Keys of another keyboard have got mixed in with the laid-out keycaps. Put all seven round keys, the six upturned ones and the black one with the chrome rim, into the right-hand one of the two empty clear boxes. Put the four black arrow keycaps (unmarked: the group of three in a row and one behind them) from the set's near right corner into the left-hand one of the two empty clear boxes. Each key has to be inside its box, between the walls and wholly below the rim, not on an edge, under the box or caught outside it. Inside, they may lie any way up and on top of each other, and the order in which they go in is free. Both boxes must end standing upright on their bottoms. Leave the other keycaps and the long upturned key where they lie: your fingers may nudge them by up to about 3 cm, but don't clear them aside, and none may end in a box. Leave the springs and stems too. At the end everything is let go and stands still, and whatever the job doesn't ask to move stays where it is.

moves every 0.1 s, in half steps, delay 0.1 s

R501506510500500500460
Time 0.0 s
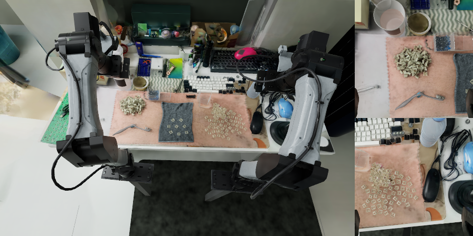C562 R586637352504590544599501489098 L448636368504588547600499492098

R502510520500500500460
R504522542500500502460
R501532558498500502467
R500540570496500502479
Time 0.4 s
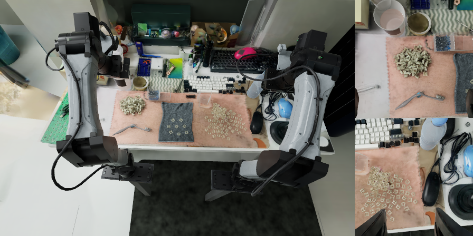C562 R586639356504589545599501489039 L448636368504588547600499492098

R499542572496500502495
R503540574
R503538572496502500500
R503538574
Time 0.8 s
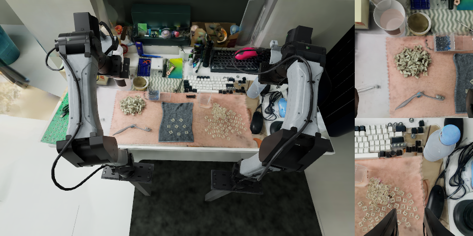C562 R587647368502591542600502491027 L448636368504588547600499492098

R503530580500502498500
R506518584
R506512586506502495500
R506514586504502496500
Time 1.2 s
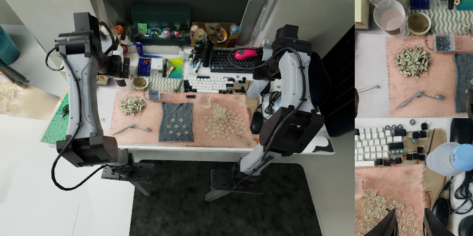C562 R587655378501593538600502491027 L448636368504588547600499492098

R506518586
R506520588504502496500
R506518588504502496500
R504518590504502496500
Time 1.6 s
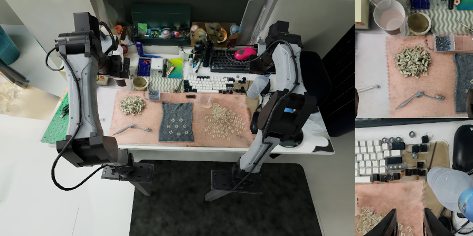C562 R588663393502594535600501492027 L448636368504588547600499492098

R504520588504502496500
R504520586
R504522582
R504524582506502495500
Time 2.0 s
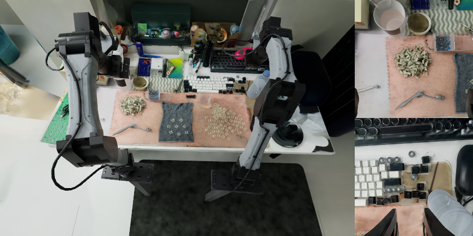C562 R589669406503594535600500492027 L448636368504588547600499492098

R504526584510502495500
R501532580514502495500
R501536576516502495500
R502548562510502495500
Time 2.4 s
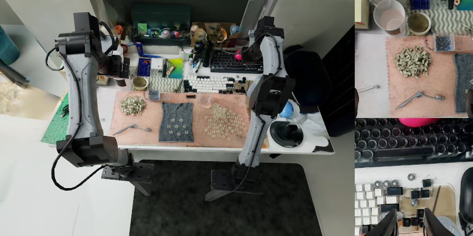C562 R590677419504592538600498493027 L448636368504588547600499492098

R501556552502502496500
R499564534496502496500
R498562522494502499500
R497542516496502498500
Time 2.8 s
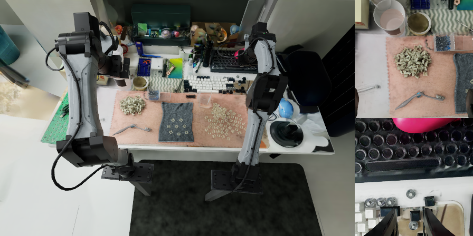C562 R591689424505593536600497493027 L448636368504588547600499492098

R497532514498502498500
R497526516500502498500
R497522516500502498500
R497520516
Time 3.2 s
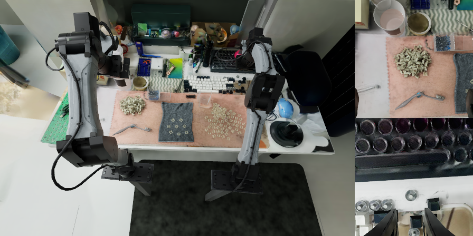C562 R591696424505595531600497493027 L448636368504588547600499492098

R497516514502500498500
R497508514
R495512511500500498500
R495516511
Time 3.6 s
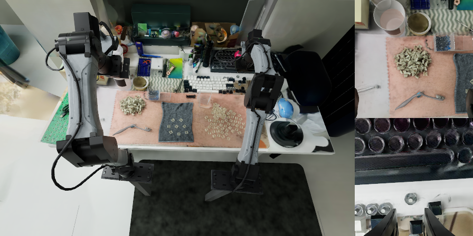C562 R591698424505595530600497493027 L448636368504588547600499492098

R495518511500500498500
R497516512500500498500
R497510512
R497506512
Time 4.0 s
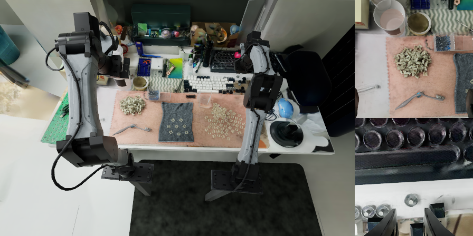C562 R591702424504596528600497493027 L448636368504588547600499492098

R497498512
R497492514
R497492514
R497492514
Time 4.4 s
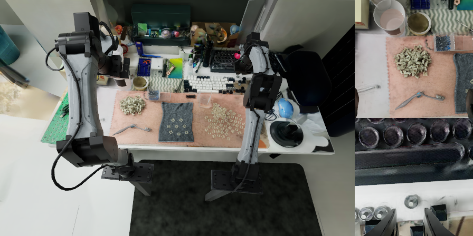C562 R591703424504596527600497493027 L448636368504588547600499492098

R497496508
R496500504
hold
hold
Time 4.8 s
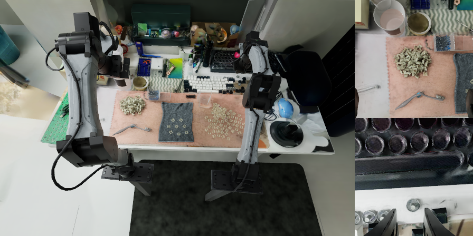C562 R590702425505596529600496494027 L448636368504588547600499492098

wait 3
R502504500
R504510500498502500500
R504510500
R504516498496502498500
R505518493
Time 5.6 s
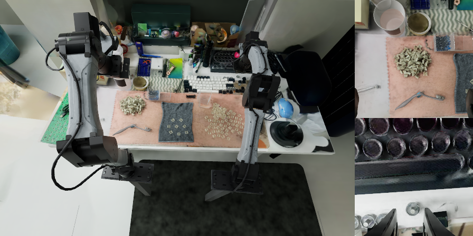C562 R590703426506596529600496493027 L448636368504588547600499492098

R505512493
R503514494
R501520492494500499500
R501520490494500501500
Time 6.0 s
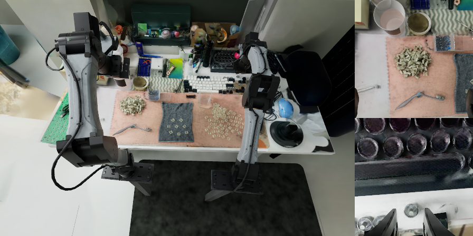C562 R591704426507596529600495492027 L448636368504588547600499492098

R501526490492500501500
R501524490492500501500
R501518492
R501516492
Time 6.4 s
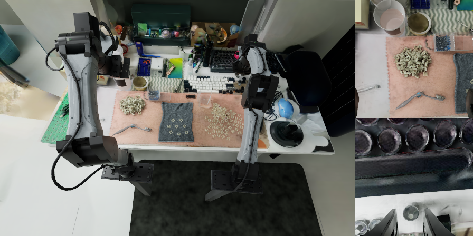C562 R591707425507596526600495492027 L448636368504588547600499492098

R501514494
R501512494
R499518486492500501500
R499522486492500501500
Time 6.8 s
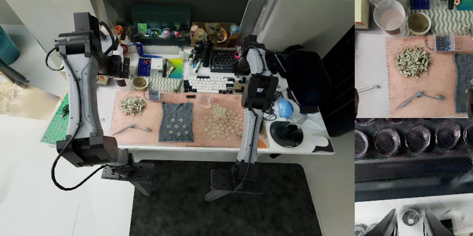C562 R591708426507596526600495492027 L448636368504588547600499492098

R499522488492500501500
R499522490494500501500
R499522490494500501500
R499522490494500501500
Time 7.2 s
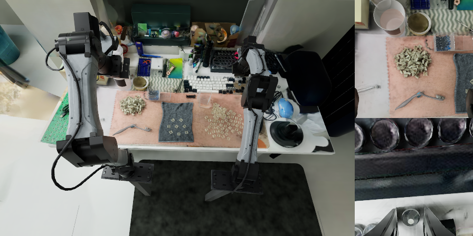C562 R591710425507597525600495492027 L448636368504588547600499492098

R500500500500500500500
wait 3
R500502500500500500474
R500502500500500500474
R500502500500500500490
R500502498500500500490
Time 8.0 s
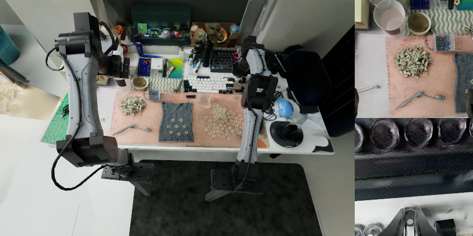C562 R591710425507597525600495492011 L448636368504588547600499492098

R500502498500500500490
hold
R500504496
R500504496
R500504496
R500504496
R500502496
R500502496
R500500496
R500496498
R500490500500500500490
R500482502502500500490
R500466502506500499490
R500452504508500499490
R498426504512500499490
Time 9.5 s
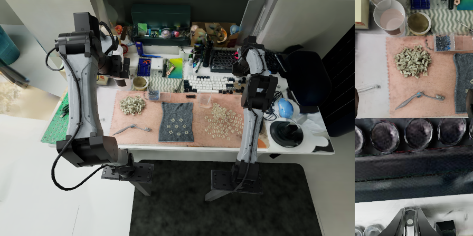C562 R591710425507597525600495492011 L448636368504588547600499492098

R497400506516502499490
R484380499516502501490
R471368493516504503490
R454378478511506505490
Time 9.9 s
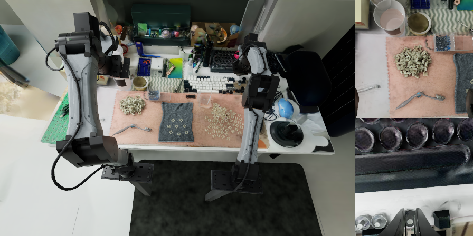C562 R590703425507596527600495491011 L448636368504588547600499492098

R441398465505508506490
R434422458497508508490
R433438454495510509490
R435446452497510508490
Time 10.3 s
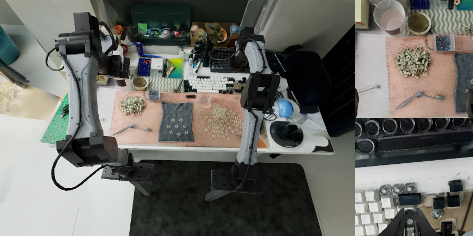C562 R580694419505597524599498489011 L448636368504588547600499492098

R435446450499512508490
R433442450501512508490
R431440452503512510490
R431444452505512510490
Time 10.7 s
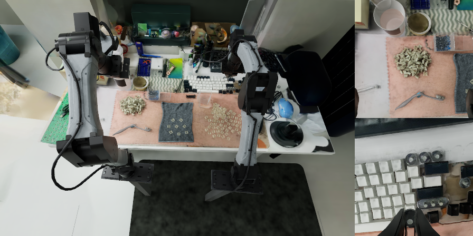C562 R569693410503599517599500485011 L448636368504588547600499492098

R433446452505512510490
R431448454505512510490
R430450456503512510490
R429452454503512510490
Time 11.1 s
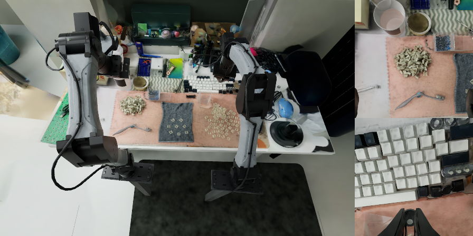C562 R558690401501599513598501481011 L448636368504588547600499492098

R429454452501512510490
R433458452501512510490
R442462457503512510490
R452466462503510510490
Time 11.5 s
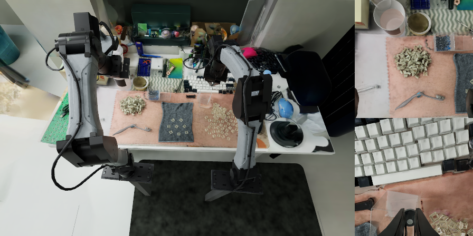C562 R547689394500599511597502477011 L448636368504588547600499492098

R463472471503508508490
R472478480505506508490
R477480486507504507490
R479478488507504507490
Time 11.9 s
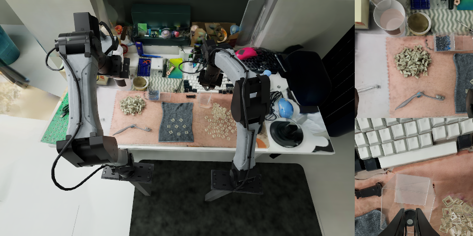C562 R542690389500600508596502474011 L448636368504588547600499492098

R481472492507502507490
R486472497507502505490
R488476499507500505490
R490482501505500506490
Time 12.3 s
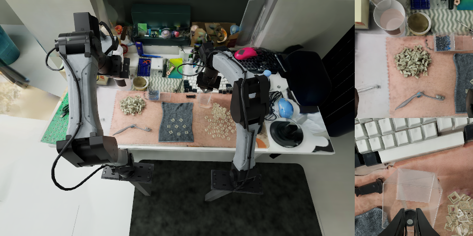C562 R540692387500600507596502472011 L448636368504588547600499493098

R492486499
R492482501
R492482501
R492478501
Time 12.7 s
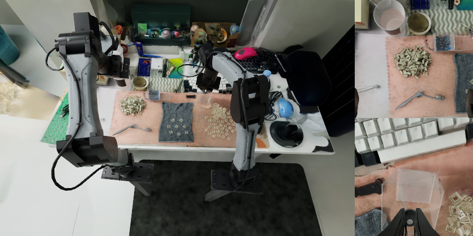C562 R540693386500600507596502472011 L448636368504588547600499493098

R492478501
R492478501
R492476503
R492476503
R494478503
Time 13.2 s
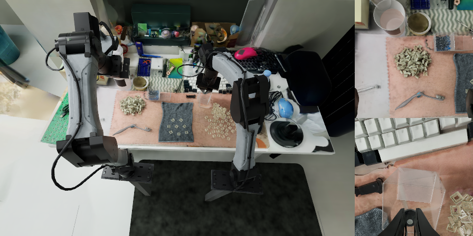C562 R540693386499600506596503472011 L448636368504588547600499493098

R496482502
R498490502
R500496502
hold
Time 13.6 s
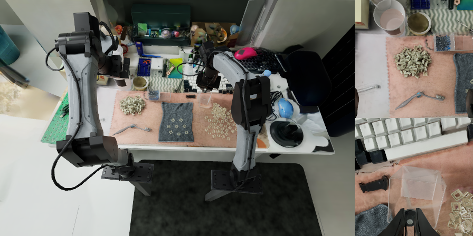C562 R539691386497600509596505472011 L448636368504588547600499493098

hold
R500506502496500498490
R500514504494500497490
R498530504492500497490
R500548502487500495490
R502568498481500494490
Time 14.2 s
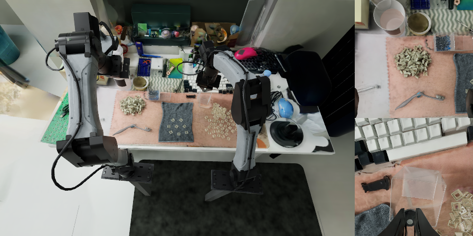C562 R539690387497600509596505473011 L448636368504588547600499493098

R504576496479500492490
R504566496481500494490
R504554496485500493490
R502538498489500495490
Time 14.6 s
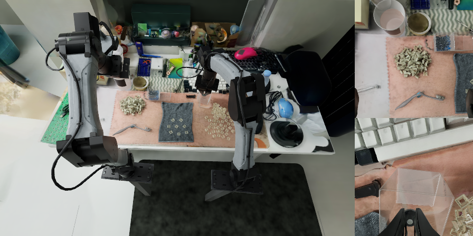C562 R539697386499600502596502472011 L448636368504588547600499493098

R502532500492500497490
R502528502494500497514
R502528500494500497507
R502528500494500497500
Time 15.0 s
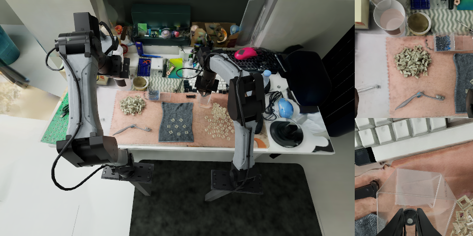C562 R539698386499600501596501472017 L448636368504588547600499493098

R504528500492500497500
R502524500494500497500
R502514502
hold
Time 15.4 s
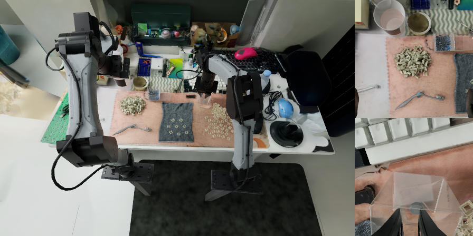C562 R539702385500600498596499472018 L448636368504588547600499493098

R502488504504500500500
R502480502506500499500
R500456504512500501500
R501432506518500504500
R503410512518500504500
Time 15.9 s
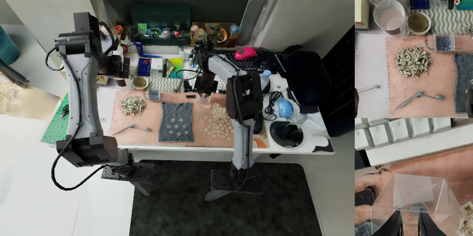C562 R539702386500600498596499472018 L448636368504588547600499493098

R507396515518498504500
R521410530518496502500
R534428541518494502500
R553450547518490500500
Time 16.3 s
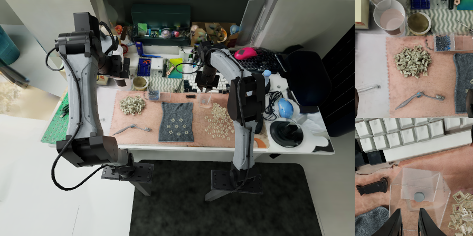C562 R539692388499600503596502473018 L448636368504588547600499493098

R569470554516490499500
R575490553514488497500
R575506553512486495500
R573520553509484493500
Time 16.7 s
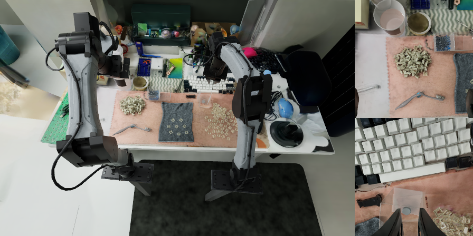C562 R548686396498599512597505476018 L448636368504588547600499493098

R571522556507482493500
R572518558509482493500
R574514557511484493500
R574514557511484493500
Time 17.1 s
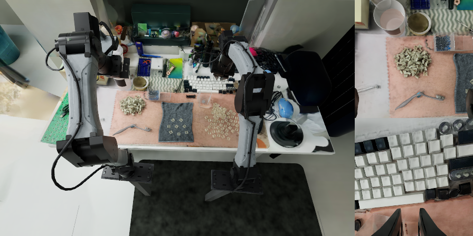C562 R559690405499599515598504482018 L448636368504588547600499493098

R573514555511484493500
R573518555509484491500
R573520555509484491500
R569524550507484491500
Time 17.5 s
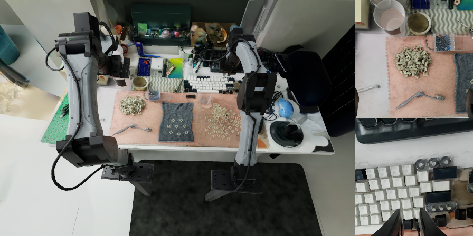C562 R569692414501598521599502487018 L448636368504588547600499493098

R564528540505486491500
R551524529503488494500
R540528518501492494500
R531528511500494496500
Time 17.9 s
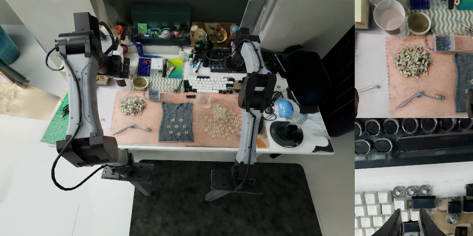C562 R577697421502597524600500492018 L448636368504588547600499493098

R525526510
R525524512
R525518512
R521516508500498498500
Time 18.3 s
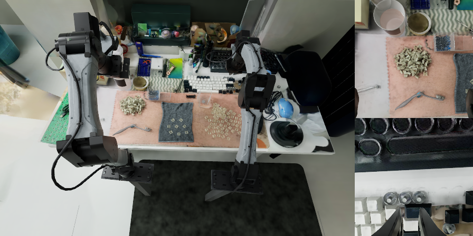C562 R579701422502597522600499494018 L448636368504588547600499493098

R519518506
R516520503498498498500
R516522499
R516516501
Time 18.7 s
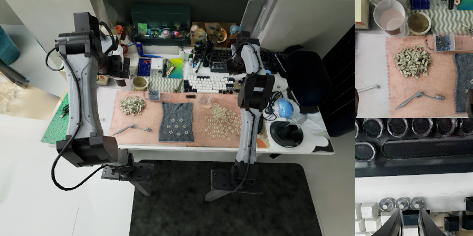C562 R580703422502597522600499494018 L448636368504588547600499493098

R516512501
R516512499
R516512499
R516512499
R516512497
R514512497
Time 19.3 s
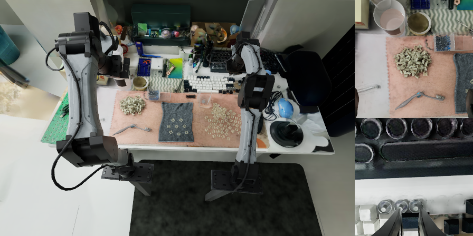C562 R581703423503597523600499495018 L448636368504588547600499493098

R508512495
R501512494
R497510494
R498504496
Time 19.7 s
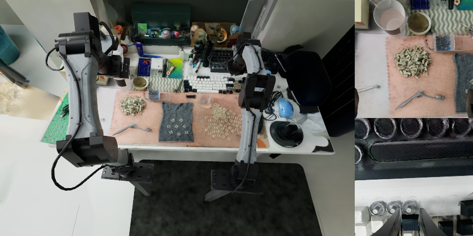C562 R582704423503597522600498495018 L448636368504588547600499493098

hold
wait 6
R498504500498500500500
R500510498
R500508500498502500500
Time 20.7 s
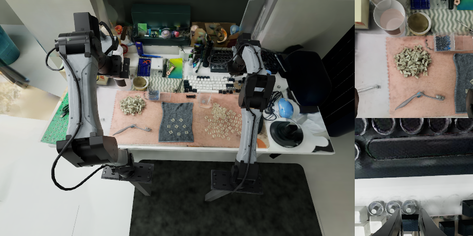C562 R582705422503598521600498495018 L448636368504588547600499493098

R500512498496502500500
R500518498
R500512500
R500508498496500500500
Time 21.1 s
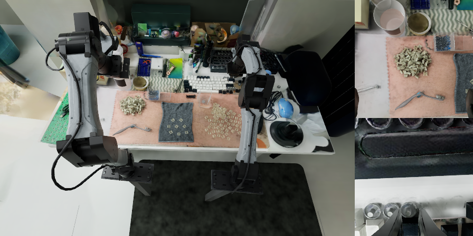C562 R582707422503598520600498495018 L448636368504588547600499493098

R500512498
R500510502
R500508502498500500500
R498510500
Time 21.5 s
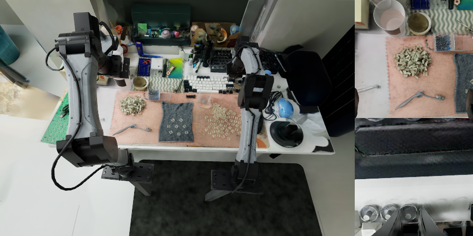C562 R582709421503598518600498495018 L448636368504588547600499493098

R498508504
R500500500
hold
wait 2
R500500500500500500482
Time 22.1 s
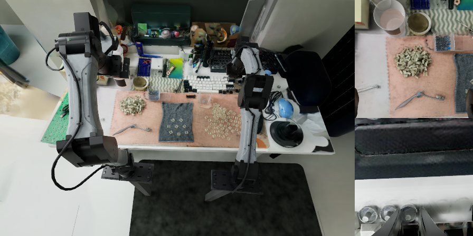C562 R582710421503598518600498495018 L448636368504588547600499493098

R500502500500500500482
R500502500500500500490
R498502500500500500490
R500502500500500500490
hold
R500498500
R498496500
R500488502502500500490
R500482504504500500490
R501468506508500499490
R501454506510500499490
R499428506514500499490
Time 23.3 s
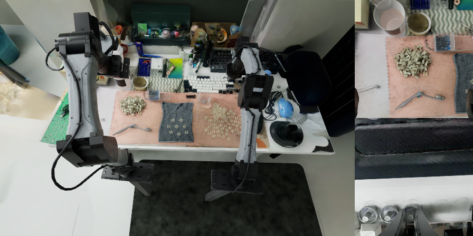C562 R582710421503598518600498495011 L448636368504588547600499493098

R495404507516502499490
R482384500518504500490
R473370492518508502490
R454378478513510505490
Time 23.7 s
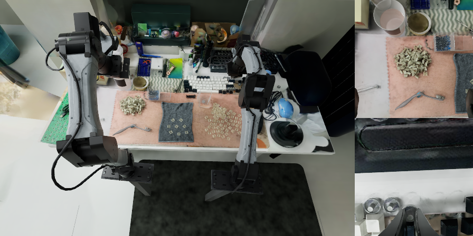C562 R582705421503598519600498494011 L448636368504588547600499493098

R437396468505512506490
R428424456501512506490
R427438455499514506490
R431442450501514506490
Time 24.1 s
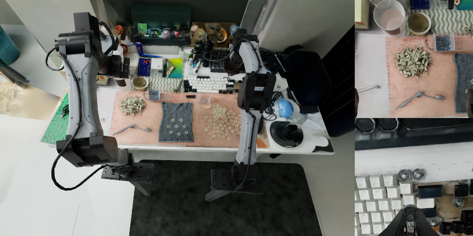C562 R573696415502599517600500491011 L448636368504588547600499493098

R435440452505516508490
R435440448505516508490
R433440454509516507490
R429444454509516507490
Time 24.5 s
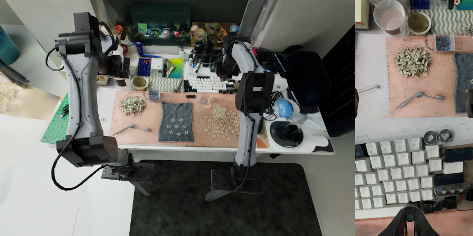C562 R563694405501599511599501485011 L448636368504588547600499493098

R429446454507516507490
R429448454507518507490
R431450452507518507490
R435456454507516507490
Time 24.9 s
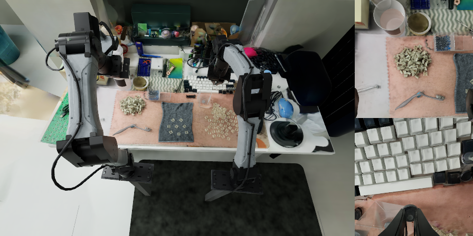C562 R553692398500600509598502481011 L448636368504588547600499493098

R442460461507516507490
R453464470509514507490
R464472477509512505490
R470476481509508505490
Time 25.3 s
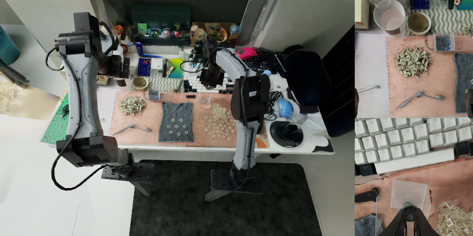C562 R543692390500600507597502475011 L448636368504588547600499493098

R476478484509506505490
R479476488509504505490
R483470492509504505490
R486472495509504505490
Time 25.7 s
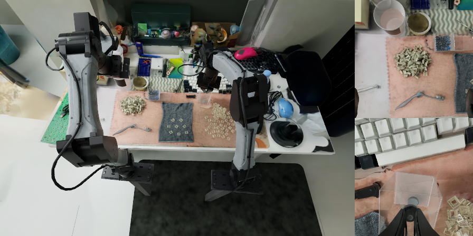C562 R541694387500600505596502473011 L448636368504588547600499493098

R488476497508502503490
R490478499506502503490
R490480499506502503490
R490480499506502503490
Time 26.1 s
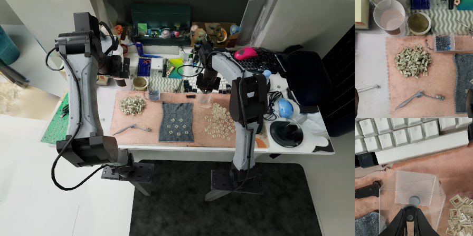C562 R540695387500600505596501472011 L448636368504588547600499493098

R490480499506502503490
R490480499506500503490
R490478499506500503490
R490478499506500503490
R490478499506500503490
R492478501506500503490
R496478500506502503490
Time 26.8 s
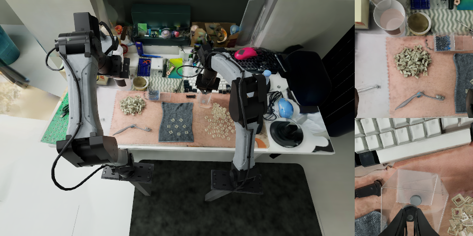C562 R539695386500600505596502472011 L448636368504588547600499493098

R496482502
R498490500
hold
hold
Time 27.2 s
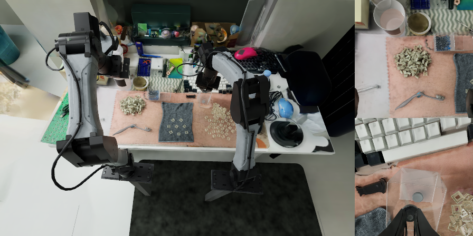C562 R539692387499600508596503472011 L448636368504588547600499493098

hold
R500508500498500500490
R500514498496500498490
R500528496492500499490
R501544494488500497490
R501556492484500496490
R503570490481500494490
R503570490481500494490
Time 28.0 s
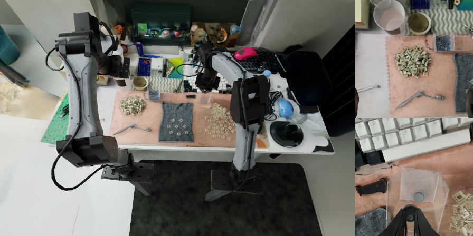C562 R539694386499600506596503471011 L448636368504588547600499493098

R503562490484498496490
R503550492486498495490
R503544492487500495490
R501538494490500497514
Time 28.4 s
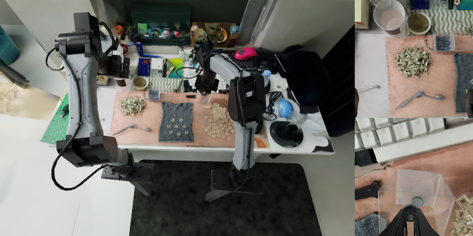C562 R539698386500600502596501471011 L448636368504588547600499493098

R501536494490498497507
R503534494490498497500
R501534494490498497500
R502528496492498497500
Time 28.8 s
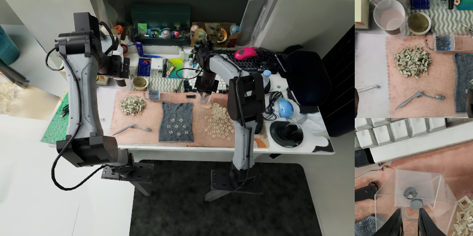C562 R539700385500600500596500471018 L448636368504588547600499493098

R500514500
hold
R499484506506500501500
R499472508508500501500
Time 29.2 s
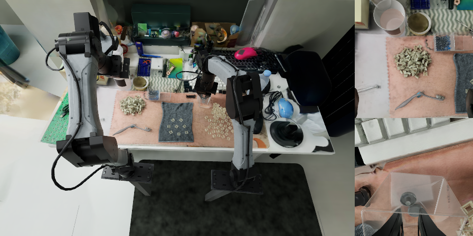C562 R539703385501600497596498471018 L448636368504588547600499493098

R499446508514500505500
R497420512523500506500
R502400518523498506500
R508392519520498504500
R523410536518494502500
R539426551518492502500
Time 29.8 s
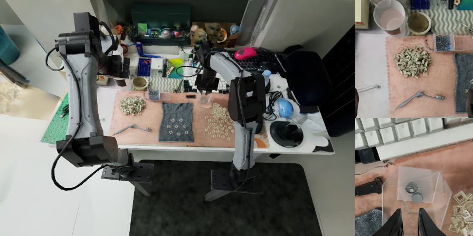C562 R539695386500600502596501472018 L448636368504588547600499493098

R556448561520490502500
R570474566518490500500
R574498561512488497500
R570508566512486497500
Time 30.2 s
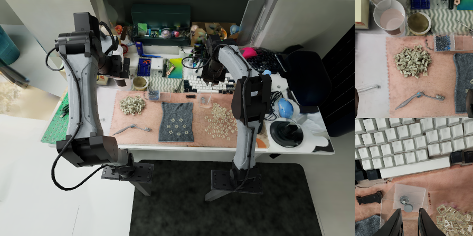C562 R546688395498599511597504476018 L448636368504588547600499493098

R568512566512484495500
R571510568514484495500
R571508568514484495500
R573508568513484493500
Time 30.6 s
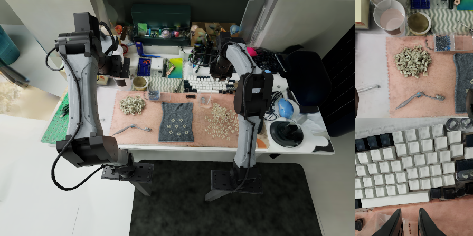C562 R557691404499599515598504483018 L448636368504588547600499493098

R573508568513486493500
R573510568513486493500
R570514562511486493500
R565518554509488493500
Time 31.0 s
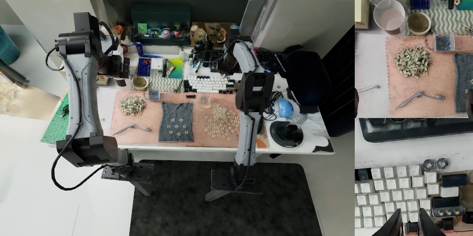C562 R567694415500598521599502489018 L448636368504588547600499493098

R552514541507490493500
R541518530506492495500
R532518521504496496500
R530518519
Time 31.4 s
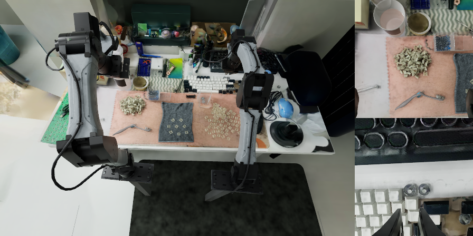C562 R573699420501597523600500494018 L448636368504588547600499493098

R528516518
R528510518
R523508514502500498500
R521508512
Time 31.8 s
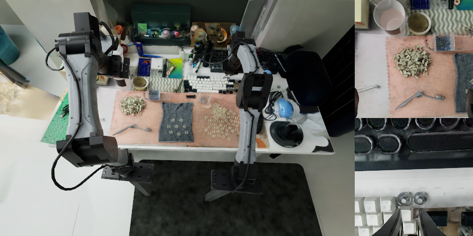C562 R575702422501598522600500495018 L448636368504588547600499493098

R519510506500502498500
R518514502
R518510502498502500500
R518504502
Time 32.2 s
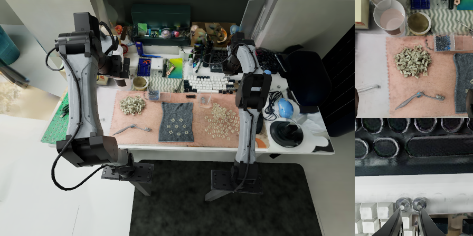C562 R575704422501598522600499496018 L448636368504588547600499493098

R518502502
R518496504
R516496503
R516496503
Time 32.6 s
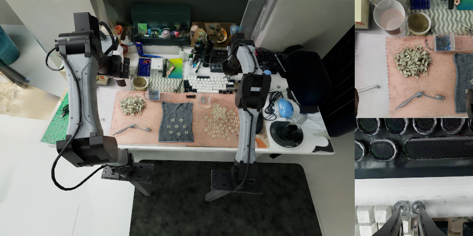C562 R575705423502598521600499496018 L448636368504588547600499493098

R514498501
R508498499
hold
hold
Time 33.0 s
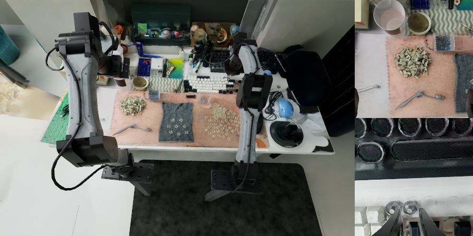C562 R578705423502598522600499495018 L448636368504588547600499493098

hold
R498506500
R498512498498500500500
R498514496
R498518496
R497520494496500500500
R497518494
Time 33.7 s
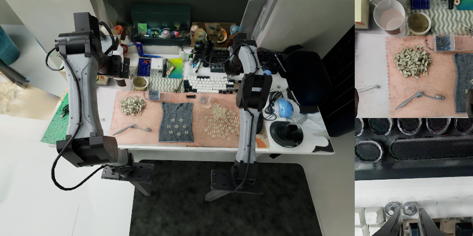C562 R578705423502598521600499495018 L448636368504588547600499493098

R497524494
R497528492494500501500
R497526492494500501500
R497530490492500501500
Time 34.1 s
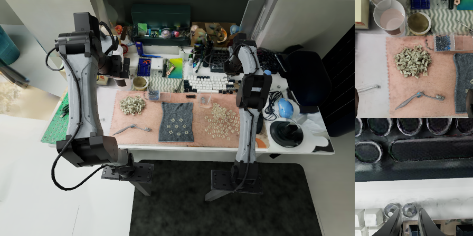C562 R578707423502598521600499495018 L448636368504588547600499493098

R497528490492500499500
R497518494
R498514496
R498518496498500500500
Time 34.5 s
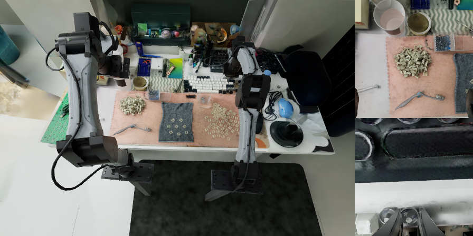C562 R578710422502598518600499495018 L448636368504588547600499493098

R497518492
R497524492
R500500500500500500500
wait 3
R500502500500500500483
R500502500500500500483
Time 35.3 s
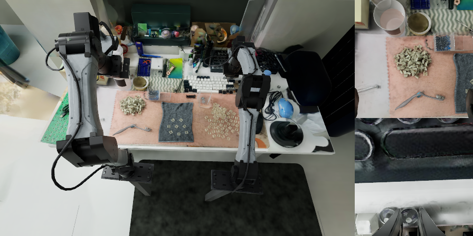C562 R578710422502598518600499495014 L448636368504588547600499493098

R500502500500500500490
R500502500500500500490
R500502500500500500490
hold
R500500500
R500496500
R500490502502500500490
R500482504
R501468506508500499490
R501454510512500499490
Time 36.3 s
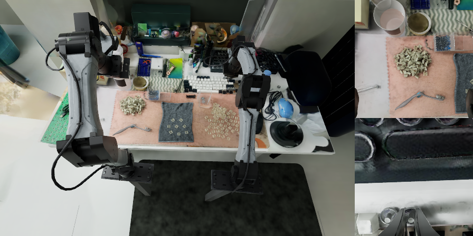C562 R578709422502598518600499495011 L448636368504588547600499493098

R496432502512502499490
R494400499516502499490
R479382488514506501490
R466374477512508503490
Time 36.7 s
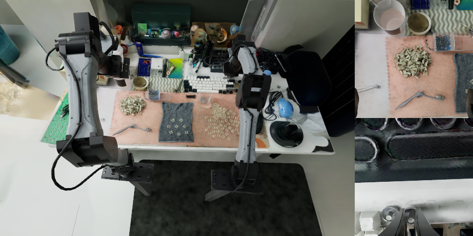C562 R578706422502598520600499495011 L448636368504588547600499493098

R450392462505512506490
R433414448497514506490
R424438441495514507490
R426448439495516507490
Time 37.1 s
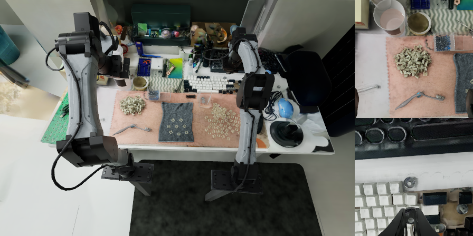C562 R571695417501598519600501491011 L448636368504588547600499493098

R430448434497516506490
R432446436501518506490
R432446436503518506490
R430448440505518506490
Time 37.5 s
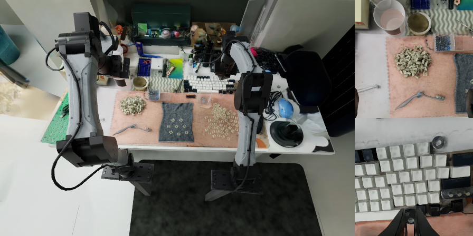C562 R562694408500599513599502486011 L448636368504588547600499493098

R430452438503518506490
R432456438502518504490
R436460442502518504490
R443464447504518504490
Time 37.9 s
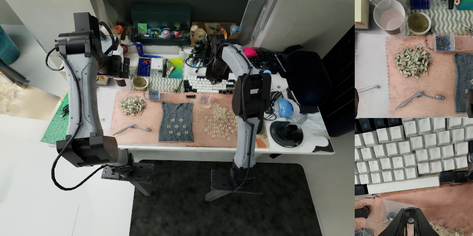C562 R549691397499600509598503480011 L448636368504588547600499493098

R456468456504516504490
R466476463504514504490
R475482470506510501490
R477486474506508501490
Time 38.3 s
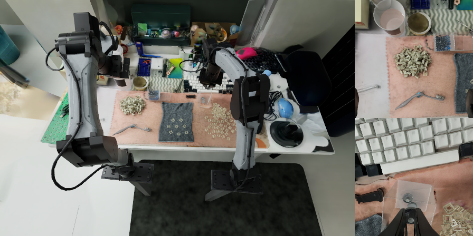C562 R543691391498600508597504475011 L448636368504588547600499493098

R480484476506506501490
R486478481506506501490
R491478485504504502490
R493480489
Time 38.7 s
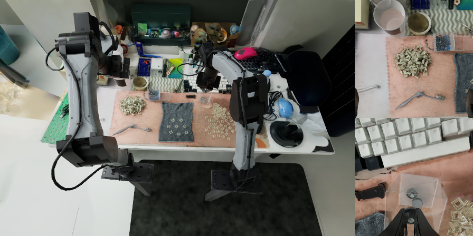C562 R540694388498600507596503473011 L448636368504588547600499493098

R493486489504502500490
R493490489502502500490
R493488489
R495486490
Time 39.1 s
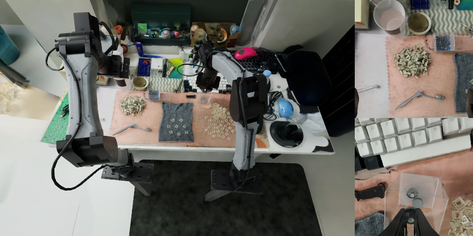C562 R540694388498600506596503473011 L448636368504588547600499493098

R495486490
R495486490
R495486490
R495486490
R495486492
R498484496
R498482500
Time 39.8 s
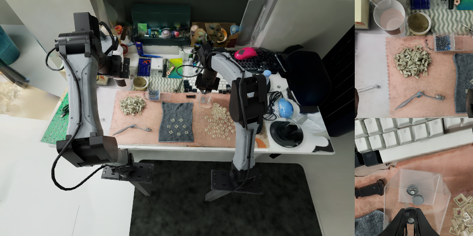C562 R539695387499600505596503472011 L448636368504588547600499493098

R500488502
hold
hold
hold
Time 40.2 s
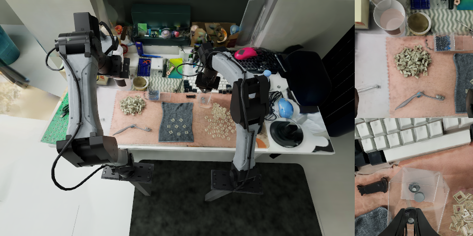C562 R539692387498600508596504472011 L448636368504588547600499493098

R504508500498500498490
R506514499496500498490
R508528497492502497490
R508544495487502495490
R509556493486502495490
R509568491481500494490
R509570491481500494490
R509566491481500494490
R507550493486500495490
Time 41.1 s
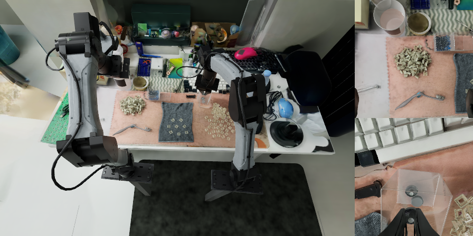C562 R539697386500600503596501472011 L448636368504588547600499493098

R507540493488500497490
R508534495490500497514
R508532495490500497507
R508532495490500497500
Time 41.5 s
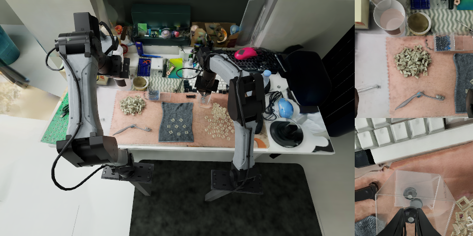C562 R539699386500600502596500472016 L448636368504588547600499493098

R508532497492500497500
R506526499494500499500
R504512500
hold
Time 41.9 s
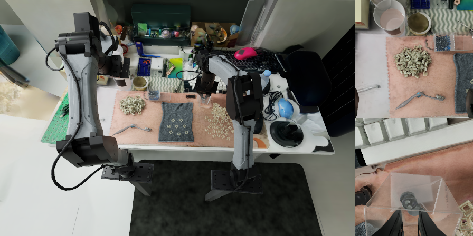C562 R540702385501600498596498472018 L448636368504588547600499493098

R498490504502500502500
R498480504506500501500
R497454508513500505500
R497430510519500506500
R499410516521498506500
R502392520521498506500
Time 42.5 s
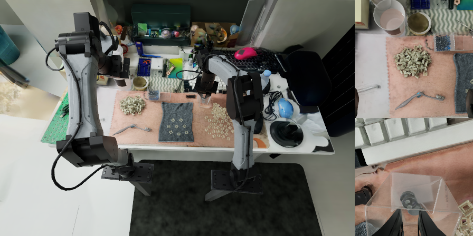C562 R539701385501600499596499472018 L448636368504588547600499493098

R515402535520496504500
R527416550522494504500
R544438558520490504500
R554458563520488502500
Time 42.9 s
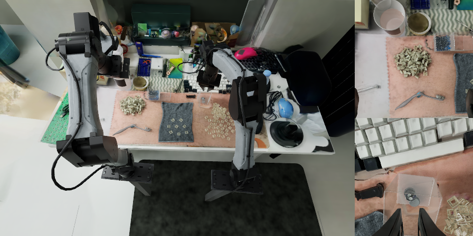C562 R542691390499600506596502473018 L448636368504588547600499493098

R558482565516484499500
R556504563512484497500
R554516563510482497500
R554512565512482497500
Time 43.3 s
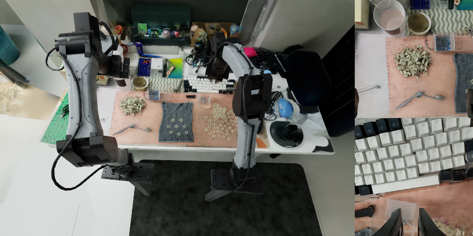C562 R550689398499599512597504477018 L448636368504588547600499493098

R557506569514482497500
R555504571516482495500
R555506569516482495500
R554508567514482495500
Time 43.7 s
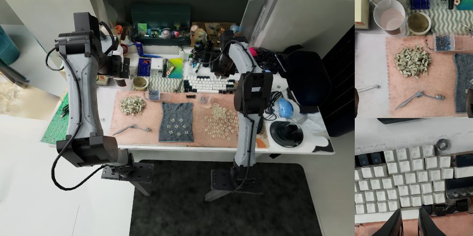C562 R561693410500598517599503485018 L448636368504588547600499493098

R554514563514484495500
R549516556512486495500
R536514543510488495500
R525514534506490497500
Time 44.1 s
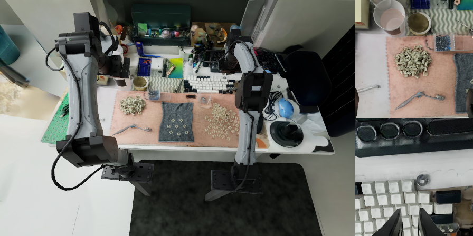C562 R569697418501598522600501491018 L448636368504588547600499493098

R517514527504494498500
R514514521
R515514513
R513510513
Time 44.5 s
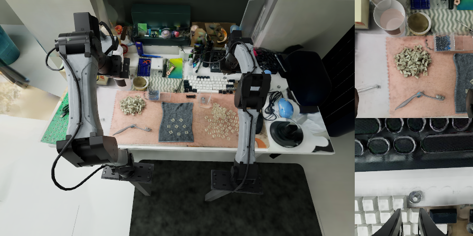C562 R571701422502597522600499494018 L448636368504588547600499493098

R511506511
R509506511502498500500
R507510507
R507514505498500500500
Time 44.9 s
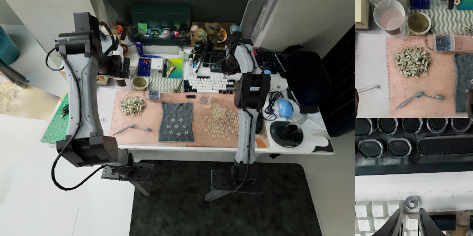C562 R572703422502597522600499495018 L448636368504588547600499493098

R506508503
R506500503
R507492505
R506490503
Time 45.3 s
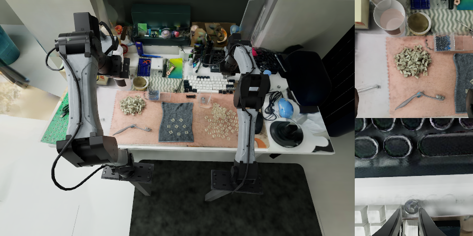C562 R572706422502598521600499495018 L448636368504588547600499493098

R507490505
R506492503
R505492506
R502496502
hold
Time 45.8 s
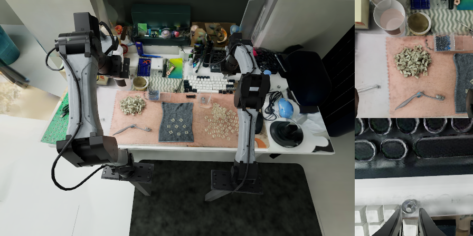C562 R573705423502598521600499494018 L448636368504588547600499493098

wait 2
R498506500
R498512498498500502500
R500514498
R498518496496500502500
R498524496
R498522496
R498524496494498501500
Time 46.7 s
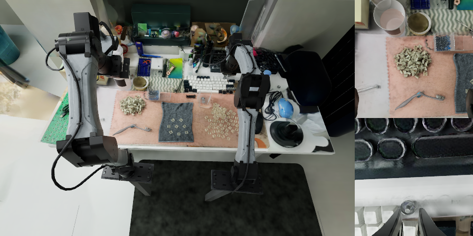C562 R573706423502598521600499494018 L448636368504588547600499493098

R497528494494498501500
R497524494
R497520492
R497520492494500503500
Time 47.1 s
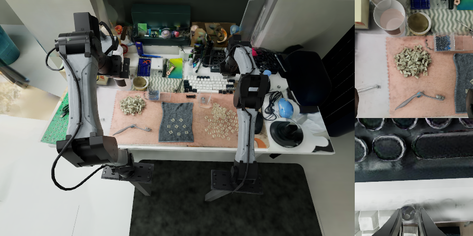C562 R573708423502598520600499495018 L448636368504588547600499493098

R497520490494500503500
R497522490494500503500
R497524490494500503500
R497524488492500503500
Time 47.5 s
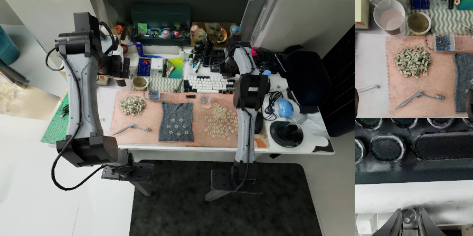C562 R573709423502598519600499495018 L448636368504588547600499493098

R497530488492500501500
R497534488490500501500
R497534488490500503500
R500500500500500500500
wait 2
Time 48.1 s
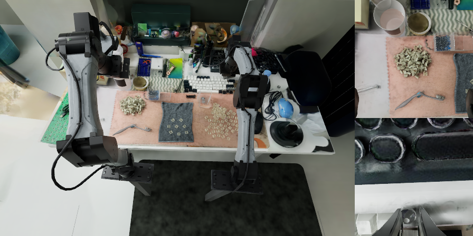C562 R573709423502598519600499495018 L448636368504588547600499493098

hold
R500502498498500500483
R500504496498500500483
R500506496
R497508494
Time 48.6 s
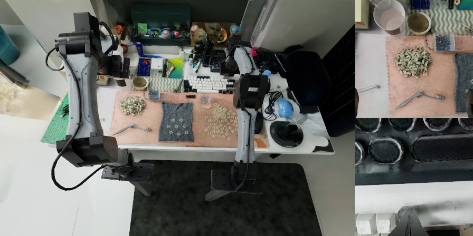C562 R574709423502598519600499495000 L448636368504588547600499493098

R497508494
R497508494
R498506496
R498504496
R498504498
R498504498
R500504498
R500504500
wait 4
R500496502
R500488504504500500500
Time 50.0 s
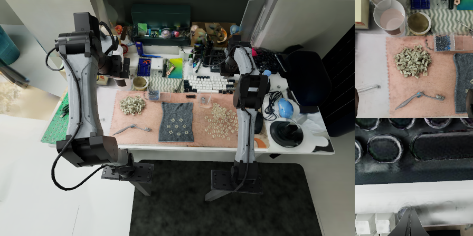C562 R574709423502598519600499495000 L448636368504588547600499493098

R499478506506500499518
R496470504504500502518
R490472503504498502512
R483474508509498505500
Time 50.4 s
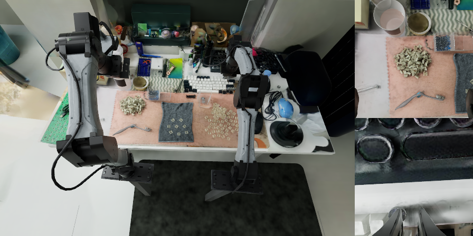C562 R575709422504598518600497494018 L448636368504588547600499493098

R483476510508498503500
R484476505506498503500
R485474507506498503500
R485474507506498503500
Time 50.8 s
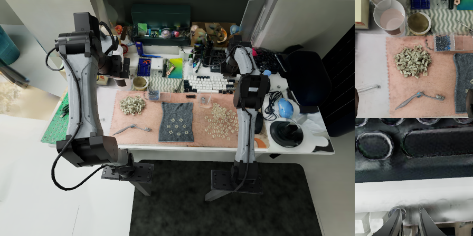C562 R575709422504598518600497494018 L448636368504588547600499493098

R485474507506498503500
R485474507506498503500
R485476507506498503500
R485476507506498503500
R486476505506498503500
R490476505506498503500
R502478504
R513480505
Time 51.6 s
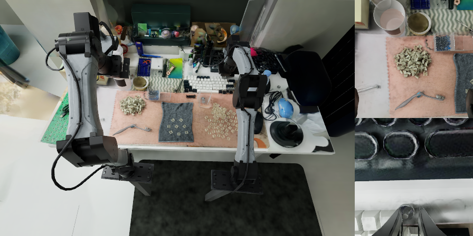C562 R571709422501598519600500496018 L448636368504588547600499493098

R514484505
R512492503
R508498501
R506500499
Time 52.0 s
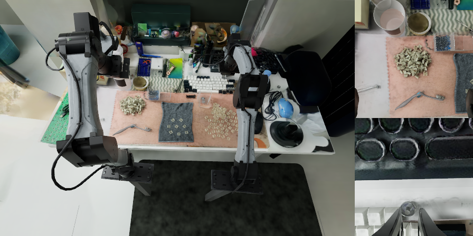C562 R571706423500598521600500496018 L448636368504588547600499493098

R506500499
R504500500
R504500500
R504500500
R504500500
R504500500
hold
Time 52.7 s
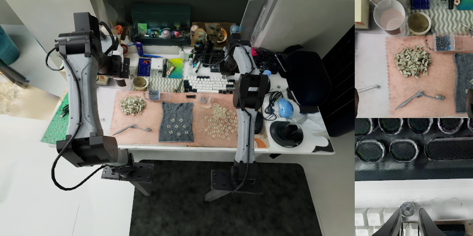C562 R571706423500598521600500496018 L448636368504588547600499493098

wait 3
R500498500500508498500
R500496500500516498500
R500494502502530498500
R498492504504542496500
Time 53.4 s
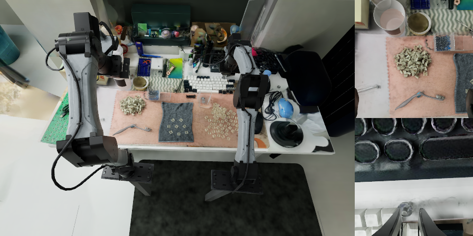C562 R572706423502598521600500492018 L448636368504588547600499493098

R498490502506550495500
R496488502506554495500
R490486503508556495500
R488488505510558495500
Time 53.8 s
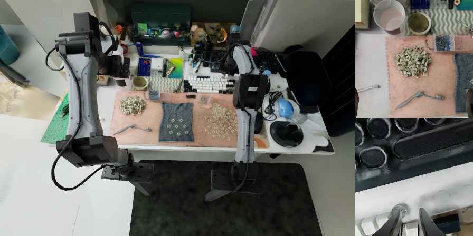C562 R574706423508597521595498470018 L448636368504588547600499493098

R492486505512558495500
R494484505514560495500
R496482504516560495500
R495482507516558495500
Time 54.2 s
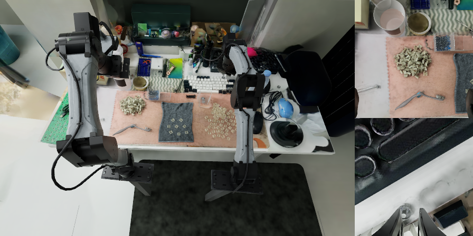C562 R573705423516596521583498445018 L448636368504588547600499493098

R492486505516552497500
R493488507516546497500
R494496505510532497500
R494504505506520495500
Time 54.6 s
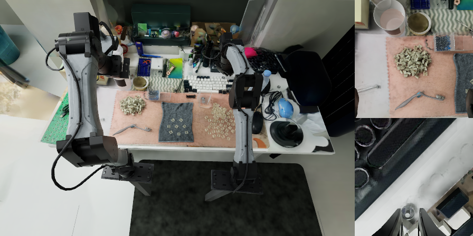C562 R573704423523595522568500427018 L448636368504588547600499493098

R494508503504512496500
R492508503502506496500
R492510503
R490510503
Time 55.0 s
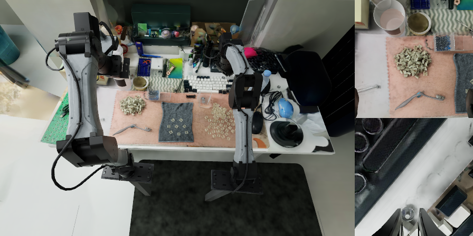C562 R573704424524595522564501423018 L448636368504588547600499493098

R490510503
R490510503
R490510503
R492510503
R496510502
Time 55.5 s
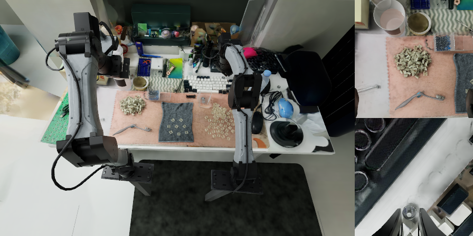C562 R572703424525594522563501423018 L448636368504588547600499493098

R500510502
R502510502
R502510502
R500510502
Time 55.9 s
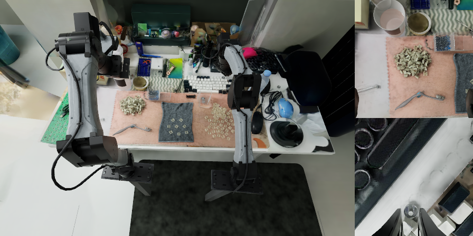C562 R572703424526594522563501422018 L448636368504588547600499493098

R500510502
R500512500
R502512496
R502508496
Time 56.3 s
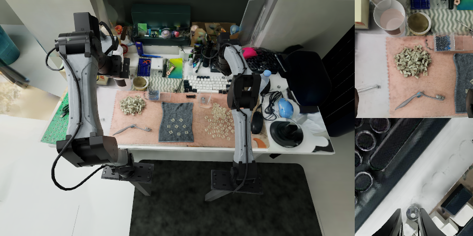C562 R572704424526594523563501422018 L448636368504588547600499493098

R500504496
R500504496
R502504498
R502504498
R500504498
R500504498
R500504498
R500504498
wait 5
R502498498498494500500
R502498498496488500500
R502496498494474503500
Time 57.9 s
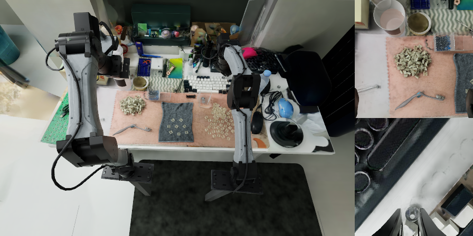C562 R572705424526594522564500423018 L448636368504588547600499493098

R502496498490462503500
R500494498490452505500
R504488500490448505500
R506486499490446505500
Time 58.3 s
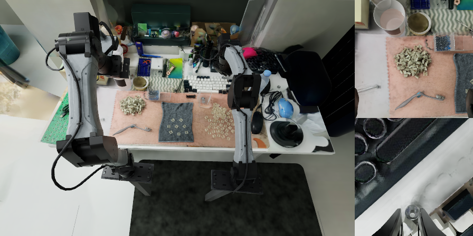C562 R571705424522595522576497435018 L448636368504588547600499493098

R502482502492444505500
R501478506497442506500
R499474508499442506500
R501474508501442506500
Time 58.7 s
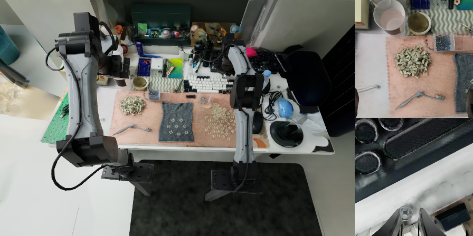C562 R572706423515597520590495456018 L448636368504588547600499493098

R501472508501442508500
R501474506503444508500
R499474510505448508500
R497484506505462506500
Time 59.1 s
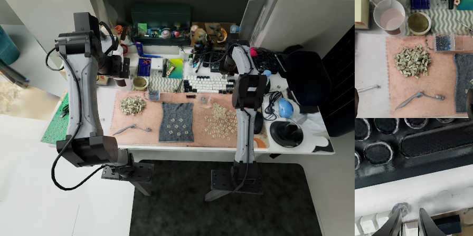C562 R573706423507598520598497481018 L448636368504588547600499493098

R495490507505474506500
R494494505503484506500
R496494500501490506500
R498494502503494506500
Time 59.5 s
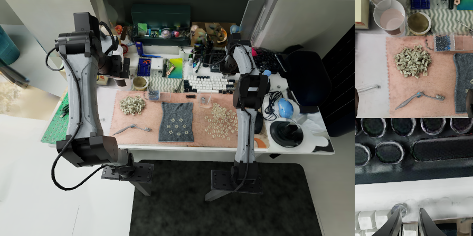C562 R573706423505598521600497493018 L448636368504588547600499493098

R498494502503496506500
R498494500
R500494500
R500494500
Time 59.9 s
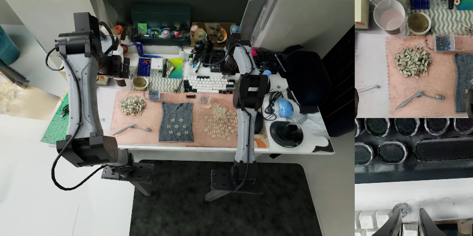C562 R573706423504598521600497494018 L448636368504588547600499493098

R500492502
R500488502
R498488502
R498488502
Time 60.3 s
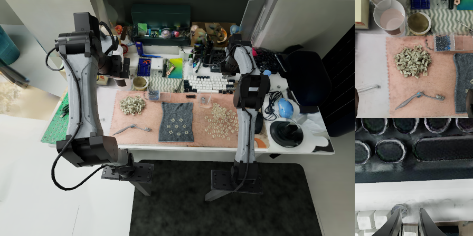C562 R573707423502598520600499495018 L448636368504588547600499493098

R498486504
R500486504
R500486504
R500486504
R500486504
R500488504
R500488504
R500488504
R500488504
R500488504
R500490502
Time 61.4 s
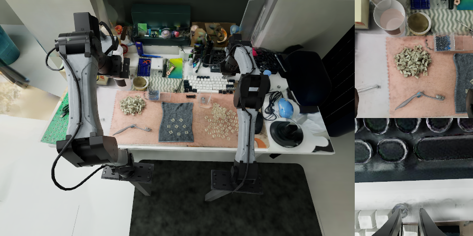C562 R573707423501598520600500495018 L448636368504588547600499493098

R500494502
hold
hold
hold
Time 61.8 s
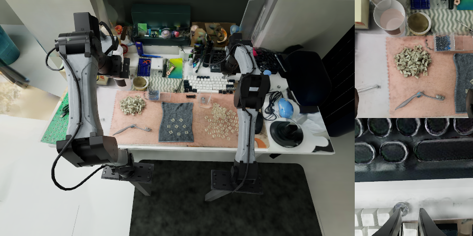C562 R573706423501598521600500495018 L448636368504588547600499493098

hold
R500502500498500500516
R500504500498500500516
R500512500498500500508
R499526494
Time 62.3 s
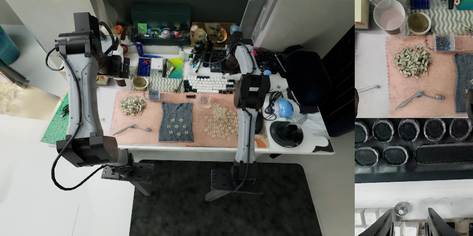C562 R573704424501597523600500495033 L448636368504588547600499493098

R499532492492500499500
R499538488490500499500
R499538488490500501500
R499540488490500501500
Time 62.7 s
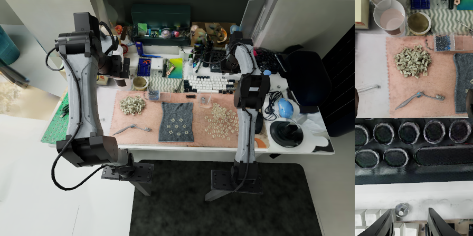C562 R573704424501597523600500495034 L448636368504588547600499493098

R499540488490500501500
R499540488490500501500
R499540488490500501509
R499540488490500499509
R499540488490500499505
R499538488490500501500
R499532490492500501500
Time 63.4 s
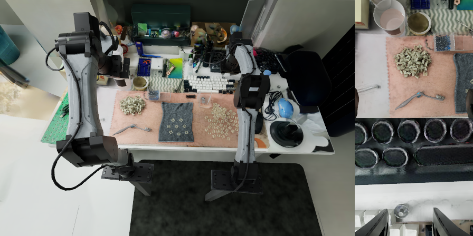C562 R573705424501597522600500495043 L448636368504588547600499493098

R497520492
R499510494
R499510494
R499508494
R499508494
R499508494
R499508494
R499508494
R499508494
R500502496
R498496496500500500500
R498492500
R500490498
R500490498
R500490502
R500490502502500500487
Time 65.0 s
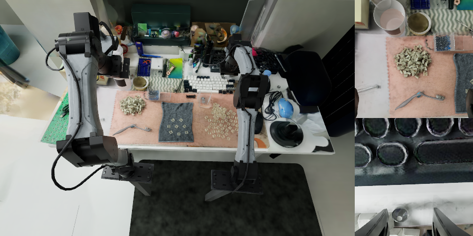C562 R573708424501598521600500495043 L448636368504588547600499493098

R500490502502500500487
R504490502502500498494
R508490501
R508490501
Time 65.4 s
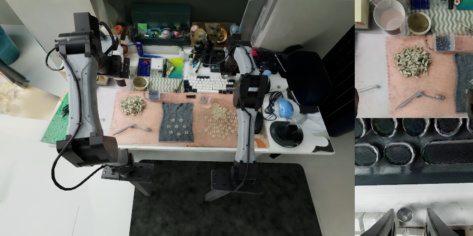C562 R572708424499598521600502496031 L448636368504588547600499493098

R508490501
R506496499
R508500499500502496500
R508506495
R506508497
R506508495
R505510493
R505510493
R505510493
R507510493496502496500
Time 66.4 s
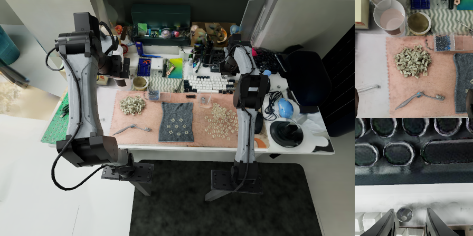C562 R572708424500598521600501495031 L448636368504588547600499493098

R505510493
R506508497
R506508497
R506508497
R506508497
R506500499
R506492501502502496500
R505484508
R499478510508500501500
R495474514508500503500
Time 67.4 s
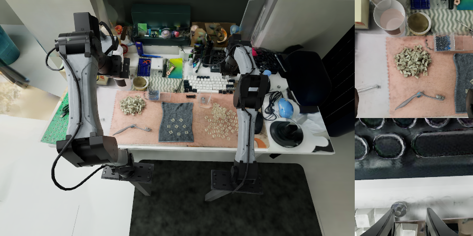C562 R573707422503598519600498495031 L448636368504588547600499493098

R493474513509500505500
R493472513509500505500
R493474515509500505500
R493474513509500505500
R494472517511500505500
R493472515511500505500
R493474513509500505500
R493474513509500505500
R495474513508500503500
R497476510508500503500
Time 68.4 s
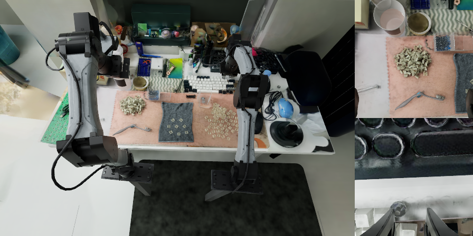C562 R574707422503598519600498495031 L448636368504588547600499493098

R497478510506500501500
R498480504
R500486502
R500496496
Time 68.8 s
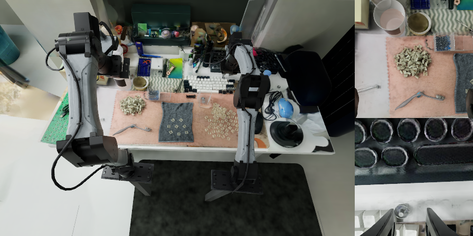C562 R573705424502597522600499495031 L448636368504588547600499493098

hold
hold
hold
hold
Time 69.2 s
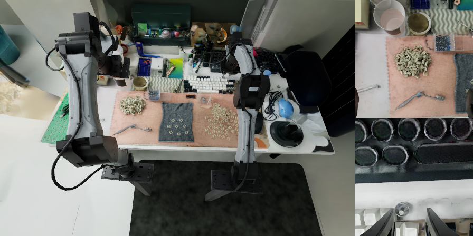C562 R573704424502598522600499495031 L448636368504588547600499493098

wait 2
R500506500
R500512498
R500512498
R499520492494500501500
R501532490492500501500
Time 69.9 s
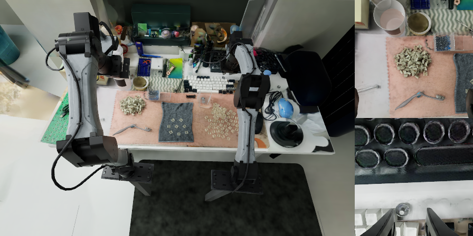C562 R573703424502597523600499495031 L448636368504588547600499493098

R499532492492500501500
R499536492492500501500
R499540492492500501500
R499542492492500501500
R501542492492500501500
R501544492490500501500
R499542492490500501500
R499542492492500501500
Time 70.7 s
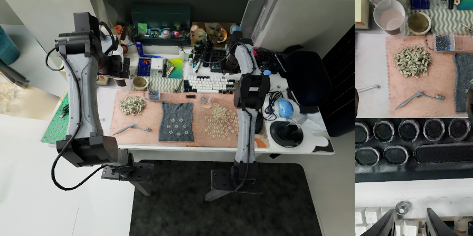C562 R573703424502597523600499495031 L448636368504588547600499493098

R499546494492500501500
R499548492492500501500
R501548490490500501500
R499546488490500501500
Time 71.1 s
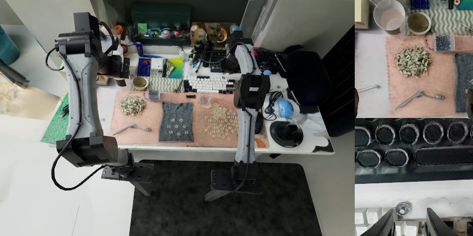C562 R573703424502597523600499495031 L448636368504588547600499493098

R501538490490500501500
R501524492494500501500
R500510496
hold
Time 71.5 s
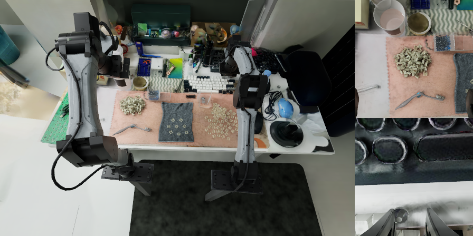C562 R573709423501598519600500495031 L448636368504588547600499493098

R500496500
R500496500
R500496500
R500496500
R500500500
hold
R500498500
R500496498
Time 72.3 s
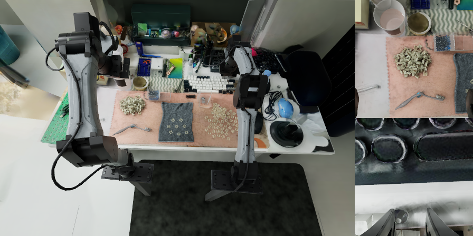C562 R573709423501598519600500495031 L448636368504588547600499493098

R500494498
R500492498
R500490498
R500488498
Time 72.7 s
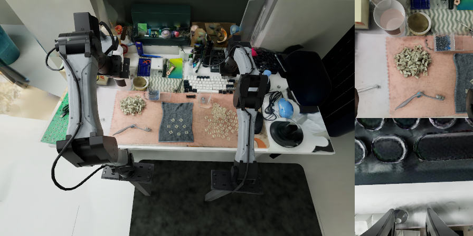C562 R573709423501598519600500495031 L448636368504588547600499493098

R500486498
R500484498
R500482500
R500480500
R500478502
R502478502
R500474502
R502468504
R503468508
R501470516508500499500
R501478516508500499500
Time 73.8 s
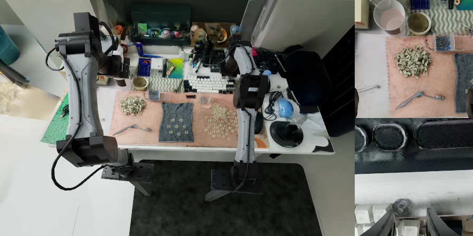C562 R573708421501599517600500495031 L448636368504588547600499493098

R501484512506500499500
R503484512506500499493
R503484512506500499493
R501484512506500499500
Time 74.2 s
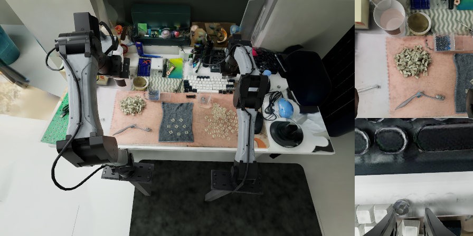C562 R573707421501599517600500495026 L448636368504588547600499493098

R501486510
R501492506
hold
R500500498500500500494
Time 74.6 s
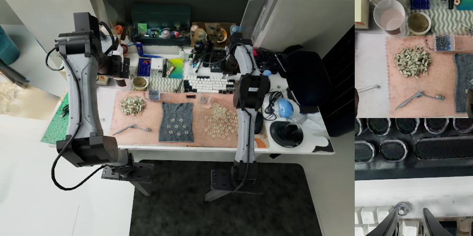C562 R573705423501598520600500495024 L448636368504588547600499493098

R500502498500500500494
hold
hold
hold
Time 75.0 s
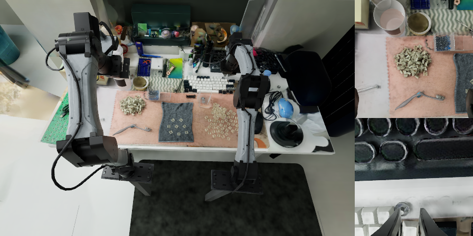C562 R573705423501598520600500495019 L448636368504588547600499493098

R500502496
R500500496500500500494
R500496498500500500494
R500492498
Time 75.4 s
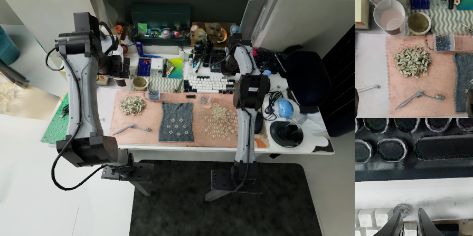C562 R573707423501598519600500495015 L448636368504588547600499493098

R500486502
R500486502
R500486504
R500486504
R501484506
R501486508
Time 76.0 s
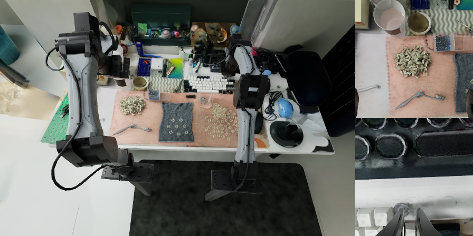C562 R573707422501598519600500495013 L448636368504588547600499493098

R501488506
R500492504
hold
hold
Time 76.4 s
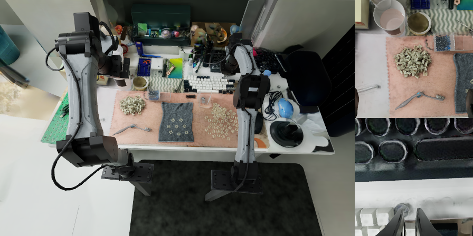C562 R573706423501598520600500495013 L448636368504588547600499493098

R500498500500500500516
R500498500500500500516
R500498502500500500508
hold
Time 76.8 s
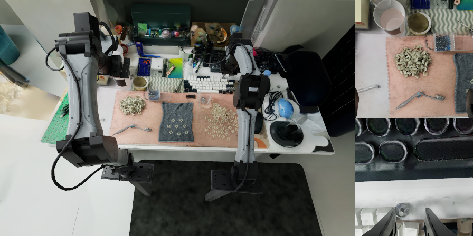C562 R573705423501598520600500495029 L448636368504588547600499493098

hold
R500510498
R500516496
R499522494
R499522492
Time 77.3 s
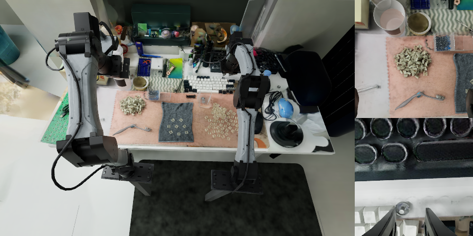C562 R573704424501598521600500495029 L448636368504588547600499493098

R499526488492500501500
R499522490494500501500
R499520492
R501526490492500501500
R501532490492500499500
R499532492492500499500
R499538490492500501500
R499542490490500501500
R499544488490500501500
R499550488488500501500
R499556486486500501500
R499556488488500501500
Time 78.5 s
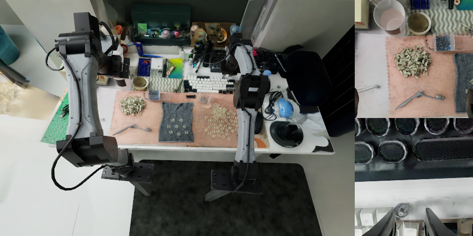C562 R573706423501598520600500495029 L448636368504588547600499493098

R501562488488500499500
R500566482486500499500
R498568482486500499500
R498574480484500501500
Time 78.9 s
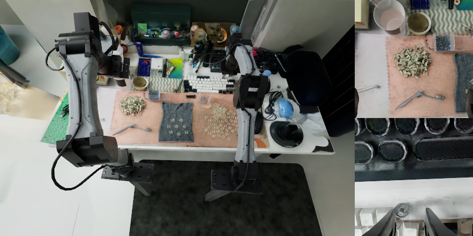C562 R573706423501598520600500495029 L448636368504588547600499493098

R498578478482500502500
R498576478482500502500
R498580478482500502500
R498576478482500500500
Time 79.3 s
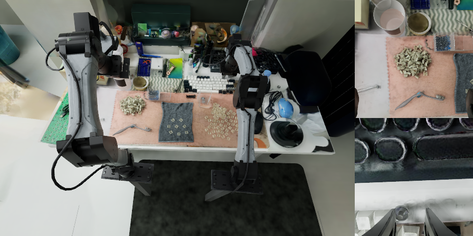C562 R573708423501598518600500495029 L448636368504588547600499493098

R500570480484500499500
R498566482486500501481
R498564482486500501481
R500500500500500500491
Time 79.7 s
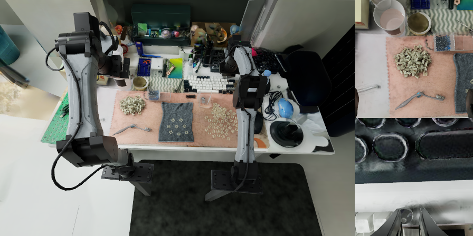C562 R573709422500598517600501495015 L448636368504588547600499493098

R500500500
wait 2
R500496500
R500490502502500500500
R501486506
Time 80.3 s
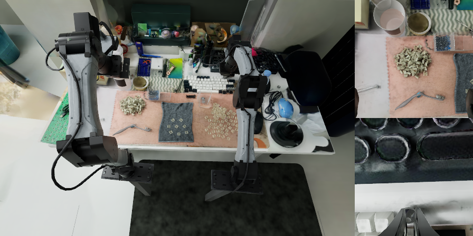C562 R573709423500598518600501495011 L448636368504588547600499493098

R500484502504500500500
R500484504
R500486500
R500490500502500500516
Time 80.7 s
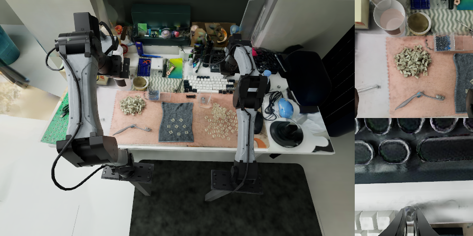C562 R573707423500598519600501495011 L448636368504588547600499493098

R500494500502500500516
R500494498500500500508
R500494498
R500496498
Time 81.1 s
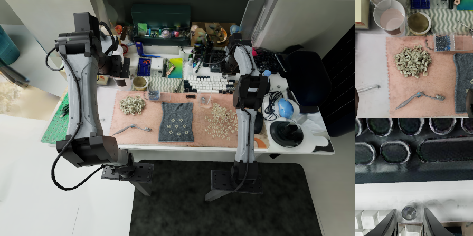C562 R573707423500598519600501495026 L448636368504588547600499493098

R500496498
R500496498
hold
hold
hold
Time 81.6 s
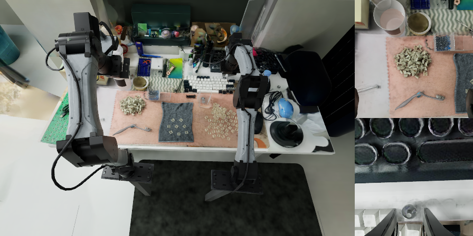C562 R573706423500598520600501495026 L448636368504588547600499493098

hold
R500508498
R500514498
R500514496
R500516498496500500500
R500518498
R500518502
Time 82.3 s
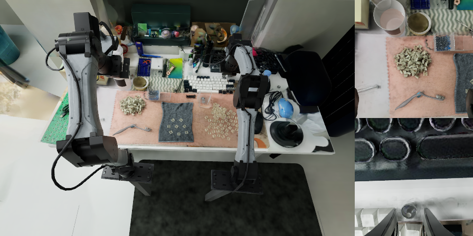C562 R573707423500598519600501495026 L448636368504588547600499493098

R500526498496500500500
R500532496
R500532496
R499536494492500501500
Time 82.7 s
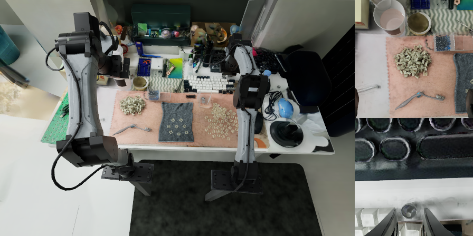C562 R573707423500598519600501495026 L448636368504588547600499493098

R499536494492500501500
R500534498494500501500
R500542498494500501500
R500548496492500501500
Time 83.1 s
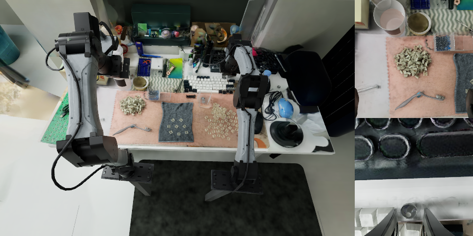C562 R573707422500598518600501495026 L448636368504588547600499493098

R499550494490500501500
R499554492490500501500
R499560494490500501500
R499562490488500501500
R499568488486500501500
R499572488486500501500
R499572488486500501500
R499570488486500501500
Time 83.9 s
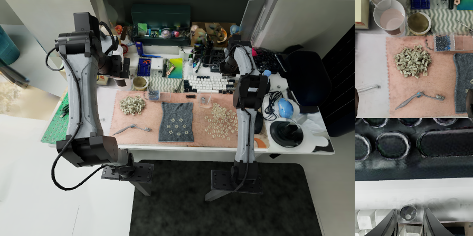C562 R573709422500598517600501495026 L448636368504588547600499493098

R499570488486500501500
R499566490488500501500
R501568490488500501500
R501576486486500499500
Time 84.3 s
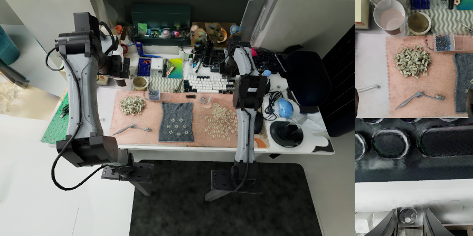C562 R573710422500599517600501495026 L448636368504588547600499493098

R501576484484500499500
R500582482484500501500
R500586482482500502500
R500588480482500502500
R500500500500500500500
hold
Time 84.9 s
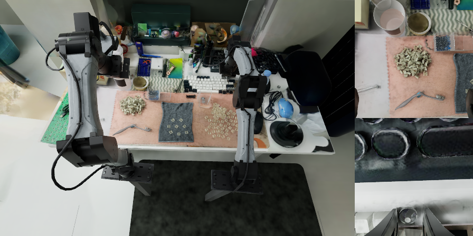C562 R573710422500599516600501495026 L448636368504588547600499493098

hold
hold
R500506500498500500474
R500506498498500500474
R500504502500500500490
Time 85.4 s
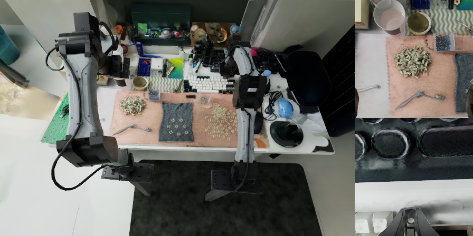C562 R573710422500599516600501495011 L448636368504588547600499493098

R500506502500500500490
R500506500500500500490
R500506500
R500506500
R500506500
R500506500
R500506500
R500506498
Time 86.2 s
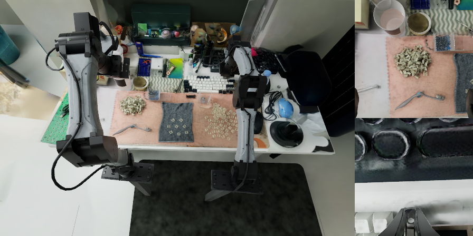C562 R573710422500599517600501495011 L448636368504588547600499493098

R500506498
R500504496
R500502498
R500498498
R500492500500500500490
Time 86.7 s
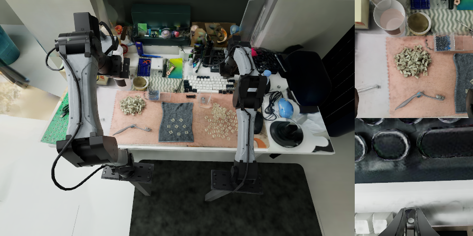C562 R573710422500599517600501495011 L448636368504588547600499493098

R500484502502500500490
R501470506506500499490
R501456506510500499490
R496432504512502501490
R495406507516502501490
R482398496514506501490
R470402481508508503490
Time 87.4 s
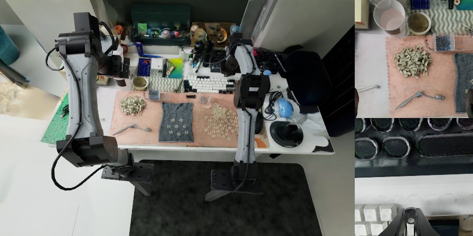C562 R573703423500598521600501494011 L448636368504588547600499493098

R456422462500510504490
R441442453494510505490
R431458444490512505490
R430466440490512505490
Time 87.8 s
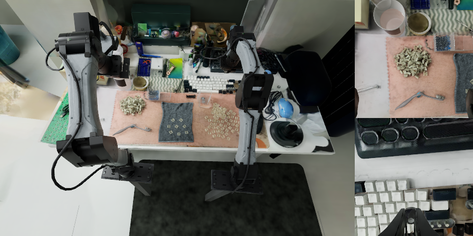C562 R568693417499598521599503489011 L448636368504588547600499493098

R434470438492514505490
R438470439494514505490
R436470440496516504490
R435472446498516504490
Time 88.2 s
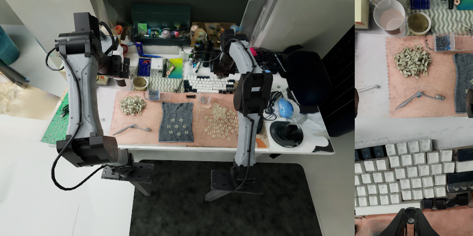C562 R559691407498599513599504485011 L448636368504588547600499493098

R435472444498516502490
R437474444500514502490
R441480447500514502490
R450484454500514502490
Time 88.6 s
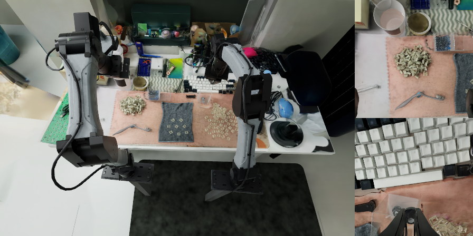C562 R548689396497599510597505478011 L448636368504588547600499493098

R458488464500512500490
R467498473500510500490
R474502480502506500490
R480502484
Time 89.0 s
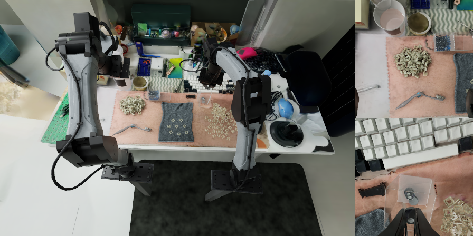C562 R542689389497600508596505474011 L448636368504588547600499493098

R483500486
R485494489
R487496493502502498490
R490498497500502498490
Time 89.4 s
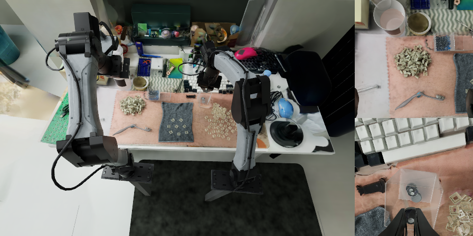C562 R540691387497600508596505472011 L448636368504588547600499493098

R492504499498500498490
R492508499
R492508499
R492508497
R492508497
R492506499
R492506499
R492506499
R494506499
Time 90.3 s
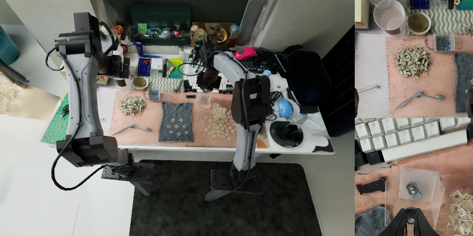C562 R540692387497600507596505472011 L448636368504588547600499493098

R496506500
R500506502
R502506502
R502506502
R502506502
R500504502
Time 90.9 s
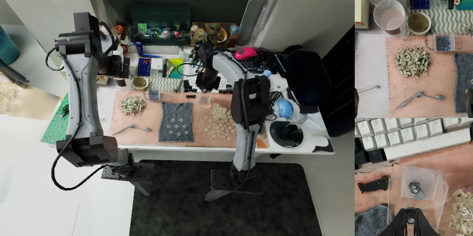C562 R539692386497600507596505472011 L448636368504588547600499493098

hold
hold
R500496502
R500496502
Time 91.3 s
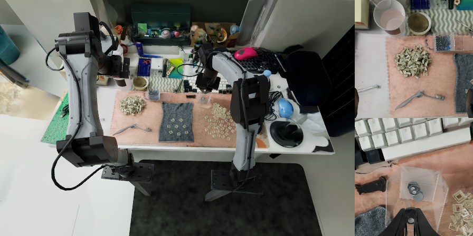C562 R539693386498600507596504472011 L448636368504588547600499493098

R498496502
R500496502
R500496502
R500496502
R498496502
R500496502
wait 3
R500506500498500498490
R500512500
R500526498494500497490
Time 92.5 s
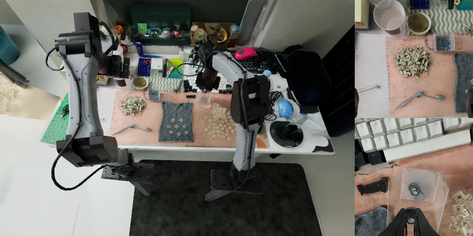C562 R539692387498600507596504472011 L448636368504588547600499493098

R501540494487500495490
R501548492486500495490
R501546490487500495490
R501536490490500497490
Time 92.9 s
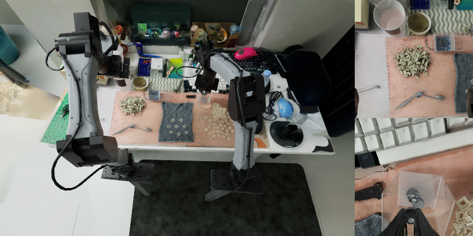C562 R539698387499600502596501472011 L448636368504588547600499493098

R501528492492500497490
R501520492494500499490
R501514494
R502508496498500498514
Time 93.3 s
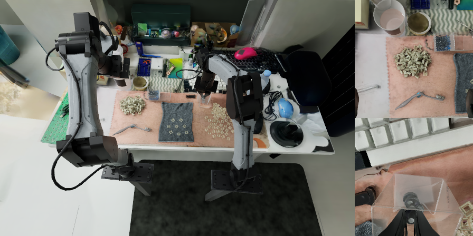C562 R539701386500600499596499472011 L448636368504588547600499493098

R502508496498500500507
R501508494
R501508494
R501508492
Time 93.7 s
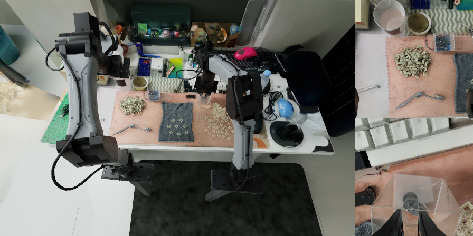C562 R539701386501600499596499472018 L448636368504588547600499493098

R501508492
R501508492
R501496494498500500500
R502486496502500500500
R498460502510500503500
R498436504516500504500
R501416508518490504500
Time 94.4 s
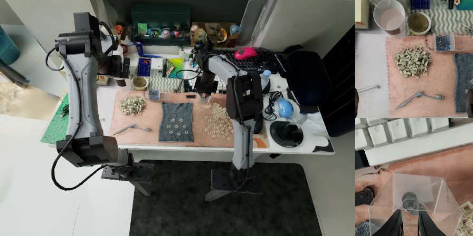C562 R539702386501600499596499472018 L448636368504588547600499493098

R503398514518480504500
R512408519516466503500
R519420532518454502500
R527434532516448501500
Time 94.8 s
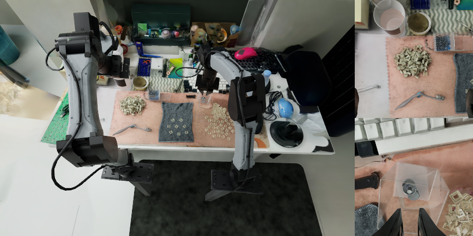C562 R539695385500600500598500479018 L448636368504588547600499493098

R537442533516446501500
R539454533514444499500
R541462528514442499500
R539468529512440499508
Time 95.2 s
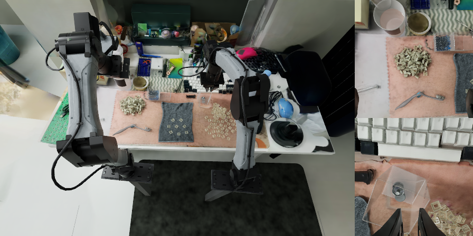C562 R545691388500600502600500507018 L448636368504588547600499493098

R539474529512440497508
R539478529512440497500
R539484529510442497500
R541488528510442495500
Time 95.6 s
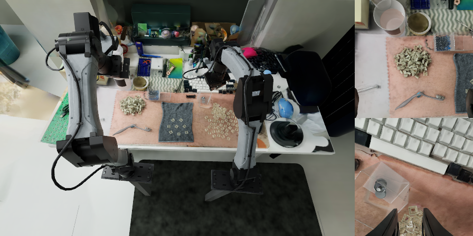C562 R550691389500600503594499534025 L448636368504588547600499493098

R539492531510442495500
R539496531508440495500
R539498531508440495500
R541498532508440495500
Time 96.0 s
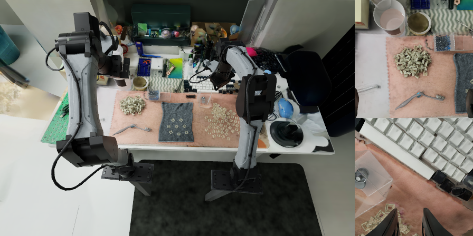C562 R556692391500600504582498558025 L448636368504588547600499493098

R541496532508442495500
R539498533508442497500
R539500531508442497500
R539502531508440495500
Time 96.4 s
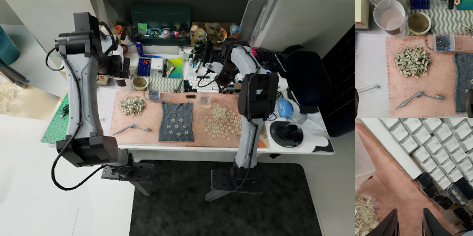C562 R562693393501600504563497578025 L448636368504588547600499493098

R537502529508440495500
R537506529508440495500
R539508529508442495500
R536516525504454498500
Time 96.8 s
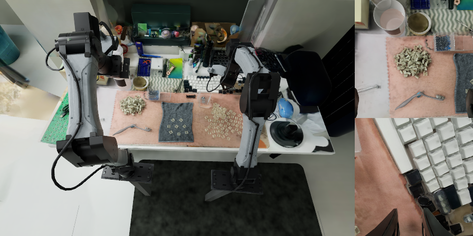C562 R567696396501600505539495592025 L448636368504588547600499493098

R530518519502468498500
R524516520504478500500
R520510518504486500500
R517506514504490500500
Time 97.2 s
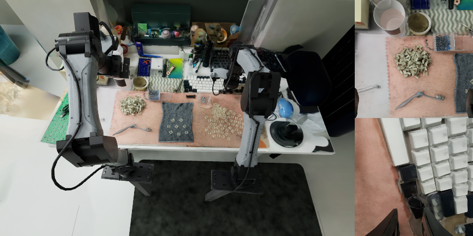C562 R571701397501600504524496597025 L448636368504588547600499493098

R515510513502494502500
R511510511502496502500
R511512509500498502500
R509512507
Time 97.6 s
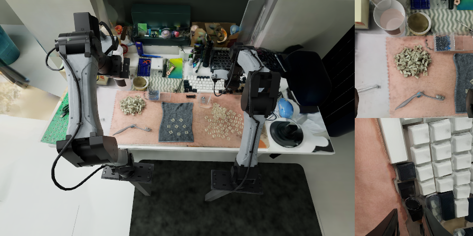C562 R572703397501600503521497598025 L448636368504588547600499493098

R509508509
R509502507
R509500505
R509500505
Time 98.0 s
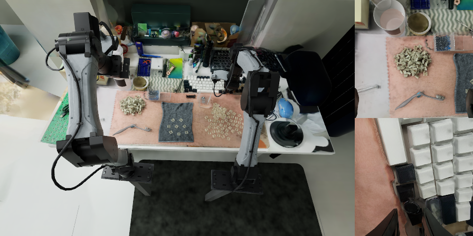C562 R572704397501600503521497598025 L448636368504588547600499493098

R509500505
R509500505
R507500505
R504502504
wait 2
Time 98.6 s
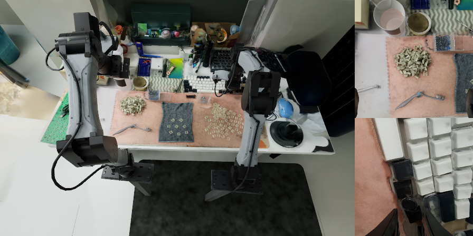C562 R573704398501600503521497598025 L448636368504588547600499493098

hold
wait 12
R498504500498500500500
R500510500496500500500
R500510498
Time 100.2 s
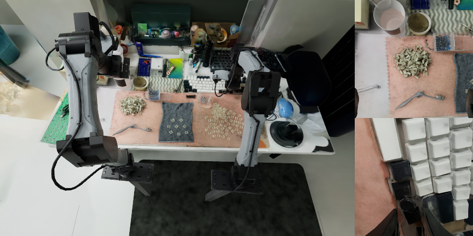C562 R573705398501600503521497598025 L448636368504588547600499493098

R500512496
R499510494496500498500
R499508492
R499514492494500499500
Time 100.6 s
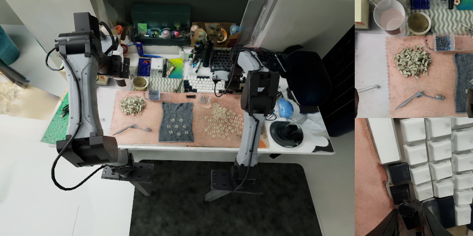C562 R573706398501600502521498598025 L448636368504588547600499493098

R499514492
R499510494
R499512490494500499500
R499516488492500499500
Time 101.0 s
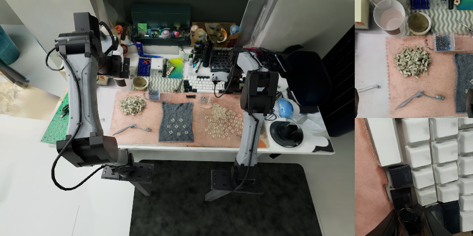C562 R573708398500600501521499598025 L448636368504588547600499493098

R499516490494500499500
R499514492494500499500
R499518488492500499500
R499518490494500499500
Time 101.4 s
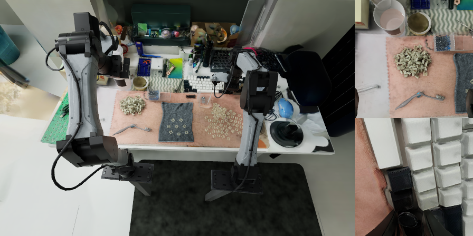C562 R573709398500600500521500598025 L448636368504588547600499493098

R499524486492500499500
R499530484490500499500
R500500500500500500500
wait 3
R500502498498500500475
R500504496498500500475
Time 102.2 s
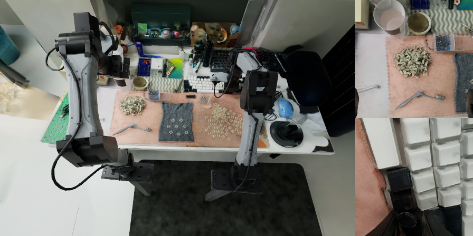C562 R573709398500600500521500598018 L448636368504588547600499493098

R500504498498500500490
R500502496498500500490
R500502496498500500490
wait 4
R500500500
R500496500502500500490
R500490502
R500482502504500500490
R500468504508500499490
R501454506512500499490
R497428508514502499490
R493402507514502499490
R474382506516502501490
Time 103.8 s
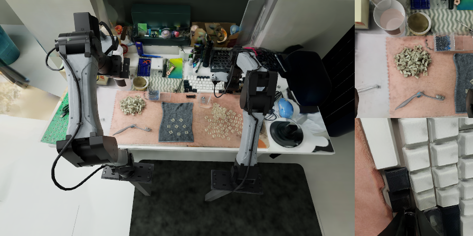C562 R573708398500600499521501598011 L448636368504588547600499493098

R459372510522504500490
R440384500522506500490
R421400489520506500490
R414420478514506503490
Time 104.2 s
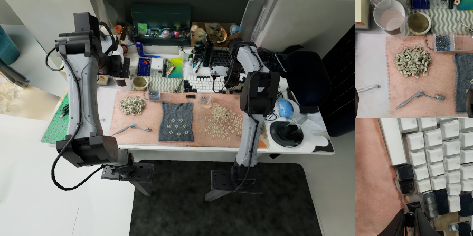C562 R568697398500600504522496597011 L448636368504588547600499493098

R416438464510508503490
R418454457506510503490
R418458455508512503490
R422462459508510503490
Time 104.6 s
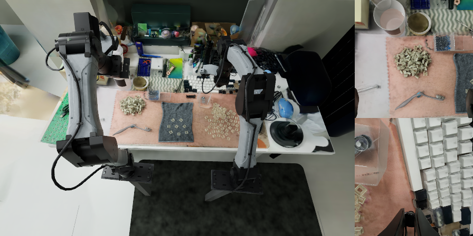C562 R555692394500600506523494597011 L448636368504588547600499493098

R430464464510510503490
R445466471510510503490
R460476476508508503490
R468480479506508501490
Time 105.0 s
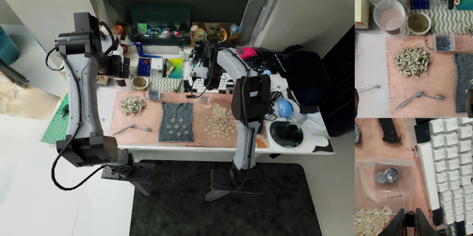C562 R545691390499600507525494596011 L448636368504588547600499493098

R474482480506506501490
R476482482506504501490
R482480484506502501490
R487480487506502501490
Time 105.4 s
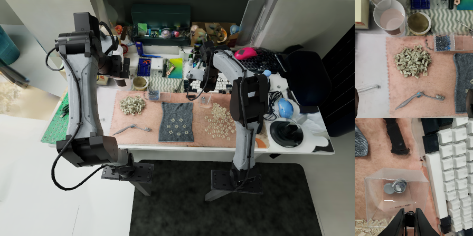C562 R541693388499600507528494596011 L448636368504588547600499493098

R491484489
R491488487504502500490
R491490487502500500490
R491486489
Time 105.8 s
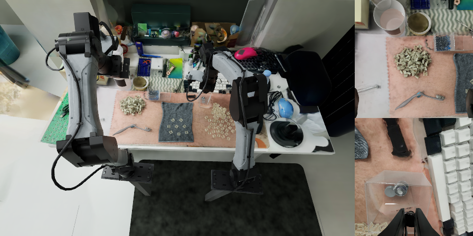C562 R541694388499600506529494596011 L448636368504588547600499493098

R491486489
R491486489
R491486489
R491486489
R491486489
R493484491
R498482496
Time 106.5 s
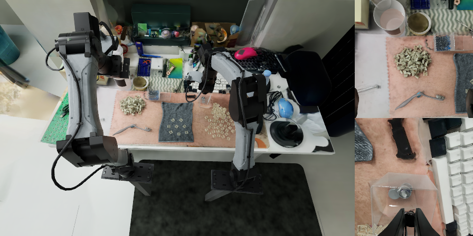C562 R539695387499600505528495596011 L448636368504588547600499493098

R502482500
R502488502
R502496500
hold
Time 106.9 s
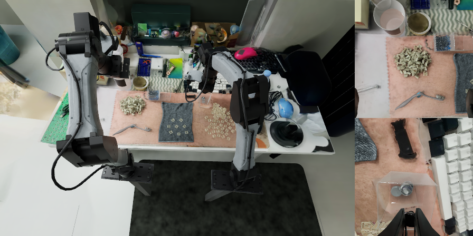C562 R539692386498600507528493596011 L448636368504588547600499493098

hold
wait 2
R506506499498502498490
R512512499
R514524497494502497490
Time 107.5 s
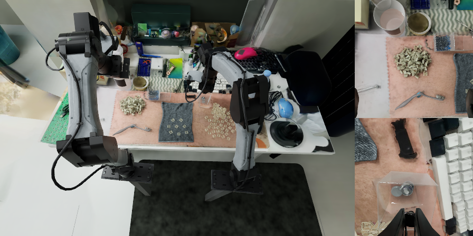C562 R539693386498600507528493596011 L448636368504588547600499493098

R514534495490502497490
R509542493487500495490
R509554491484500496490
R509560491484500496490
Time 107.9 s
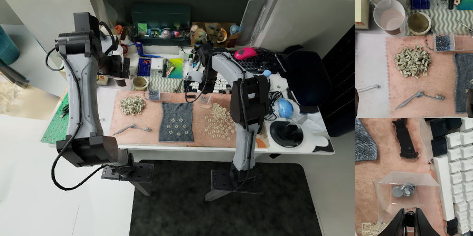C562 R539694386499600507528494596011 L448636368504588547600499493098

R509562489481500494490
R509550491486500495490
R509542493488500497490
R509536493490500497514
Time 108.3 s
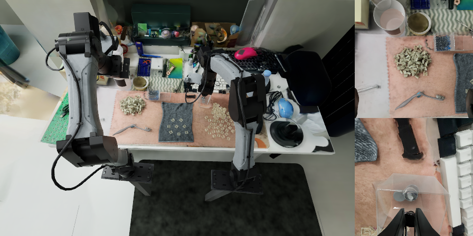C562 R539697385499600503528497596011 L448636368504588547600499493098

R509536493490500497510
R509536493490500497507
R508534495490500497500
R508530495492500497500
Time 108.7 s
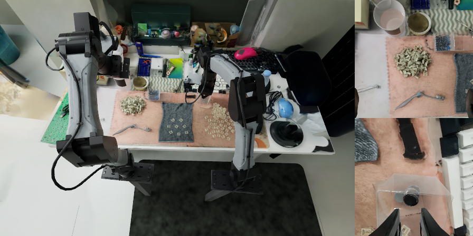C562 R540698385500600502528498596021 L448636368504588547600499493098

R506520497494500499500
R504496502500500500500
R502480504504500502500
R499456506512500503500
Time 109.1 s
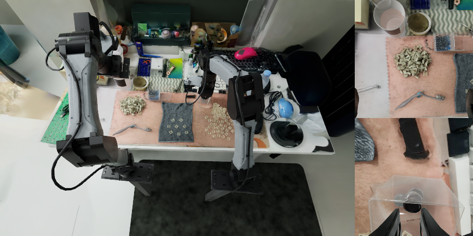C562 R540701384501600499529501596021 L448636368504588547600499493098

R497432510518498504500
R501414512518498504500
R505398516516498504500
R522408524514496503500
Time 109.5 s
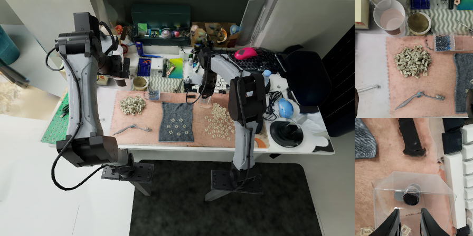C562 R541698384500600500529500596021 L448636368504588547600499493098

R536416537518494502500
R554438539516492503500
R564452540514490501500
R570466540514488499500
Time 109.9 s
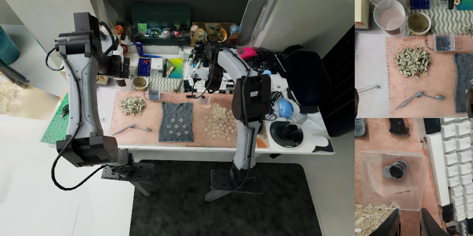C562 R548692388500600503529498596021 L448636368504588547600499492098

R570478538512486499500
R570490536508484497508
R568496538508484497508
R568502540506484497500
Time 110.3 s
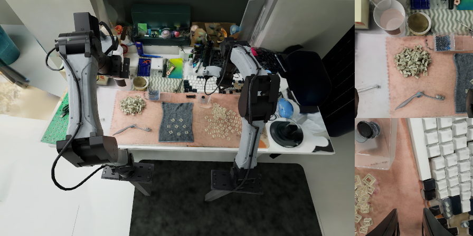C562 R561691391500600505526496597027 L448636368504588547600499492098

R570502540506484497500
R570502542508484497500
R570502540508484497500
R566508536506484497500
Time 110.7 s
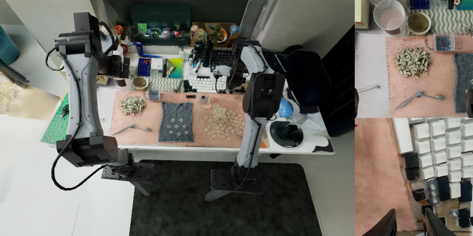C562 R572694395501600505522495598028 L448636368504588547600499492098

R555512535506486497500
R543510528506488497500
R528512525506490497500
R518510522506492497500
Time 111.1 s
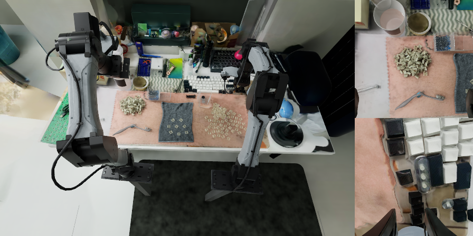C562 R582698398501600504517496598028 L448636368504588547600499492098

R514508521504494500500
R514506517
R512504517
R508502517504498498500
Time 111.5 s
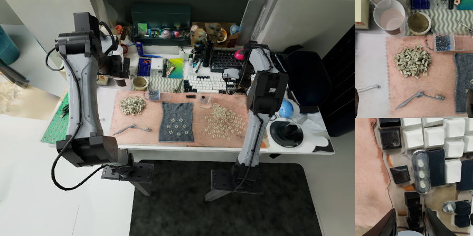C562 R585702399501600503515497599028 L448636368504588547600499492098

R503504514
R501508514502498500500
R501506512
R501502510
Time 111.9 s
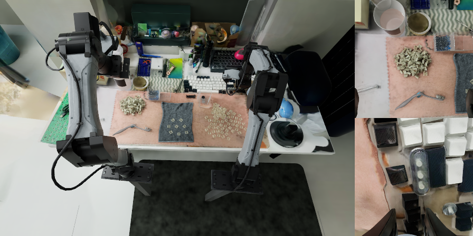C562 R586704399501600502515497599028 L448636368504588547600499492098

R501496512
R501496510
R503496510
R503496510
R501496508
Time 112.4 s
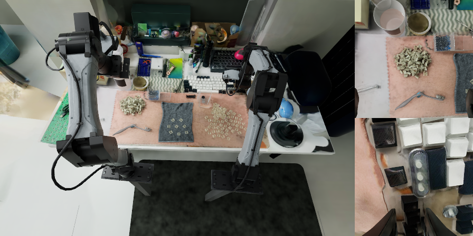C562 R586705400501600502514497599028 L448636368504588547600499492098

R501494508
R501494508
R501494506
R500496504
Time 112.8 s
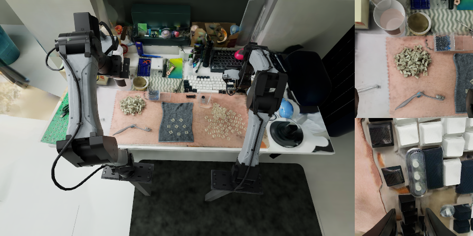C562 R586704400501600503514496599028 L448636368504588547600499492098

hold
hold
hold
hold
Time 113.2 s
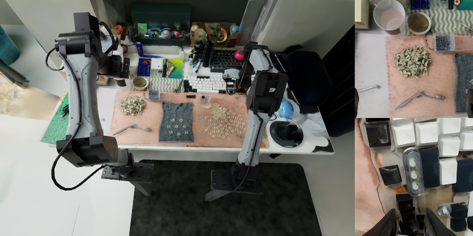C562 R586704401501600504514496599028 L448636368504588547600499492098

R500506498496500498500
R502512496
R502512496
R501514492494500499500
R501518490492500499500
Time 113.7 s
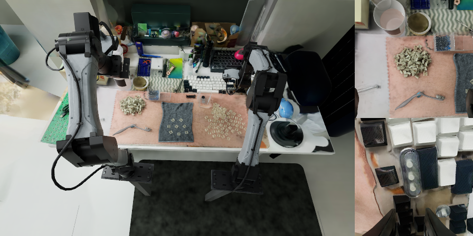C562 R587705401501600504514496599028 L448636368504588547600499492098

R501516492494500499500
R499514492
R499512492494500501500
R499510490
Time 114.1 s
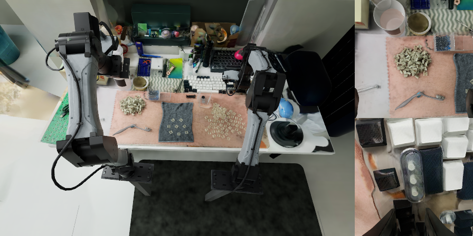C562 R587707401502600502514498599028 L448636368504588547600499492098

R499514490
R499514490494500501500
R499512490
R499516488494500501500
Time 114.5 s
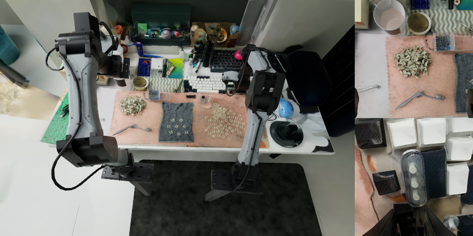C562 R587709401502600501514499599028 L448636368504588547600499492098

R500500500500500500500
hold
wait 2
R500502500500500500472
R500502500500500500472
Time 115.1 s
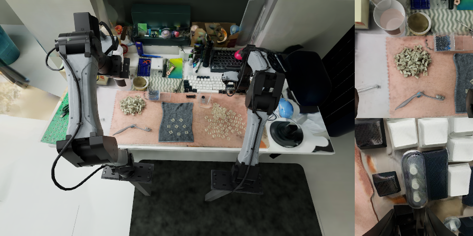C562 R587709401501600500514499599022 L448636368504588547600499492098

R500502498498500500486
R500502498498500500486
R500502498500500500486
hold
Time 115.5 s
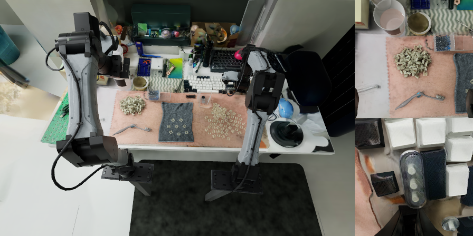C562 R587709401502600501514499599015 L448636368504588547600499492098

R500502496
R499502494
R500502496
R500502496
R500502496
R499502494
R499502494
R499502494
R499502494
R500500496
R500496496
R500490500502500500490
R500482502
R500468504508500499490
R501454506510500499490
R501428508512500499490
R499402514514500497490
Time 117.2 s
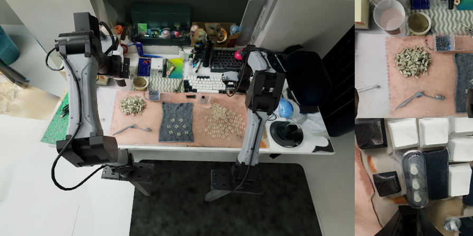C562 R587709400501600500514500599015 L448636368504588547600499492098

R488382521518500496490
R475368534524498498490
R455376530526498498490
R432390526526498498490
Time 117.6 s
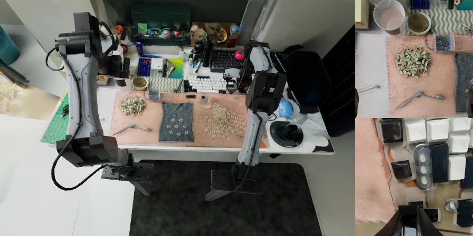C562 R586701399501600499514501599015 L448636368504588547600499492098

R413410518522498500490
R409424510518500500490
R410438502516502503490
R411450496514504503490
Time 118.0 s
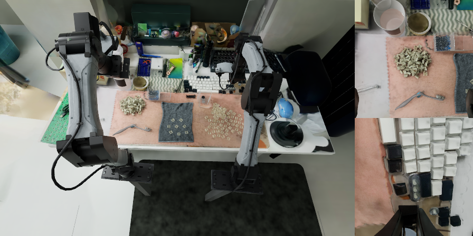C562 R574693401502600505510495599015 L448636368504588547600499492098

R411454494514504505490
R411454496516504504490
R409452496516504504490
R409450498515504507490
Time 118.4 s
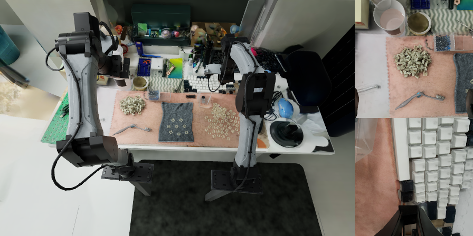C562 R562692399502600506508494599015 L448636368504588547600499492098

R407452499515504507490
R409452498515504509490
R407452499517504508490
R407450497517504508490
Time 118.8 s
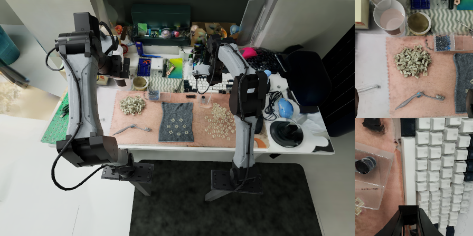C562 R547691397501600508507492599015 L448636368504588547600499492098

R405450495515504511490
R405450495515504511490
R405450499515504513490
R404448501515504513490
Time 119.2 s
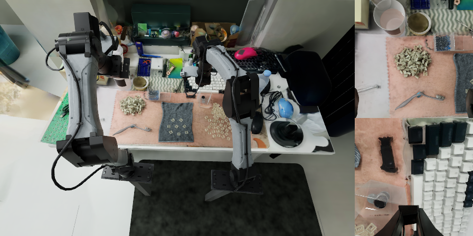C562 R533691395499600510505490599015 L448636368504588547600499492098

R402446505515504515490
R398450507515502515490
R398460503511502513490
R398474499507502513490
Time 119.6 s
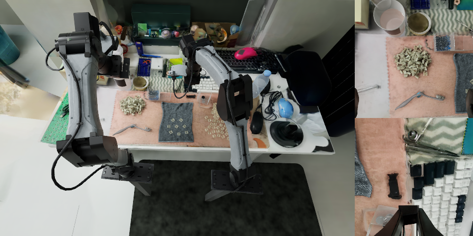C562 R520686394495599516505484599015 L448636368504588547600499492098

R399484495505502512490
R401486493503504512490
R405486495503504512490
R413488496503504512490
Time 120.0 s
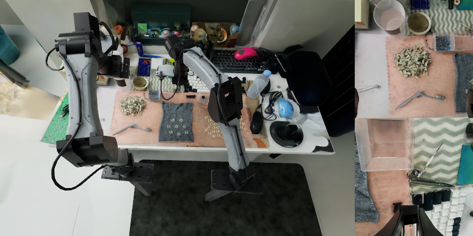C562 R506685393492598518503483598015 L448636368504588547600499492098

R427492497503504510490
R442498497501504510490
R451502496501504508490
R457502496501504508490
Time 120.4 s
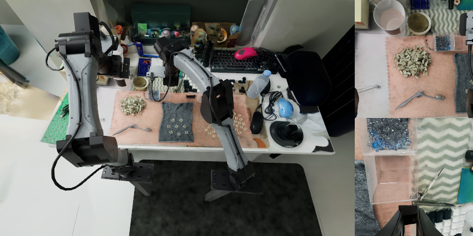C562 R497687392491598518504482598015 L448636368504588547600499492098

R460500498501502508490
R464496497501502508490
R470498499501502508490
R472500499501502506490
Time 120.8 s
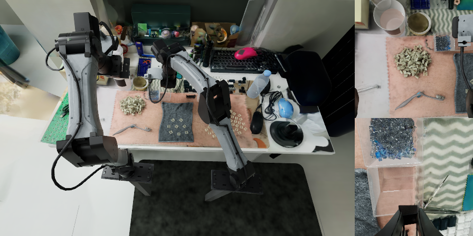C562 R495689392491598517504484599015 L448636368504588547600499492098

R474504498
R474506498498500504490
R474502498
R476496500501500506490
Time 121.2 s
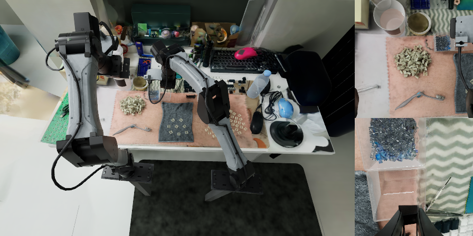C562 R494691392492598516505485599015 L448636368504588547600499492098

R476488498501502508490
R476484498503500508490
R476484498503500508490
R478486498501500508490
R480486498501500506490
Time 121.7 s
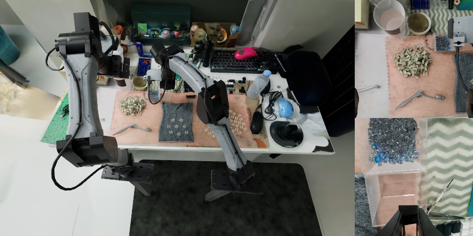C562 R493692392491598516505485599015 L448636368504588547600499492098

R486490499
R494502499
R498506500
R500504500
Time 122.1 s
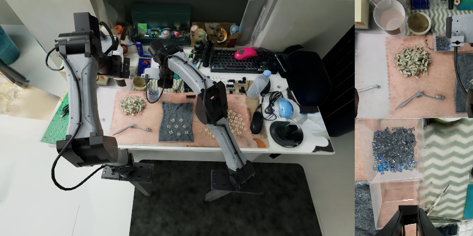C562 R491690392489598516505484599015 L448636368504588547600499492098

hold
hold
hold
hold
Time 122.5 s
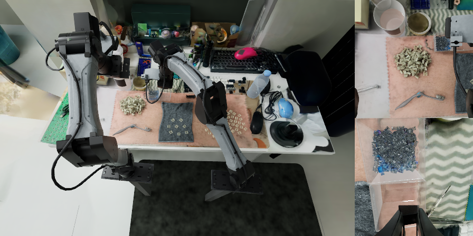C562 R491690392489598516505485599015 L448636368504588547600499492098

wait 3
R502508498
R502514498498502498490
R505532491493502495490
R507546489491502493490
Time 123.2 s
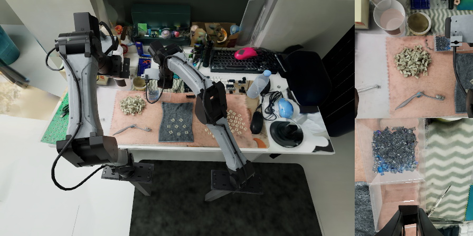C562 R491691392489598516505485599015 L448636368504588547600499492098

R507560487487500491490
R509570487485500489490
R509564487487500489490
R505546491491500493490
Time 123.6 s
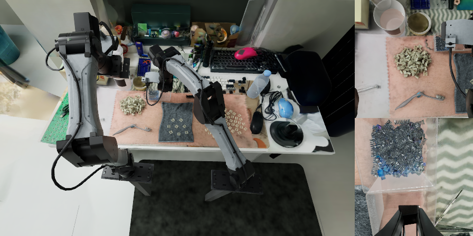C562 R491698391492599511505489599015 L448636368504588547600499492098

R504522496
R504512496
R504510498498500498514
R504510496498500498506
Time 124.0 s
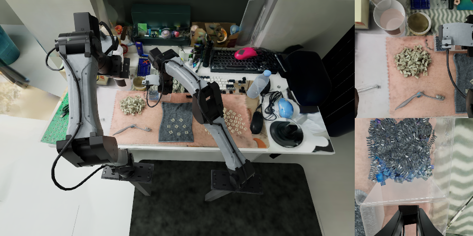C562 R491701390494599509505491599016 L448636368504588547600499492098

R502508498
R504510496
R502508498
R504508496
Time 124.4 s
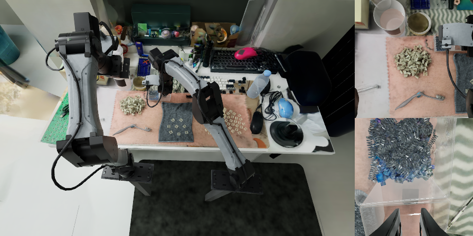C562 R491701390494599509505492600021 L448636368504588547600499492098

R502508498
R504496498500500500500
R502482498504500502500
R500454500509500505500
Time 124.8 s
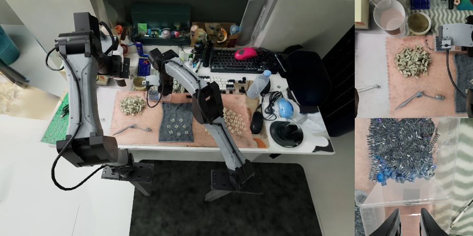C562 R492702390495600508505493600021 L448636368504588547600499492098

R497420506515500511500
R497388514521500514500
R501368516524500516500
R524378518521500510500
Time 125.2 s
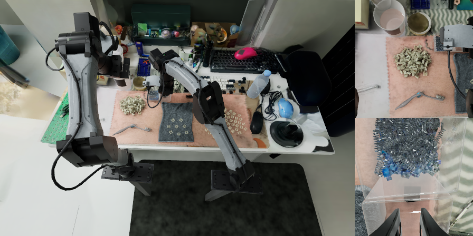C562 R492699389494599509505492600021 L448636368504588547600499492098

R548394520519502506500
R570418522514500499500
R595434523509502493500
R603448523507502491500
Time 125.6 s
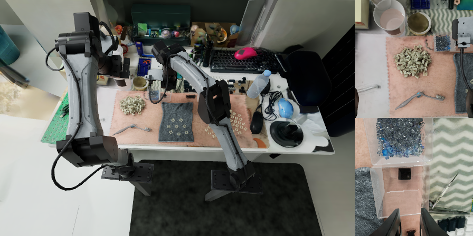C562 R497690390492599512506488599021 L448636368504588547600499492098

R604456518509500489500
R600454517511498491509
R598450519513498491509
R597450523515498493500
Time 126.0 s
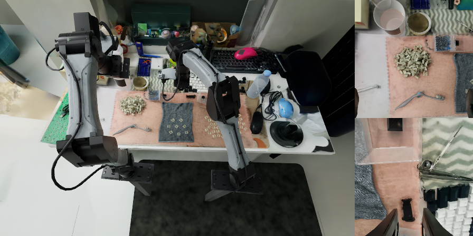C562 R511691391499600509508491599025 L448636368504588547600499492098

R599452523515498493500
R600456521513498491500
R600456519513498489500
R600456519513496489500
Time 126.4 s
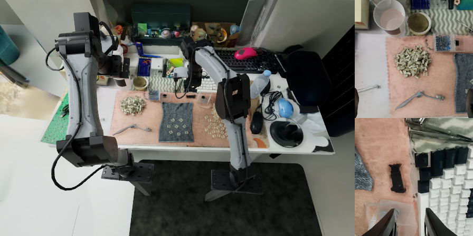C562 R527691393503600509509491599029 L448636368504588547600499492098

R598456519511496489500
R600456519511496489500
R602458519511498489500
R602458517509498489500
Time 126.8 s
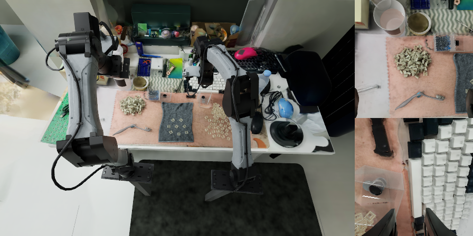C562 R542691395508599508509491599029 L448636368504588547600499492098

R600456517509498489500
R600458515507496487500
R600458517507496487500
R602460517507496487500
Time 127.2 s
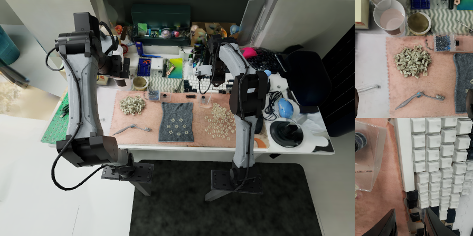C562 R556691397513599507511492599029 L448636368504588547600499492098

R602462521507496487500
R601466523505496487500
R601474523503498488500
R600494521499498488500
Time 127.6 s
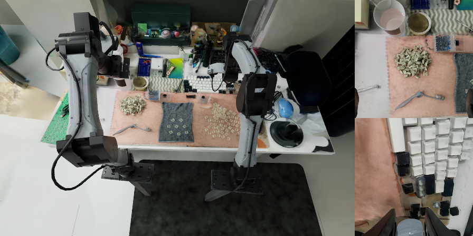C562 R571688399516598506511492599029 L448636368504588547600499492098

R600510515495498486500
R589524512497496488500
R575526509499496490500
R555520507499496492500
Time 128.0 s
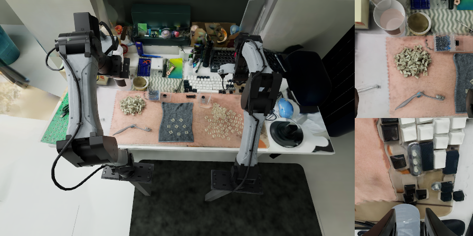C562 R584692401520598503513494599029 L448636368504588547600499492098

R538530496495496492500
R526538496493496495500
R521538492493496495500
R522532494495498494500
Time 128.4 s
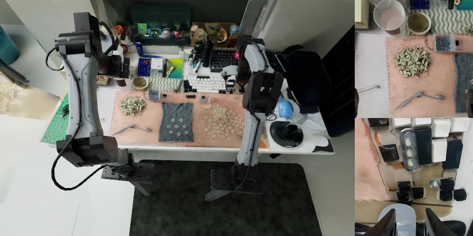C562 R588697401521598503511495599029 L448636368504588547600499492098

R524524494495498494500
R522520494496500496500
R522520494
R520520494496500496500
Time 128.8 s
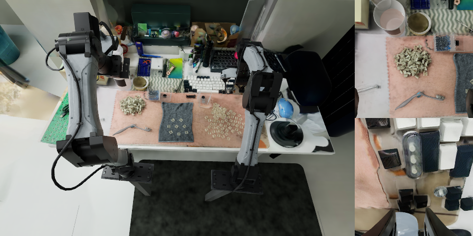C562 R588700401521598501511497599029 L448636368504588547600499492098

R520522494494500497500
R518516496494500497500
R518508498
R518496504
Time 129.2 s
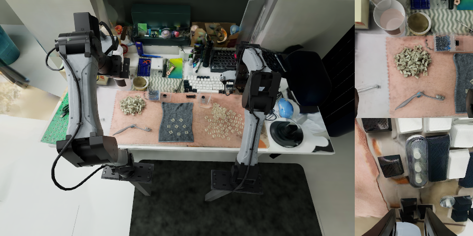C562 R588704400521598498511499599029 L448636368504588547600499492098

R518488504
R518488504
R518488504
R518488504
R513488507
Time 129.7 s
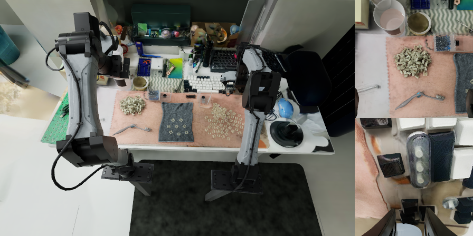C562 R589705400522598497511500599029 L448636368504588547600499492098

R507490505
R500494504
R500498500
hold
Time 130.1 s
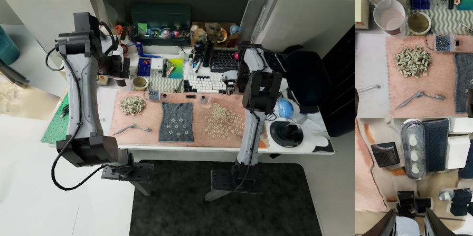C562 R591704401523597498511499599029 L448636368504588547600499492098

R498504498
R498510496498500502500
R498512496
R497516494
R495522492494500503500
R495524490494500503500
R495528492494500503500
R495532490492500503500
R495530490492500503500
R495532490492500503500
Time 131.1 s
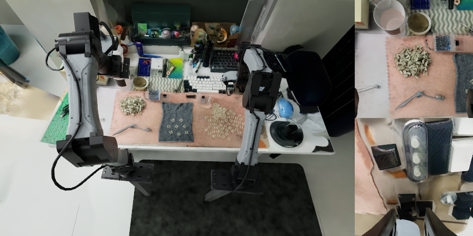C562 R591705400523597497511500599029 L448636368504588547600499492098

R495530490494500503500
R495524492494500503500
R495528490492500503500
R495534490492500503500
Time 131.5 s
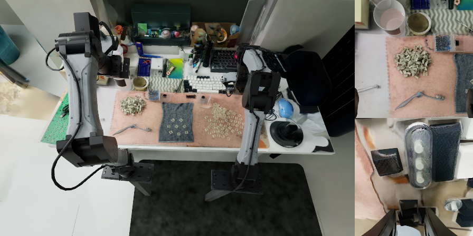C562 R591707400522597496511502599029 L448636368504588547600499492098

R495528490494500503500
R495526492494500503500
R500500500500500500500
hold
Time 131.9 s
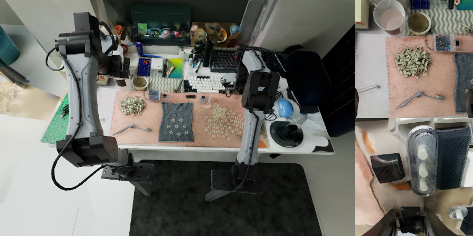C562 R591709399522597494511504599029 L448636368504588547600499492098

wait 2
R500502500500500500471
R500502500500500500471
R500502500500500500487
R500502500500500500486
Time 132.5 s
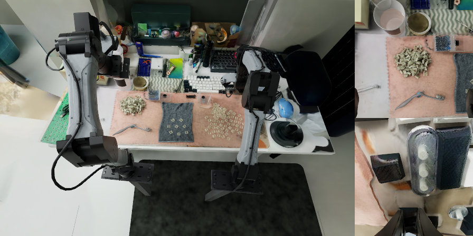C562 R591709399522597494511504599015 L448636368504588547600499492098

R500502498500500500486
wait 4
R500502496
R500502496
R500502496
R500502496
hold
R500502496
R500502496
R500502496
R500500498
R500496498
R500490502502500500490
R500482504504500500490
R501468506508500499490
R501454508512500497490
R497428512514500499490
R494402519516498499490
R476390522518498500490
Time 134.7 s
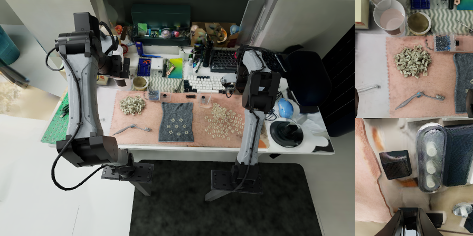C562 R591708398523597494511504599015 L448636368504588547600499492098

R461384532524498500490
R438394528526498504490
R416408524527498506490
R405426517525500508490
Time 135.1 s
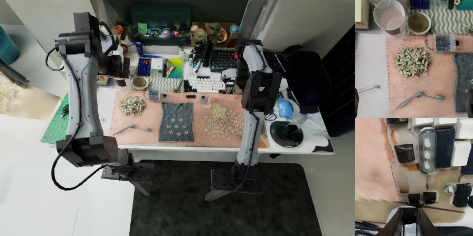C562 R586697399523597497509501600015 L448636368504588547600499492098

R402442507521502510490
R404458501517504512490
R403466499517504514490
R401466499517504514490
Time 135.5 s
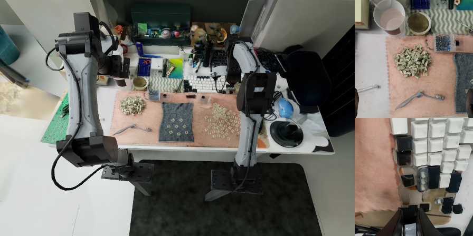C562 R573692398521598503506496600015 L448636368504588547600499492098

R400462499518504516490
R398458501518504516490
R400460499518504518490
R399462497518504518490
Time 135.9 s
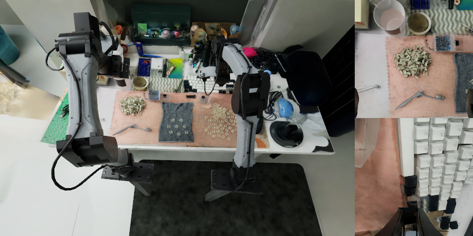C562 R559692397517598507506492600015 L448636368504588547600499492098

R399462495516504519490
R397462495514504519490
R397462497514506519490
R397460497512506521490
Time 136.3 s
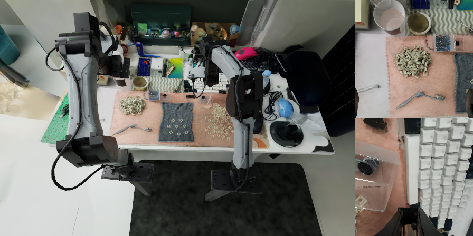C562 R545691395513599510505489599015 L448636368504588547600499492098

R398458499512504521490
R396456504514504523490
R392456506514504523490
R392460504512504523490
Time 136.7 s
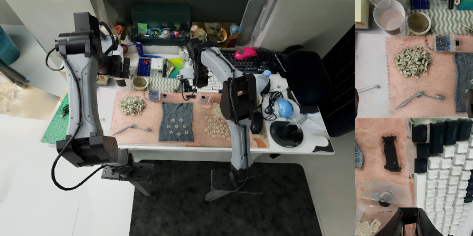C562 R532690393508599512505487599015 L448636368504588547600499492098

R390464506510504523490
R392472502506504522490
R392484500502504522490
R393492496500504520490
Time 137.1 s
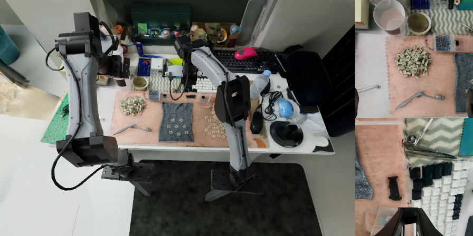C562 R517686393500598518506482598015 L448636368504588547600499492098

R393494494498504518490
R397494493498504518490
R407496495499504516490
R421498493497504514490
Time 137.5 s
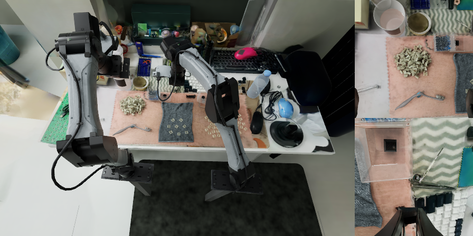C562 R505686393495598518506482598015 L448636368504588547600499492098

R437504494497504512490
R445510497499504512490
R453512496499502510490
R458510498499502508490
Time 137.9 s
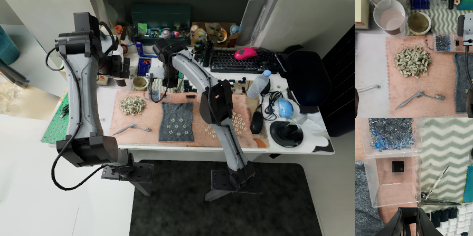C562 R497688391493598517507484598015 L448636368504588547600499492098

R460508498499502508490
R466508499499502508490
R470508499497502508490
R472510501497502506490
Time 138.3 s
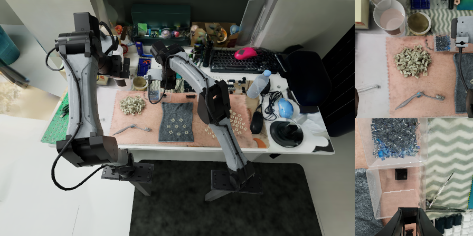C562 R495690391493599516507485599015 L448636368504588547600499492098

R472512501497500506490
R472508499499500506490
R474498498499500508490
R474494496499500508490
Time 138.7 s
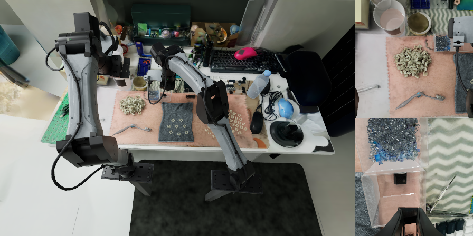C562 R494692391494599515508486599015 L448636368504588547600499492098

R476494496499500508490
R474494498501500508490
R474494498499500508490
R480496498499500506490
R486498497
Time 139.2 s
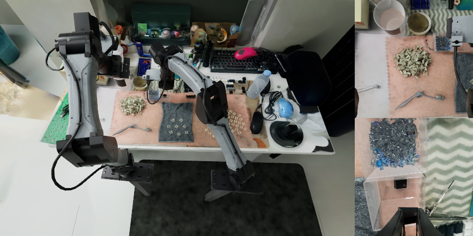C562 R492692391491598515508486599015 L448636368504588547600499492098

R494502499
hold
hold
hold
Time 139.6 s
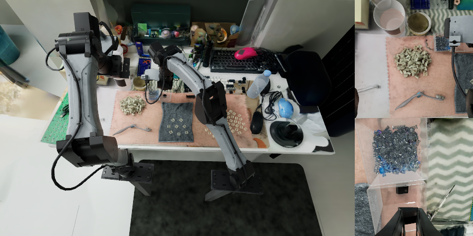C562 R491692391490598514508486599015 L448636368504588547600499492098

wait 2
R506506499500502498490
R508512499498502496490
R512526497493502495490
R514540497491502493490
R514548499491502493490
R512546497491502493490
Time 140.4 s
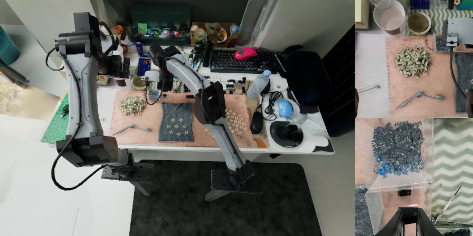C562 R491695390492599512508489599015 L448636368504588547600499492098

R512538497493502493490
R512534499493502495490
R512520499
R510510501
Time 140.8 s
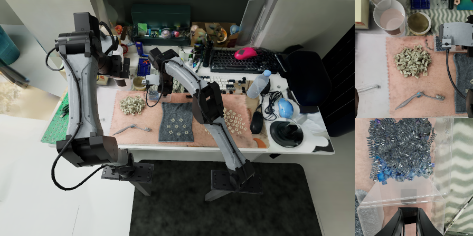C562 R492701390494599508508492599015 L448636368504588547600499492098

R510506501500500498514
R510506501500500498506
R512506499
R512506499
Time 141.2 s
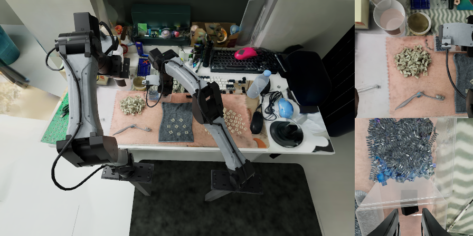C562 R492702390494600508508493599022 L448636368504588547600499492098

R510504499
R506500499
R502496502
R500488504
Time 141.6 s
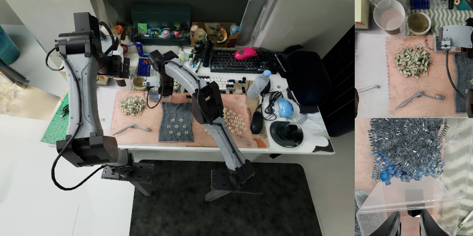C562 R493703389496600506508495600020 L448636368504588547600499492098

R499486506
R499478506504500502500
R497472508506500503500
R495460511509500505500
R495450511511500507500
R493424513517500510500
R495400513519500512500
R505388516521502512500
R517392514519502510500
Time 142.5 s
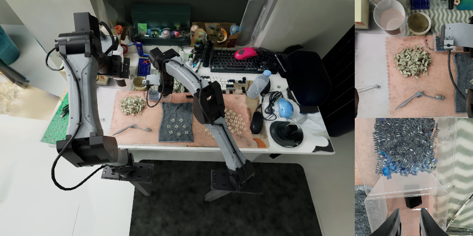C562 R492698389493599509508491599020 L448636368504588547600499492098

R544416516512504503500
R568436518508506497500
R588460518503508492500
R596470515503510490500
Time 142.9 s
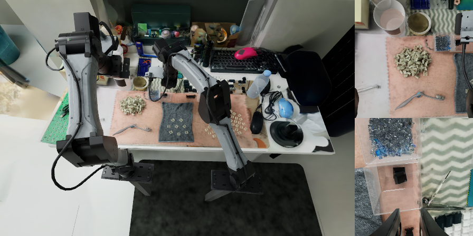C562 R497689392491599514511487599020 L448636368504588547600499492098

R596472513503510490500
R592470514505508489500
R590470516507508491509
R590470518509508491509
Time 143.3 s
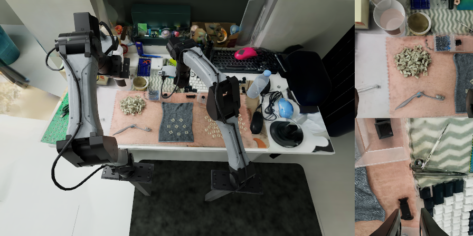C562 R513690393499599511517489598022 L448636368504588547600499492098

R590472520509508491505
R590472520509508491500
R590472518509508491500
R592472518507508489500
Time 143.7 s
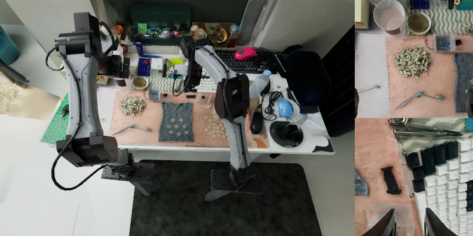C562 R527690395504599511522488597029 L448636368504588547600499492098

R592472518507508489500
R592474518507508489500
R592476516505508489500
R592474516505508489500
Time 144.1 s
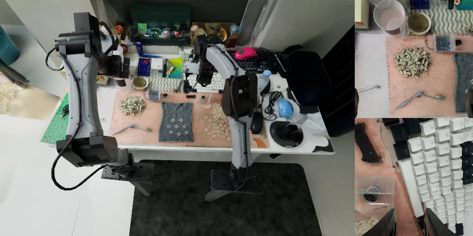C562 R541691398510599510527488596029 L448636368504588547600499492098

R592474516505508489500
R592478516505508487500
R592480516503508488500
R592482516501506488500
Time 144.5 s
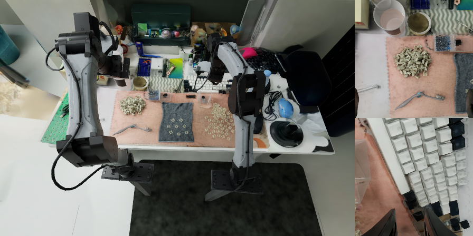C562 R556691400515598509532486594029 L448636368504588547600499492098

R592484520501508488500
R591488524501508488500
R590502522497508488500
R592510518495508488500
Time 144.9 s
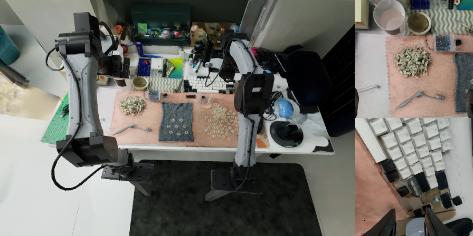C562 R570688402519598509537484592029 L448636368504588547600499492098

R592514518495508488500
R592514518495506488500
R584524516495504490500
R572530513495502492500
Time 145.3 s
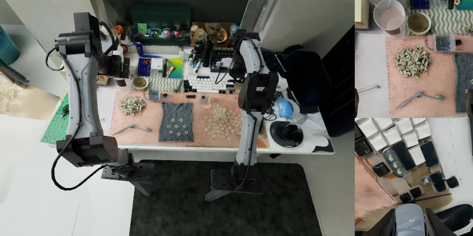C562 R584691404524597505542485590029 L448636368504588547600499492098

R555528509495502492500
R537530509497500494500
R525530510498500496500
R521532506
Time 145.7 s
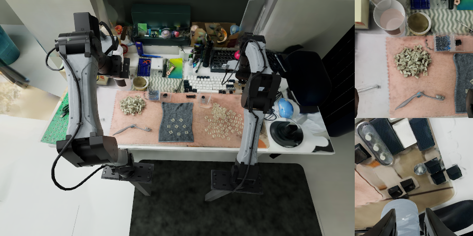C562 R592695405526597502543487589029 L448636368504588547600499492098

R518538500494500499500
R518534496492500499500
R513536493490500499500
R512536495490500499500
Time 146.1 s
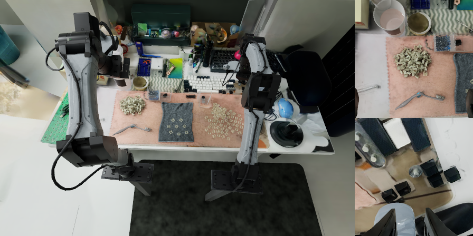C562 R593698406526597501543487589029 L448636368504588547600499492098

R510534495492500499500
R510530499494500499500
R510520497
R510520497
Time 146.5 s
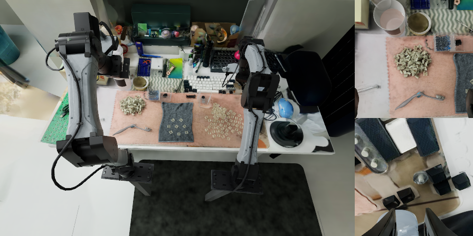C562 R593701405525597499543490590029 L448636368504588547600499492098

R510516497
R510516497
R510516497
R510516497
R508514499
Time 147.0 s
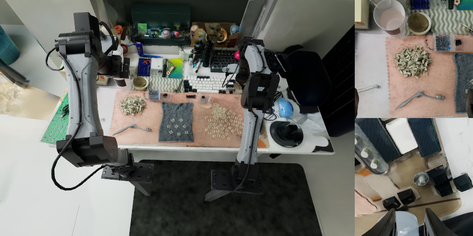C562 R593702405525597498543491590029 L448636368504588547600499492098

R506506501
R502498504
R501492506
R501492506
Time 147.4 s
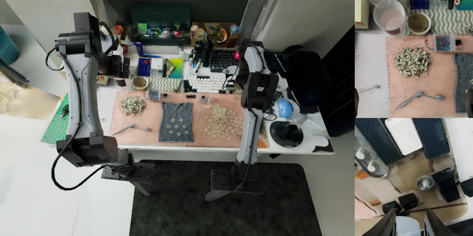C562 R594704404526597496543493590029 L448636368504588547600499492098

R501492506
R500494504
hold
hold
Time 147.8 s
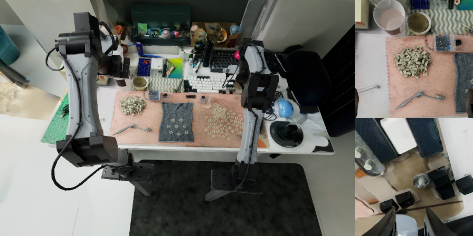C562 R594703405526597497543491590029 L448636368504588547600499492098

R500504498
R500510498498500500500
R499510494
R499516492
R499522492494500501500
R499522490492500501500
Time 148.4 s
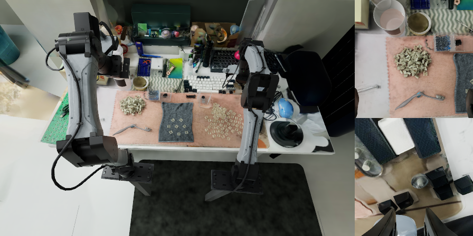C562 R594703405526596498543490590029 L448636368504588547600499492098

R499528488490500501500
R499528490492500501500
R499516492
R499514492
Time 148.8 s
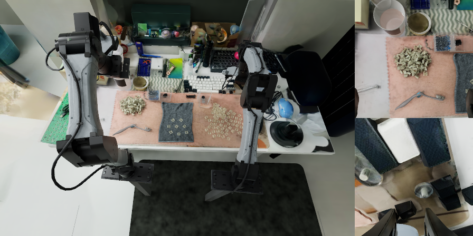C562 R594707405526596495543493590029 L448636368504588547600499492098

R499520492494500501500
R497520488492500501500
R497524488492500501500
R497524490492500501500
R499518492494500501500
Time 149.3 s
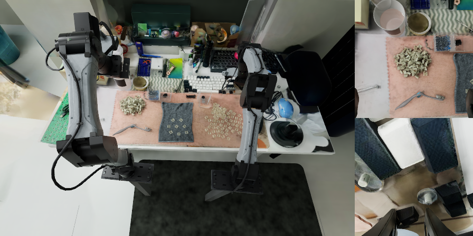C562 R594708404526596494543494590029 L448636368504588547600499492098

R500500500500500500500
hold
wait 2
R500502498500500500471
R500502498500500500471
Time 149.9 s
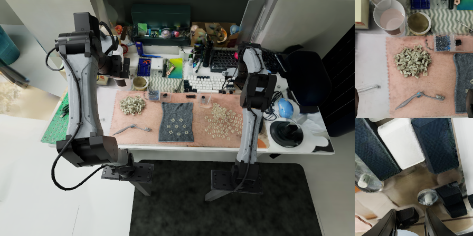C562 R594709404526596494543494590023 L448636368504588547600499492098

R500502496498500500484
R500502496498500500484
R500502498498500500484
hold
R500500500
R500496500500500500490
R500490502502500500490
R500484504504500500490
R501468506508500499490
R501454508512500497490
R497428508514498497490
R491402507516496497490
R471388509520494500490
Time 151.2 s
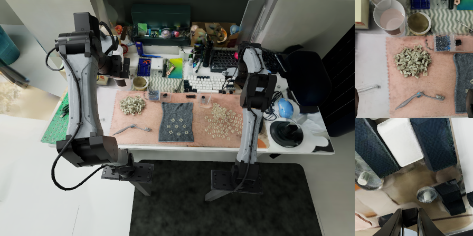C562 R595707404526596494543494590017 L448636368504588547600499492098

R453382510522494502490
R428396507518490504490
R408414501515488507490
R397434497513490511490
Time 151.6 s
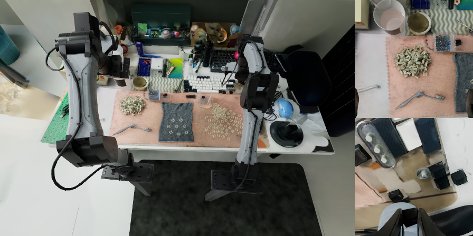C562 R590696405527596500539489591017 L448636368504588547600499492098

R399446489513492511490
R400458481511494513490
R400462479511492513490
R398464483513492515490
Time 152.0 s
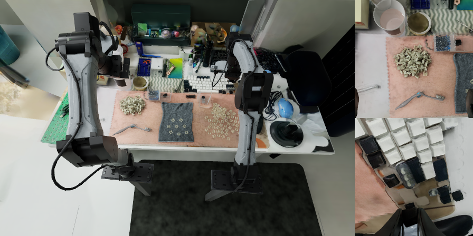C562 R575693403525597503533488594017 L448636368504588547600499492098

R398462481513492515490
R398462481512494517490
R398462481512494517490
R398464481512494517490
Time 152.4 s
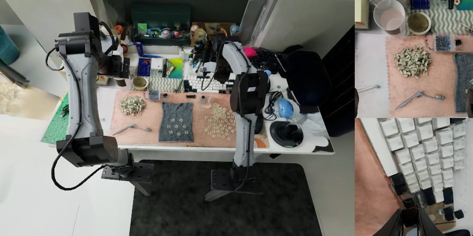C562 R563692401521598507528487595017 L448636368504588547600499492098

R398466479512494517490
R398464479510494519490
R399464477510494519490
R399464477510494519490
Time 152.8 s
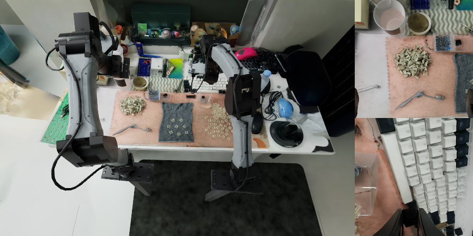C562 R548691399515598511523486596017 L448636368504588547600499492098

R399464477508492519490
R397462477508492519490
R398462479508492519490
R396460482508494519490
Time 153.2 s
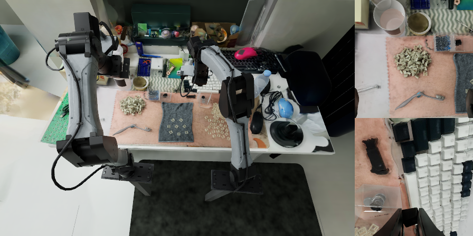C562 R533691396509599513517486598017 L448636368504588547600499492098

R394458486508494521490
R394462486506494522490
R396474484504492520490
R396486480500492518490
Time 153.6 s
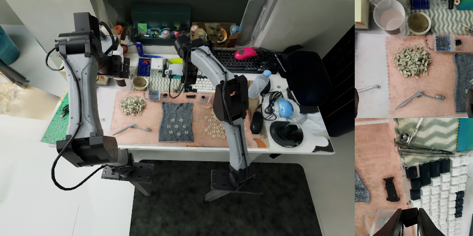C562 R520687395502598518513482598017 L448636368504588547600499492098

R397498475496492516490
R401504475493494515490
R412504478493496513490
R426502481495498513490
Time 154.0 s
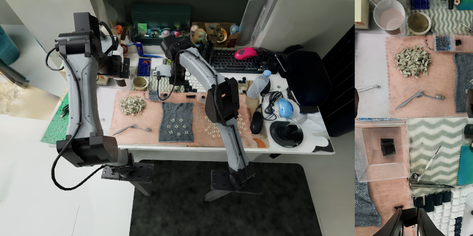C562 R505686393495598518508482598016 L448636368504588547600499492098

R440508483495500511490
R452512484495502509490
R459514486495502507490
R462514485495502507490
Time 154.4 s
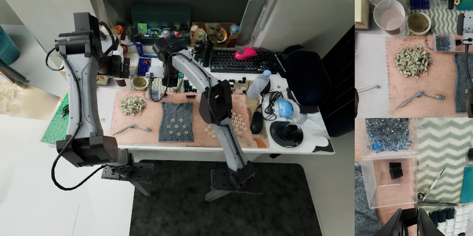C562 R496688392493598517507483598016 L448636368504588547600499492098

R466508485497502506490
R471508487495502507490
R477512486494502505490
R479516488494502505490
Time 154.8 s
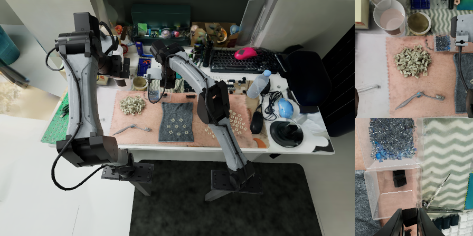C562 R494690391493598516507484598016 L448636368504588547600499492098

R481518486492500503490
R480516484492500503490
R481512486494500503490
R479502488496500504490
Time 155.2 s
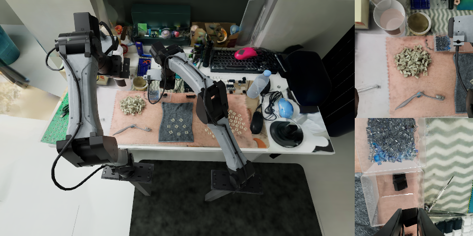C562 R494692391494599515507485599016 L448636368504588547600499492098

R481498488497500506490
R481498488497500506490
R483498488496500504490
R485498487
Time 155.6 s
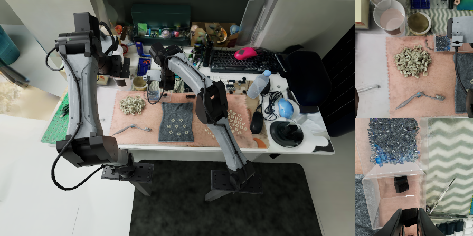C562 R493692391493599515507486599016 L448636368504588547600499492098

R487498493
R494500499
hold
hold
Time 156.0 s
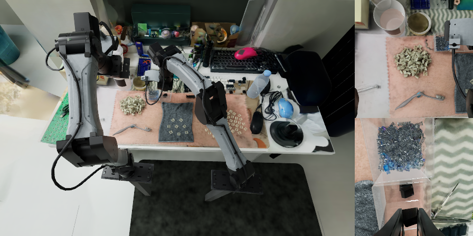C562 R491692390491599514507487599016 L448636368504588547600499492098

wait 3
R504506504
R505512508
R507526505496502498490
R506538503494502497490
R506544501493500495490
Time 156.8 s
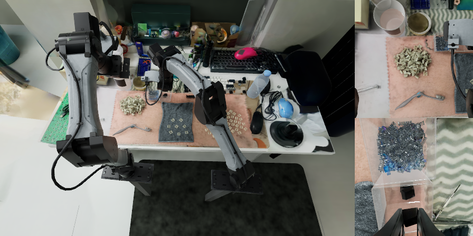C562 R491694390492599512507488599016 L448636368504588547600499492098

R506540501493500495490
R504528502
R504522504498500498490
R504512504
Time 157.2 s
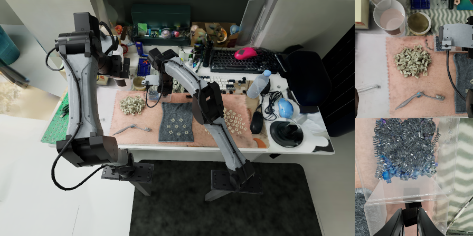C562 R492700389495600508507492599016 L448636368504588547600499492098

R504510504
R504508504500500500514
R504504504500500500508
R504502504500500500505
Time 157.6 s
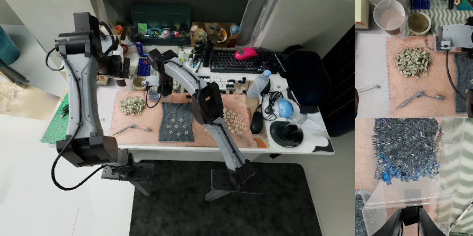C562 R492701389495600508507493599017 L448636368504588547600499492098

R504502504
R504502504
R504502504
R502502504
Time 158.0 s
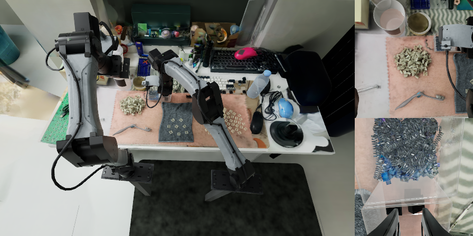C562 R492701389495600508507493599024 L448636368504588547600499492098

R502500502
R500496500
R498488502502500502500
R498482502504500504500
R496470502506500503500
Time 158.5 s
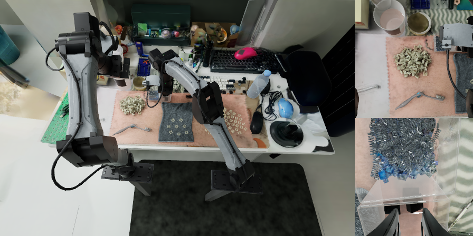C562 R492701390495600508508492599024 L448636368504588547600499492098

R498460500507500505500
R500434500511500507500
R500410502515500509500
R513392505517500508500
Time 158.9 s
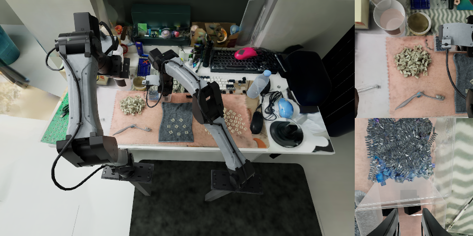C562 R492701390494599509508491599024 L448636368504588547600499492098

R527386506517502508500
R553400509514502503500
R577420507510504495500
R591446504505504487500
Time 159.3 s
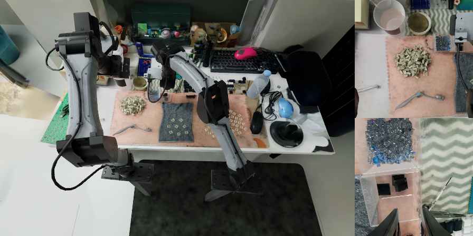C562 R495690392491598515510486599024 L448636368504588547600499492098

R597462501504504484500
R598466499506504481500
R599462501508504483500
R597458505513504485506
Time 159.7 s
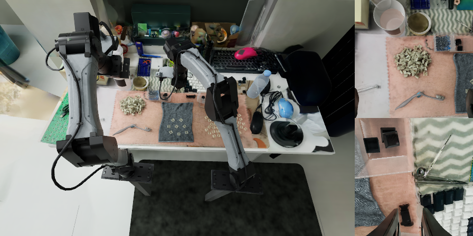C562 R510690393499599512513489599024 L448636368504588547600499492098

R597456507513504485506
R597458505510502483500
R597462507510502483500
R597464505510502481500
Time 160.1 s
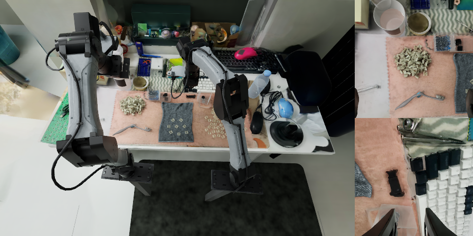C562 R525690394506599513516487598029 L448636368504588547600499492098

R597464505508502481500
R597462503508502481500
R597462505506502481500
R599464503506502481500
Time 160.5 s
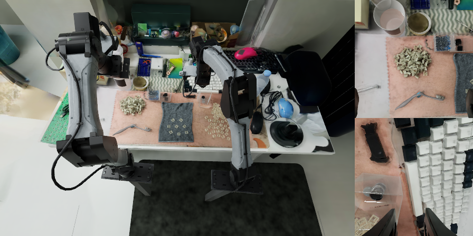C562 R539690396514598512518486597029 L448636368504588547600499492098

R599464503504504482500
R596464499502502480500
R595464501502502480500
R591466502502500480500
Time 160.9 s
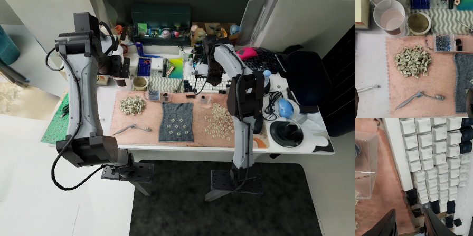C562 R554690398521597511520485597029 L448636368504588547600499492098

R589468502500500480500
R589470502498500480500
R587472506496500480500
R585478510496500480500
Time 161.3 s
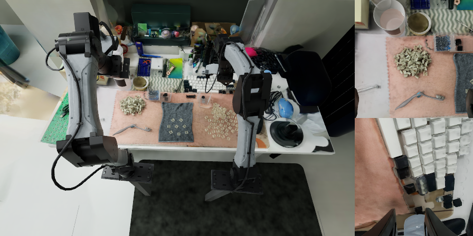C562 R568689398527596508522486597029 L448636368504588547600499492098

R585492510492500481500
R587508506490502481500
R589514506490502481500
R581524505490502483500
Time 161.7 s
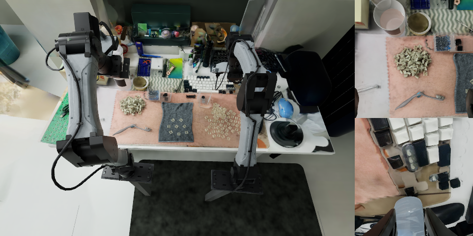C562 R581689400533594504524487596029 L448636368504588547600499492098

R569528504491500485500
R546522502495498486500
R532520501497498490500
R524520496495498492500
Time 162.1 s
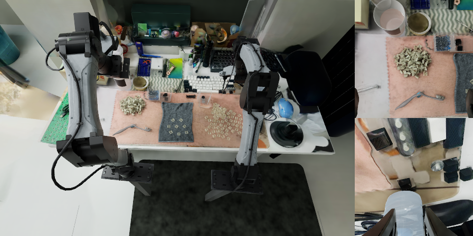C562 R591695401537593500525490596029 L448636368504588547600499492098

R523530486491500493500
R523534484491500493500
R518532482489500493500
R516526482489500493500
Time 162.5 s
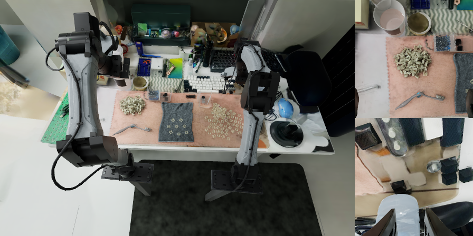C562 R593698401538593500526490596029 L448636368504588547600499492098

R514524483489502495500
R515524485489502495500
R515524485489502495500
R513518487491502495500
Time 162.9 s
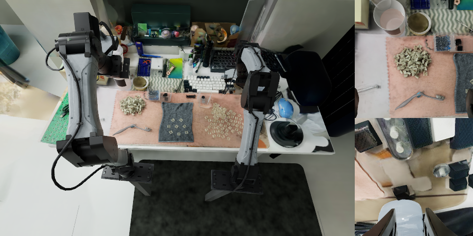C562 R594702400537593497527493596029 L448636368504588547600499492098

R509508491495500494500
R509502493497500494500
R507502491495500494500
R507500489495500494500
R507500491495500494500
R507500491495500494500
R507502493497500494500
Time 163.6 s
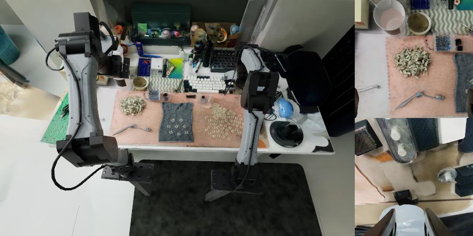C562 R595703400538592495527494596029 L448636368504588547600499492098

R505502493
R503502492
R502498496
hold
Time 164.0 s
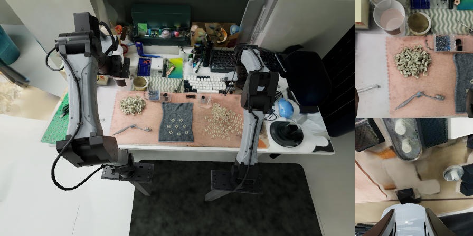C562 R596704399540592493527495596029 L448636368504588547600499492098

hold
hold
hold
R498496502
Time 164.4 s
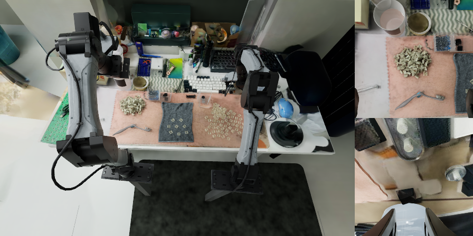C562 R596704399540591493527496596029 L448636368504588547600499492098

R498496502
R498496502
R498496502
R498496502
R498496502
R498496502
R498496502
R498496502
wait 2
R500502502
R500508502498500502500
R500508500
R498514500
R498520502
R498520498
R497526494492500503500
R497530490490500503500
R497530494492500503500
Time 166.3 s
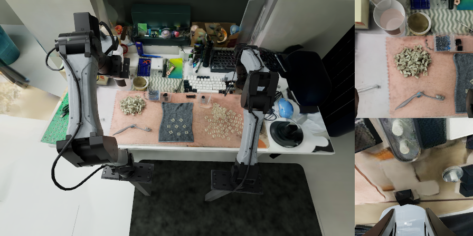C562 R596704399540591494527495596029 L448636368504588547600499492098

R497534494492500503500
R497538492490500503500
R497538492490500503500
R497540492490500503500
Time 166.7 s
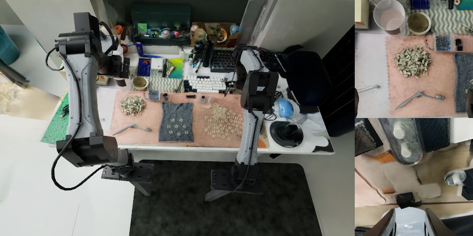C562 R596705399540591493527496596029 L448636368504588547600499492098

R497540492490500503500
R497536492490500503500
R497538492490500503500
R497538492490500503500
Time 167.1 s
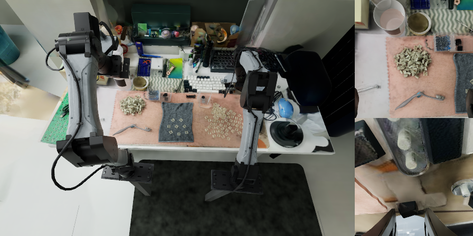C562 R596708398540591491527498596029 L448636368504588547600499492098

R497534492492500503500
R497536492490500503500
R500500500500500500500
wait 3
R500502498498500500471
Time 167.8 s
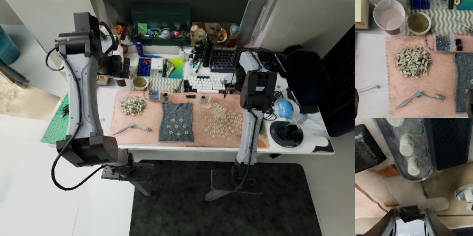C562 R596709398540591490527498596029 L448636368504588547600499492098

R500504498498500500471
R500504498500500500486
R500504498500500500486
R500504498498500500486
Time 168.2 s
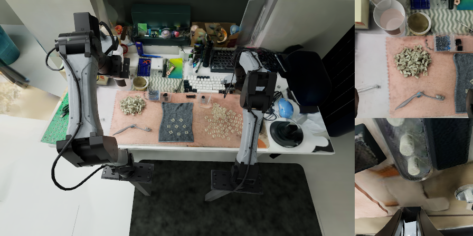C562 R596709398540591490527498596015 L448636368504588547600499492098

R500504496
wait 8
R500500500
R498496500
R496490502502500500490
R495484507506498499490
R491468511510496499490
R489454511512496497490
R481426512512494499490
R475400514514492499490
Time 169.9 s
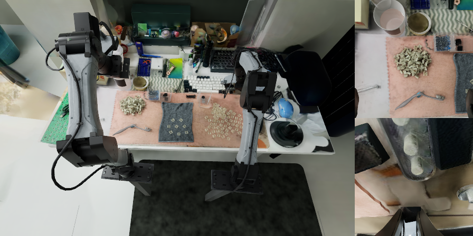C562 R596708398540591490527499596015 L448636368504588547600499492098

R460388520518492500490
R448384525524492502490
R431400516525492506490
R419416510525494510490
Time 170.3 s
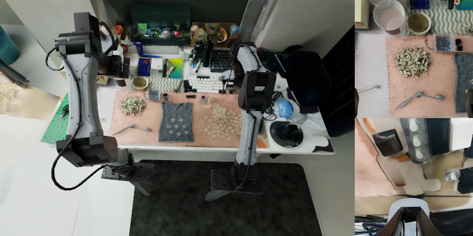C562 R591700398540591493523498597015 L448636368504588547600499492098

R414436500521494514490
R411454490518496516490
R412468486516496517490
R413472488516496517490
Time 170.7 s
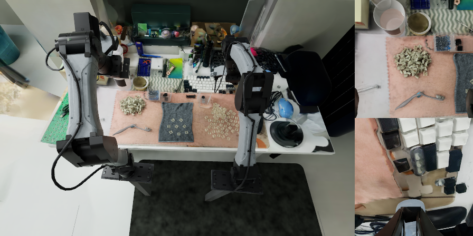C562 R577692399536593502519490598015 L448636368504588547600499492098

R411470488516496519490
R411466488516498519490
R411466488516498519490
R411468488514498521490
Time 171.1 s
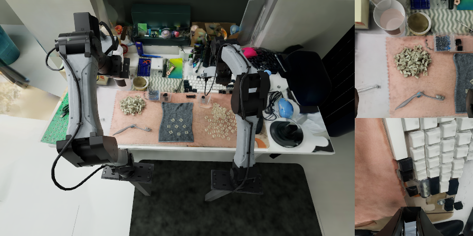C562 R564691397530595507517487598015 L448636368504588547600499492098

R407468489514496521490
R407470489512496521490
R402468487512496521490
R402468487510496523490
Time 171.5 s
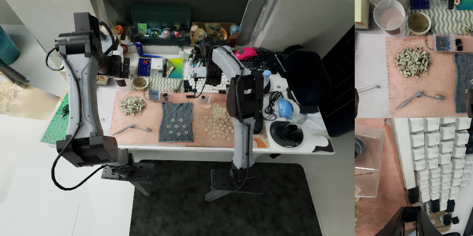C562 R551691396523597512514485598015 L448636368504588547600499492098

R402466487510496523490
R403464489510496523490
R401462493510496523490
R397458495512494525490
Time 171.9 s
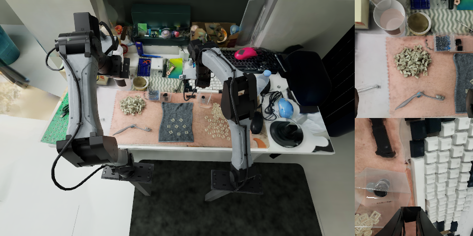C562 R537691393516598513512485598015 L448636368504588547600499492098

R395460498510496525490
R397466495506496526490
R397472497504496524490
R399486493500494522490
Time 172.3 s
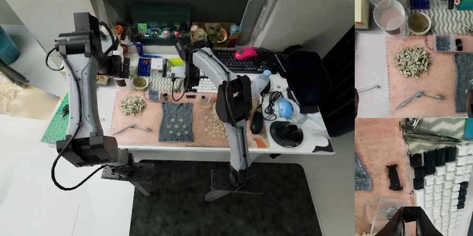C562 R522686393505598519510481598015 L448636368504588547600499492098

R398500487496494518490
R398500485494494519490
R402500487496496518490
R413500490496498516490
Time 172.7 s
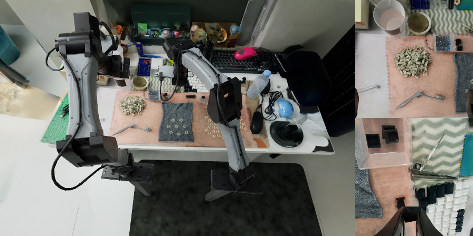C562 R507685392497598518508482598015 L448636368504588547600499492098

R431502490495498513490
R443510491495500511490
R455514492497500508490
R461516492497500506490
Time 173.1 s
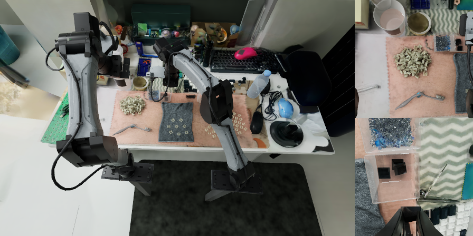C562 R497687391493598517507484598015 L448636368504588547600499492098

R465514491497500506490
R469510493497500506490
R475510494497500506490
R480510496496500504490
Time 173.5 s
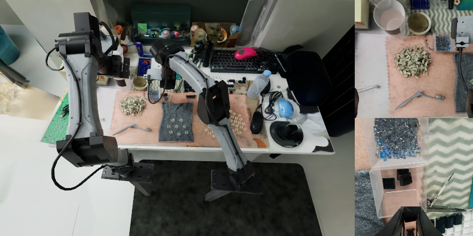C562 R494689390493599515508486599015 L448636368504588547600499492098

R484514496
R482516496496498502490
R485512493
R483510494
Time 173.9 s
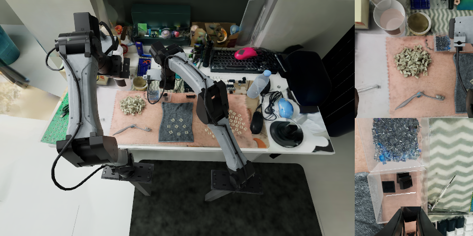C562 R494691390493599514508486599015 L448636368504588547600499492098

R484504496
R485500493
R485500493
R485500493
R487500495
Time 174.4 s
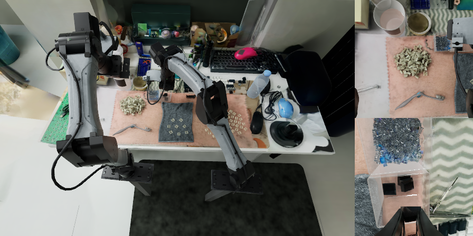C562 R493692390493599514508487599015 L448636368504588547600499492098

R492500499
R496500500
hold
hold
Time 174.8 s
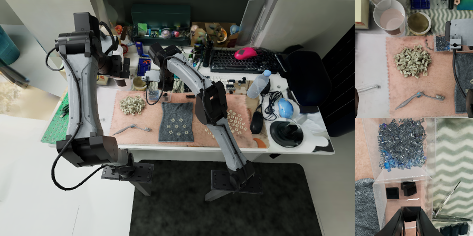C562 R492692389492599513507488599015 L448636368504588547600499492098

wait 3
R500506502
R496510504
R498522504498500498490
R498532504496500498490
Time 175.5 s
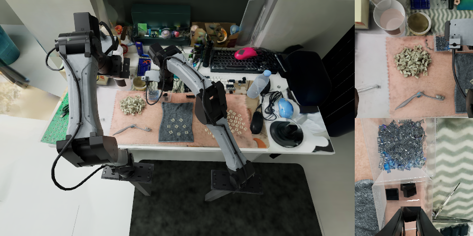C562 R492693390492599513508488599015 L448636368504588547600499492098

R500534500496500496490
R502532500496500496490
R502524500
R500522500498500498490
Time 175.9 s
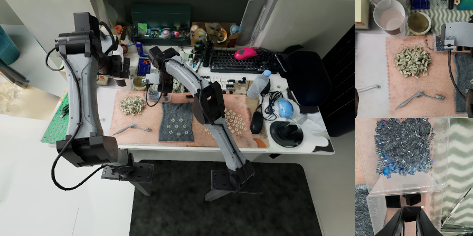C562 R492698389494599510507491599015 L448636368504588547600499492098

R502518498
R504516496
R504512496498500498514
R504506498498500498506
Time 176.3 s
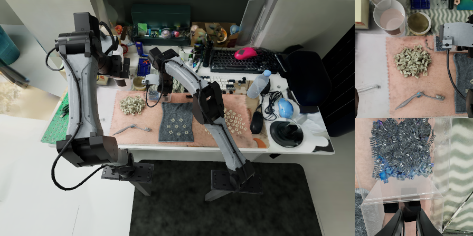C562 R491700390494599510507491599015 L448636368504588547600499492098

R504506498
R504506498
hold
R504502498
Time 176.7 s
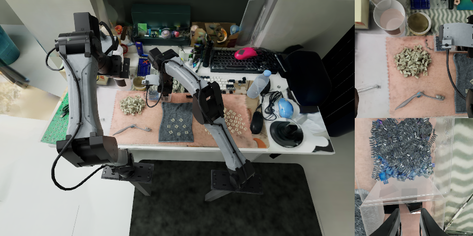C562 R491700390494599509507491599020 L448636368504588547600499492098

R504502498
R502500498
R502496500
R500488502502500502500
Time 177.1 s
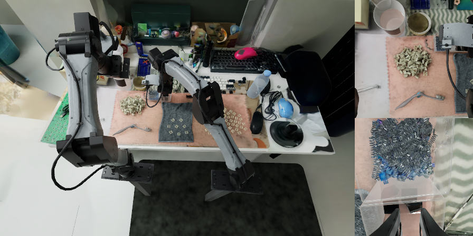C562 R491700390494599509507491599020 L448636368504588547600499492098

R498482504
R498470504507500505500
R497458506509500507500
R499436506511502509500
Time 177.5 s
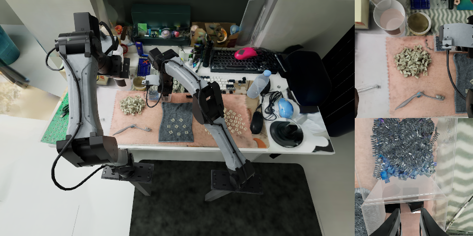C562 R492700389495599509507492599020 L448636368504588547600499492098

R499408508517502512500
R513394513517508512500
R528388516517514512500
R550410519511526509500
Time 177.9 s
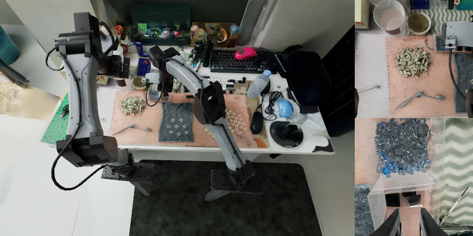C562 R492695390492599512508489599020 L448636368504588547600499492098

R574432523505540506500
R590456522500550504500
R592466520498554502500
R588466518500554502500
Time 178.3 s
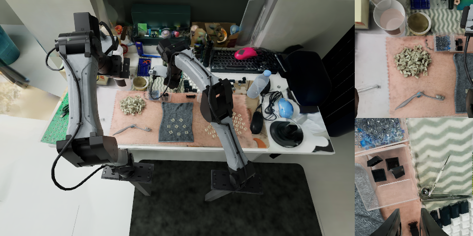C562 R500690392493599513523489597020 L448636368504588547600499492098

R586462520504556504500
R588462520506558503507
R587460524509558505507
R587460524509558505500
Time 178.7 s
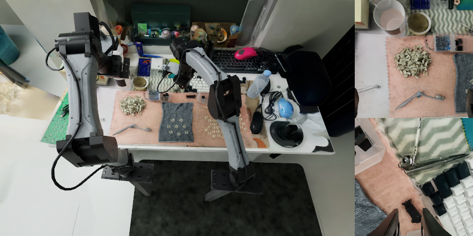C562 R513692394496600509549494587023 L448636368504588547600499492098

R588464522508558503500
R588464522510558503500
R588466522510558501500
R588464522510558501500
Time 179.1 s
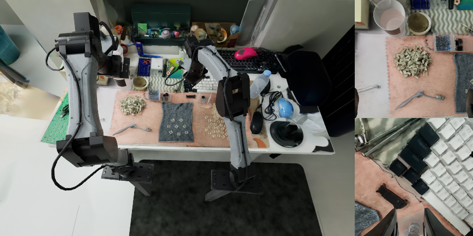C562 R528693398498600508575496567027 L448636368504588547600499492098

R591464524510558501500
R591466524510558501500
R591466524512558499500
R590468522510558499500
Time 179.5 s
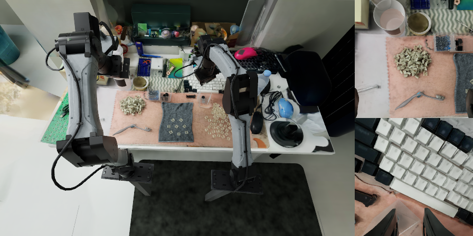C562 R541694401500600508591497542027 L448636368504588547600499492098

R590470520510558499500
R590472522510556497500
R588476522510556497500
R585478524508556497500
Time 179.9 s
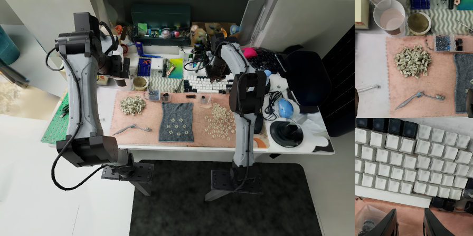C562 R554694403502600508599497515027 L448636368504588547600499492098

R585480526508556497500
R585488530508556497500
R587500526504556496500
R587504524502556496500
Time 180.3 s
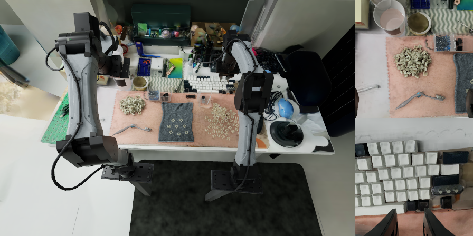C562 R564692407503599511600498491027 L448636368504588547600499492098

R587504524504556496500
R589506524506550495500
R586508520503542494500
R570508516503530494500
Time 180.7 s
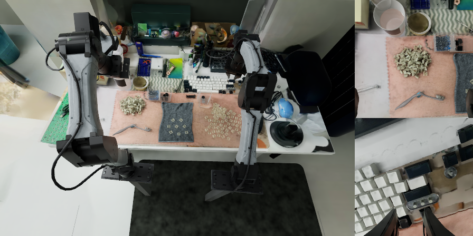C562 R576695410504600509593499464027 L448636368504588547600499492098

R555514511501518494500
R545514508501512494500
R541514506499508494500
R541512506499506494500
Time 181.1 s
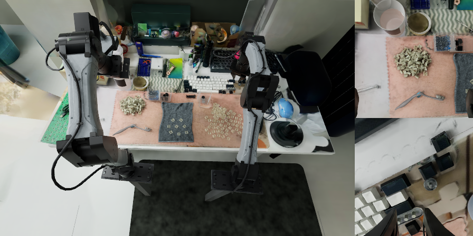C562 R584699411505600506588498453027 L448636368504588547600499492098

R537508507501506492500
R532506503501504494500
R528504501499504494500
R526510498497502494500
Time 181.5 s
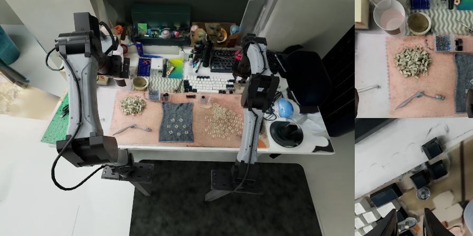C562 R587701411505600506587498451027 L448636368504588547600499492098

R526514500497502494500
R526510500497502494500
R524504500499502494500
R522498504501502494500
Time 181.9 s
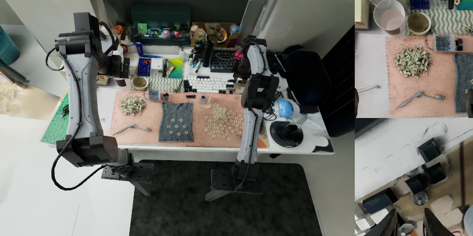C562 R588704411505600504587497451027 L448636368504588547600499492098

R520494502501502494500
R518494502501502494500
R518492504503500494500
R518492504503500494500
R518494500501500494500
R514494501
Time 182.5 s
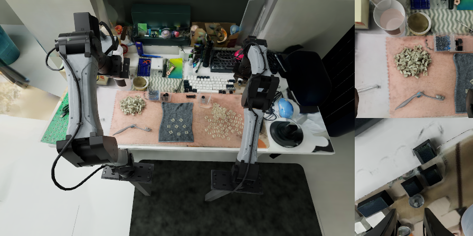C562 R589704411506600503586496450027 L448636368504588547600499492098

R508494501
R502494502
R500494502
R498494502
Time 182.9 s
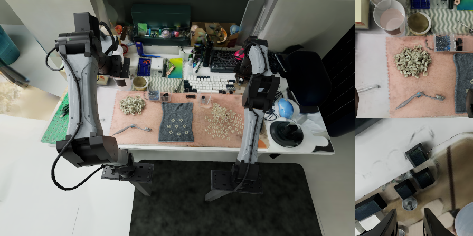C562 R591704411508600503586495450027 L448636368504588547600499492098

R498494500
R498494500
R498494500
R498496500
R498496500
R498496500
R498496498
R498496498
R498496498
R498492502
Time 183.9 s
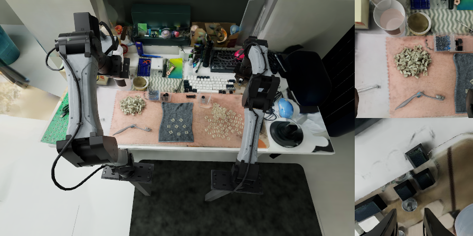C562 R591705410508600503587495450027 L448636368504588547600499492098

R498492502
R500490504
R500492502
R496496502500500502500
R494502503
R494504505500500504500
R494510503
R494516503499500506500
R492516499497500506500
R492522499496500504500
R494528499494500505500
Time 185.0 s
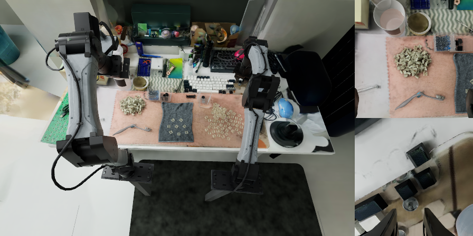C562 R591705410507600503587495450027 L448636368504588547600499492098

R494528497494502505500
R496532496494502505500
R493538495492500505500
R493538495490500505500
R493544493490500505500
R495550494490500505500
R493554491488500505500
R493560489486500505500
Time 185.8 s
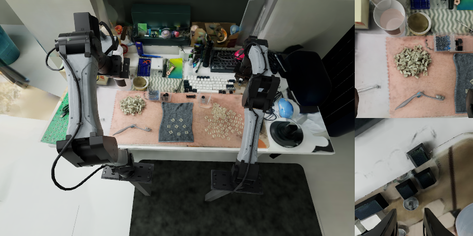C562 R591704411507600504587495450027 L448636368504588547600499492098

R493566487486500505500
R493564489486500505500
R493568485484502505500
R492574483482502506500
R493572485484500505500
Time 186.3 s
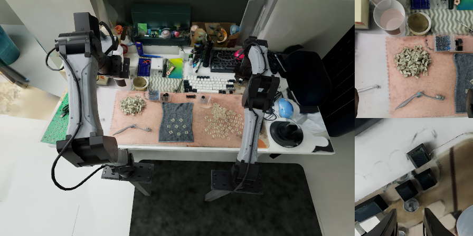C562 R591705411507600503587495450027 L448636368504588547600499492098

R493570485484500505500
R492570483484502505500
R492568483484500505500
R492574481482500506500
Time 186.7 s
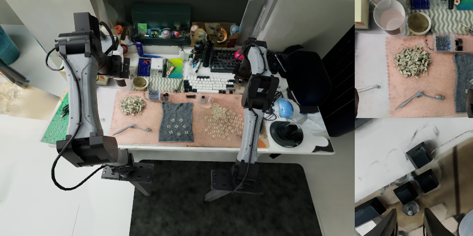C562 R591707410507600502587495450027 L448636368504588547600499492098

R492578481482502506500
R492574481482502506500
R494572480482502506500
R500500500500500500500
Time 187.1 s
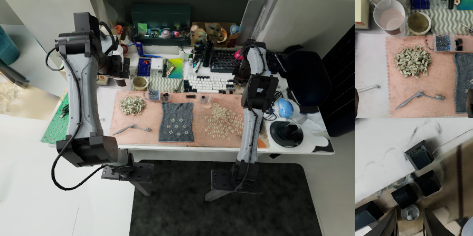C562 R590709410507600500587494450027 L448636368504588547600499492098

R500500500
R500504496
R500504496
R500504496496500500473
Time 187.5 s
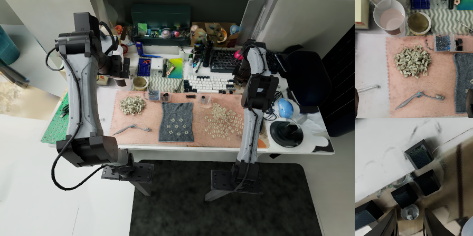C562 R590709410507600500587494450027 L448636368504588547600499492098

R500506496496500500473
R500506502498500500490
R500508502500500500490
R500508500498500500490
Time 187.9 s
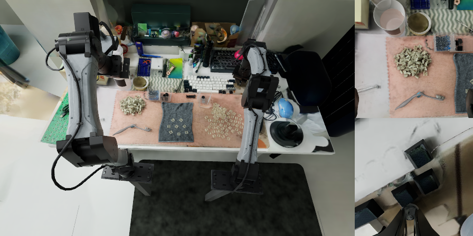C562 R590708410507600501587494450011 L448636368504588547600499492098

R500512496
R500512498
R500516498
R500518496
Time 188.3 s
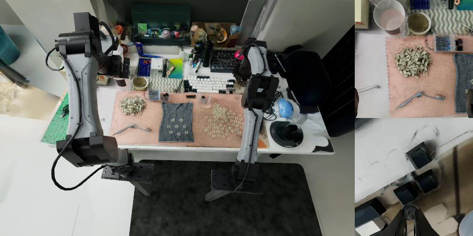C562 R591707410507600502587495450011 L448636368504588547600499492098

R499518494
R500516496
R500510498
R500504500
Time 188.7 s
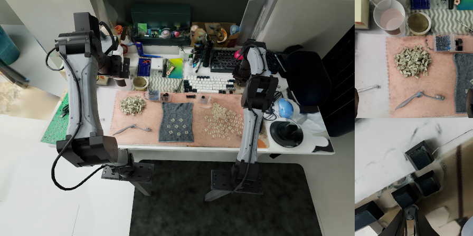C562 R590709410507600500587494450011 L448636368504588547600499492098

hold
hold
R498500500
R498496500502500500490
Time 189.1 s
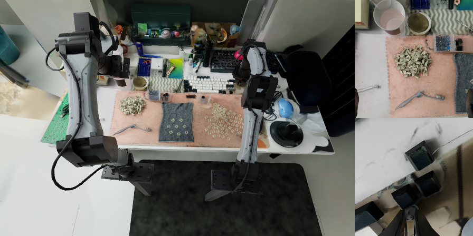C562 R590709410507600500587494450011 L448636368504588547600499492098

R494490503
R492482501502498500490
R486468505508496499490
R479454510512496499490
R474430506514494499490
R470404507518494498490
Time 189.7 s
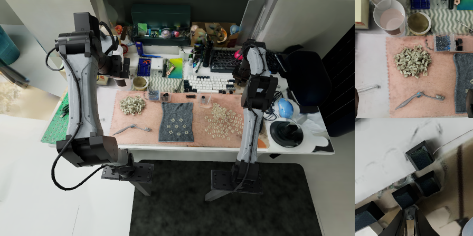C562 R590709410507600500587494450011 L448636368504588547600499492098

R460388502520494498490
R453380492518494500490
R440396479512494503490
R429416472506496503490
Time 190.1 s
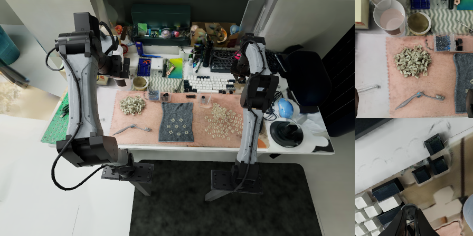C562 R585699410508600506589496454011 L448636368504588547600499492098

R424436461503498506490
R422446459503500508490
R426448457507500507490
R426448461511500507490
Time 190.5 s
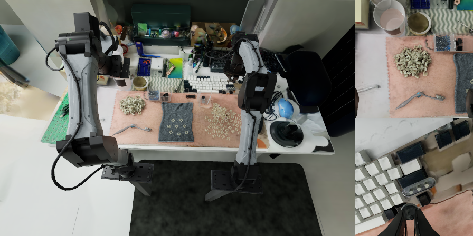C562 R574694404506600503590495457011 L448636368504588547600499492098

R424448461513500509490
R424450461511502509490
R424452459509502509490
R424456459509502509490
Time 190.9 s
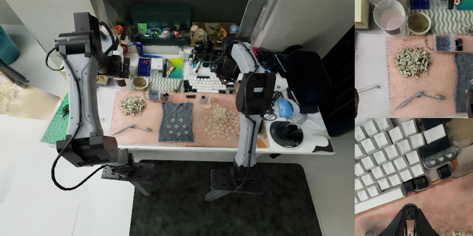C562 R563692398505600504591497459011 L448636368504588547600499492098

R422456459511502511490
R422458459511502511490
R424462461509502511490
R432466462509502509490
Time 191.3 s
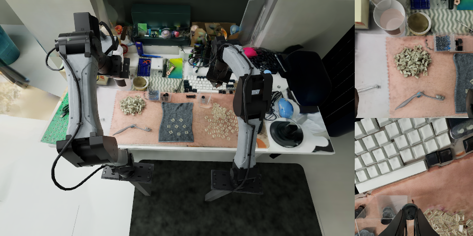C562 R551691393502600505592500461011 L448636368504588547600499492098

R443472467507502509490
R455478472507502507490
R466482479507504507490
R472484480507504507490
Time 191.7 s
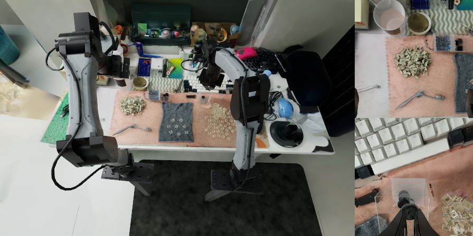C562 R543691389501600505592501462011 L448636368504588547600499492098

R476482482507504507490
R480476484507502505490
R485476485507502505490
R487480487505502506490
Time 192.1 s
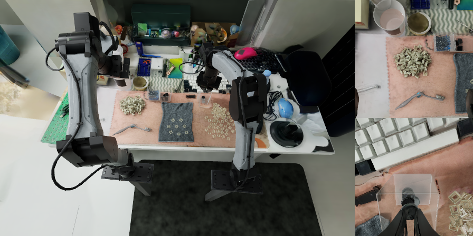C562 R541694388501600504592501461011 L448636368504588547600499492098

R489484489502502504490
R489486489
R489486489
R489486489
R491486489
R491486489
R491486491
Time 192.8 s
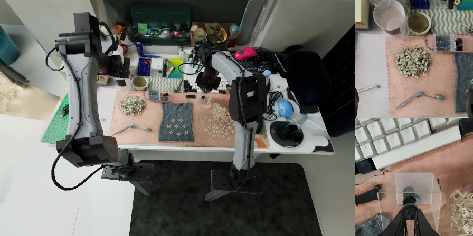C562 R541694387501600504592501461011 L448636368504588547600499492098

R491482493
R494480497504500504490
R496482500
R498490500
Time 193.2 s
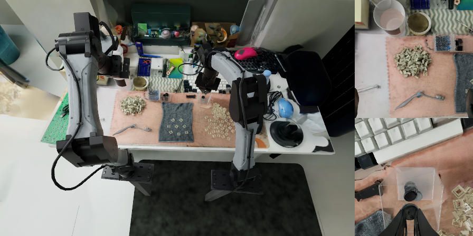C562 R540693386500600505592502461011 L448636368504588547600499492098

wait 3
R506506501
R510510503498502500490
R512522503496502498490
R512534503492502499490
R512544499490500497490
R510554497486500497490
R512560495484500496490
R512562495484500496490
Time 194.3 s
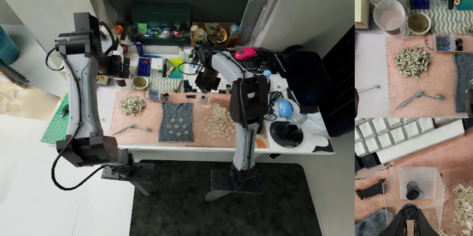C562 R539693386499600505592503461011 L448636368504588547600499492098

R512550497487500495490
R512540497490500497490
R512536497490500497514
R512536499490500497507
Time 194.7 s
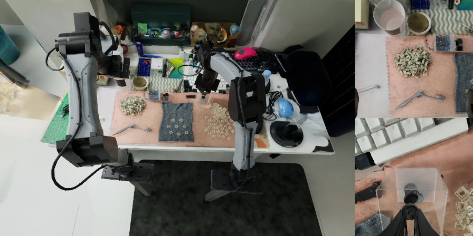C562 R539696386500600502592501461012 L448636368504588547600499492098

R512536499492500497500
R512536499492500497500
R510530499492500497500
R508518499
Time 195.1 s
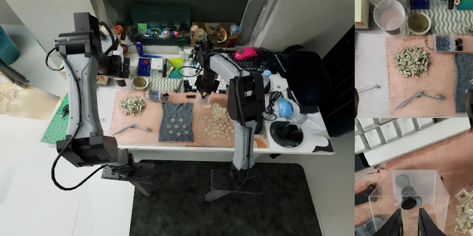C562 R540699385500600499592499460018 L448636368504588547600499492098

R504506502
R500494504
R501490506504500502500
R499482508506500501500
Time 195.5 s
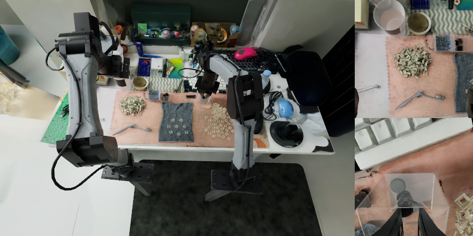C562 R541701385501600497592498461018 L448636368504588547600499492098

R499476506506500501500
R499464506510500503500
R499454508514500503500
R499428510516500504500
R499402510518500504500
R509382515518500504500
R518372522520500504500
R537376527522500504500
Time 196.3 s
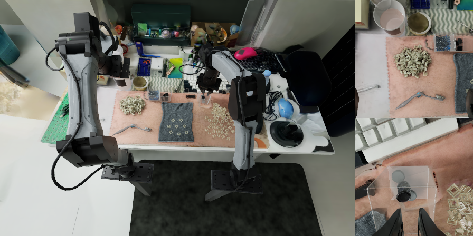C562 R542693385500600499592499460018 L448636368504588547600499492098

R551386525520500504500
R562398522520498502500
R566406520520498502500
R568408516520496500500
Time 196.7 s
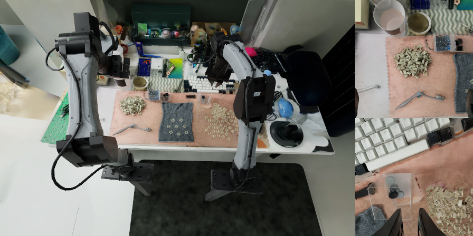C562 R551682389500600503591502459018 L448636368504588547600499492098

R568408516520496500500
R568406516522494498512
R570408516524494498512
R570412514526494496506
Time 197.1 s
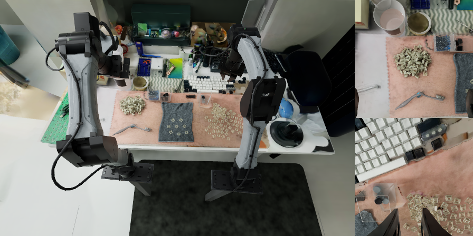C562 R562675391500600507591503458023 L448636368504588547600499492098

R571412511526494496500
R573412511526494494500
R573410511528494493500
R573418511527496491500
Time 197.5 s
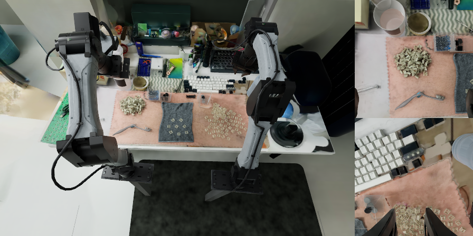C562 R576668395502599515591505459029 L448636368504588547600499492098

R575424509525496490500
R575428509525496490500
R578430513525496488500
R580440517525496486500
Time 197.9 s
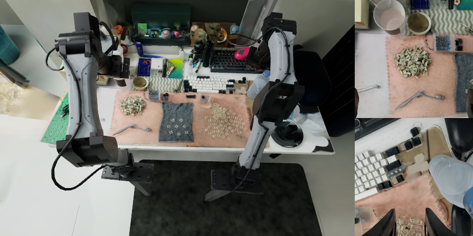C562 R590662396505597523591505459029 L448636368504588547600499492098

R580446523527496485500
R580460521523496484500
R582466520521496484500
R580472521518496482500
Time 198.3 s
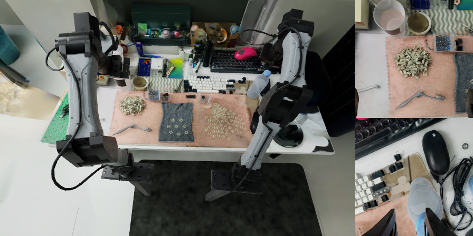C562 R604658399511594533591504459029 L448636368504588547600499492098

R582478522518496482500
R580492523515498485500
R580506521511498485500
R576522521507498487500
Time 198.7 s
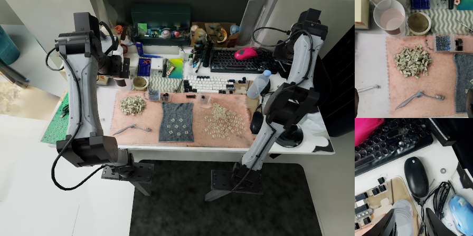C562 R619655403519588543591500459029 L448636368504588547600499492098

R572530521503498488500
R564548518499498492500
R558556521497498494500
R546562518496498496500
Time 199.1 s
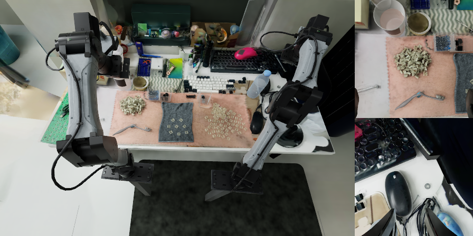C562 R631662406524586545591497458029 L448636368504588547600499492098

R538568517492498499500
R530572515492498501500
R528572516492498501500
R525570514492500501500
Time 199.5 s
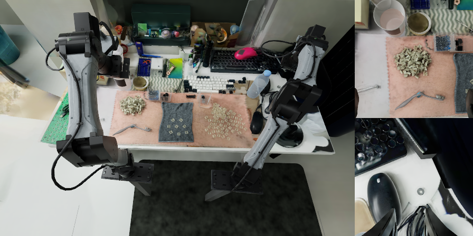C562 R637676408523589540591495459029 L448636368504588547600499492098

R525568510492500503500
R523566510492500503500
R523556508494500501500
R517536508
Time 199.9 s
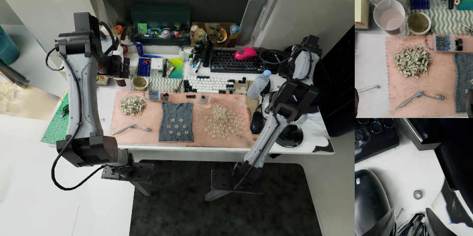C562 R641691408520593532591495460029 L448636368504588547600499492098

R513526509500500498500
R511522505498500500500
R508528501
R508528501496500500500
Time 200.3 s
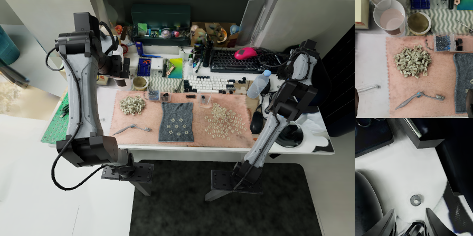C562 R642696409519593531592495460029 L448636368504588547600499492098

R506518501
R506508503
R506508503500500500500
R506514501
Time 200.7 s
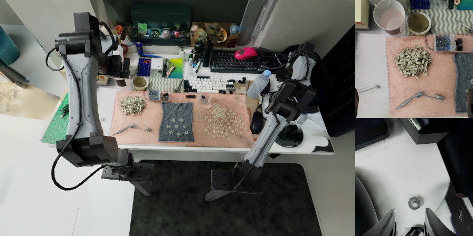C562 R643700408518594529592495460029 L448636368504588547600499492098

R506516501498502500500
R504514502498502500500
R504508504
R505500506
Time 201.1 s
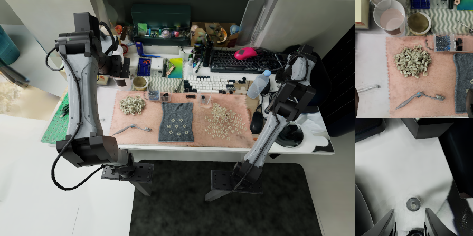C562 R643703407517595527592495460029 L448636368504588547600499492098

R505494506
R505492508
R505492508
R505492508
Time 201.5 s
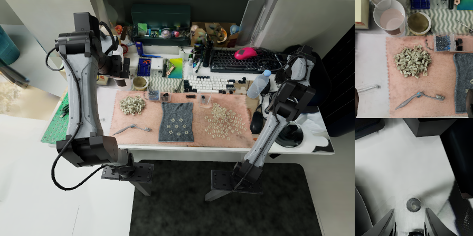C562 R643704408517595527592495460029 L448636368504588547600499492098

R504492504
R502496502
hold
hold
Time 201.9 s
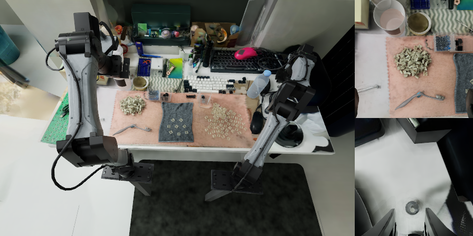C562 R644703408518594528592494460029 L448636368504588547600499492098

hold
hold
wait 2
R498506500498500502500
R498512498
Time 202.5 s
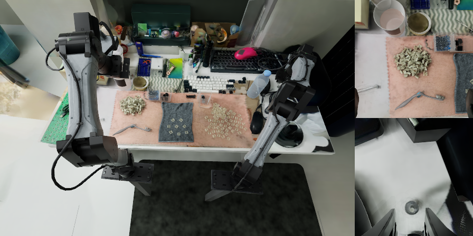C562 R644703408518595527591494460029 L448636368504588547600499492098

R498512500
R498514498
R496518498496500502500
R496520496
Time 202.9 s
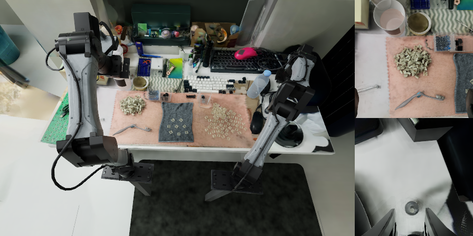C562 R644704408518595527591494460029 L448636368504588547600499492098

R496524496
R496520496498500502500
R496512498
R496518496496500502500
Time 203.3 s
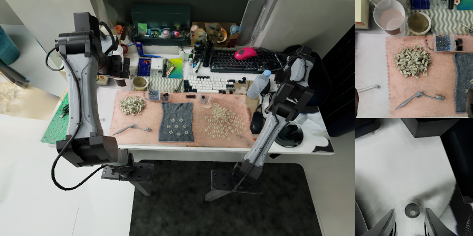C562 R644706408517595526591495460029 L448636368504588547600499492098

R493524495496498504500
R495522494
R495520494496500502500
R493522495496498504500
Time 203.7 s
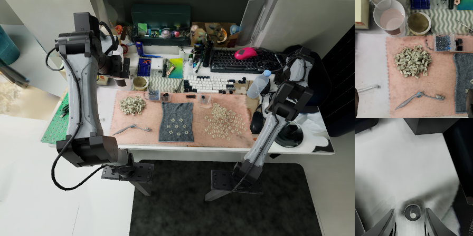C562 R643708408516596525591495460029 L448636368504588547600499492098

R493522495
R493526495
R493524495496498504500
R500500500500500500500
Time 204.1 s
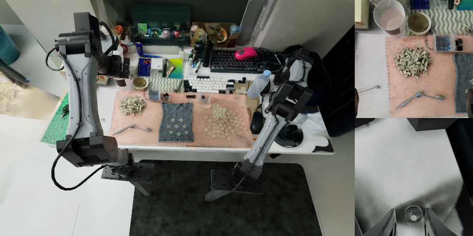C562 R643709407516596524592495460029 L448636368504588547600499492098

hold
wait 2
R500502500500500500471
R500502500500500500471
R500502500500500500490
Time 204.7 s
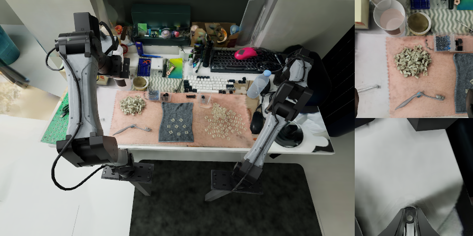C562 R643709407516596524592495460011 L448636368504588547600499492098

R500502500500500500490
R500502500500500500490
hold
R500500500
R500496500
R500490502502500500490
R502482504
R502468504506500497490
R501454508510500495490
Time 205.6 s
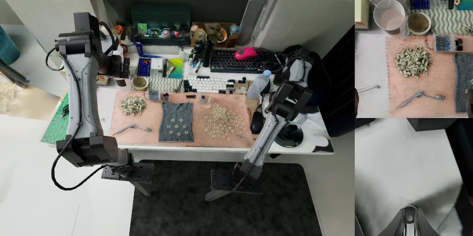C562 R643709407516596524592495460011 L448636368504588547600499492098

R499432508511500493490
R492406505513500493490
R490376505517500490490
R488354505521500488490
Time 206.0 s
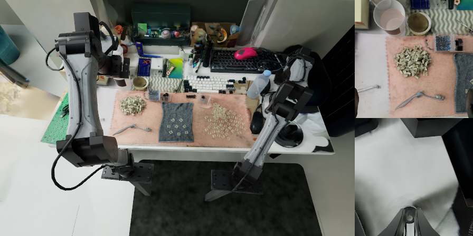C562 R644706408517595526591495459011 L448636368504588547600499492098

R482352500521500488490
R474362496519498490490
R467372493517498492490
R461378494516498495490
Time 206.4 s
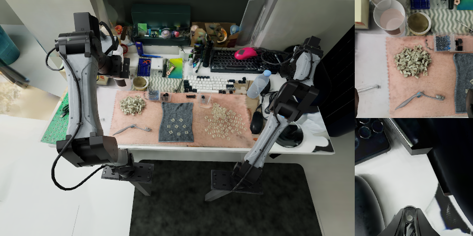C562 R643689409522591534591494458011 L448636368504588547600499492098

R457380490516498495490
R455378488516498495490
R446380485514498497490
R440382481512498499490
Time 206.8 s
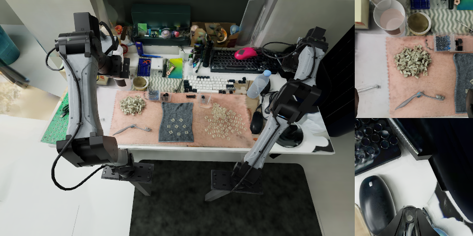C562 R639675408524589539591494458011 L448636368504588547600499492098

R432390480512498499490
R426390483514496501490
R416398478510496503490
R409416472505498506490
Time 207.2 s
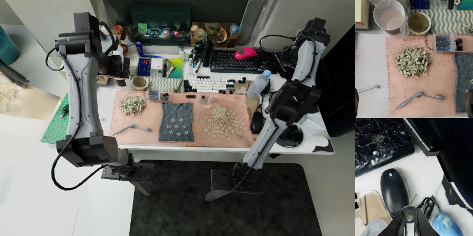C562 R630664406522588541591496459011 L448636368504588547600499492098

R405438475501498510490
R403448475499498510490
R405454473497500510490
R405452471499500510490
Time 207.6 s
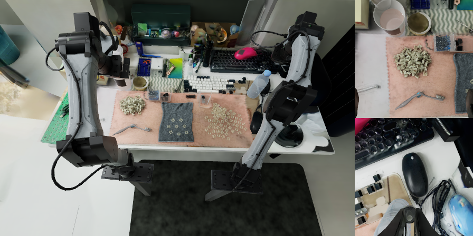C562 R618660403517591538592499461011 L448636368504588547600499492098

R405456471499500510490
R405460469497500510490
R404472465493500511490
R405480467491502511490
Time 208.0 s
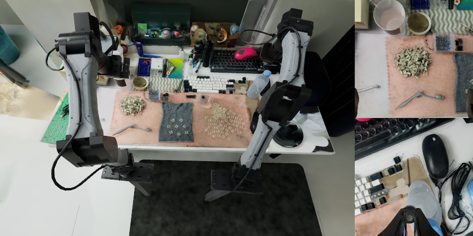C562 R601659400510594531592503462011 L448636368504588547600499492098

R407486466491502511490
R409490468493502511490
R410494466493502509490
R410496464493502509490
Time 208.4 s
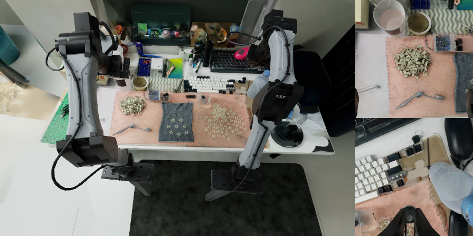C562 R587661398505597524592504462011 L448636368504588547600499492098

R412500464491502507490
R414504466491502507490
R419510467493504507490
R421514467493504507490
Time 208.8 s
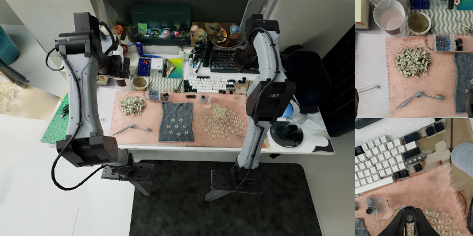C562 R573666395502599516592504462011 L448636368504588547600499492098

R421514467494504505490
R419510473501502506490
R419510473
R421508471503502506490
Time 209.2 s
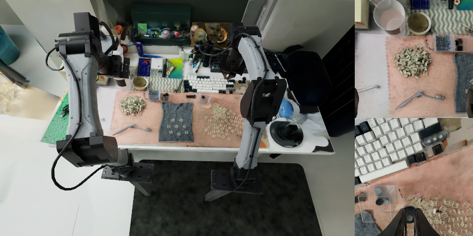C562 R562674392501600510592503462011 L448636368504588547600499492098

R423508471500504504490
R423512471500504504490
R429520474
R439524473500502504490
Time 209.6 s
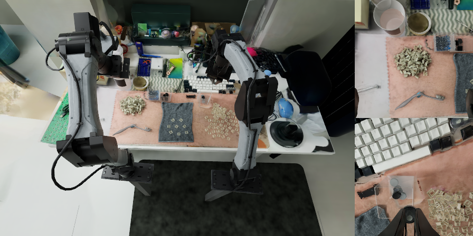C562 R548681390500600508592503462011 L448636368504588547600499492098

R458512476
R470512481
R478512484
R482514482
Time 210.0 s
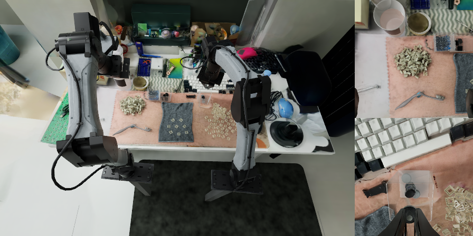C562 R541687388499600508592504461011 L448636368504588547600499492098

R484510481
R484504483
R489494485
R491494485500500502490
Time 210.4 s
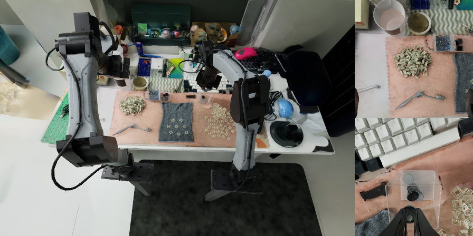C562 R540691388499600507592504460011 L448636368504588547600499492098

R493500485498500502490
R493504487496498500490
R493510485
R493510487
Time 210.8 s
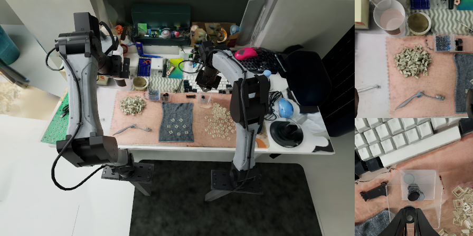C562 R540691387499600507591504460011 L448636368504588547600499492098

R493510485
R493510485
R493510485
R493508487
R493508487
R495506488
R495502492
R498498496
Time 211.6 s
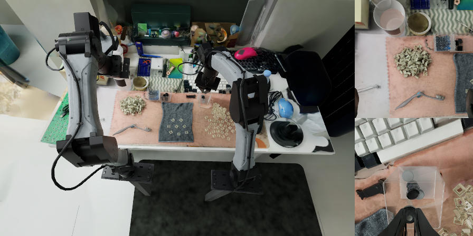C562 R539693386500600505592503460011 L448636368504588547600499492098

R498494500
R498494500
R498494500
R500494500
R500494500
R500494500
R500494500
R500494500
R500494500
R500494500
R500494502
R500494502
R500494502
R500494502
R500496502
hold
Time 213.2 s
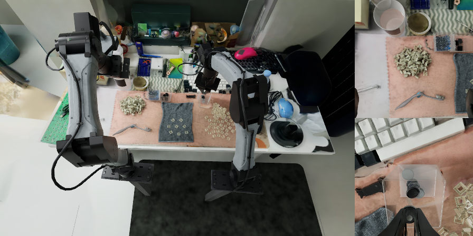C562 R539693386499600505592503460011 L448636368504588547600499492098

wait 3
R507504505498502500490
R513510509
R515520509494502499490
R515532507490500497490
R515542507488502497490
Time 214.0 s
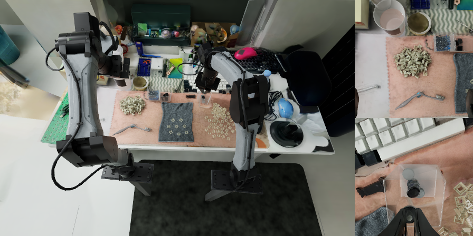C562 R539692386499600505592503461011 L448636368504588547600499492098

R513552507486502497490
R510552503486502497490
R508546503488502497490
R509536505492502497490
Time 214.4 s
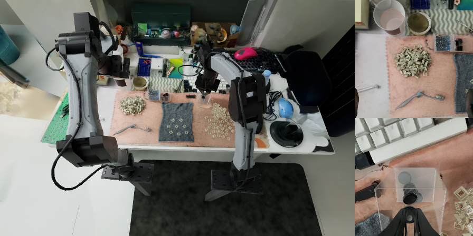C562 R539696386500600502592501461011 L448636368504588547600499492098

R509532505492502499490
R508530503492502497514
R508530503492502497507
R509530505492502497500
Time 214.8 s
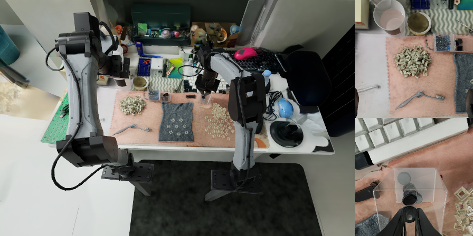C562 R539697385500600501592501461017 L448636368504588547600499492098

R509530505492502497500
R508524503494502499500
R508510503
R504500504
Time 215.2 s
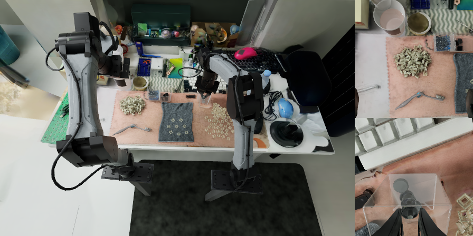C562 R540700386501600498592499460018 L448636368504588547600499492098

R500496504
R498494500
R498490500502500500500
R498486502504500502500
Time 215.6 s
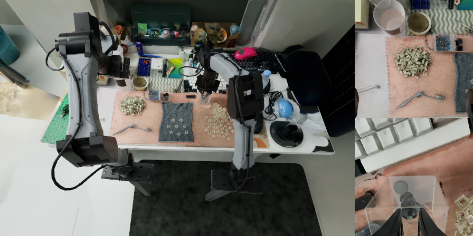C562 R541700387500600499592499460018 L448636368504588547600499492098

R498474502508500501500
R498464502510500503500
R498438504512500503500
R498412504516500504500
R500392496516500504500
R503382486512500503500
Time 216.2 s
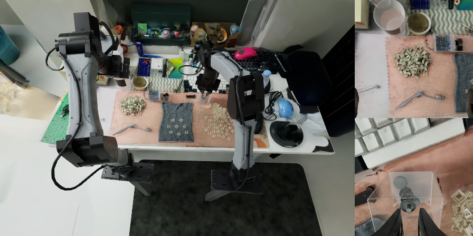C562 R541696386500600499592499460018 L448636368504588547600499492098

R506400473508500501500
R507426471508500501500
R507444469506500501500
R509454467
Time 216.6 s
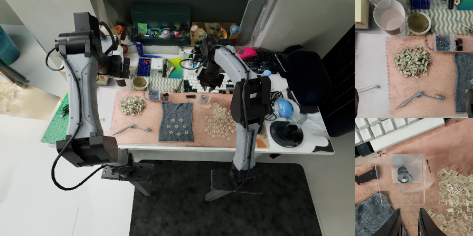C562 R542684383500600500592500460018 L448636368504588547600499492098

R507466471
R507474469502500500532
R509478467500500500532
R509478465500500500515
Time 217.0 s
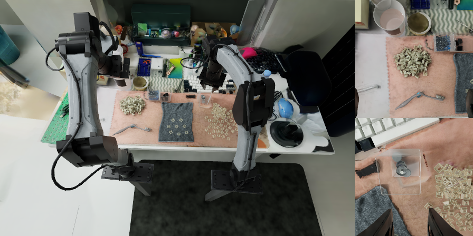C562 R542681381500600501592501460042 L448636368504588547600499492098

R509476465
R509476465
R507476467
R506480475
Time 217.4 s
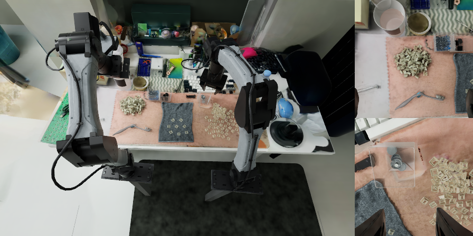C562 R543679378500600500592500460049 L448636368504588547600499492098

R506484477
R504486480
R504486480
R504484482
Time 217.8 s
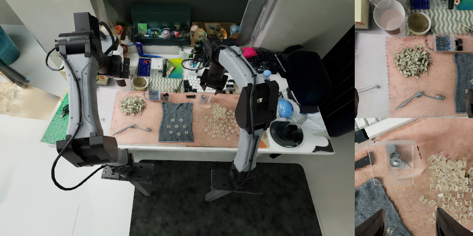C562 R543679377500600501592500460049 L448636368504588547600499492098

R504484482
R503486488
R501494492
R501500494
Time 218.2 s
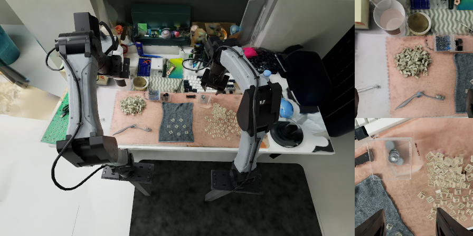C562 R543677375500600502592501460049 L448636368504588547600499492098

R500504498
hold
hold
hold
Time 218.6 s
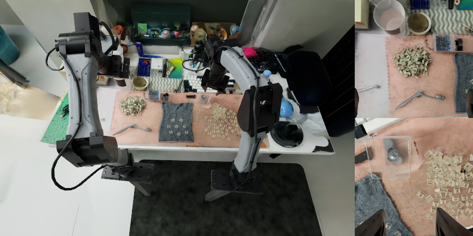C562 R544677375500600501592501460049 L448636368504588547600499492098

hold
hold
hold
hold
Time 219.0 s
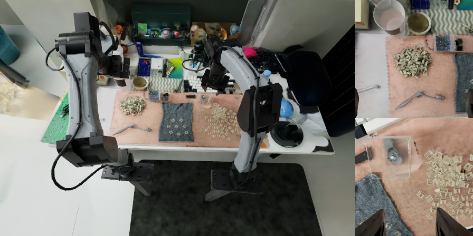C562 R544677375500600501592501460049 L448636368504588547600499492098

hold
hold
hold
hold
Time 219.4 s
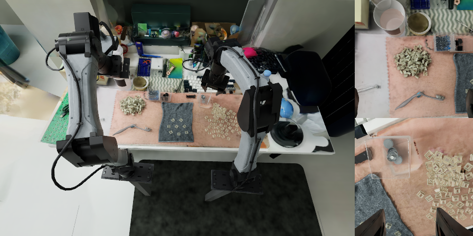C562 R544677375500600501592501460049 L448636368504588547600499492098

hold
hold
hold
hold
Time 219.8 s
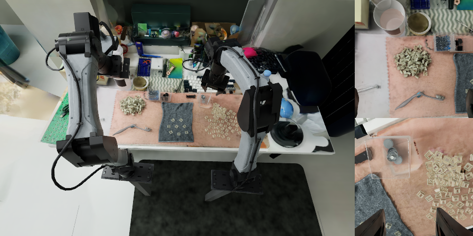C562 R544677375500600501592501460049 L448636368504588547600499492098

done
